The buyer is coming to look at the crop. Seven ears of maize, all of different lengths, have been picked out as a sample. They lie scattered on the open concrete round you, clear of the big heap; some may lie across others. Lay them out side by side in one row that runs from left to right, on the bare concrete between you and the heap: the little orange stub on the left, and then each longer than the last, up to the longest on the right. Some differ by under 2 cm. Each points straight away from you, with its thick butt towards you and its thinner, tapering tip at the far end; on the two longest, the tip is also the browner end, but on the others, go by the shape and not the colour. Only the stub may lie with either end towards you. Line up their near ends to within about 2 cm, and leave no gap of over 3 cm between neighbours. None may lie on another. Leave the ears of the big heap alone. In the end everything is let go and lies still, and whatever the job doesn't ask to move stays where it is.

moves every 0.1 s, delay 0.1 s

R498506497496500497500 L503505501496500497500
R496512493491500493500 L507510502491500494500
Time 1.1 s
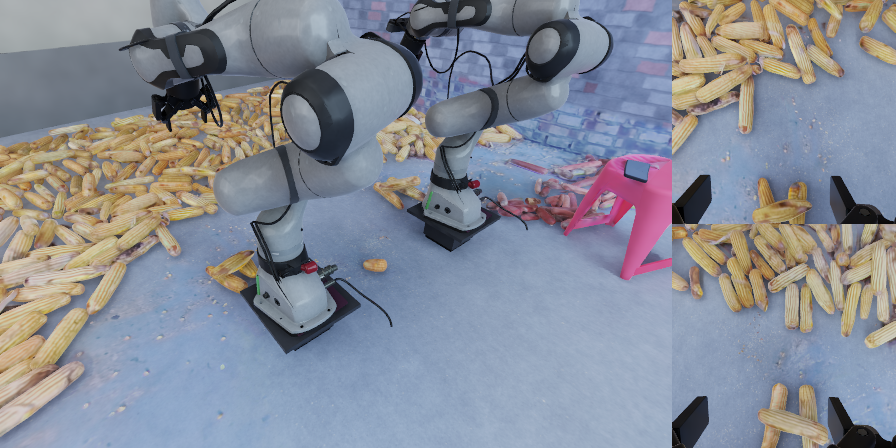C535 R558581597472589537580500561089e634533469 L404583478474589537579497561088e509534371

R492521487484500487500 L513519504483500488500
R488526483478500483500 L518524506477500483500
R484528482474500480500 L519525509473500480500
R482529482472501479500 L519525513471500478500
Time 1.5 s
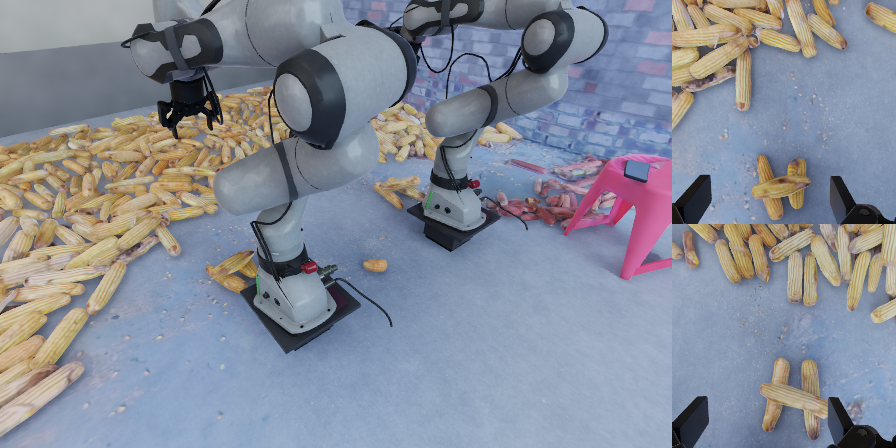C535 R557589592484596522579499561089e629526475 L409591476484596522579499561088e504527377

R481529483471501478500 L519525515471500477500
R480529483470501478500 L519525516470499477500
R481527485472501479500 L517523516472499478500
R482524487474501481500 L516521516474499480500
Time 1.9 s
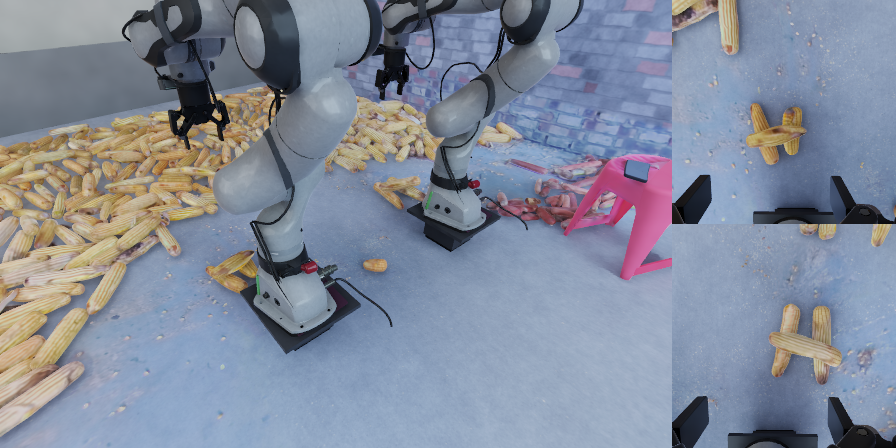C535 R554599585505600495578499562089e619514491 L415600478503600495579500561088e491515391

R484517490480502485500 L513514514480499484500
R487510492484502488500 L511508513485499487500
R490502495490502493500 L508501510490499491500
R493496497494502496500 L506495507494499494500
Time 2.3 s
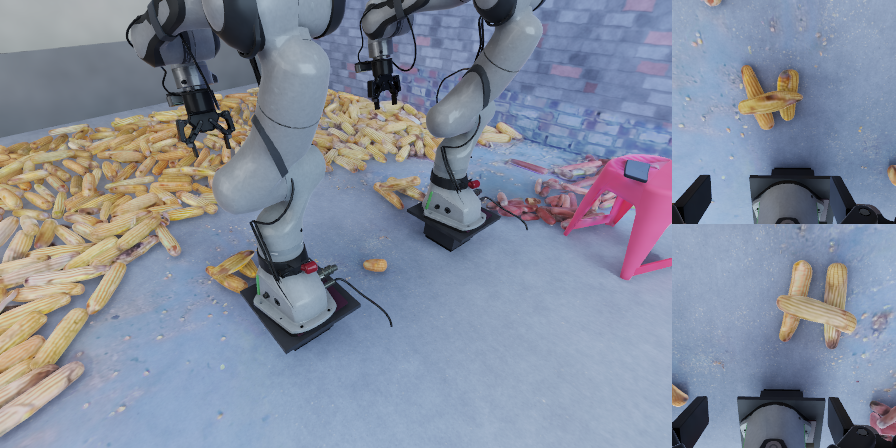C535 R551606583518596478578500562089e609508505 L417606480516596478580501560088e481509404

R495492497497502498500 L505492506497498496500
R496491496 L505491505498498497500
R497492496 L506492504499499498500
R497493496 L506493504
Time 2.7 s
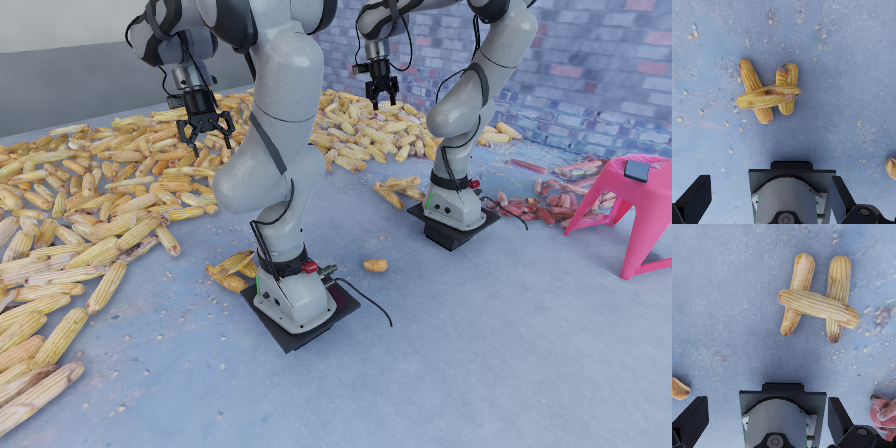C535 R550606583519595476579500562089e606508508 L417605481517596476580500561088e478508407

R497494497 L505495504
R498496498 L503497503
R499498499 L501499502
hold
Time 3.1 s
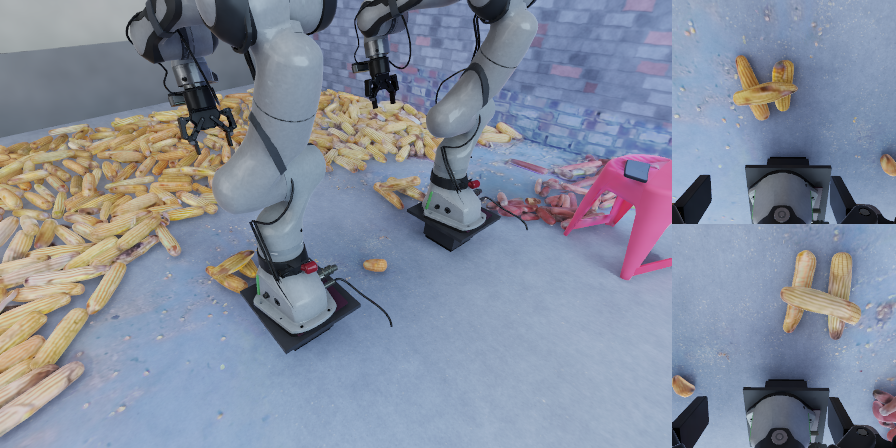C535 R549604582519595475579500561089e606508508 L419604481519595476579500561088e478508407

hold
hold
hold
hold
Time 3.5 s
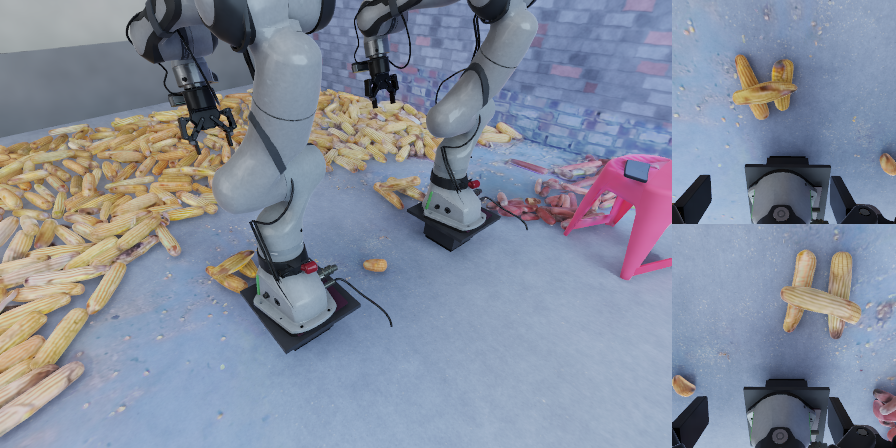C535 R549604582519595475579500561089e606508508 L419604482519595476579500561088e477508408

hold
R505516502500493503492 L500515496502507499493
R509531503501486505492 L500530492505514498493
R517557507501474510494 L501557486509526496495
R525579510502465514500 L500579480512535495500
R531592511503458515500 L500593474514541495500
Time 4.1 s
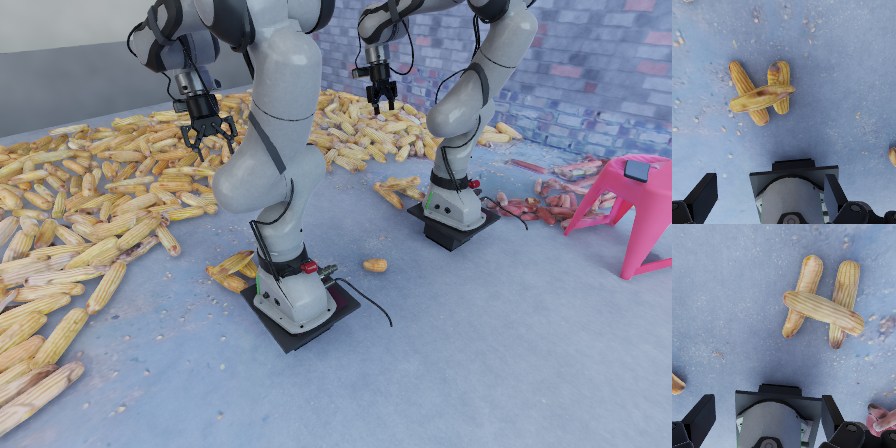C535 R551615584517596477568506573081e607508509 L419614480519596478589493546081e476508408

R534597510504455515500 L500598471514545496500
R532596509505453515500 L501598470514547498500
R530595508506453514500 L502597471514548498500
R529594508507452513500 L503596472513548499500
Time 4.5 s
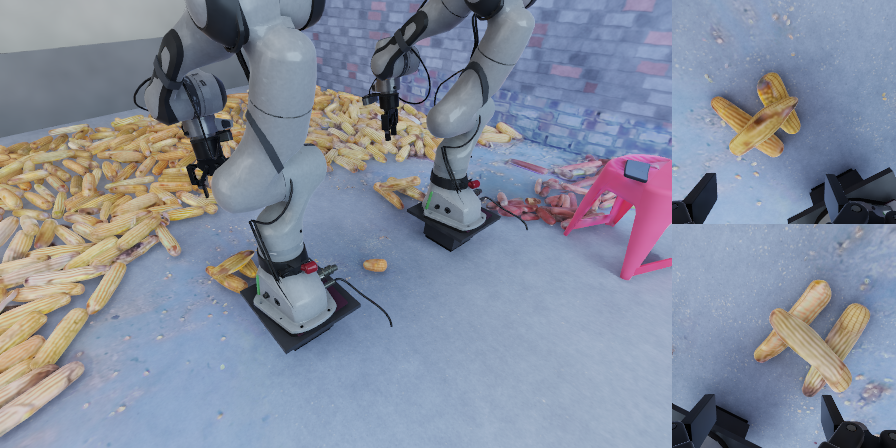C535 R561643587510598486531510595080e605507516 L419642473515598484599485504082e471507411

R529594509507452512500 L503596472512549499500
R527587508507455510500 L503589474511546500500
R526581508507458507500 L503583476509543500500
R520564508506467505500 L502565481506534500500
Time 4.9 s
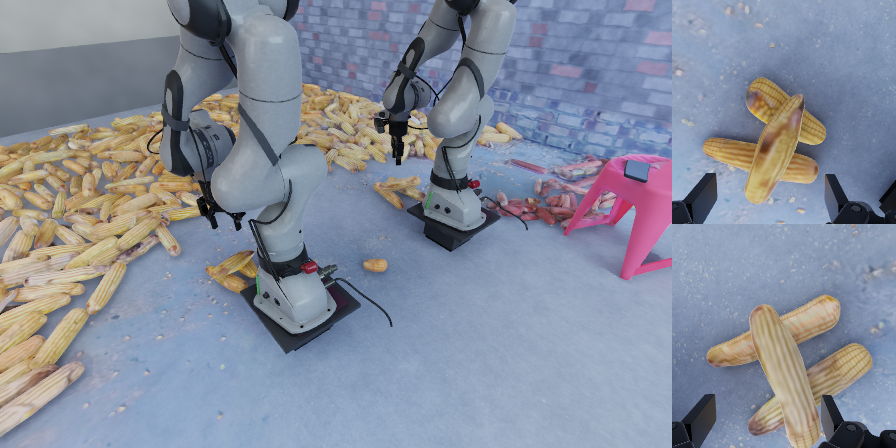C535 R569668589502600495488505599080e596509531 L419668467510599491591487460082e460508423

R516550508506473503500 L501551485504527501500
R511532507505481501500 L499532490503518501500
R508516508504488500500 L500517494502511501500
R506505509503493500500 L500507498502507501500
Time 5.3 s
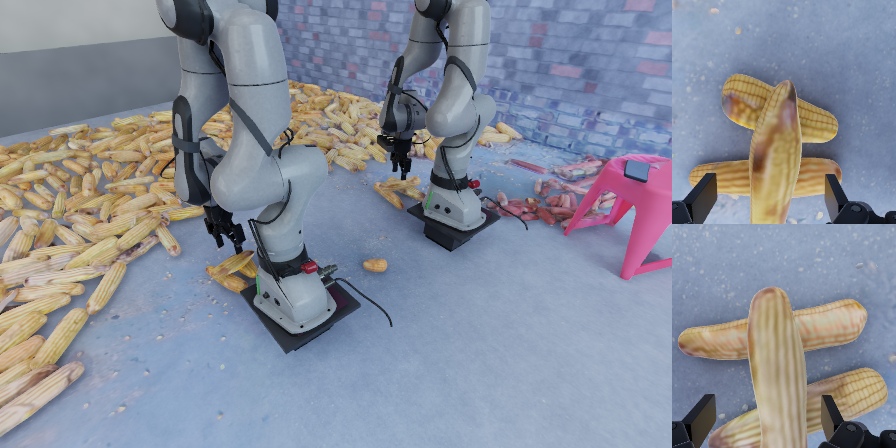C535 R572681589501600497470503595080e584513545 L420680463510599491582487444082e451511437

R504498509504495501500 L498501499502505502500
R503496508504496501500 L497499499502504502500
R504496506504496501500 L498499498502503502500
R504497504503497501500 L499500497501503501500
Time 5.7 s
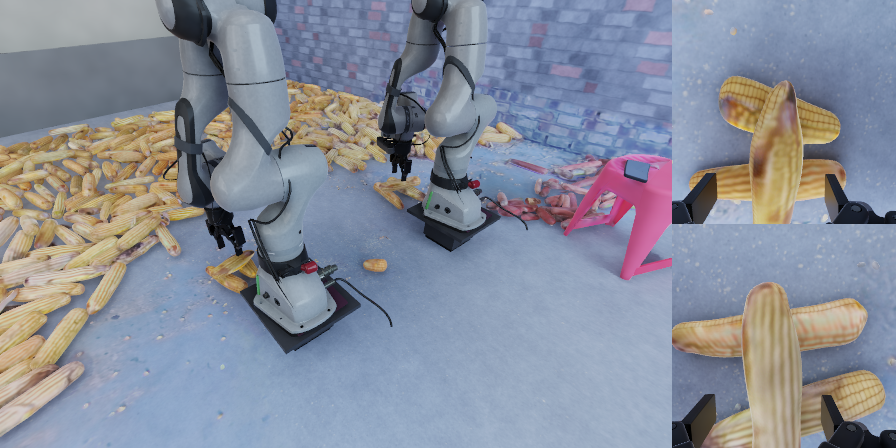C535 R572681591500600499467501594080e583514548 L419681464508599492580489441082e450512439

R504498501 L501500496
R503498498 L502500496
R502499497 L502500497
R500498498 L502499499
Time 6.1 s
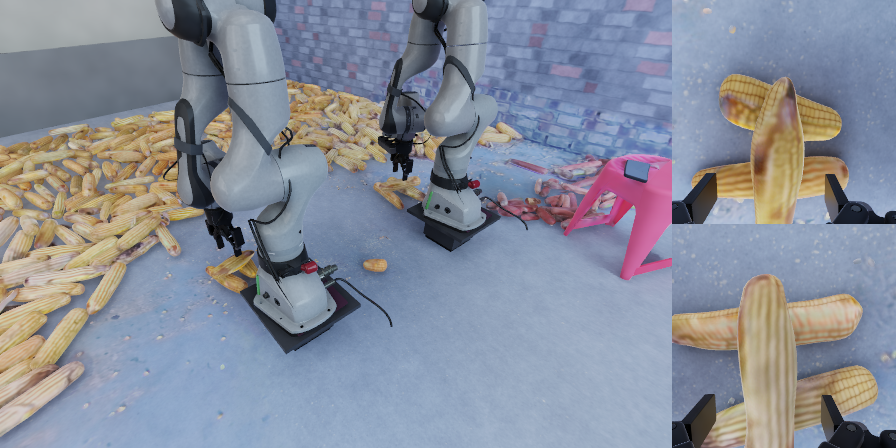C535 R573681591500600500465500594080e584514548 L419681463508599492579489440082e450512439

R499498499
R499498500
R499498500
hold
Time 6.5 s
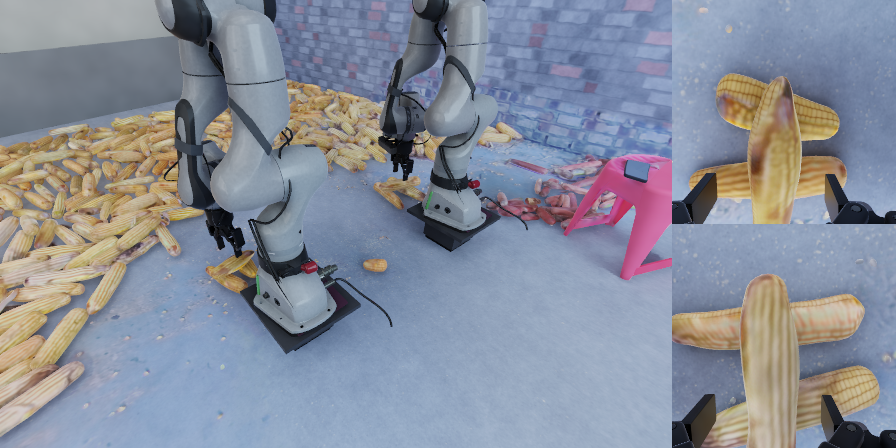C535 R573681591500600501465499594080e584514548 L420681463508599492579489439082e450512439

hold
hold
hold
hold
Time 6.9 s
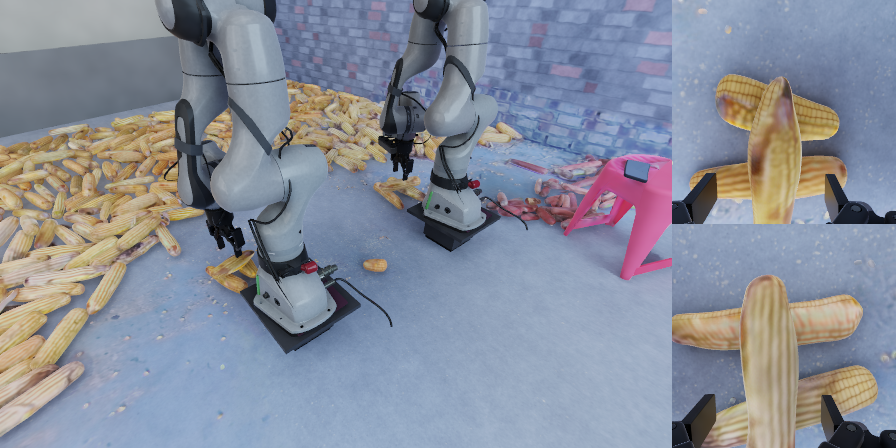C535 R573681591500600501465499594080e584514547 L420681463508599492579489439082e450512439

hold
hold
hold
hold
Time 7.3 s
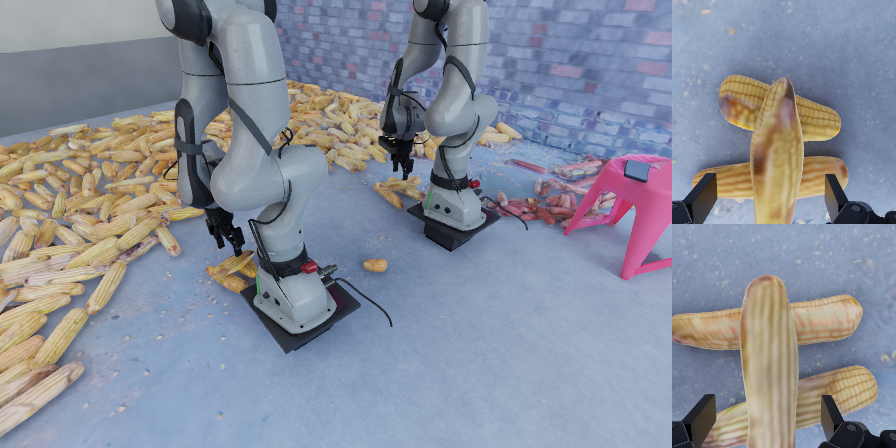C535 R573681591500600501465499594080e584514547 L419681463508599493579490440082e450512439

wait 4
L500511500
L501521500500499500500
L501532500
L501541499
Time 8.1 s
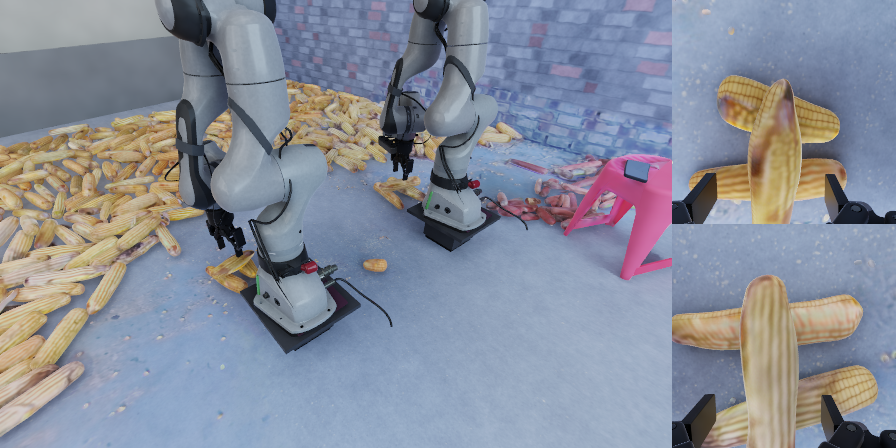C535 R573681591500600501465499594080e584514547 L420682463508599493580490441082e448513441

L500542499
L499540500
L498532502
L498524504
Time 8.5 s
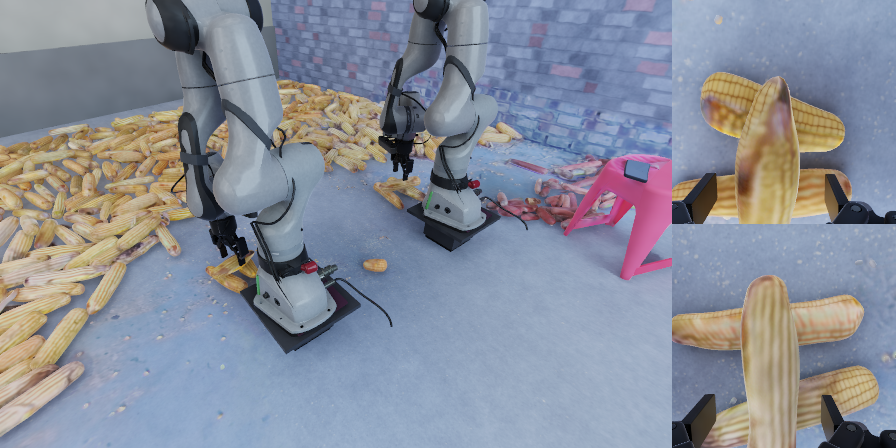C535 R573681591500600500465499594080e584514547 L421690461508599493580489441082e440518447

L498517504500501500460
L499512504500501500460
L499510504500501500460
L499509504501501500460
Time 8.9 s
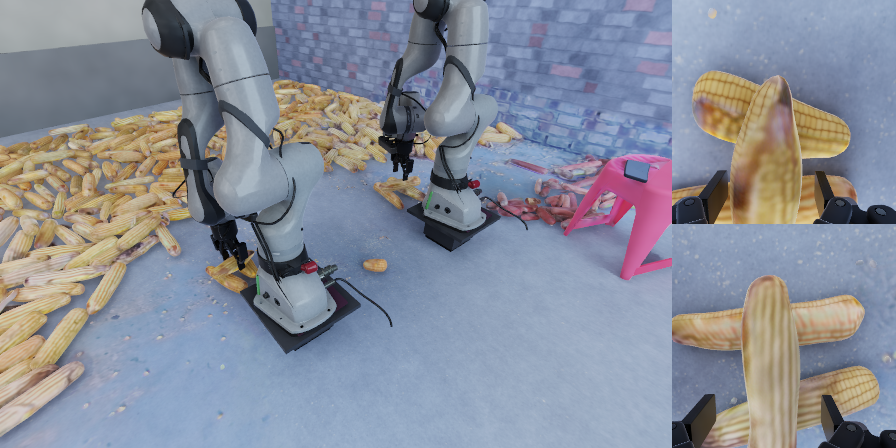C535 R573681591500600500465500594080e584514547 L421693461508599492580489442058e437521450

L499509504501501500460
L499509503500501500460
L499509503500501500460
L499509503500501500460
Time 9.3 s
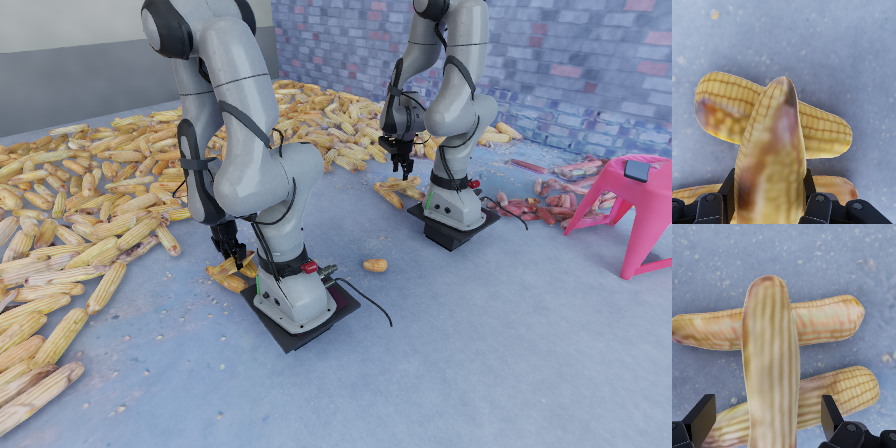C535 R573681591500600500465500594080e584514547 L421693462508599493581489442049e437521450

L504497518500494500490
L508485534499487500490
L519469561498474500490
L529454582498465500490
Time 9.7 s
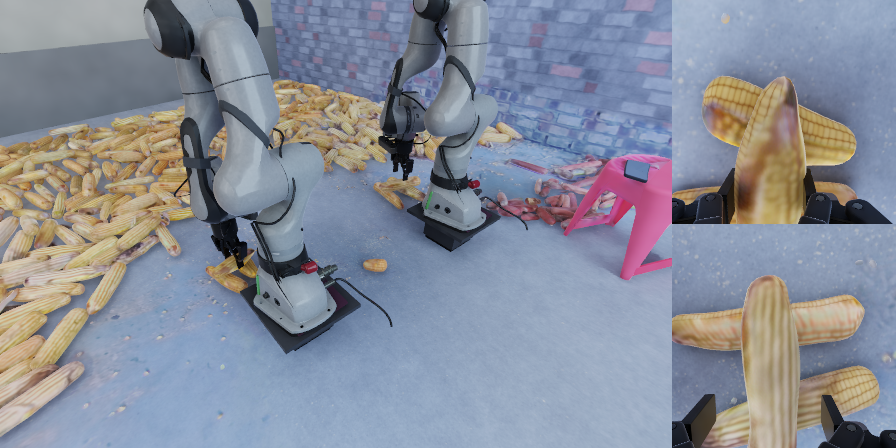C535 R573681591500600500465500594080e584514547 L422692467509599492586489450049e442520451

L540453594498459500490
L547459595498455499490
L552480588497453498490
L552500581495452498490
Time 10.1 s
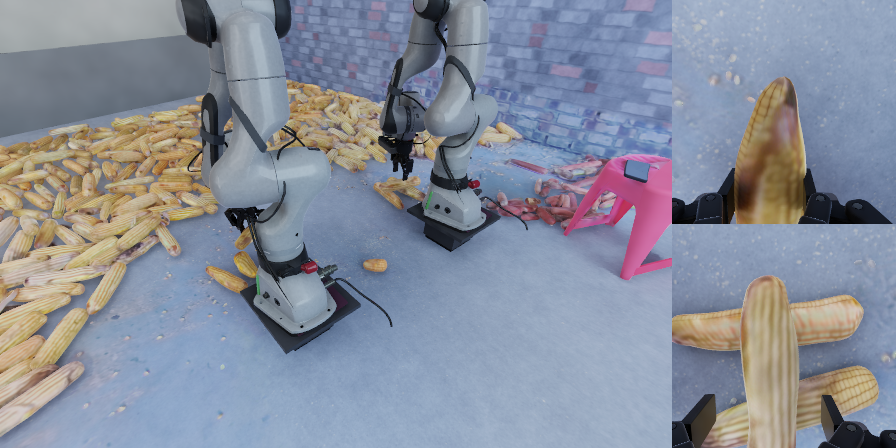C535 R573681591500600500466499594080e584514547 L434681495511599495599489489049e456516453

L555523577494453498490
L559541577493453498490
L559549571492456497490
L557550565492460498490
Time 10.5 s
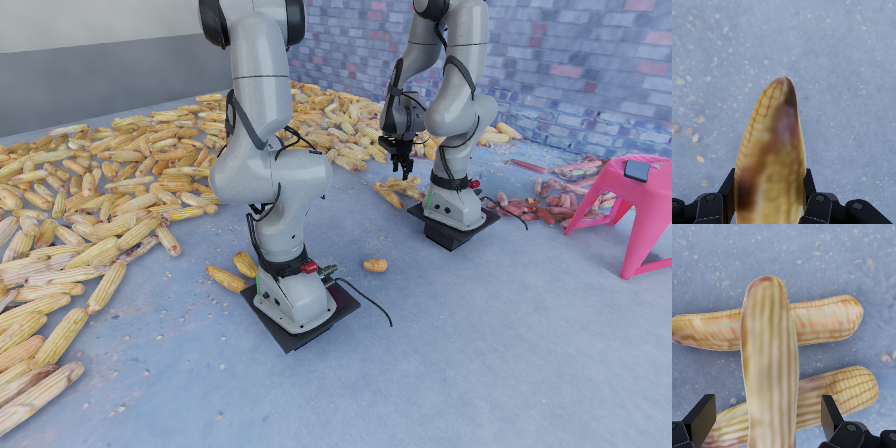C535 R573681591500600500466500594080e584514547 L451686517514599497593488534049e462522463

L544541551494468498490
L533530540495475499490
L518517526497484499490
L508508517498490499490
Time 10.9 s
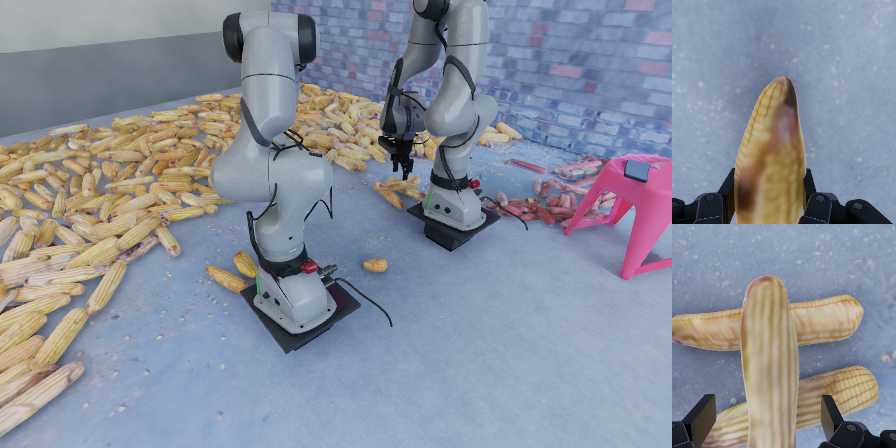C535 R573681591500600500466500594080e584514547 L463696528516599496581489558049e467531475

L502501510499494499490
L501498506499496499490
L501497504499497499490
L501498503499497499490
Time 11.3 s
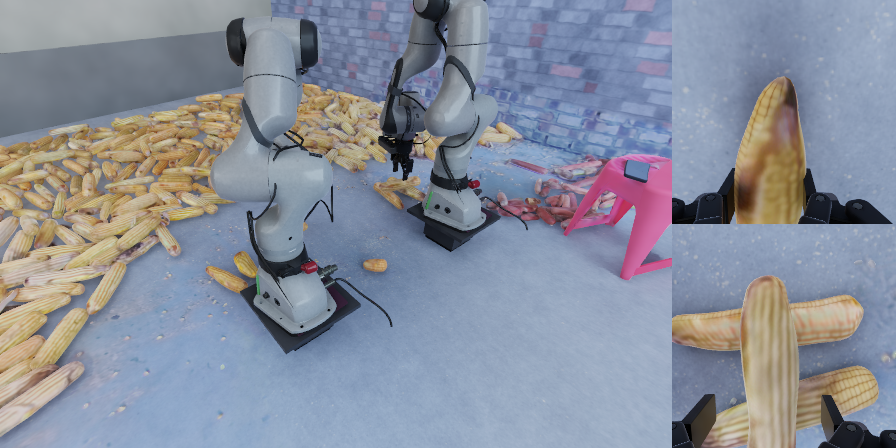C535 R573681591500600500466500594080e584514547 L464697530516599496579489560049e467533477

L501498503
L500498502
hold
hold
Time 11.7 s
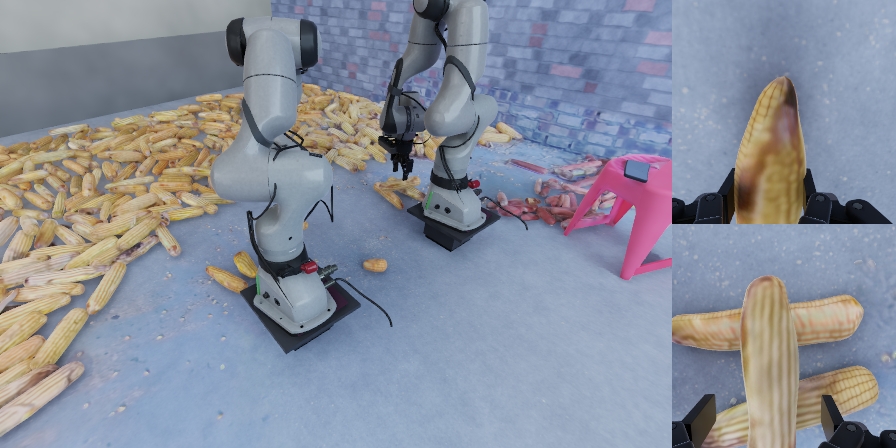C535 R573681591500600500466500594080e584514547 L464697531517598496578489562049e467533477

hold
hold
hold
hold
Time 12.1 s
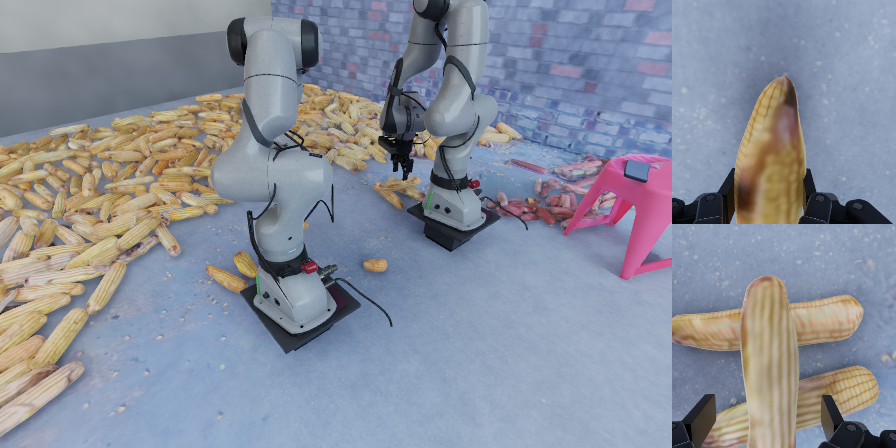C535 R573681591500600500466500594080e584514548 L464697531517598496578489562049e468533477

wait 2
R500510500 L500503501500499500490
R499519501 L501507503500497500490
R499528502 L501510503
R501535504 L501513504
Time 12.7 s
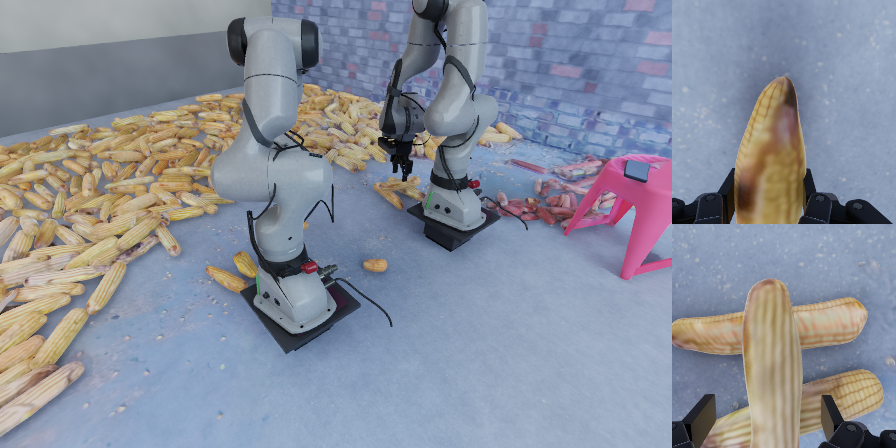C535 R572683590500600499466501594080e584516551 L464697531517598496576489564049e468534478

R502535505 L501514504
R502532505 L501513504
R501523505 L501510505
R500515505 L501507505
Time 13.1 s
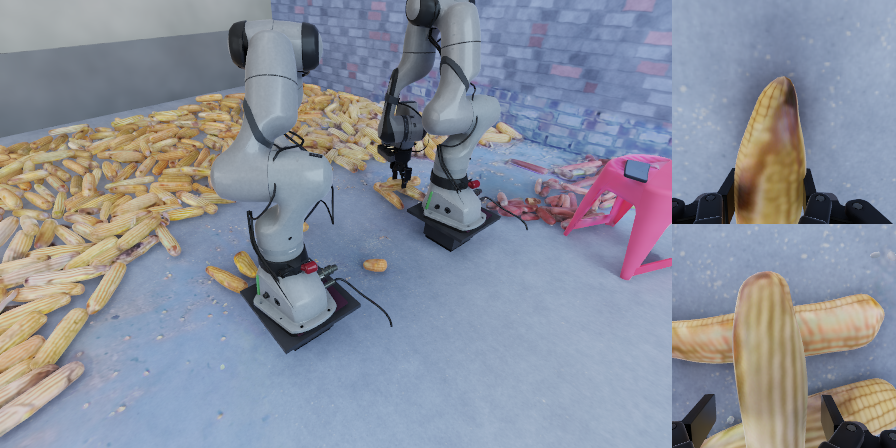C535 R573692590500600498468502595080e582521561 L464700530517598494576490564049e468535479

R500508504502498500460 L501505503
R500503503502497500460 L502505501
R501501503502497500460 L502504501
R501500503503497500460 L501504501
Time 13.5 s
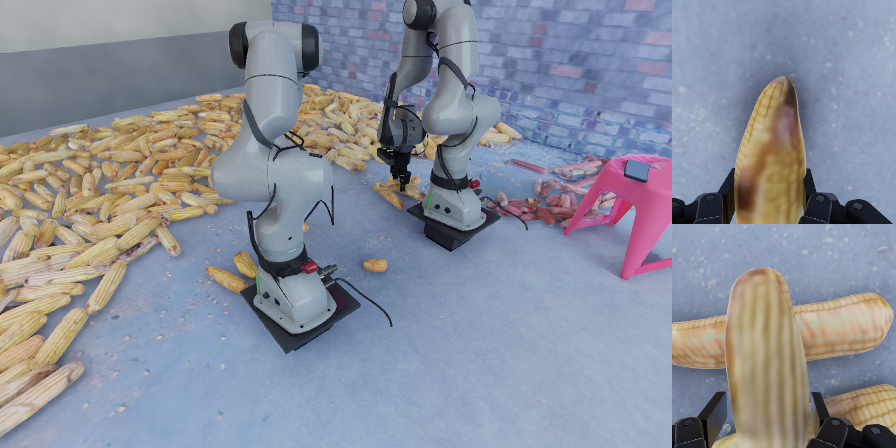C535 R572694590500600498468502595056e581524564 L464700531518598494576490565049e468536479

R501500503503497500460 L501504501
R501500503502497500460 L500504501
R501500503502497500460 L501504501
R501500503502497500460 L501504501
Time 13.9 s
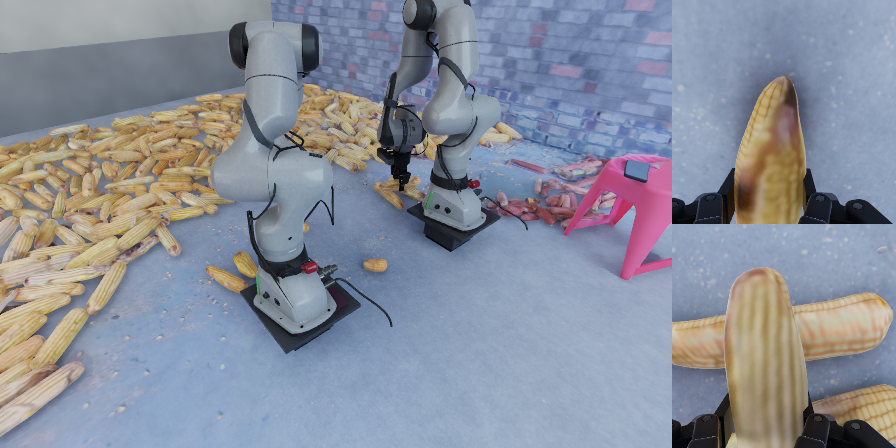C535 R573694590500600498467502595049e580524564 L464700531518598495576490565049e468536479

R487488497502504500490 L500504501502501500514
R472476489501511500490 L499503500502501500512
R447463478501522500490 L498502499501501500512
R426451468500530500490 L498500499501501500505
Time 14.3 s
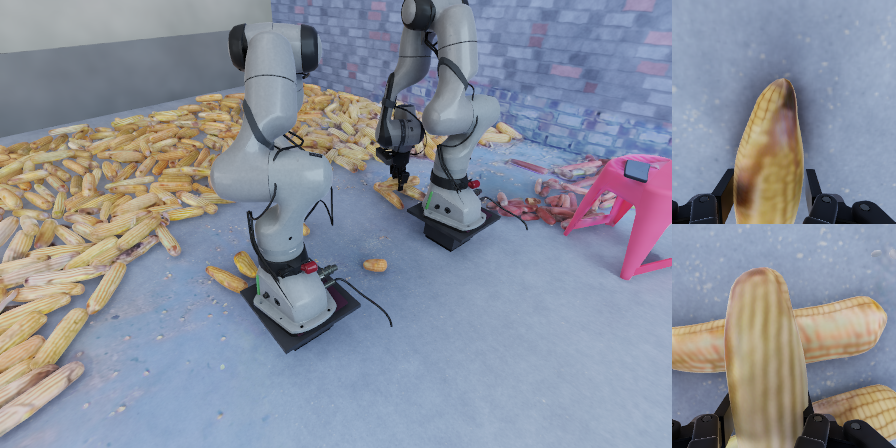C535 R569692590502600500473500596049e577522559 L465701531517598496576489565061e467536480

R412452459499536501490e482466409 L499481496
R404456453499541502490e490472417 L500462494
R401467448498545502490e490482432 L492450483
R399478446497547502490e485492447 L482443472499502501500
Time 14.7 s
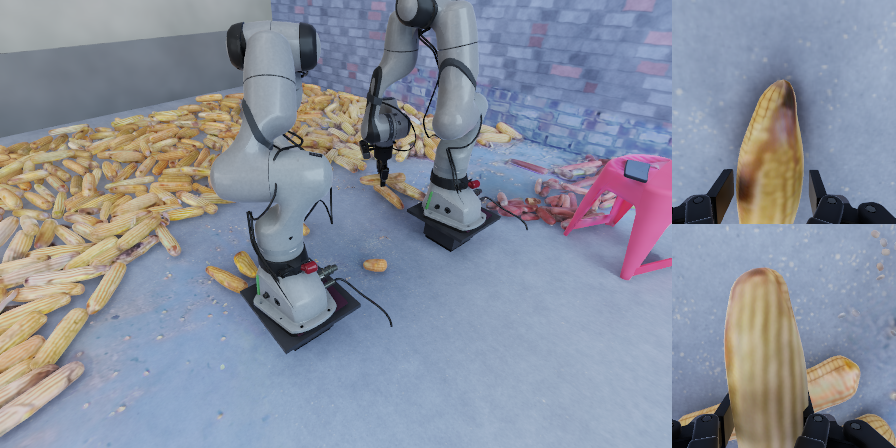C535 R546683582502600502501498600049e568517541 L464697531517599498576488564060e466533476

R400493448497547501490e472504460 L468450453498503502523
R403505452497546500490 L458460440497504503523
R409523458497545499490 L455473428497505503520
R414539464497544497490 L454482422497506503510
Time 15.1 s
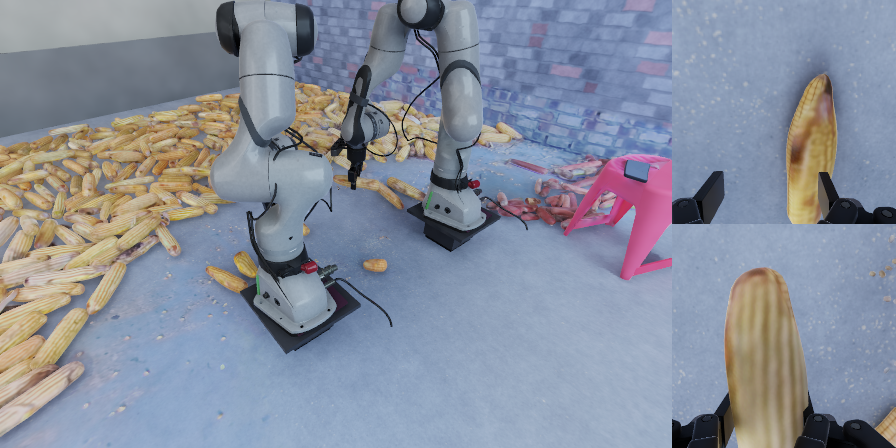C535 R516681567498600501542500591049e559519529 L452687519514599498577491563083e464524467

R422547469497540497490 L455487420497506503500
R428549472497536496490 L457489420498506504500
R443540478497529496490 L460490421499506504500
R455530483498523497490 L463491421500507504500
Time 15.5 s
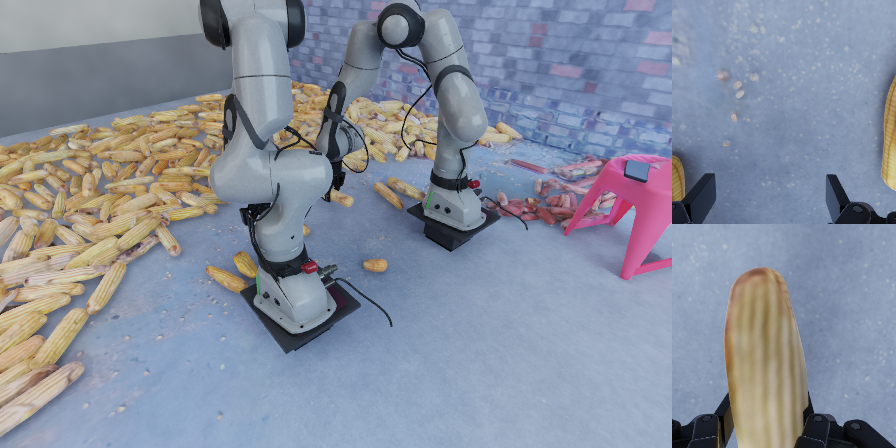C535 R495692558500600501570500571049e544529523 L438686497510599494580495559083e459519459

R472517490498516498490 L468494427500506503500
R485507495497510498490 L472497432500506502500
R494500497497507498490 L480504449500505502500
R498497497497506498490 L488511463500503501500
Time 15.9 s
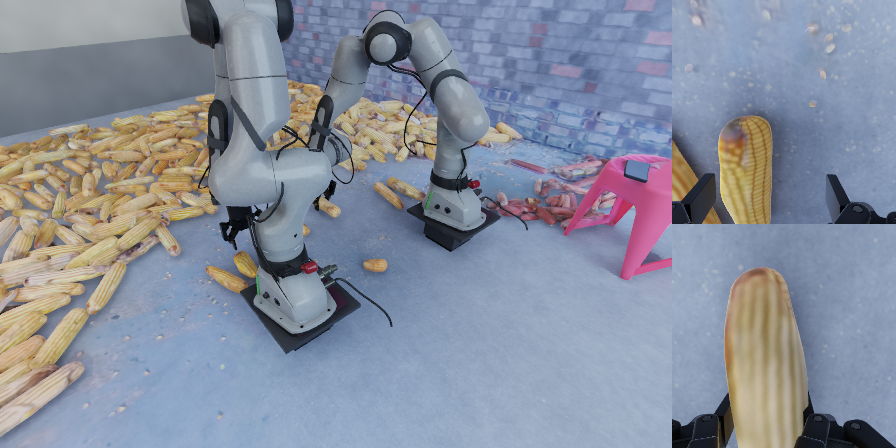C535 R488698556500600501576499565049e537536521 L427687475506600493583499555083e453517454

R500496496497505498490 L496513481
R500496495497504498490 L500515492
R500496495497503499490 L502512498
R500496496 L502509502
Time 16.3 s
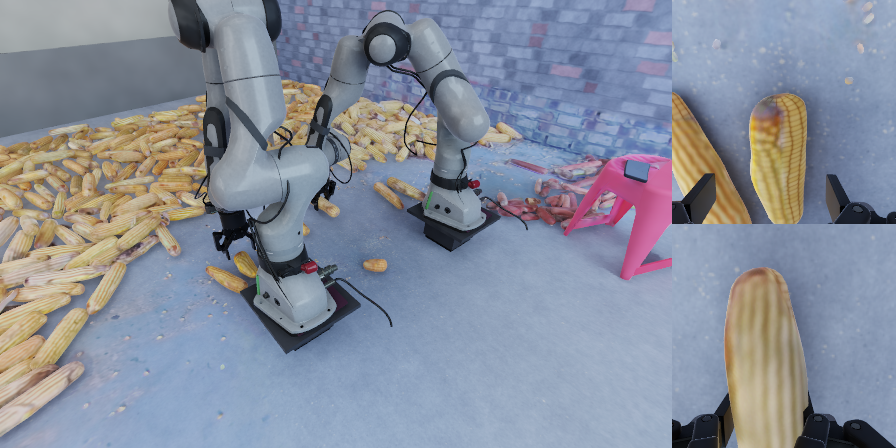C535 R488697556501600499578499562049e537536521 L426690469505600493584499554083e448519454

R501497497 L501506504
R501497498 L499504505
R501497499 L499503505
R501497499 L499502504
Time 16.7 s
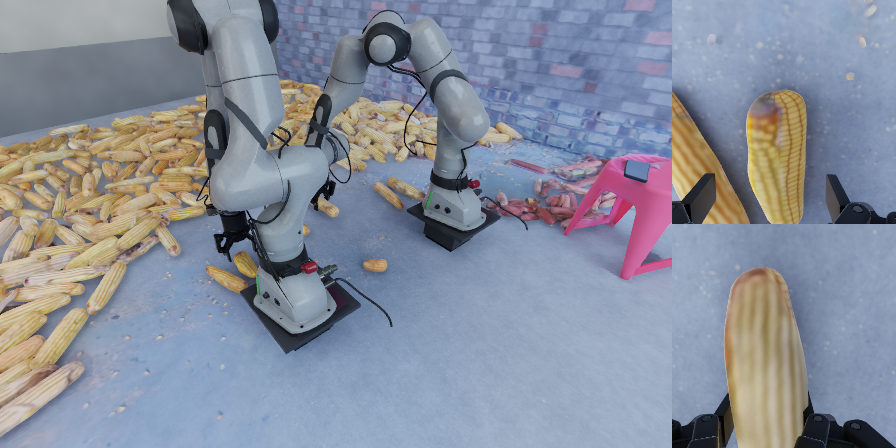C535 R488697555502600498579500561049e537536521 L426690470505600493584500554083e447520455

R501497499 L499502504
R502498500 L500502502
R503499500
R503500500
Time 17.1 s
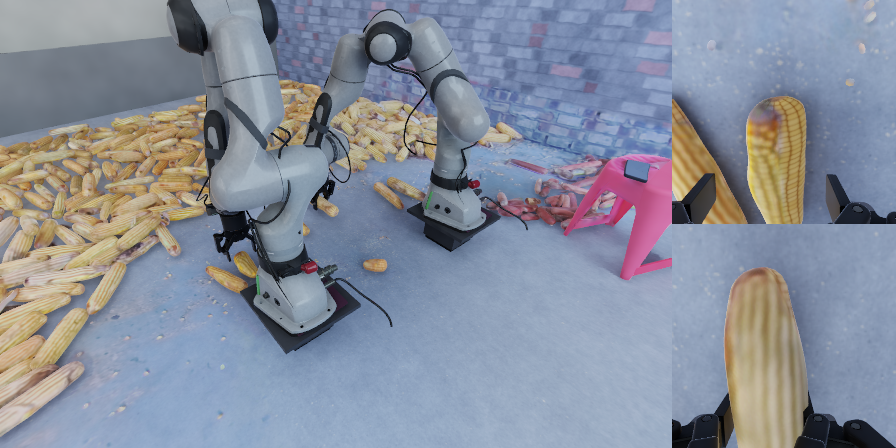C535 R487697555501600498579500561049e538535521 L426691470505600493584499554083e447520456

R503500500
hold
hold
hold
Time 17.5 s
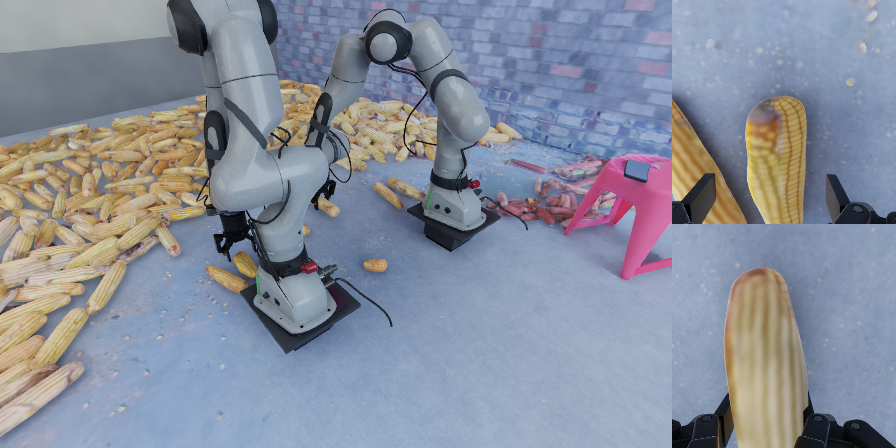C535 R488697555502600498579500561049e538535521 L426691470505600493584499554083e446521456

hold
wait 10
R496505501501501500490 L500507501
R492509502 L500516501
R492513502 L500526500
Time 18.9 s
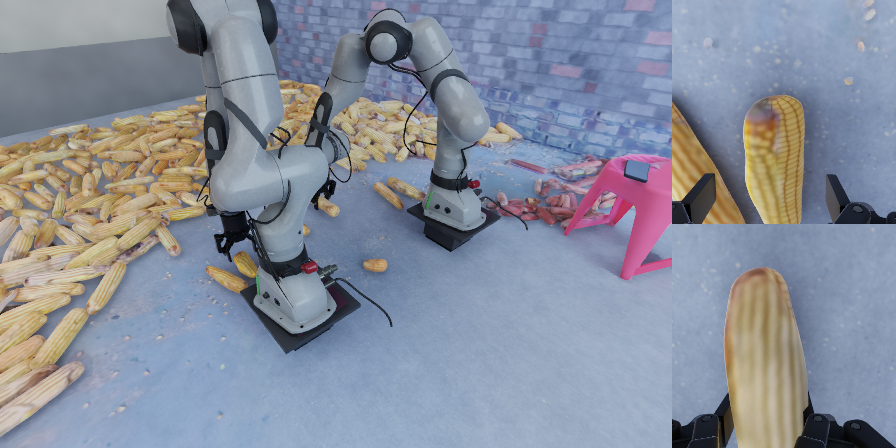C535 R488696555501600498579500561049e538535521 L427692471507600493584498554083e444522457

R492517502 L498534498
R493518502 L498536497
R493519502 L498534498
R493516502 L498527499
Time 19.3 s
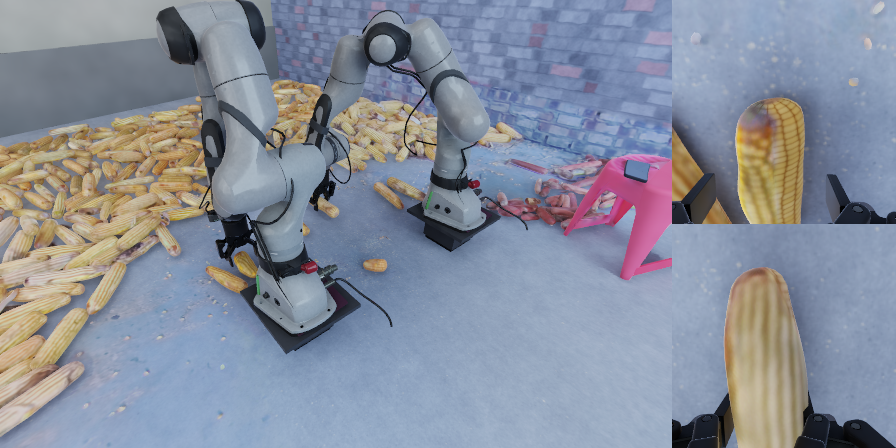C535 R488698555502600498579500561049e537536521 L427698470507600493584498555083e438526460

R493513503 L498520500
R496510502 L499513500500501502460
R498509501 L499509499501501502460
R498509501 L499507499501501502460
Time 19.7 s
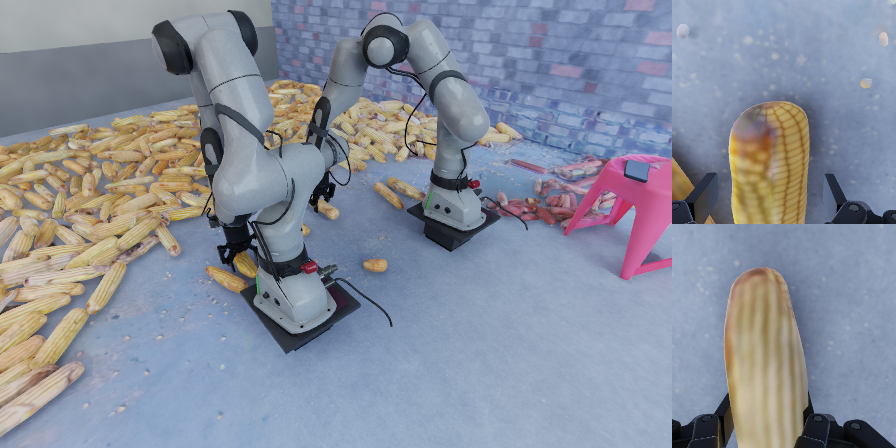C535 R488699555502600498579499561049e536537521 L427702470508599493583498555069e433531462

R498509501 L499506499501501502460
R499508502 L499505499500502502460
R499508502 L499505499500502502460
R498508502 L499505499500502502460
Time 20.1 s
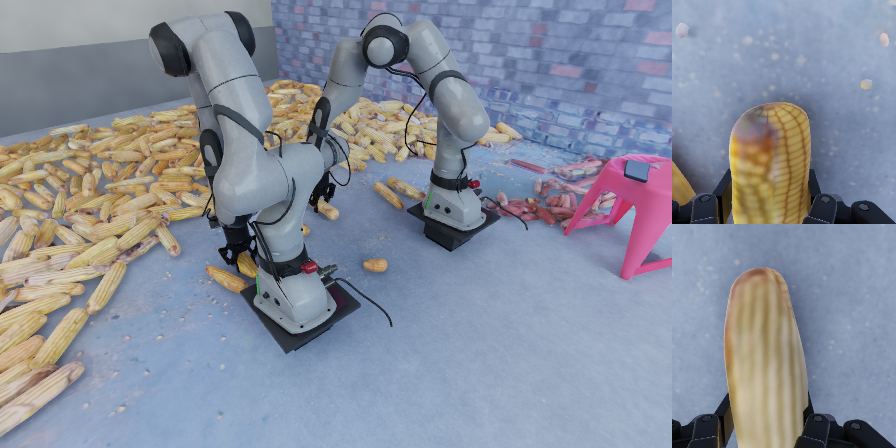C535 R488700555502600498580500561049e536538521 L427702470508599494583497556054e432531462

R499507502 L499505499500502502460
R498506502500501500514 L502493505501513502490
R497504501500501500512 L505481511502523501490
R496502501500501500512 L511464521503541501490
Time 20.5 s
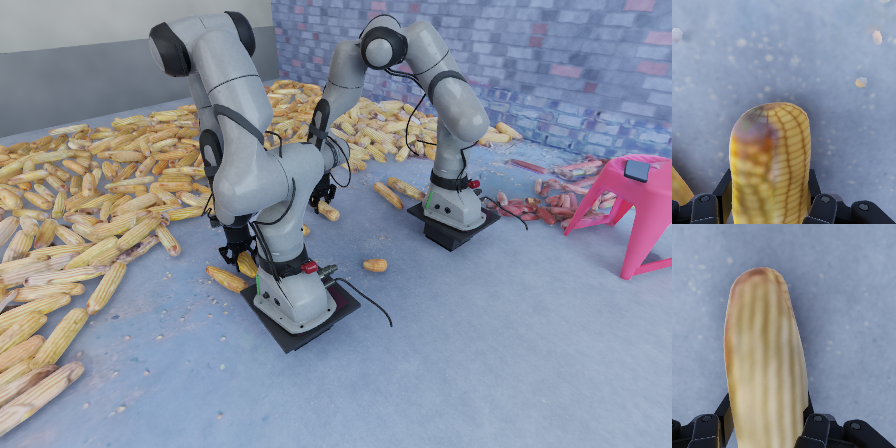C535 R488701555502600499580499560056e535538521 L428702471507600494588497548054e435529462

R497501500500500500505 L516448527504554501490
R502482499 L521445531505563500490
R506464498 L525448532505566500490
R519443504500511499500 L525461529504567500490
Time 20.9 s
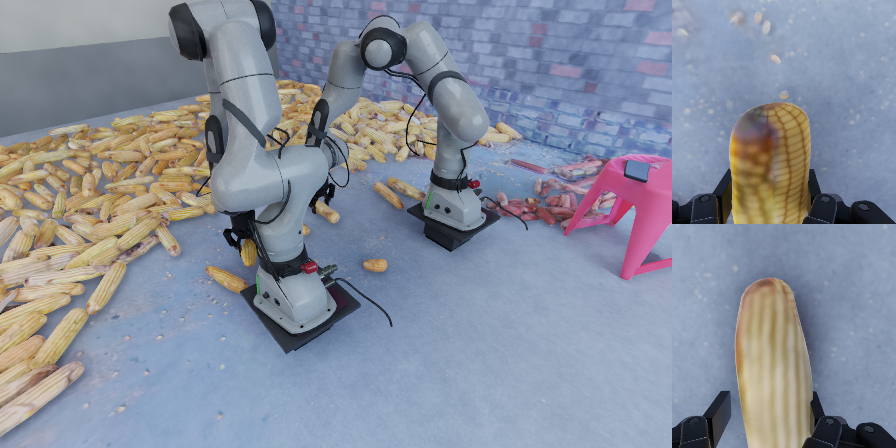C535 R486700556500600500580500560061e537536521 L432691483503600497599497490054e447523459

R533427508499523499500 L524474526503568501490
R553424515498542498519 L523484526502568501490
R567427519497555498519 L522491526502568501490
R579443520496564498515 L521494529501568502490
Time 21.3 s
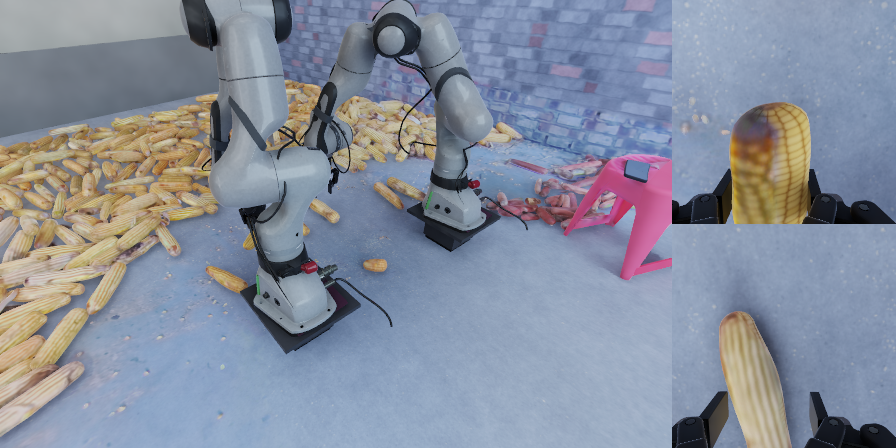C535 R493682566500600503595499532074e547527518 L439686492500600500570500428054e455518455

R585459517495568499506 L518495532501568503490e513500505
R587476513495570500500 L518496535501569504490
R585488512495571500500 L519498536500569505490
R582494512496571500500e547479522 L519503536499569506490
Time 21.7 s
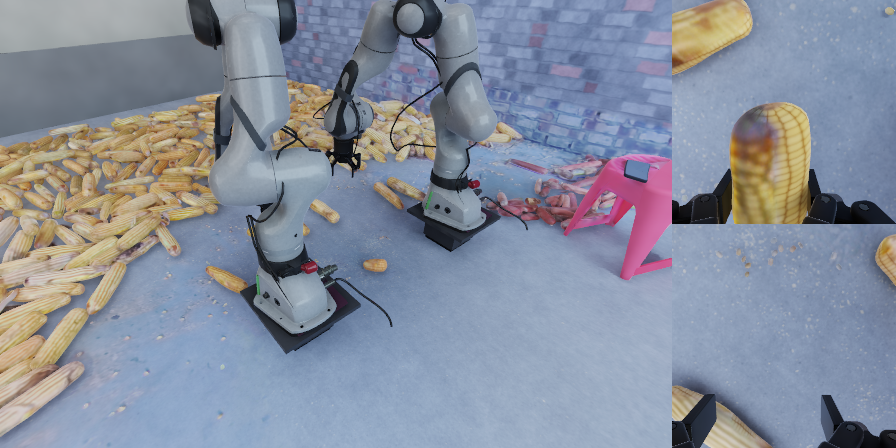C535 R517672578501600502593500464080e561517521 L445684502498600504506504400054e457518457

R578496514498570501500e544482522 L517508535499569506490
R576498514498570502500 L514516533498563507490
R574500514498571503500 L512523531498558507490
R572509512498571503500 L508524525498545506490
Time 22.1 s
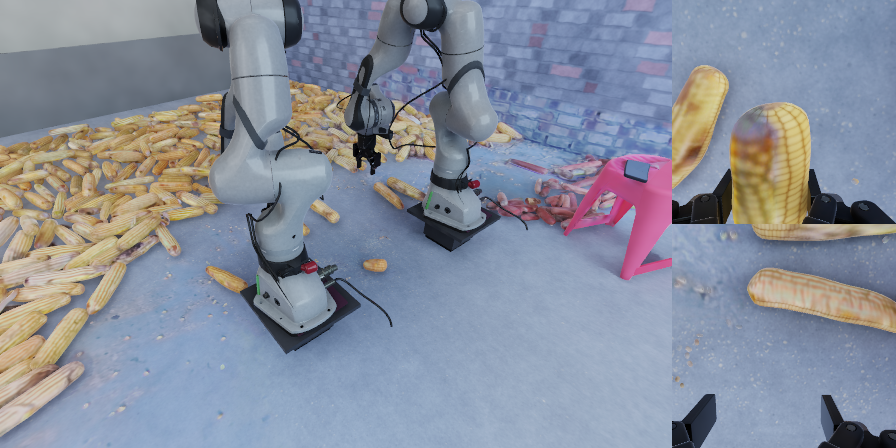C535 R541672587503600502547500412080e567514526 L451686512496600506443503418054e459521462

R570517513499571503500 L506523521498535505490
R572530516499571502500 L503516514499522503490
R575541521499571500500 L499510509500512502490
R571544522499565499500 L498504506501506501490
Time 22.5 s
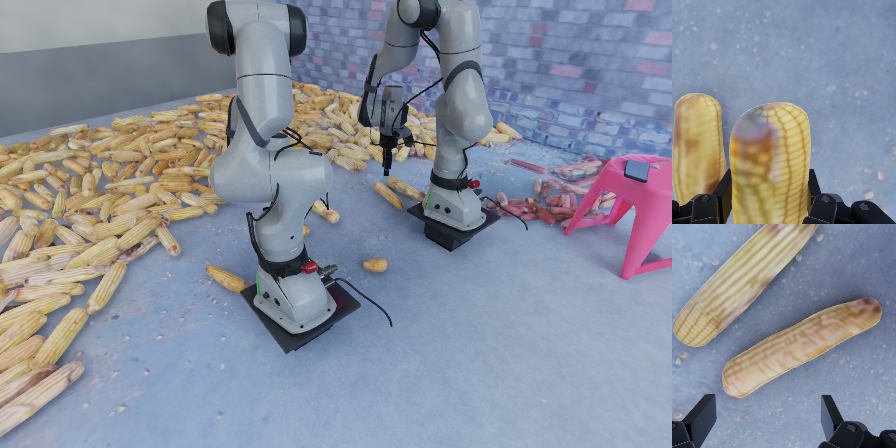C535 R562678592498600500476500403080e565517534 L454692516495600505423499437054e461525468

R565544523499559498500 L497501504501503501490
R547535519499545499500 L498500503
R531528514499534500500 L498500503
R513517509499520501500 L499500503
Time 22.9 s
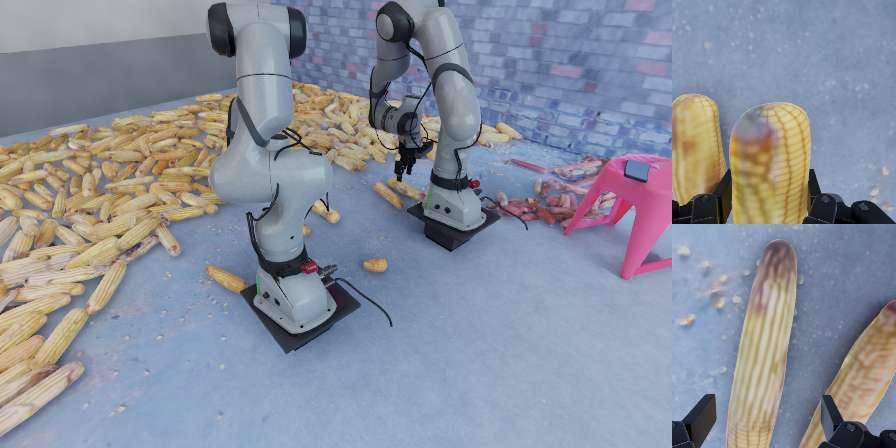C535 R582688598501600501431502427080e556525545 L453692516495600506421499439054e461526469

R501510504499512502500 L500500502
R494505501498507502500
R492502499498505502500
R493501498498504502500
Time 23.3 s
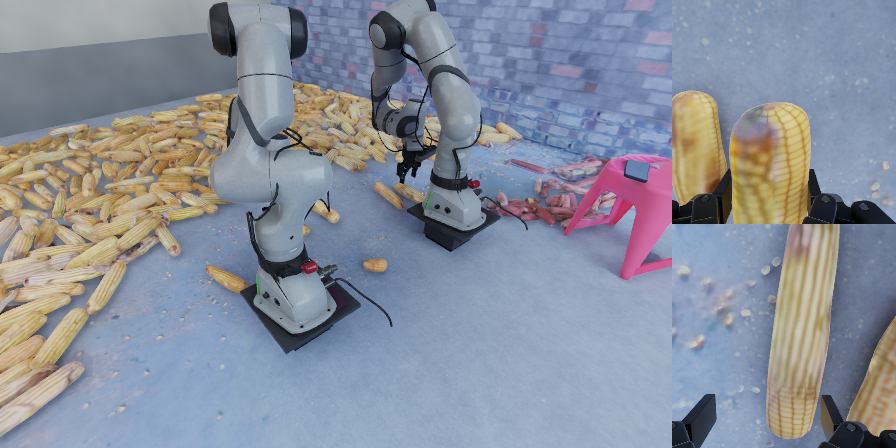C535 R584691600502600501426503433080e553529549 L453692517494600506420499440054e461526469

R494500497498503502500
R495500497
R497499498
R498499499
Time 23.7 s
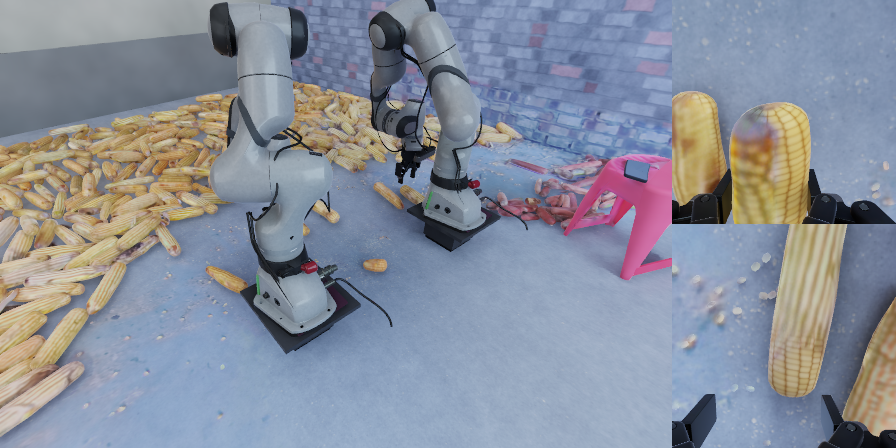C535 R582691599501600500424500435080e553529549 L453692517494600506421499439054e461526470

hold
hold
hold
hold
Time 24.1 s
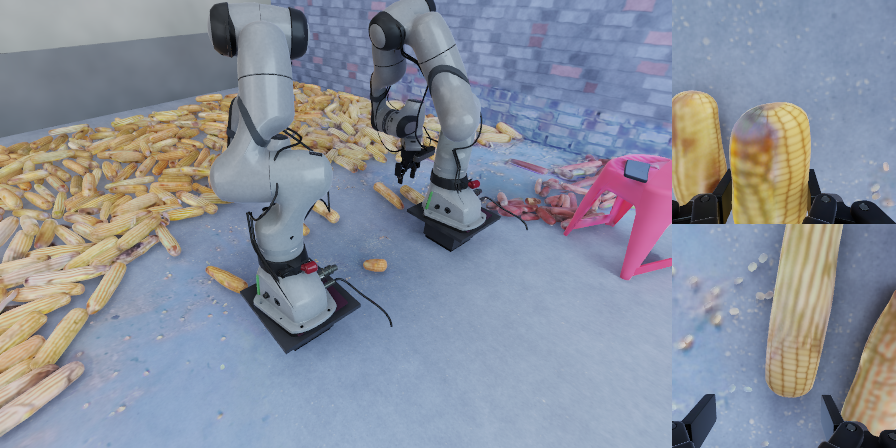C535 R582691599501600500424500435080e553529549 L453692517494600506421499439054e461526470

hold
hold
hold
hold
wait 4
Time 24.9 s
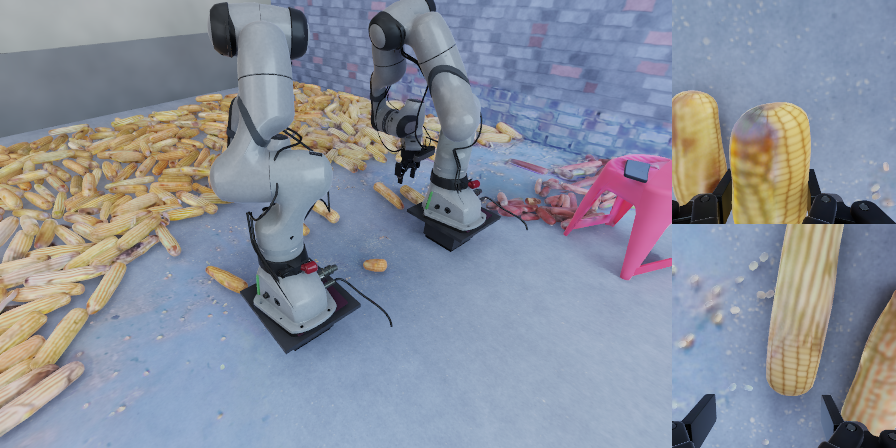C535 R582691599500600500424500435080e553529548 L453692517494600506421499439054e461527470

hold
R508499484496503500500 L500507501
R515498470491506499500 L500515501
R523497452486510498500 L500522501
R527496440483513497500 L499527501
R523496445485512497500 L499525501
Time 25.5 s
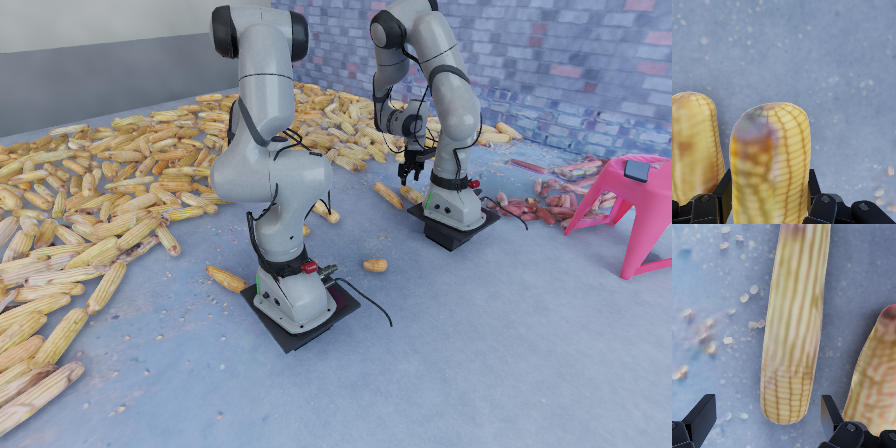C535 R587691589502599488420494441080e554527548 L453696517495600506421500439054e462529473

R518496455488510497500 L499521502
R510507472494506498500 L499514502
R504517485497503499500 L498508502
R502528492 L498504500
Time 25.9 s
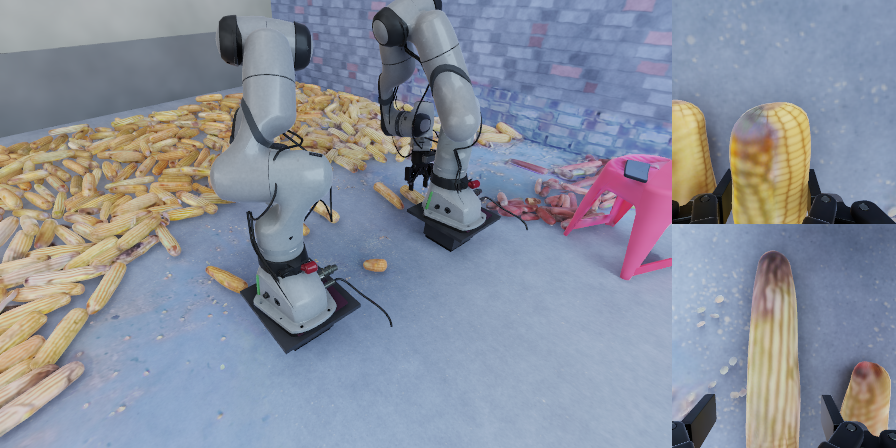C535 R591691578502598478415490448080e554527548 L453701517495600506421499439054e463534477

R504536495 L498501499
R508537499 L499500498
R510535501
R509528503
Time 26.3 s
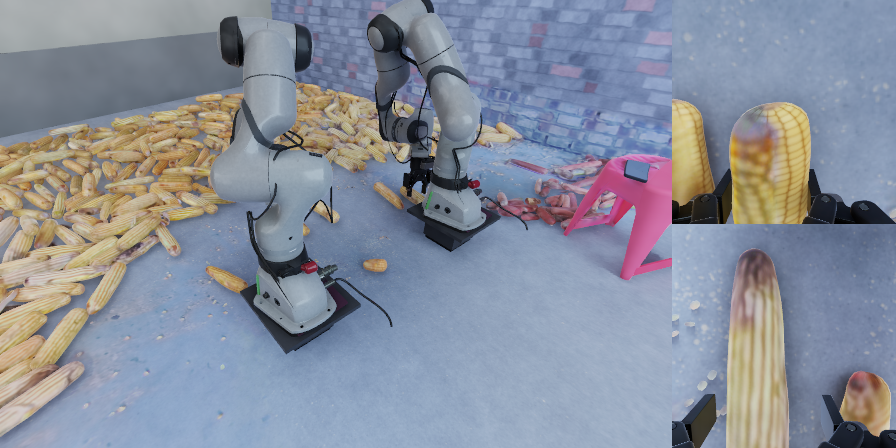C535 R590698575501597478414489449080e551532551 L453701517494600506421499439054e463534478

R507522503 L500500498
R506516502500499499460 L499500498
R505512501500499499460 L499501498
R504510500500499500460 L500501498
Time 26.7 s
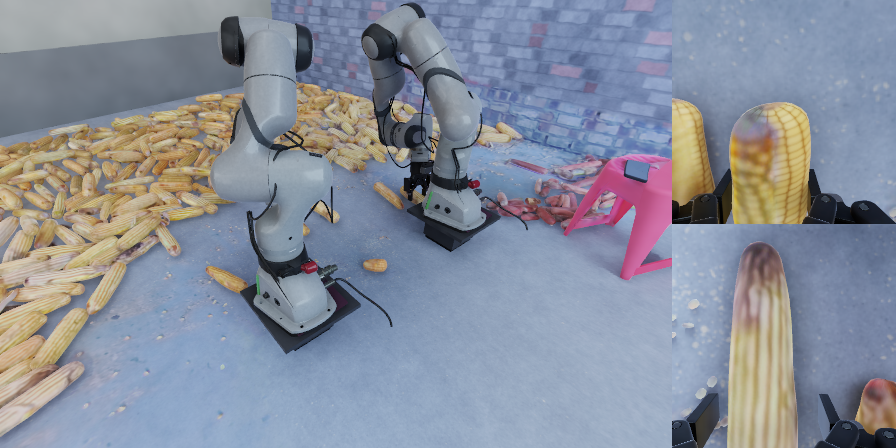C535 R591701575502597477415490449066e547536553 L453701517494600506421499439054e463534478

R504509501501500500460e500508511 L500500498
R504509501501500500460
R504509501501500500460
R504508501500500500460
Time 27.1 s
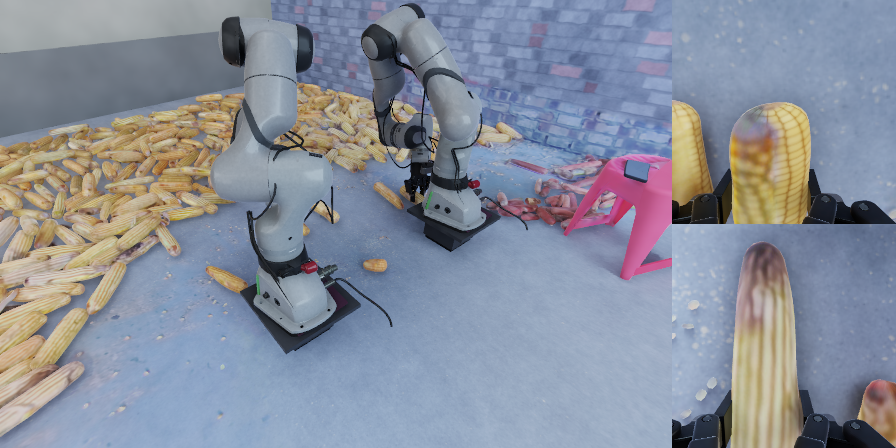C535 R591701575502597477415490449049e547536554 L453701517494600506421499439054e464534478

R504508501500500499460
R504508501
R504508501
R504496501 L500499500500501500514
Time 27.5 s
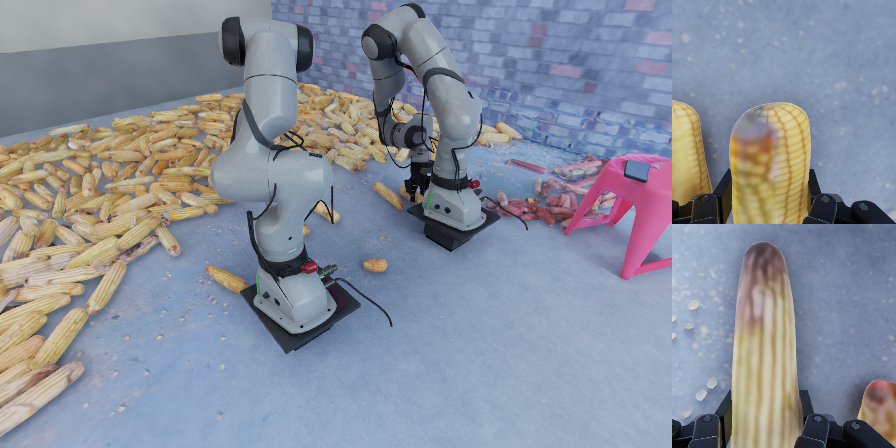C535 R591701575502597477415490449049e548536554 L453701516494600506421499438054e464534478

R504484501 L500500500500501500512
R495465505502489502490 L500500500500501500512
R486446509504479505490 L500500500500501500505
R467438513507463509490 L500481497
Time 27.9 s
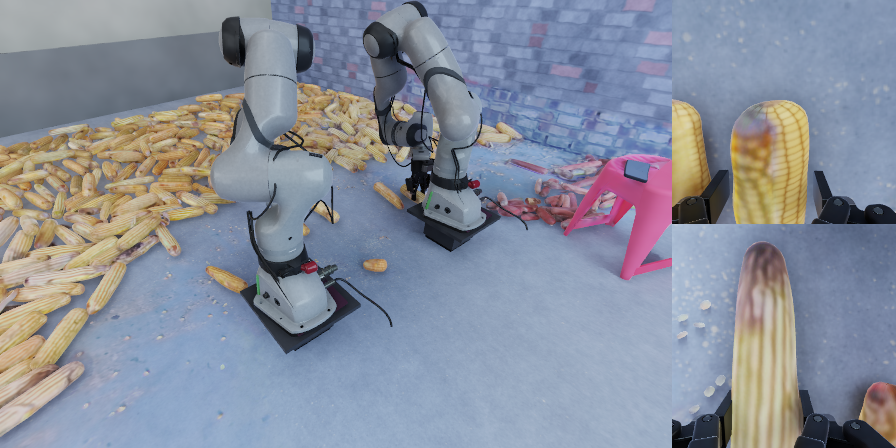C535 R593696577505597477420490441049e552531550 L453701517494600506421499438066e464533477

R450439512508452513490 L501462494
R438453507508444515490 L515451488499497500500
R435467505508440516490 L529445480499493500500
R437480504508437514490 L553453471498486499509
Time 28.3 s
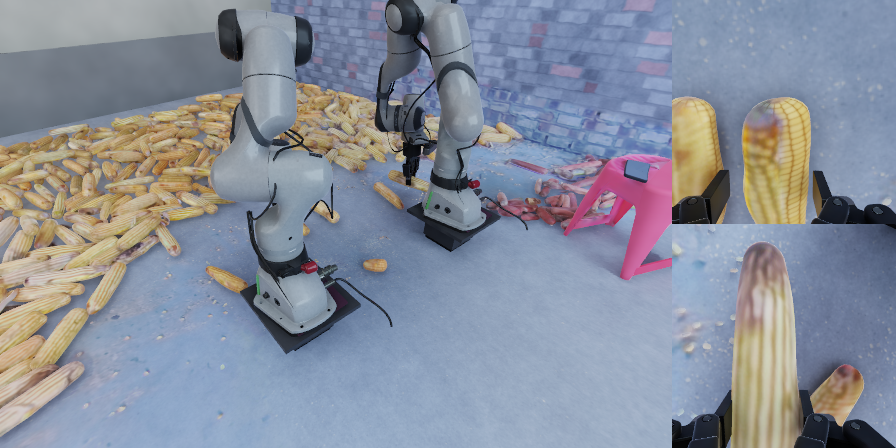C535 R578682582504599485462488408049e566517539 L455693516494600508422500438066e466528471

R443489507509435512490 L572464463498481498509
R445494508510434509490 L586478455497478497507
R446497508511433506490 L590487450496476497500
R446498509511434504490 L587493448496475498500
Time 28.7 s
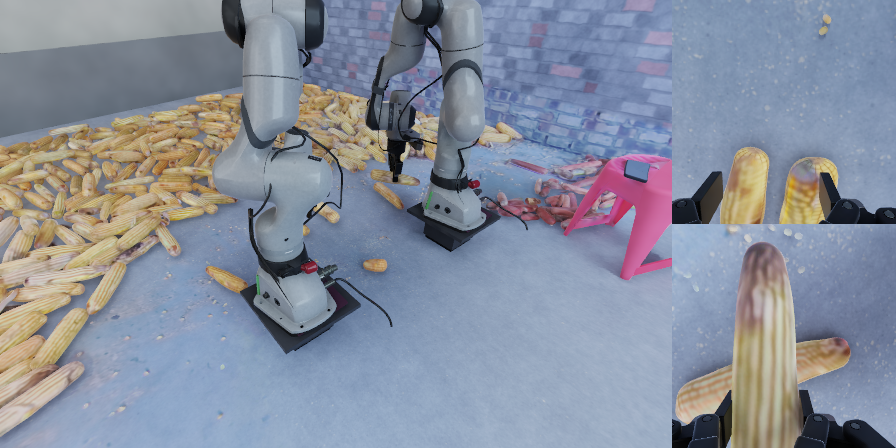C535 R560679583500600494528494404049e571514535 L479685506497600507435503424075e475519459

R445498509511434503490 L583495448496475499500
R446500507511434501490 L581496448497475499500
R447502506512434500490 L580497447497475499500
R448511503512434497490 L580500446497475499500
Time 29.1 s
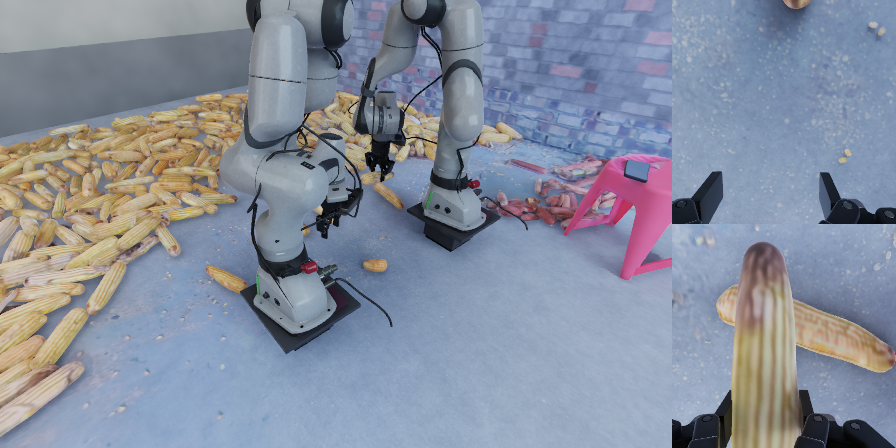C535 R543678582497600503582504442049e568515533 L504684491498600504454503411075e488517451

R449518500513434495490 L580503445497475499500
R449532497513434493490 L573510448497476499500
R449545494513434491490 L567518452497478500500e540514493
R453550493512439490490 L552521465497482500500e536517501
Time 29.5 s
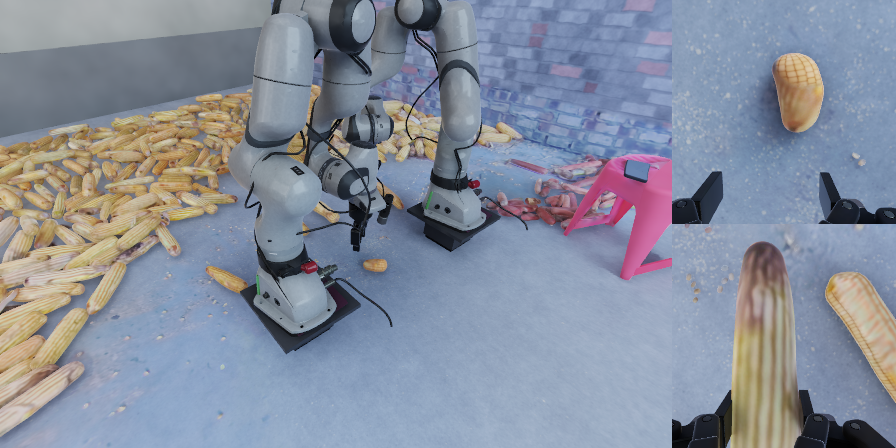C535 R527682580495599513600504506049e559520534 L527685474501600502475503403075e499518445

R457552492511444490490 L540523477497486501500
R467544494509456492490 L525519490498491501500
R474534496508466493490 L515514497498494501500
R484522499506479496490 L509510500499496500500
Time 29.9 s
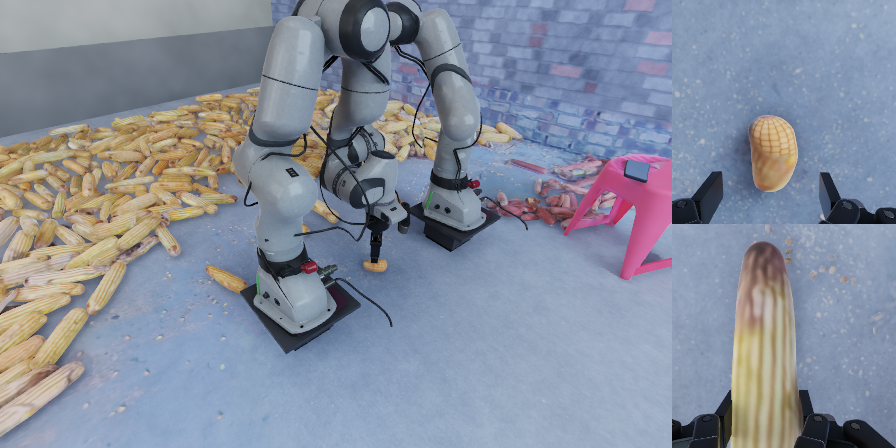C535 R516693577495598519586494551049e547529536 L535689468500600501485501401075e505520443

R490513501504487497490 L507507501499497500500
R495506504503493499490 L507505501
R498503505503495499490 L507505501
R499503504502496499490 L506505500
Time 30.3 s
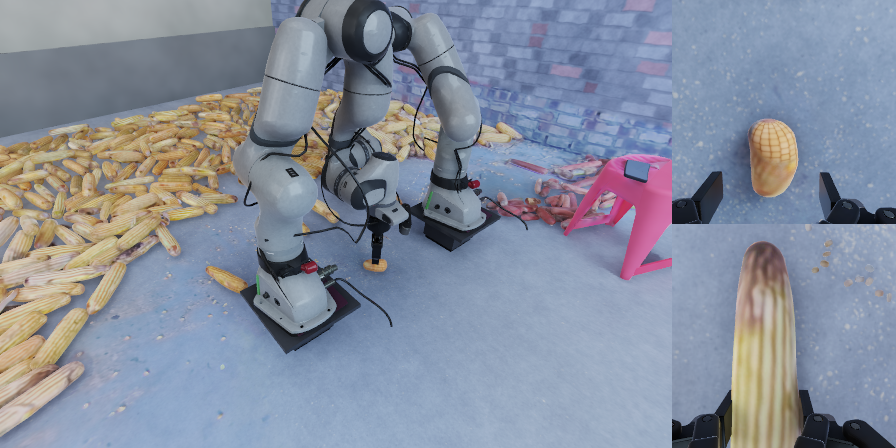C535 R514696576495598520581492558049e542533536 L536690468500600501486501401075e507521444

R500503503502497499490 L504504500
R500503502502498499490 L501503500
R500503501
R500503500
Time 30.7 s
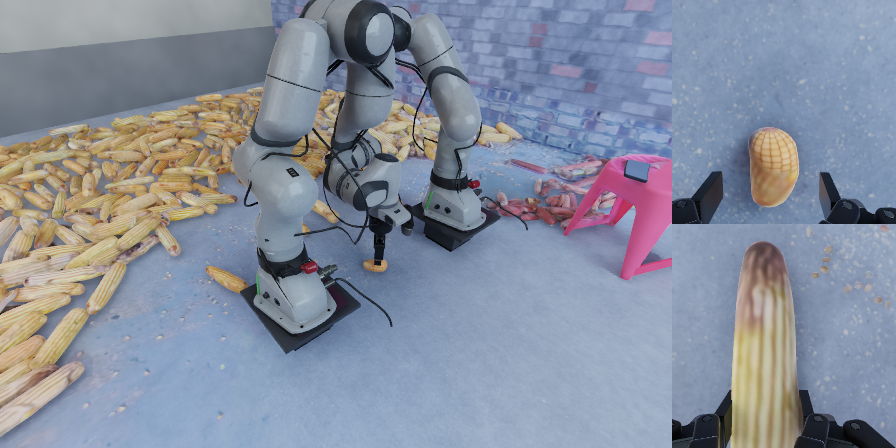C535 R514696577495598521580491560049e542533535 L537691468500600500488500401075e508522445

hold
hold
hold
hold
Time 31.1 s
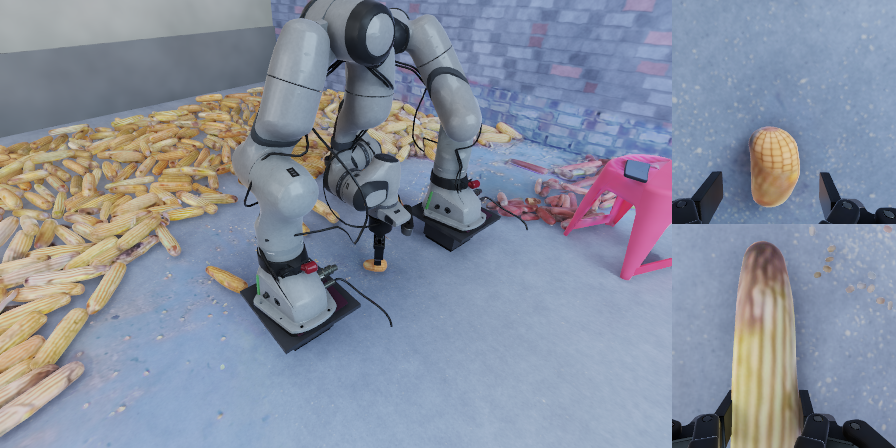C535 R514697577496597522579490560049e541534535 L537691468500600500488500401075e508522446

hold
hold
hold
hold
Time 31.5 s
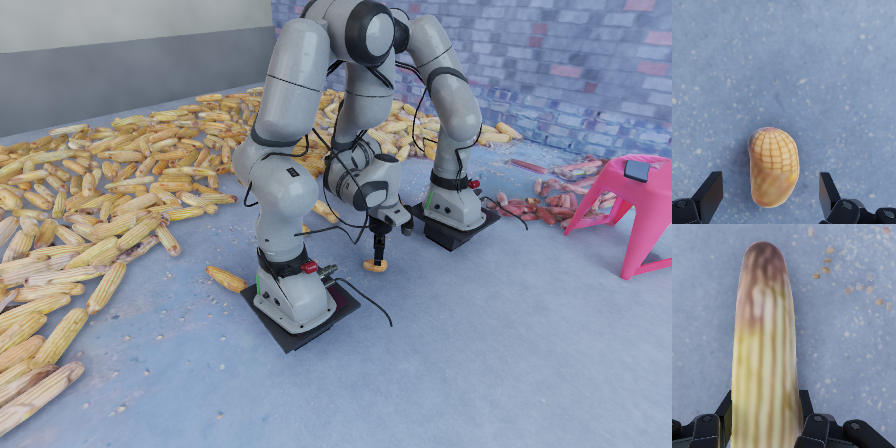C535 R514697577496597522579490560049e541534535 L537691468500600500487500401075e508522446

hold
hold
hold
hold
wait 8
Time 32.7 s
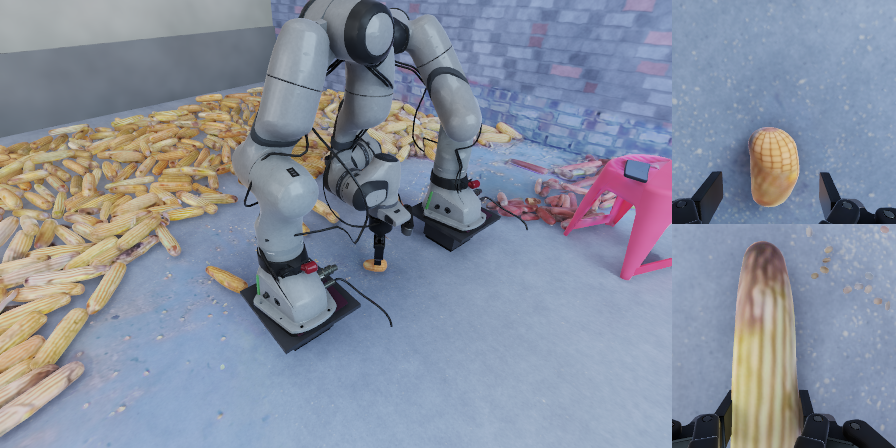C535 R514697577496597522580490560049e541534535 L537691468500600500487500401075e507522446

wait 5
R501503500 L500509501500499500500
R501507501 L501518502500498500500
R501510502 L501527502
R501514502 L502536503
R501515503 L504537504
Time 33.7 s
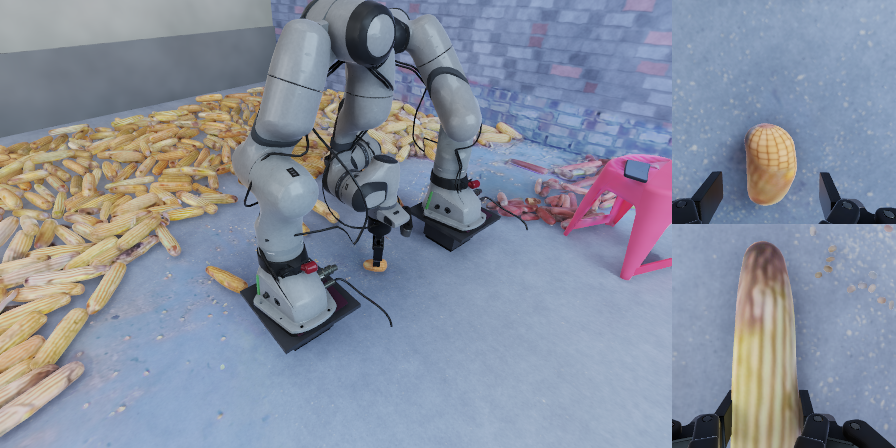C535 R514697576495598521580491560049e541534535 L536693468499600499489499401075e509524447

R500515504 L505537504
R499513505 L506530505
R498511506 L507523505
R499510505 L506516504501499499460
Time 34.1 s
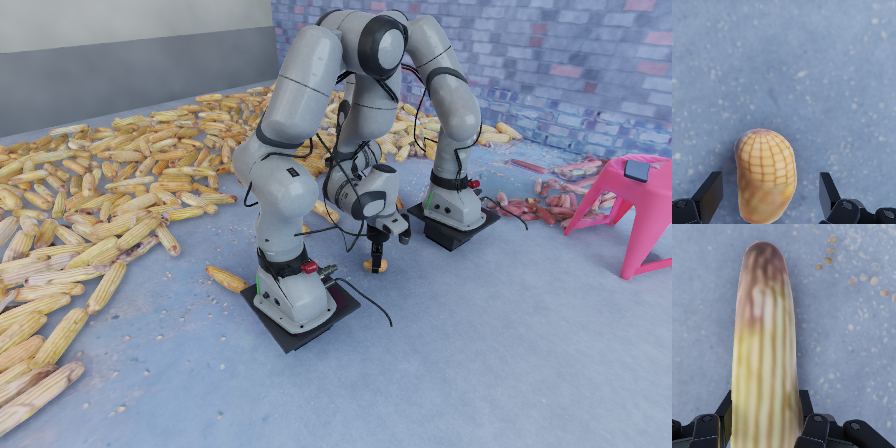C535 R514699576496598521580491559049e540535536 L535700468499600499489499401075e514529451

R500509504 L505512503501499499460
R500508504 L504510503501500498460
R500508504 L504509503501500498460
R500508504 L504509503501500498460
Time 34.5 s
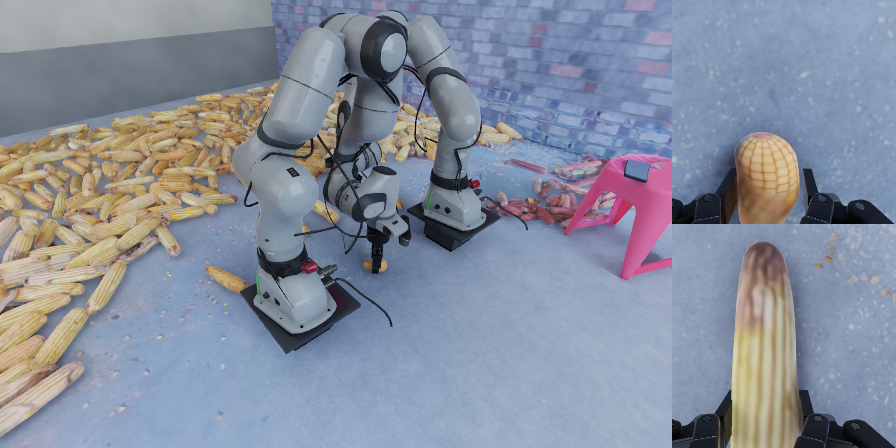C535 R514699576496598521580491559049e540536537 L536701468499600499489499401046e515531451

R500507504 L504509502501500499460
R500507504 L504509502501500499460
R500507504 L504509502501500499460
R499506503500499500514 L493497512501490499490
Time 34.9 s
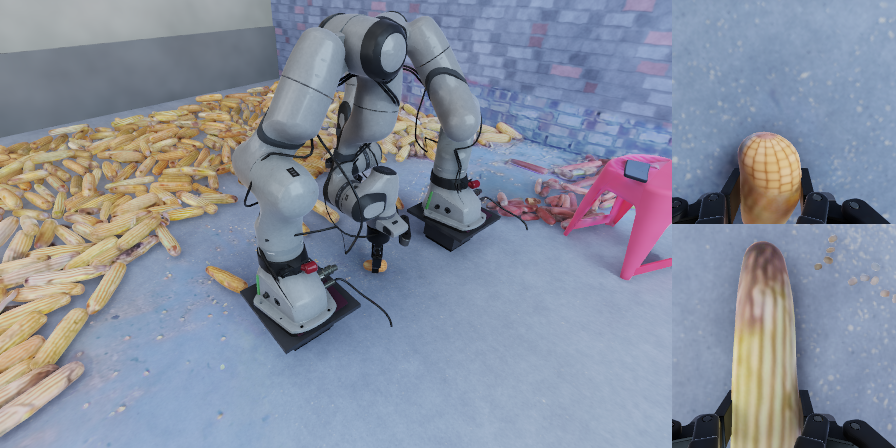C535 R515700577496598522579490560049e540536538 L536701468499600499489499401045e514530452

R498504502500500501512 L481485521501481499490
R498502501500500501512 L459466536501464499490
R499501499500500500505 L441447546501453499490
R503482497 L427438547501445499490
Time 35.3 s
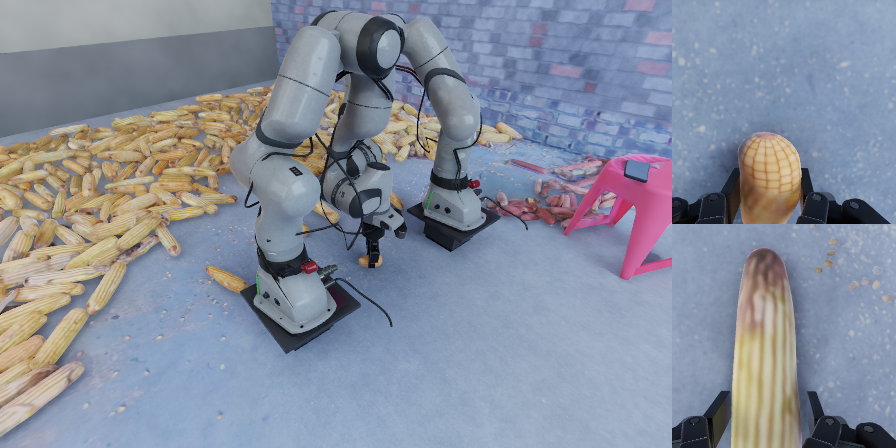C535 R514701578495597522579491560061e539537538 L527697477499600500517500401045e507526453

R505464495 L422435543500442499490
R520453497497502499500 L420447535500441499490
R535446496494504499500 L421460529500440499490
R558453500490506499516 L421476524500440499490
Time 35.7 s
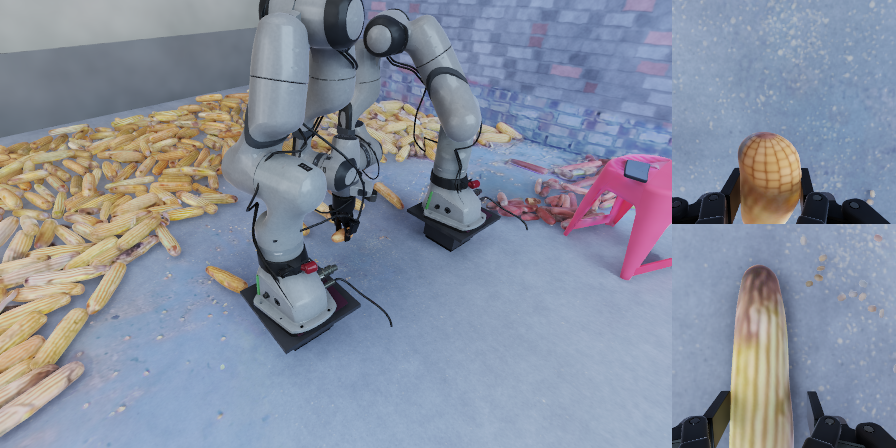C535 R516694580495597523580490559061e544532537 L502682492499600500570501428045e488516449

R576462505487508498516 L421487521500440499490
R589474508485508498513 L420494518500440499490
R594482509484508498500 L419497517499440499490
R587489506486506499500 L418501514499440498490
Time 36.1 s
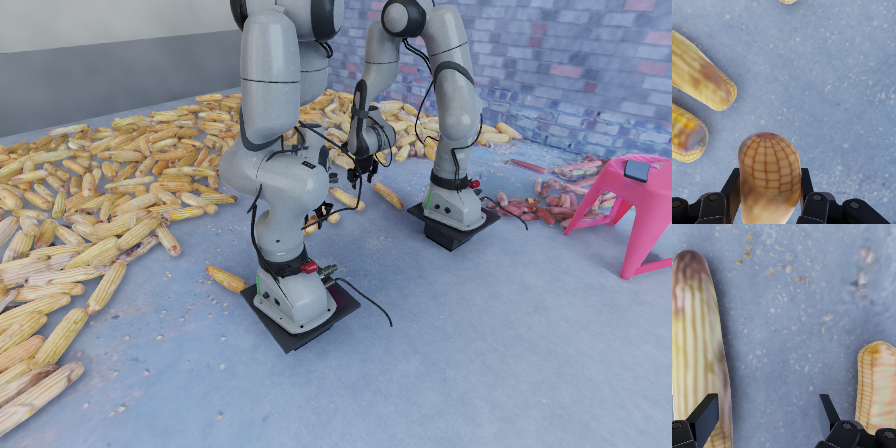C535 R538687584499599513586495550077e560522543 L477679498499600501598501481045e478514448

R578494504487505499500 L418505515500440498490
R558503499489503499500 L423516513500444499490
R542511495491502499500 L428527510499449499490
R522512492494499500500 L446536508499460500490
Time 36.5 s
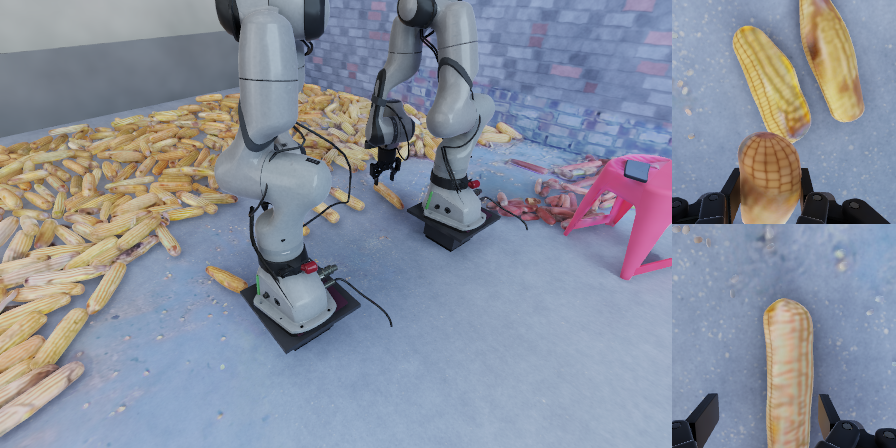C535 R558687588500600504590498543077e573520553 L451680500500600502592499539045e471515453

R510514490495498500500 L462542507498470500490
R504511491497497500500 L480538508499483500490
R501507495498497500500 L490532508500492501490e484526536
R501504498499497500500 L496522508
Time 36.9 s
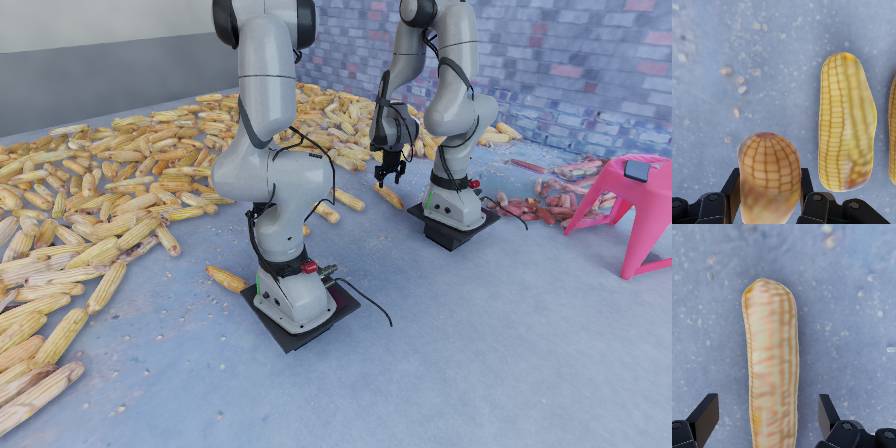C535 R561691586500600500590500543077e576521558 L442689501501600499579499561045e466521463

R501501499500497500500 L498513507
L498507506
R502500499 L499504506
R503501499 L499504505
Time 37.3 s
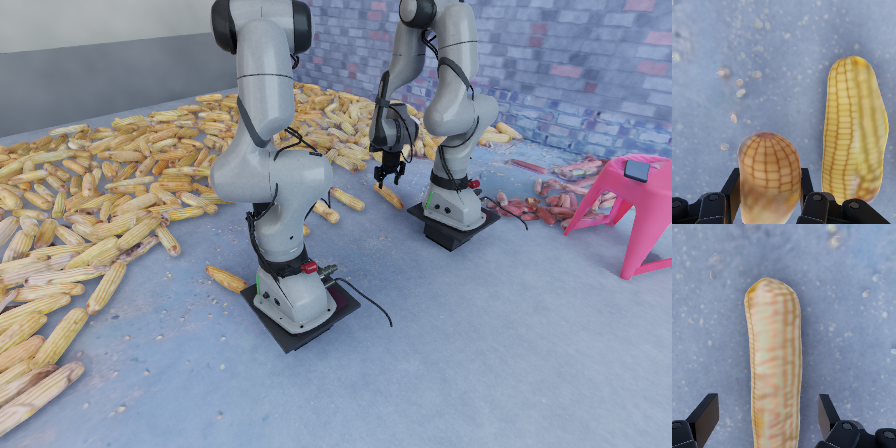C535 R560691586499600500590500544077e576522558 L442691501501600499579500562045e464524466

R503501499 L499504505
R502500499 L498504504
L498504502
L498503501
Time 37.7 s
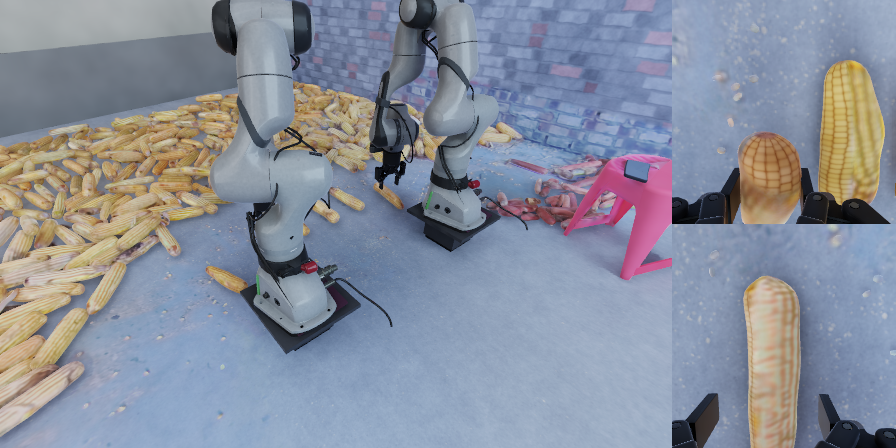C535 R561691586500600500589500545077e576522559 L442692502500600500579500562045e464524467

hold
hold
hold
hold
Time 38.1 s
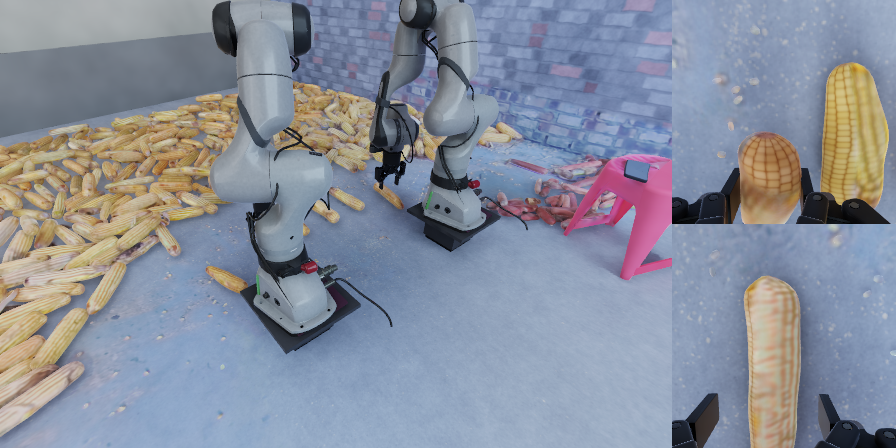C535 R561691586500600500589500545077e576522559 L442693502500600500579500561045e464525468

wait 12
R500508501 L503506500500496500490
R500517501 L505513500500493500490
R500528501 L504520500500493500490
R501537500 L501526500499495500490
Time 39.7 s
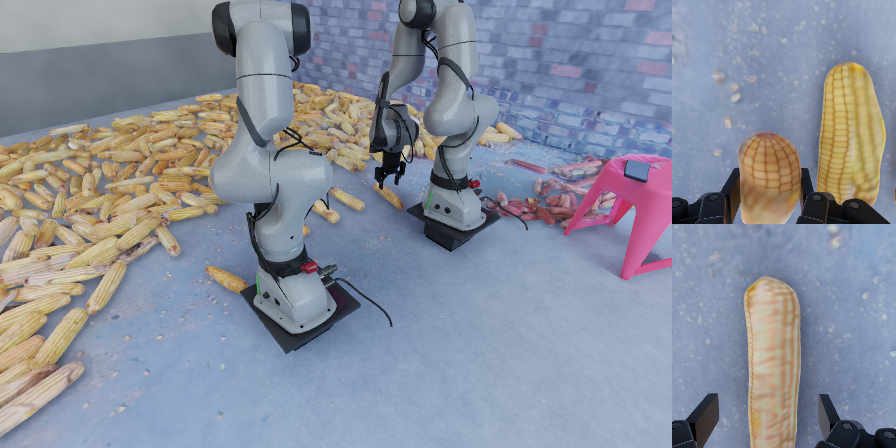C535 R561692586500600502589500546077e575524561 L443693502500600501577499564045e463526469

R501538502 L498527500499497500490
R500537503 L497525501
R498530504 L497520502
R497523504 L498514502
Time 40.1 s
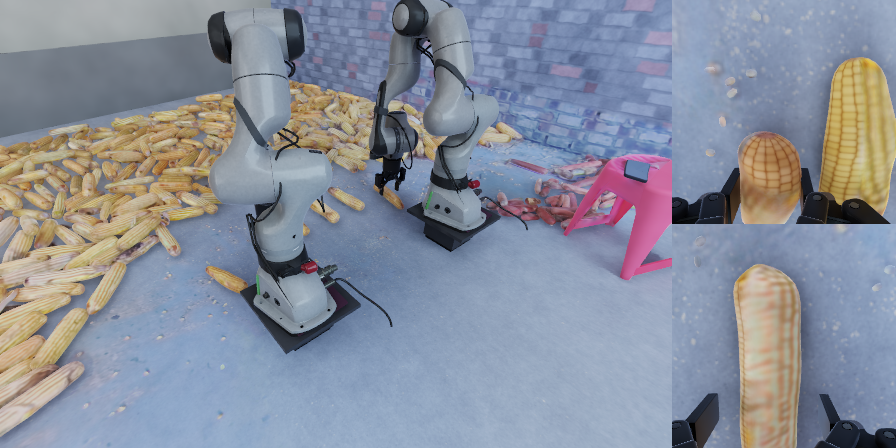C535 R562700585501600501589499545077e572529567 L443698502500600501575499566045e459529472

R497516503498500501460 L499510501
R498511502498500501460 L500508500
R499509502499500501460 L499507500
R499508502499500501460 L499507499
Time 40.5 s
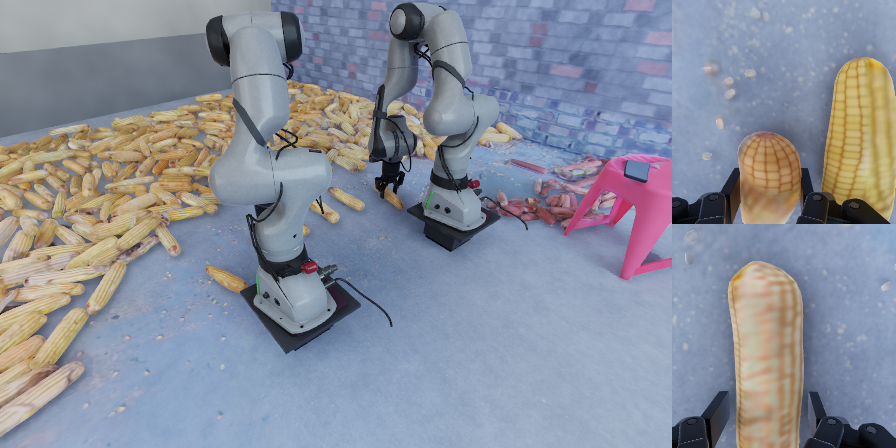C535 R561702585501600501589499545053e571532570 L444699502500600501575499566045e458531473

R499508502499500501460 L498507499
R499508501498499501460 L498507499
R499508501498499501460 L499507499
R499508501498499501460 L499506500
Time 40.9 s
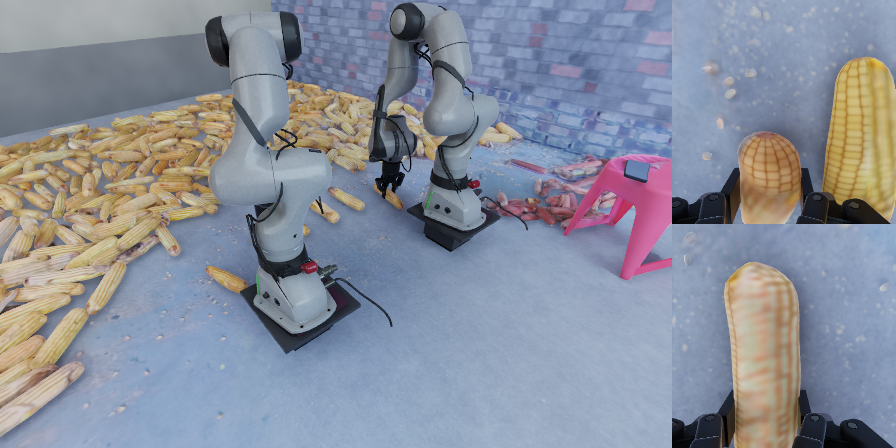C535 R561702585501600501590499545046e571532570 L443700501500600501575499566045e457531474

R499508501 L499505501
R499508501 L499503502
R492496498498489501490 L500501502500500500514
R485484496498478501490 L500501501500500500512
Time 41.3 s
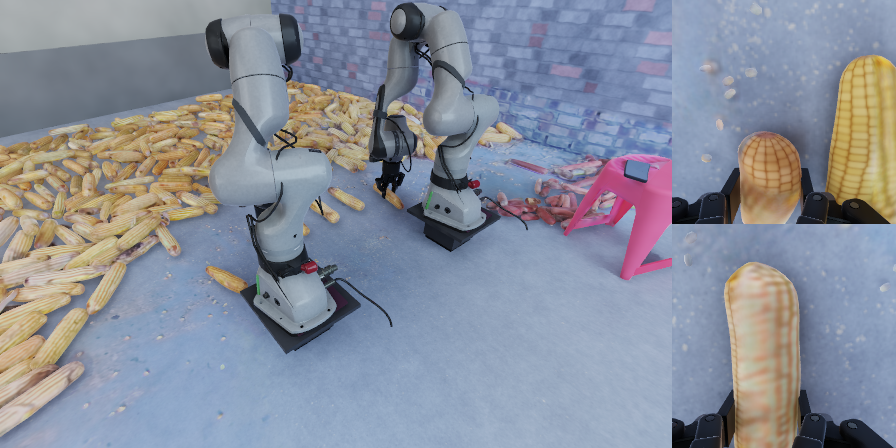C535 R561702585501600501589499546046e571531569 L443701501500600500575500566045e457532475

R474464492498460500490 L500501501500500500512
R466446488499447499490 L500501501500500500505
R461436485500438499490 L501481497
R459433481500434500490 L502462494
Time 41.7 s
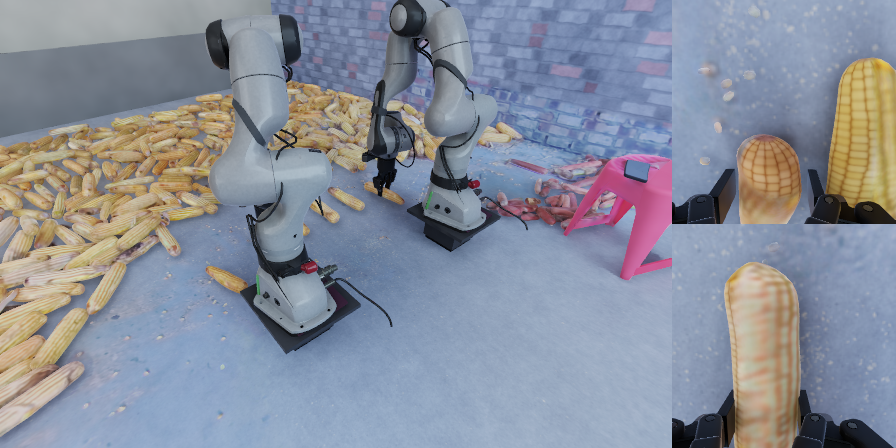C535 R552694584500600501559500581046e571525560 L443701502500600501575500566058e459531474

R462445479499433500490 L494450484499498499500
R467459480499433499490 L490443474499496497500
R470475484500434498490 L480449457498493495520
R469486485500433498490 L470459443497491493520
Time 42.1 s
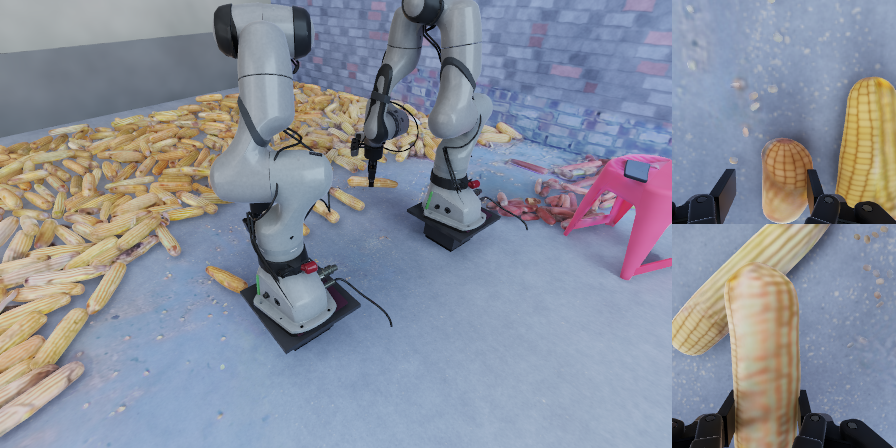C535 R538681579499600501494499600046e574516545 L436690500498600500574501567060e463525467

R466493485500433498490 L467472429496489492517
R462496487500433498490 L468482423496489491507
R461497489500433498490 L473489420496490491500
R460499492500433498490 L476492421496490491500
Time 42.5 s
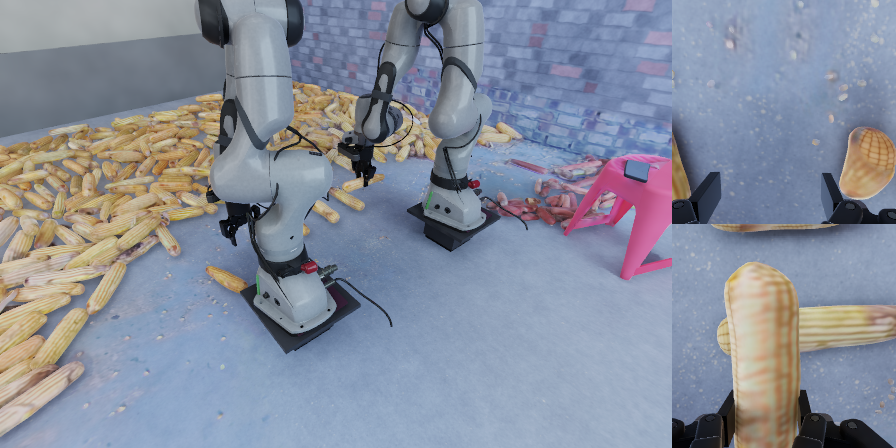C535 R527679572498600501432498573046e573515542 L422686480502600496565502576077e458518457

R461501493500433497490 L483496427497491491500
R461503494500433497490 L489500434498492492500
R460507494500433497490 L497507449499494493500
R459510494500433497490 L503514461499496494500
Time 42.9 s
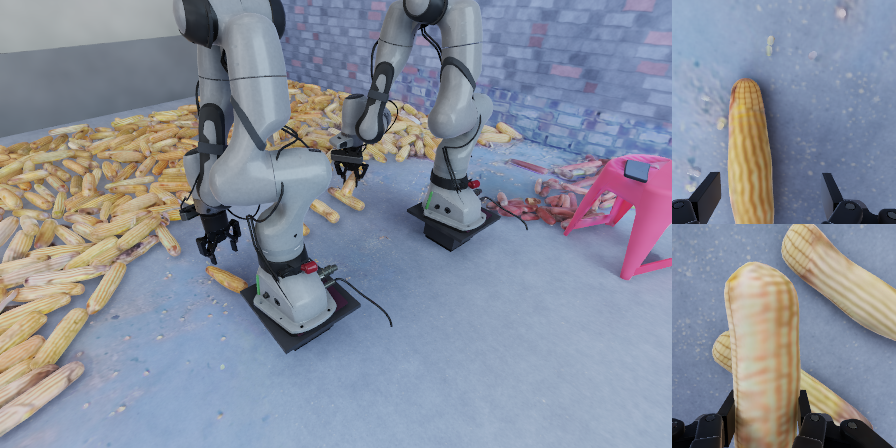C535 R515678568498600501401498512046e570517544 L413686459506600493558502581077e450518453

R462520496500438498490 L508516478500498495500
R464528497500443498490 L509517489499499496500
R472535499499455498490 L506512497
R478540501499466497490 L504508499
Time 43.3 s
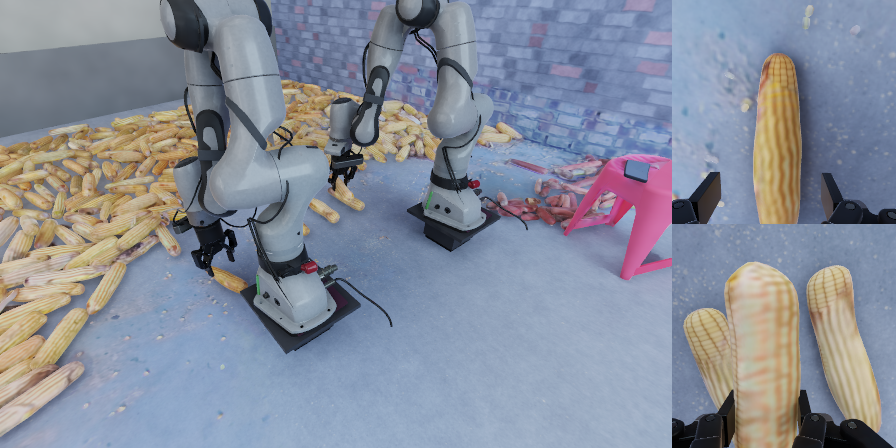C535 R505683565498600500411498454046e565521549 L414690454510599493557500582077e444520454

R485535502500479498490 L503504500
R490529505500489498490 L503501499
R493518506501495499490 L503500498
R494510507501497500490 L503499498
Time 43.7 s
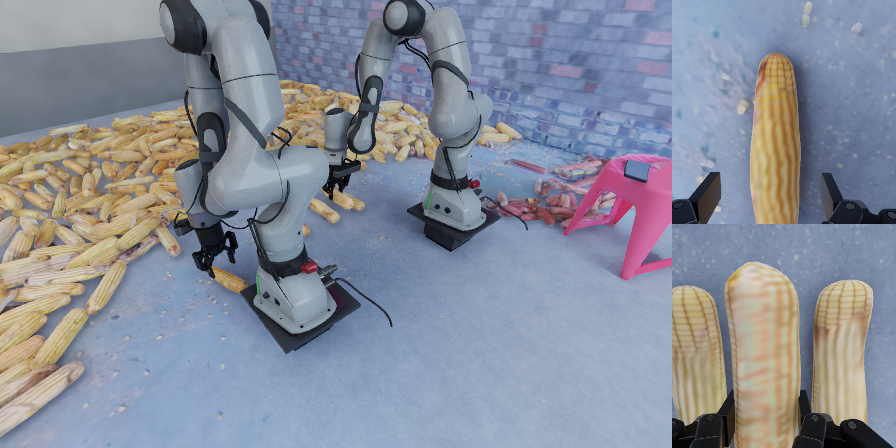C535 R502691563500600498420499440046e559527554 L414692454511599492557500582077e443521456

R495505508 L503499498
R496503507 L503499498
R497502507 L504499498
R497503506 L504499498
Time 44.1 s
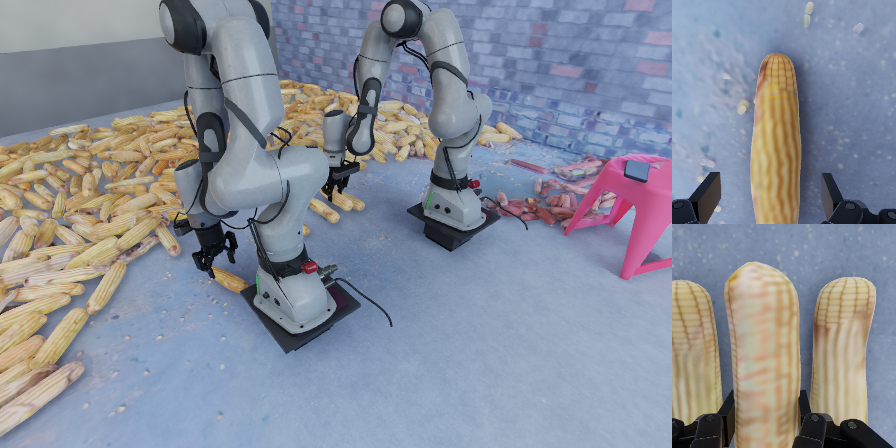C535 R502692564500600499420500439046e558529555 L414692454511599492557500582077e443521456

R498503505 L503499499
R498502503 L502499499
R499502501
hold
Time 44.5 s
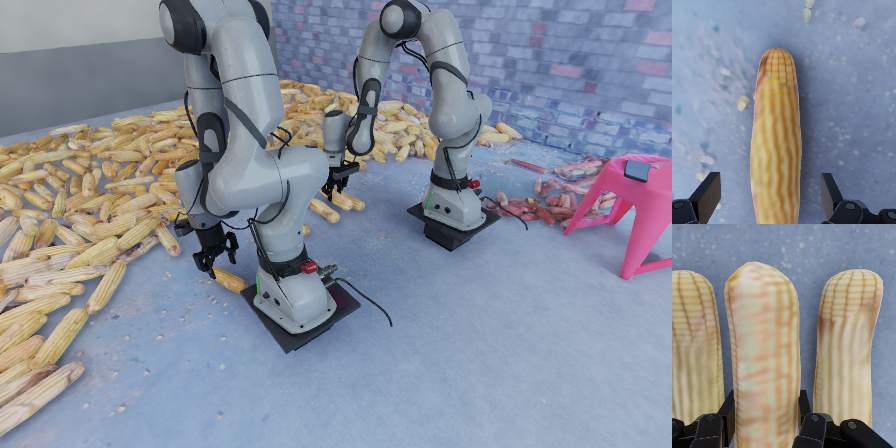C535 R501692565500600500421500439046e557529555 L415692454511599492557500582077e443521455

L500498501
L500498501
L500498501
L500498501
L500498501
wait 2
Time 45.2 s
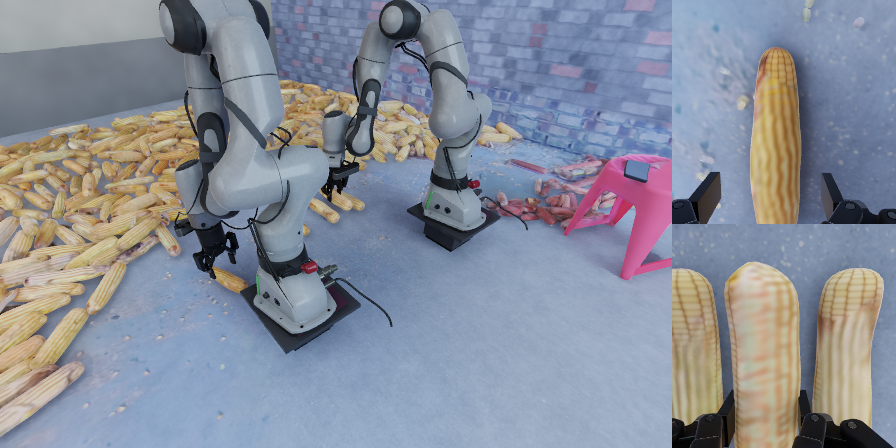C535 R501693565500600500421500438046e557529555 L415691454511599492557500582077e443521455

hold
hold
hold
hold
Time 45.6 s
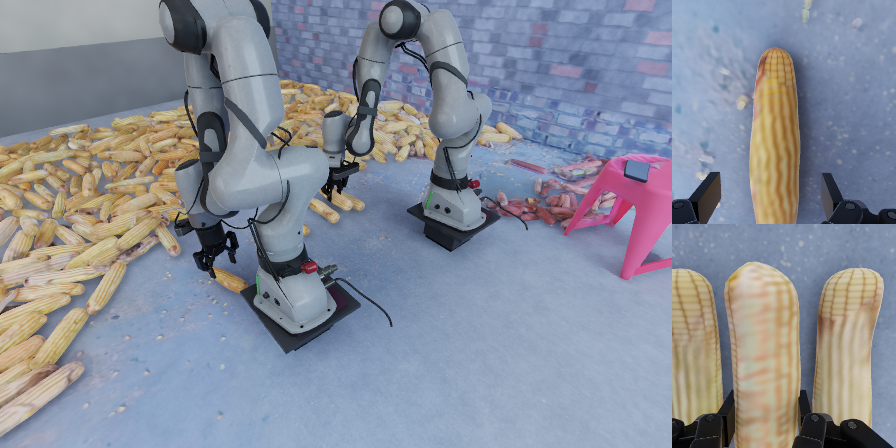C535 R501693565500600500421500439046e557529555 L415691454511599493557500582077e443521455

hold
R499506501 L500509500
R497513503 L500518500
R497519503 L501527499
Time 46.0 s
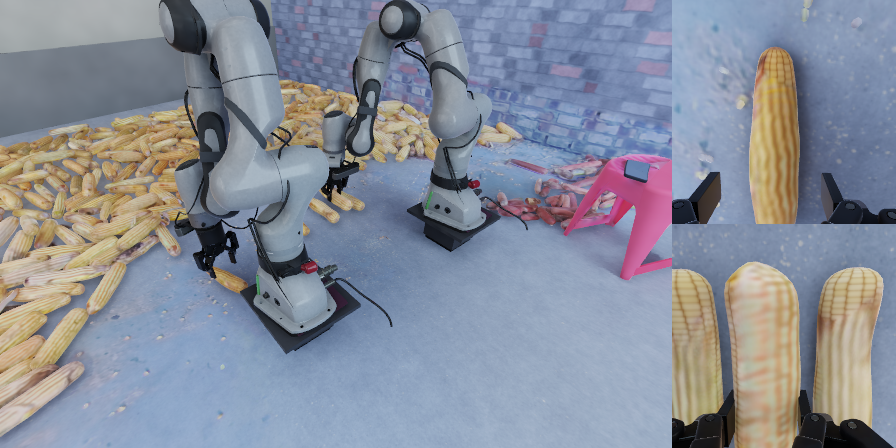C535 R501693565500600500421500439046e556530556 L415691454511599493556499583077e441522455

R497525502 L499535498
R497524501 L498536498
R497522500 L498536499
R497515501 L498529500
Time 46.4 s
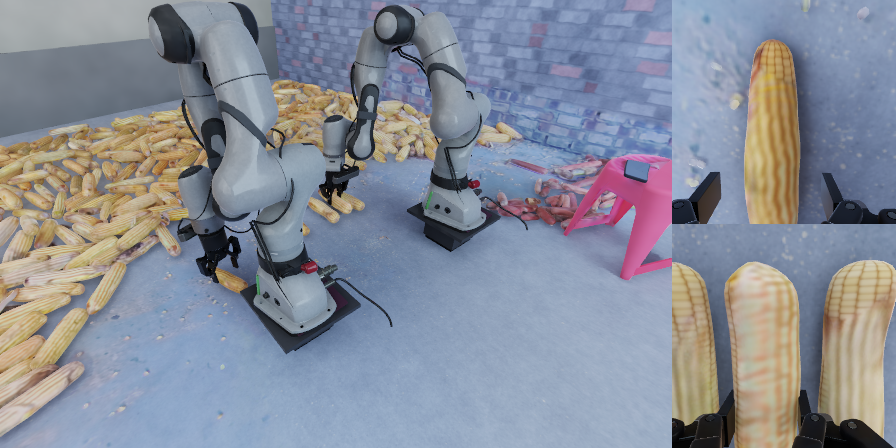C535 R501698566500600500421500439046e553533556 L416697453511599494557499582077e434526456

R497509501 L499523501
R499505501 L500517501499500500460
R501503500 L500513501499500500460
R502503500 L500511501499500500460e490512507
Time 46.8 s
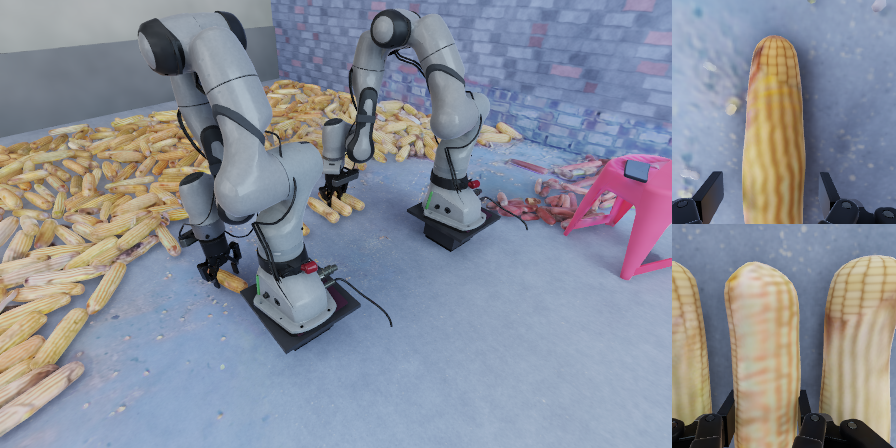C535 R501700566500600500421500439046e551535557 L416701453511599493557499582063e429530457

R501503499 L500510501499500500460
R501503499 L500509502499500500460
R501503499 L500509502499500500460
R501503499 L500509502499500500460
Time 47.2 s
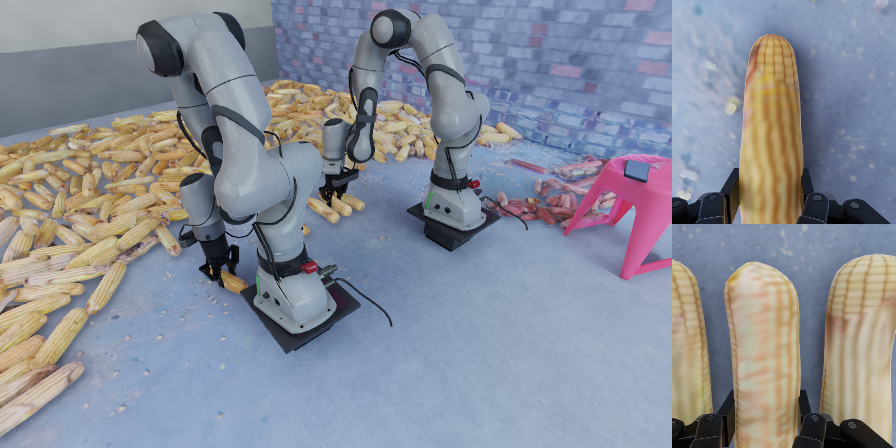C535 R501700566500600500421500439046e551535557 L416701452511599493556499583046e428530457

R501503499 L500509502499500500460
R501502499 L500509502
R501502499 L500509502
R500501500500501500514 L501497518499502499490
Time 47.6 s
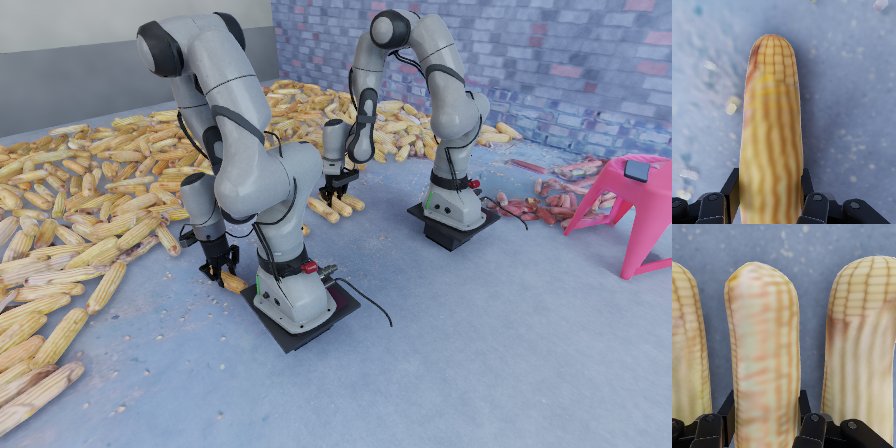C535 R501701566500600500421500439046e551535557 L416701452510599493556500583046e430530459

R500501500500501500512 L502485534499503499490
R500501500500501500512 L509465563500505499490e583467511
R501501499500500500505 L517446590501506499490
R503483498 L532436601501506499490e590452473
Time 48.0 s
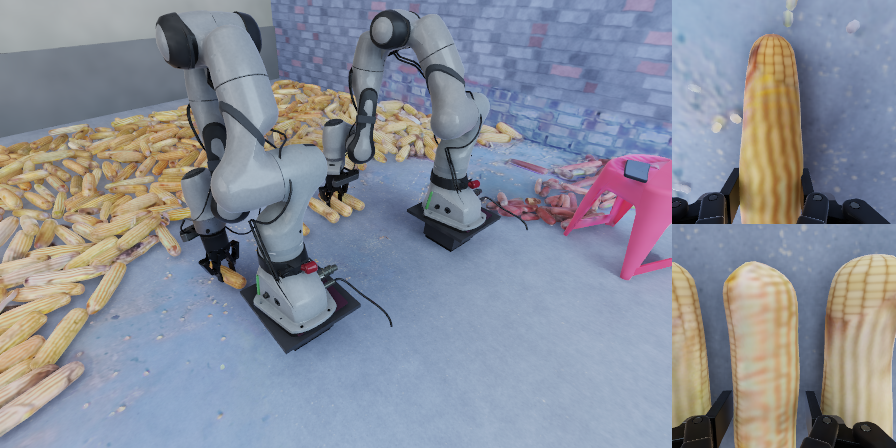C535 R501701566500600500420500439058e552535557 L414697464509599491561502579046e442527461

R506464497 L544433602501506498490e573456460
R515453506500506500500 L554446594501505498490
R527446516500512499500 L556460584500505497490
R542453534500521497500 L558478574499504498490
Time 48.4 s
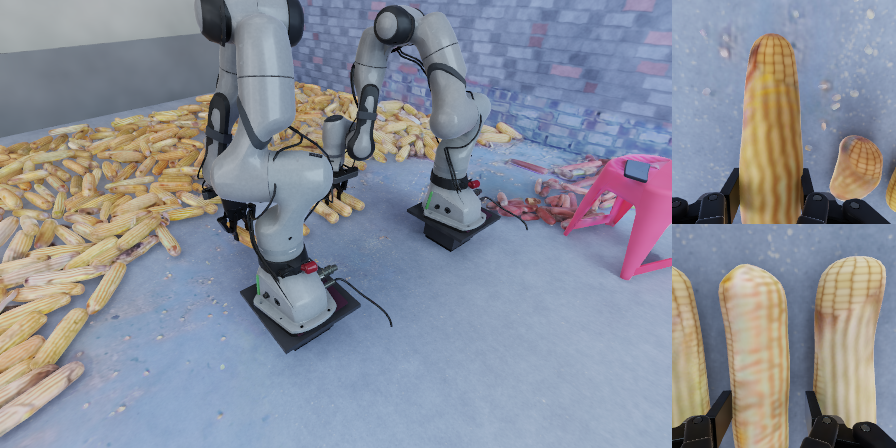C535 R500693566497600499417497444058e557531556 L428681496509599493568499574046e462518458

R553463544500527497500 L557489570497505498490
R561458548500531496500 L561496567497505499490
R564449547499534497500 L564501566496506500490
R560440541499532497500 L569507563496506501490
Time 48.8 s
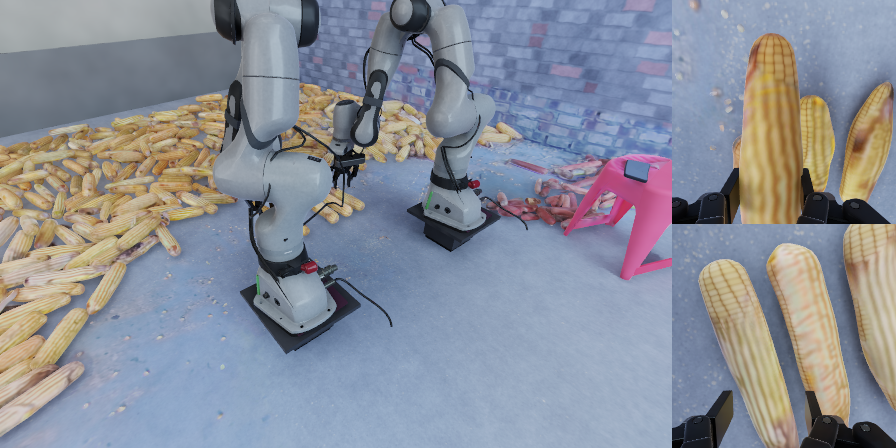C535 R513683581497600500404497474058e569522554 L446677518510599494572496569046e470519459

R557435537500529497500 L572512560495507501490
R548444525500521497500 L569522552495506501490
R540456514500515497500 L564530545495505502490e524533537
R528472502499508497500 L548536532496503502490e519534536
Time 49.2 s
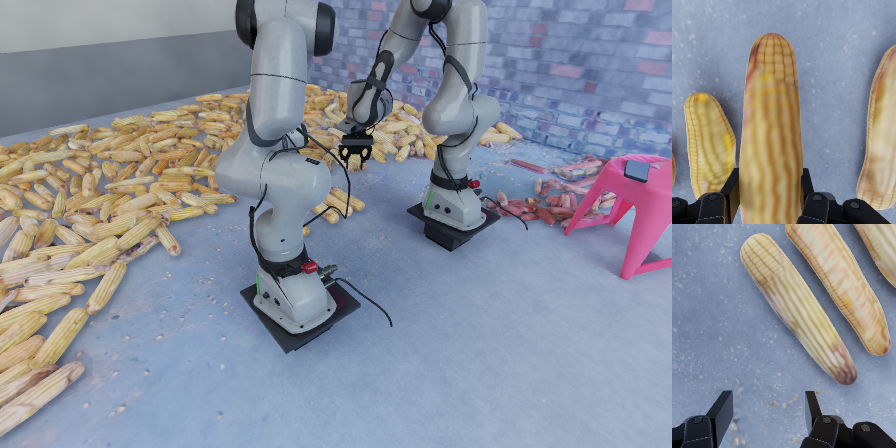C535 R525668594497600502400497502058e580514546 L469680535510599493578496563046e478525467

R519485495498503497500 L535539523496502502490
R514492492497500497500 L516532514497501502490
R511496492497499498500 L504525509
R510496493497498498500 L499514507
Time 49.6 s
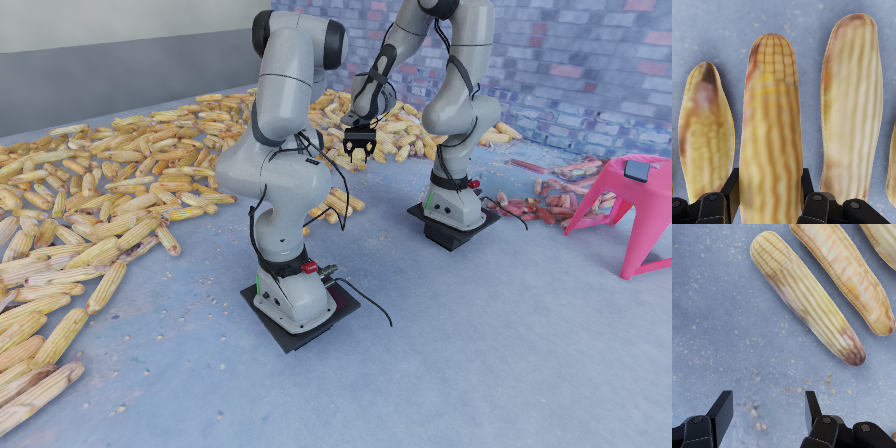C535 R527665594498600502400498506058e583512541 L479690540509599490580499560046e483532474

R509496494498498498500 L498507505
R508495496498498498500 L499502504
R506496497 L499500504
R503497499 L499500503
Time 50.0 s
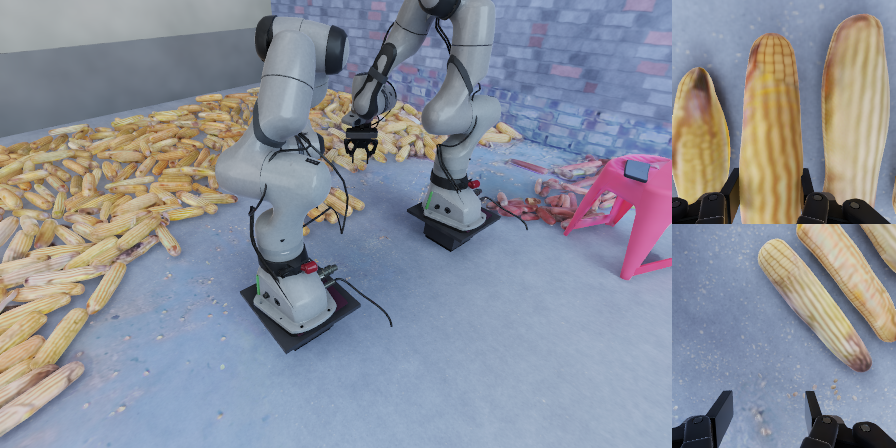C535 R529664593500600500400500505058e584511539 L478692540508599490580499559046e484534476

L499500502
hold
hold
hold
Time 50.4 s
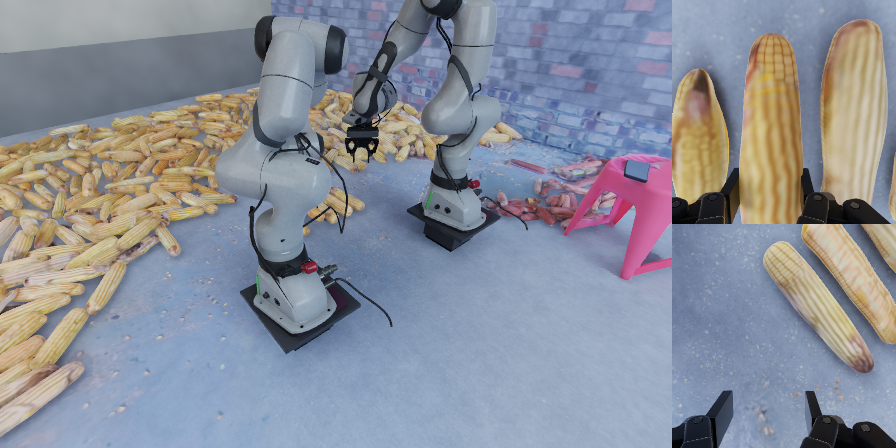C535 R530664593500600500400500504058e584511538 L478692541509599490579499561046e483534476

hold
hold
hold
hold
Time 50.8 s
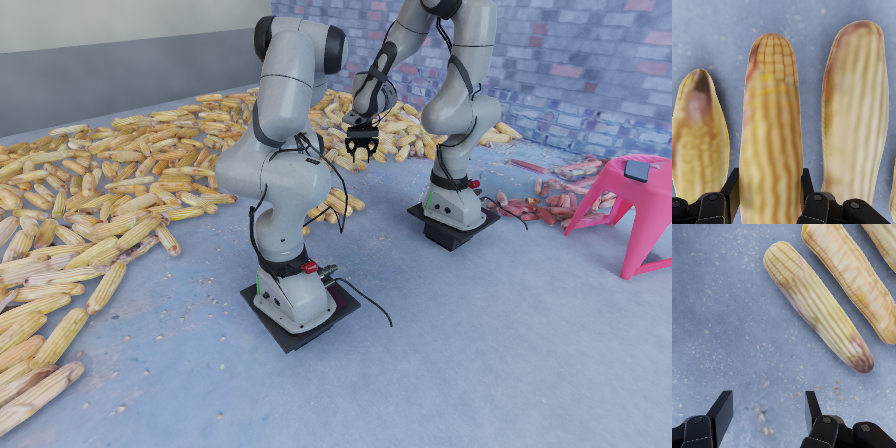C535 R530664593500600500400500504058e584511538 L478692541508599490579500561046e483534477

L501507502
L501514504
L501520504
L500524504
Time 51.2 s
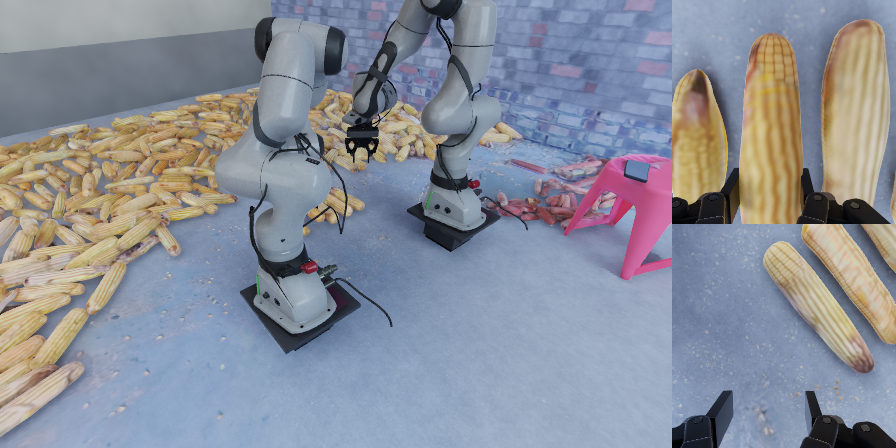C535 R530664593500600500400500504058e584511538 L478694541508599489579500561046e483536478

L500522503
L500518503
L501511503
L501505503
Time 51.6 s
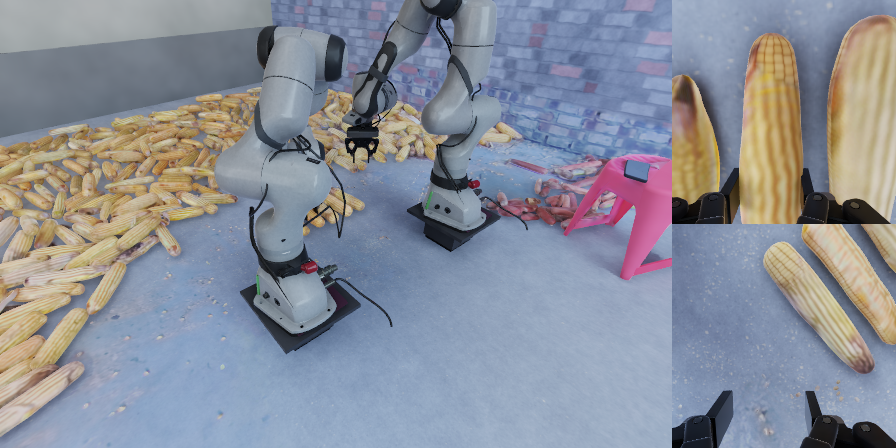C535 R530664593500600500400500504058e584511538 L478700541507599489579501561046e483540481

L502502500
L501500496
L501500496
L501500495
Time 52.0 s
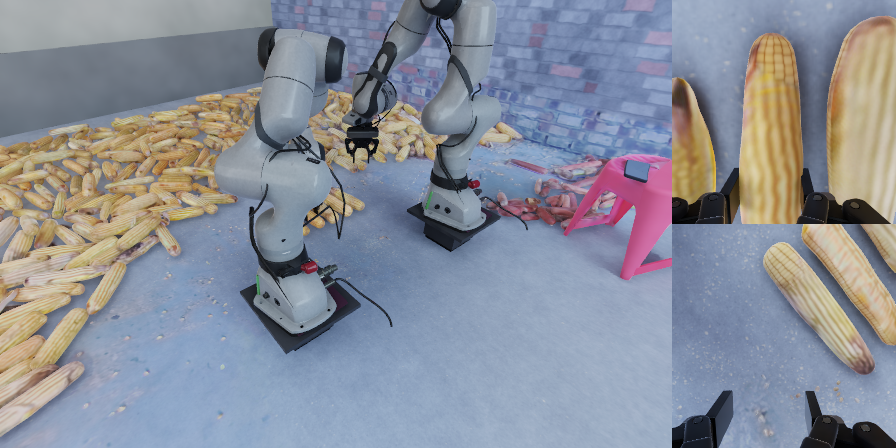C535 R530664593500600499400500504058e584511539 L478701542507599489579501561046e483541482

L501499495
L501499495
L501499495
L500499495
L500499495
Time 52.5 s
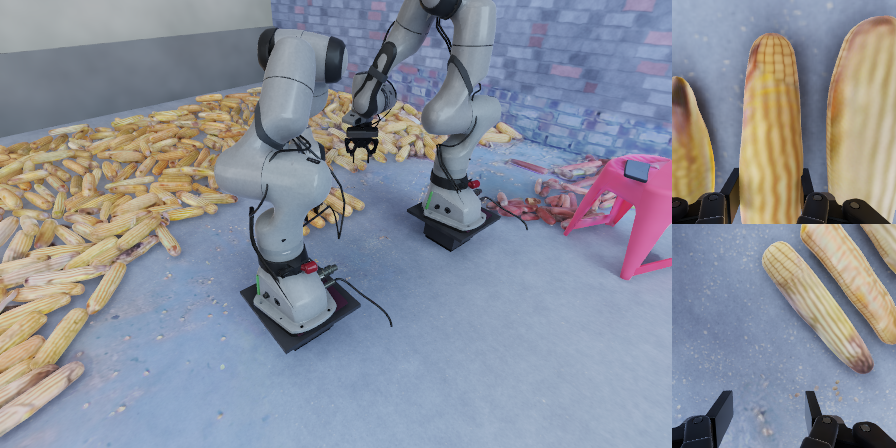C535 R530664593500600499400500504058e584511539 L478701541508599489579500562046e483541482

L500499496
L500498497500501499514
L500498497500501500512
L500498497500500500512
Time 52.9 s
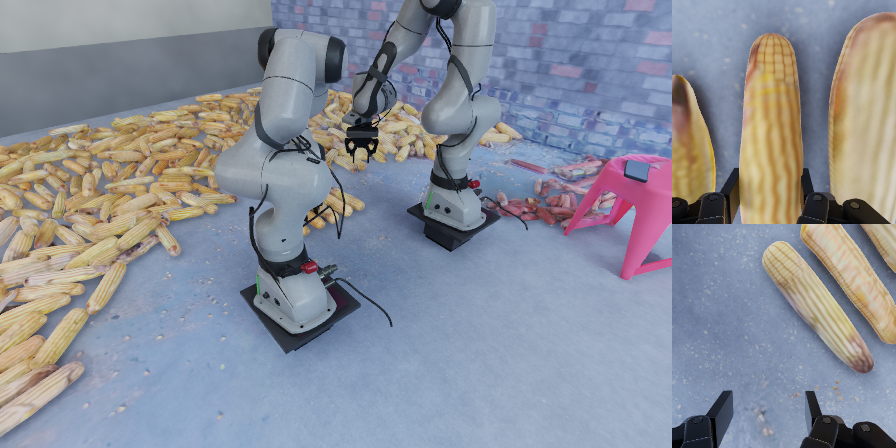C535 R530664593500600499400500504058e584511539 L478701541508599490579500561052e483541481

L500498498500500500505
L501479497
L501460496
L501451495
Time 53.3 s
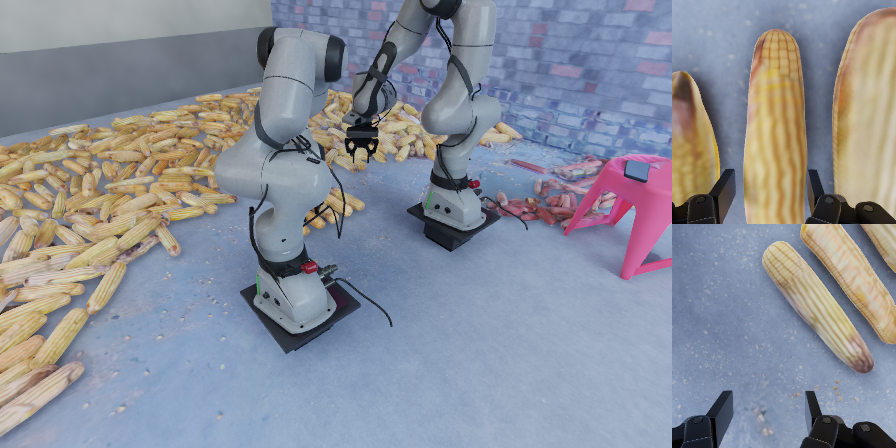C535 R530664593500600499400500504058e584511539 L478698541509599491579499561057e483538479

L501448493500500501500
L501450492500500503531
L502454492500499504531
L502441491501499505528
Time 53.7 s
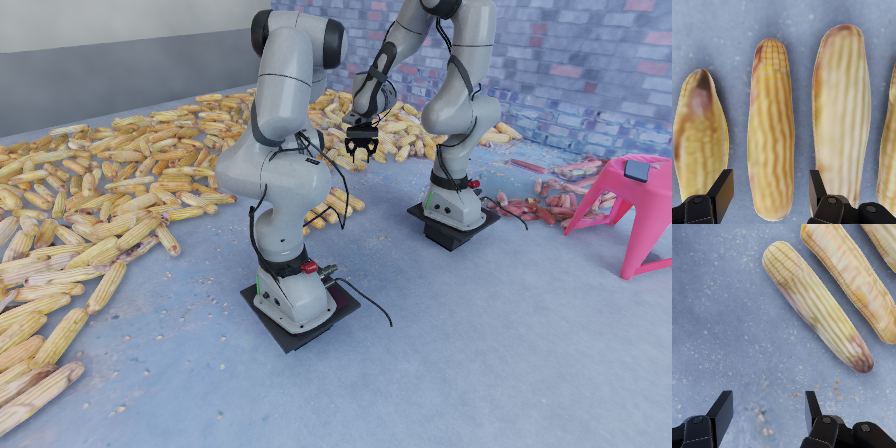C535 R530664593500600499400500504058e584511539 L479684541509599494580497560070e482528470

L502427489501499506518
L502413488501498505509
L503405486502498505500
L502409485502497504500
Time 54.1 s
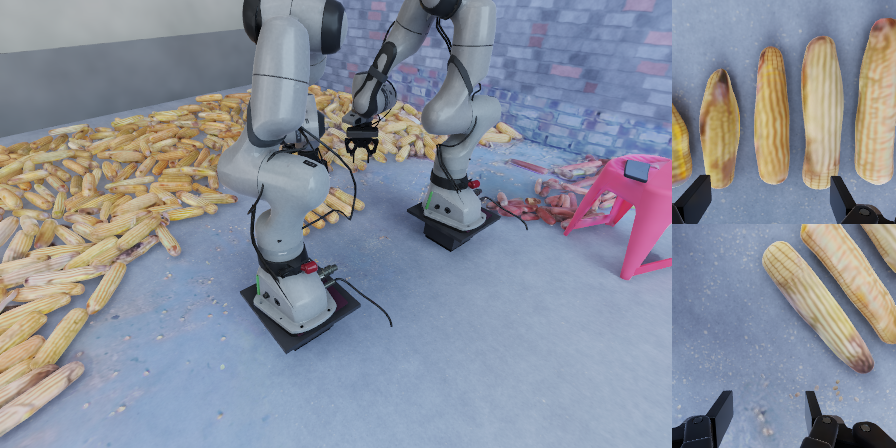C535 R530664593500600499400500504058e584511539 L481663541504600498581498559089e480518456

L500416485502497504500
L499436486501497503500
L497453488500497503500
L496474490499497503500
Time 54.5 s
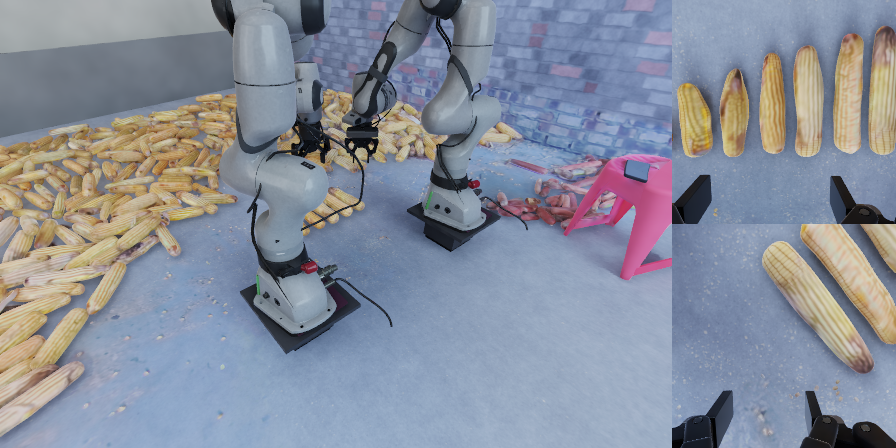C535 R530664593500600499400500504058e584511539 L482641539503600502580496559089e473510440

L495488493498497504500
L494496495497498504500
L494499497497498504500
L494499499498498504500
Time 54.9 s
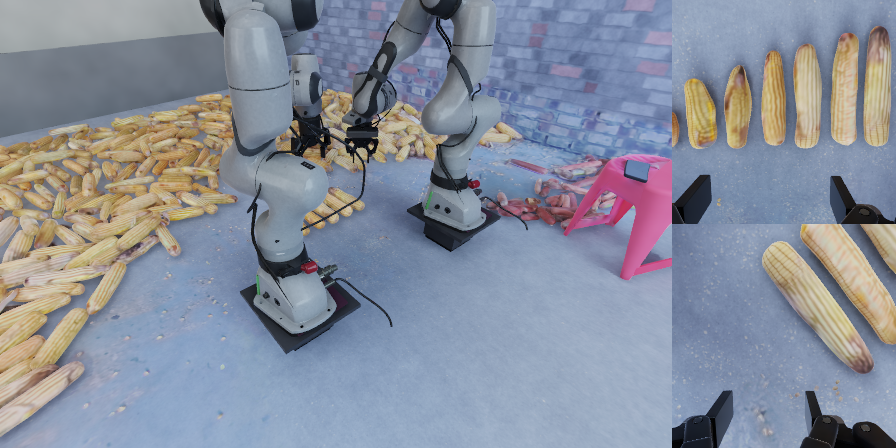C535 R530664593500600499400500504058e584511539 L483639537503600502580496559089e470509436

L493498500498498504500
L494498501498498503500
L496498502
L498497503
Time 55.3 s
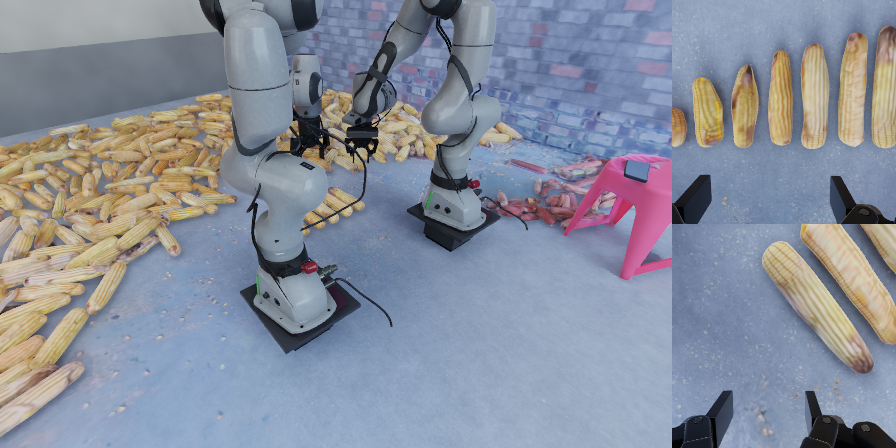C535 R530664593500600499400500504058e584511539 L481639536501600500580499561089e470509436

L499498504
L500499503
L500501502
L500502501
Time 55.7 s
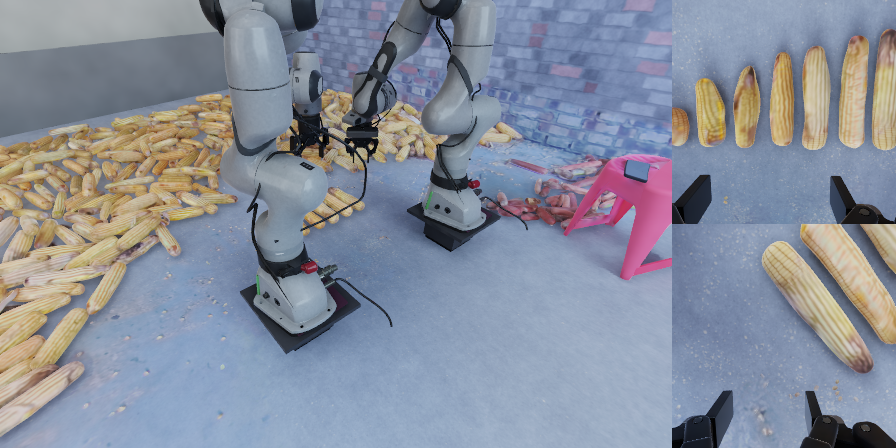C535 R529664593500600499400500504058e584511539 L481638537500600500579500561089e470509436

L500502501
L500502501
L500502501
hold
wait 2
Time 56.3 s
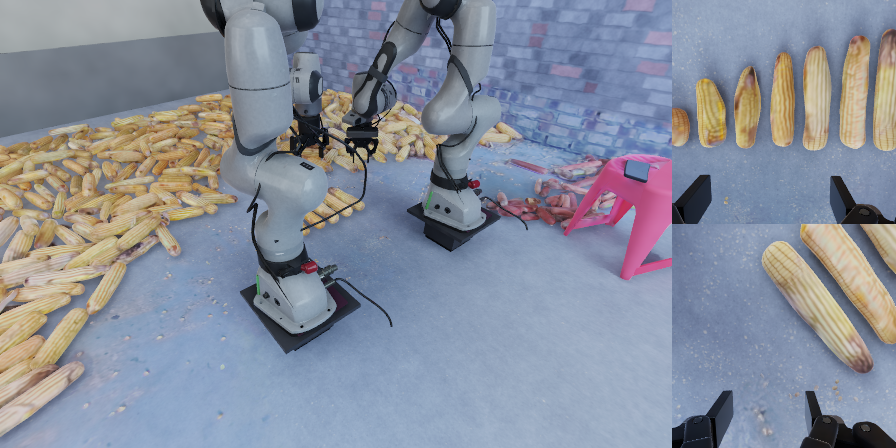C535 R529664593500600499400500504058e584511539 L481638537500600500579500561089e470509436

hold
hold
hold
hold
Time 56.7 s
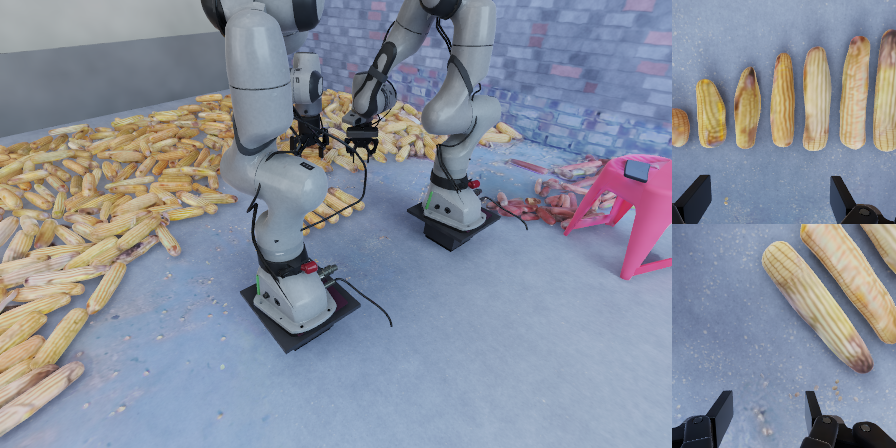C535 R529664593500600499400500504058e584511539 L481638537500600500579500561089e470509437

hold
hold
hold
hold
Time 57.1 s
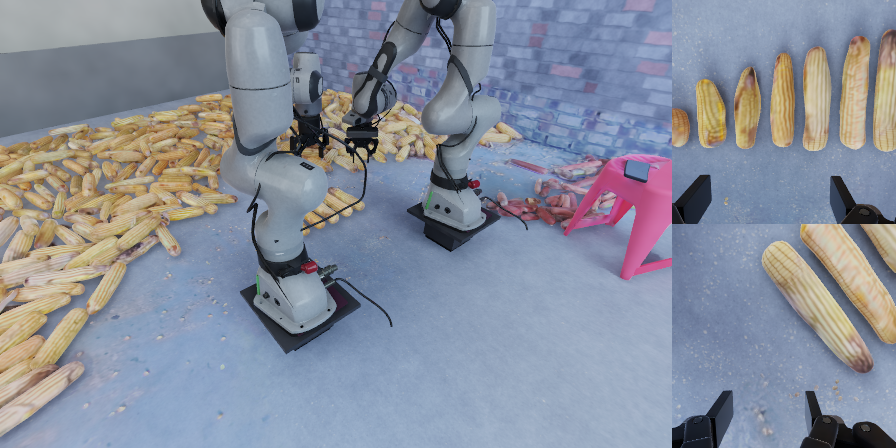C535 R529664593500600500400500504058e584511539 L481638537500600500579500561089e470509437

hold
hold
hold
hold
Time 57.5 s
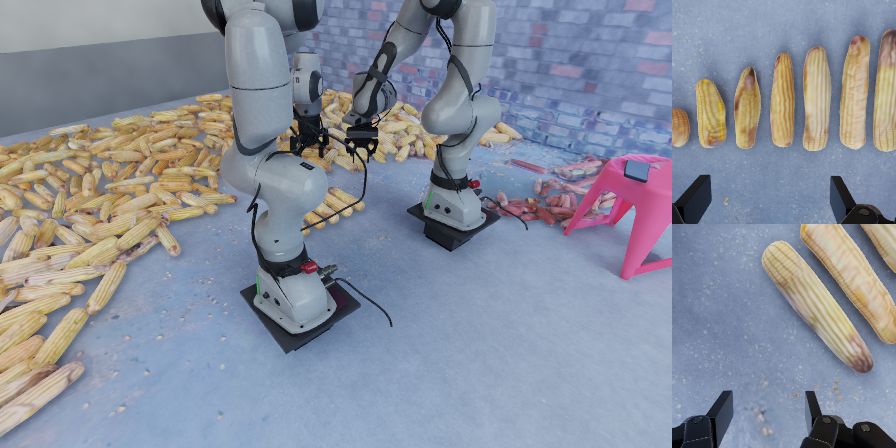C535 R529664593500600500400500504058e584511539 L481638537500600500579500561089e470509437

done
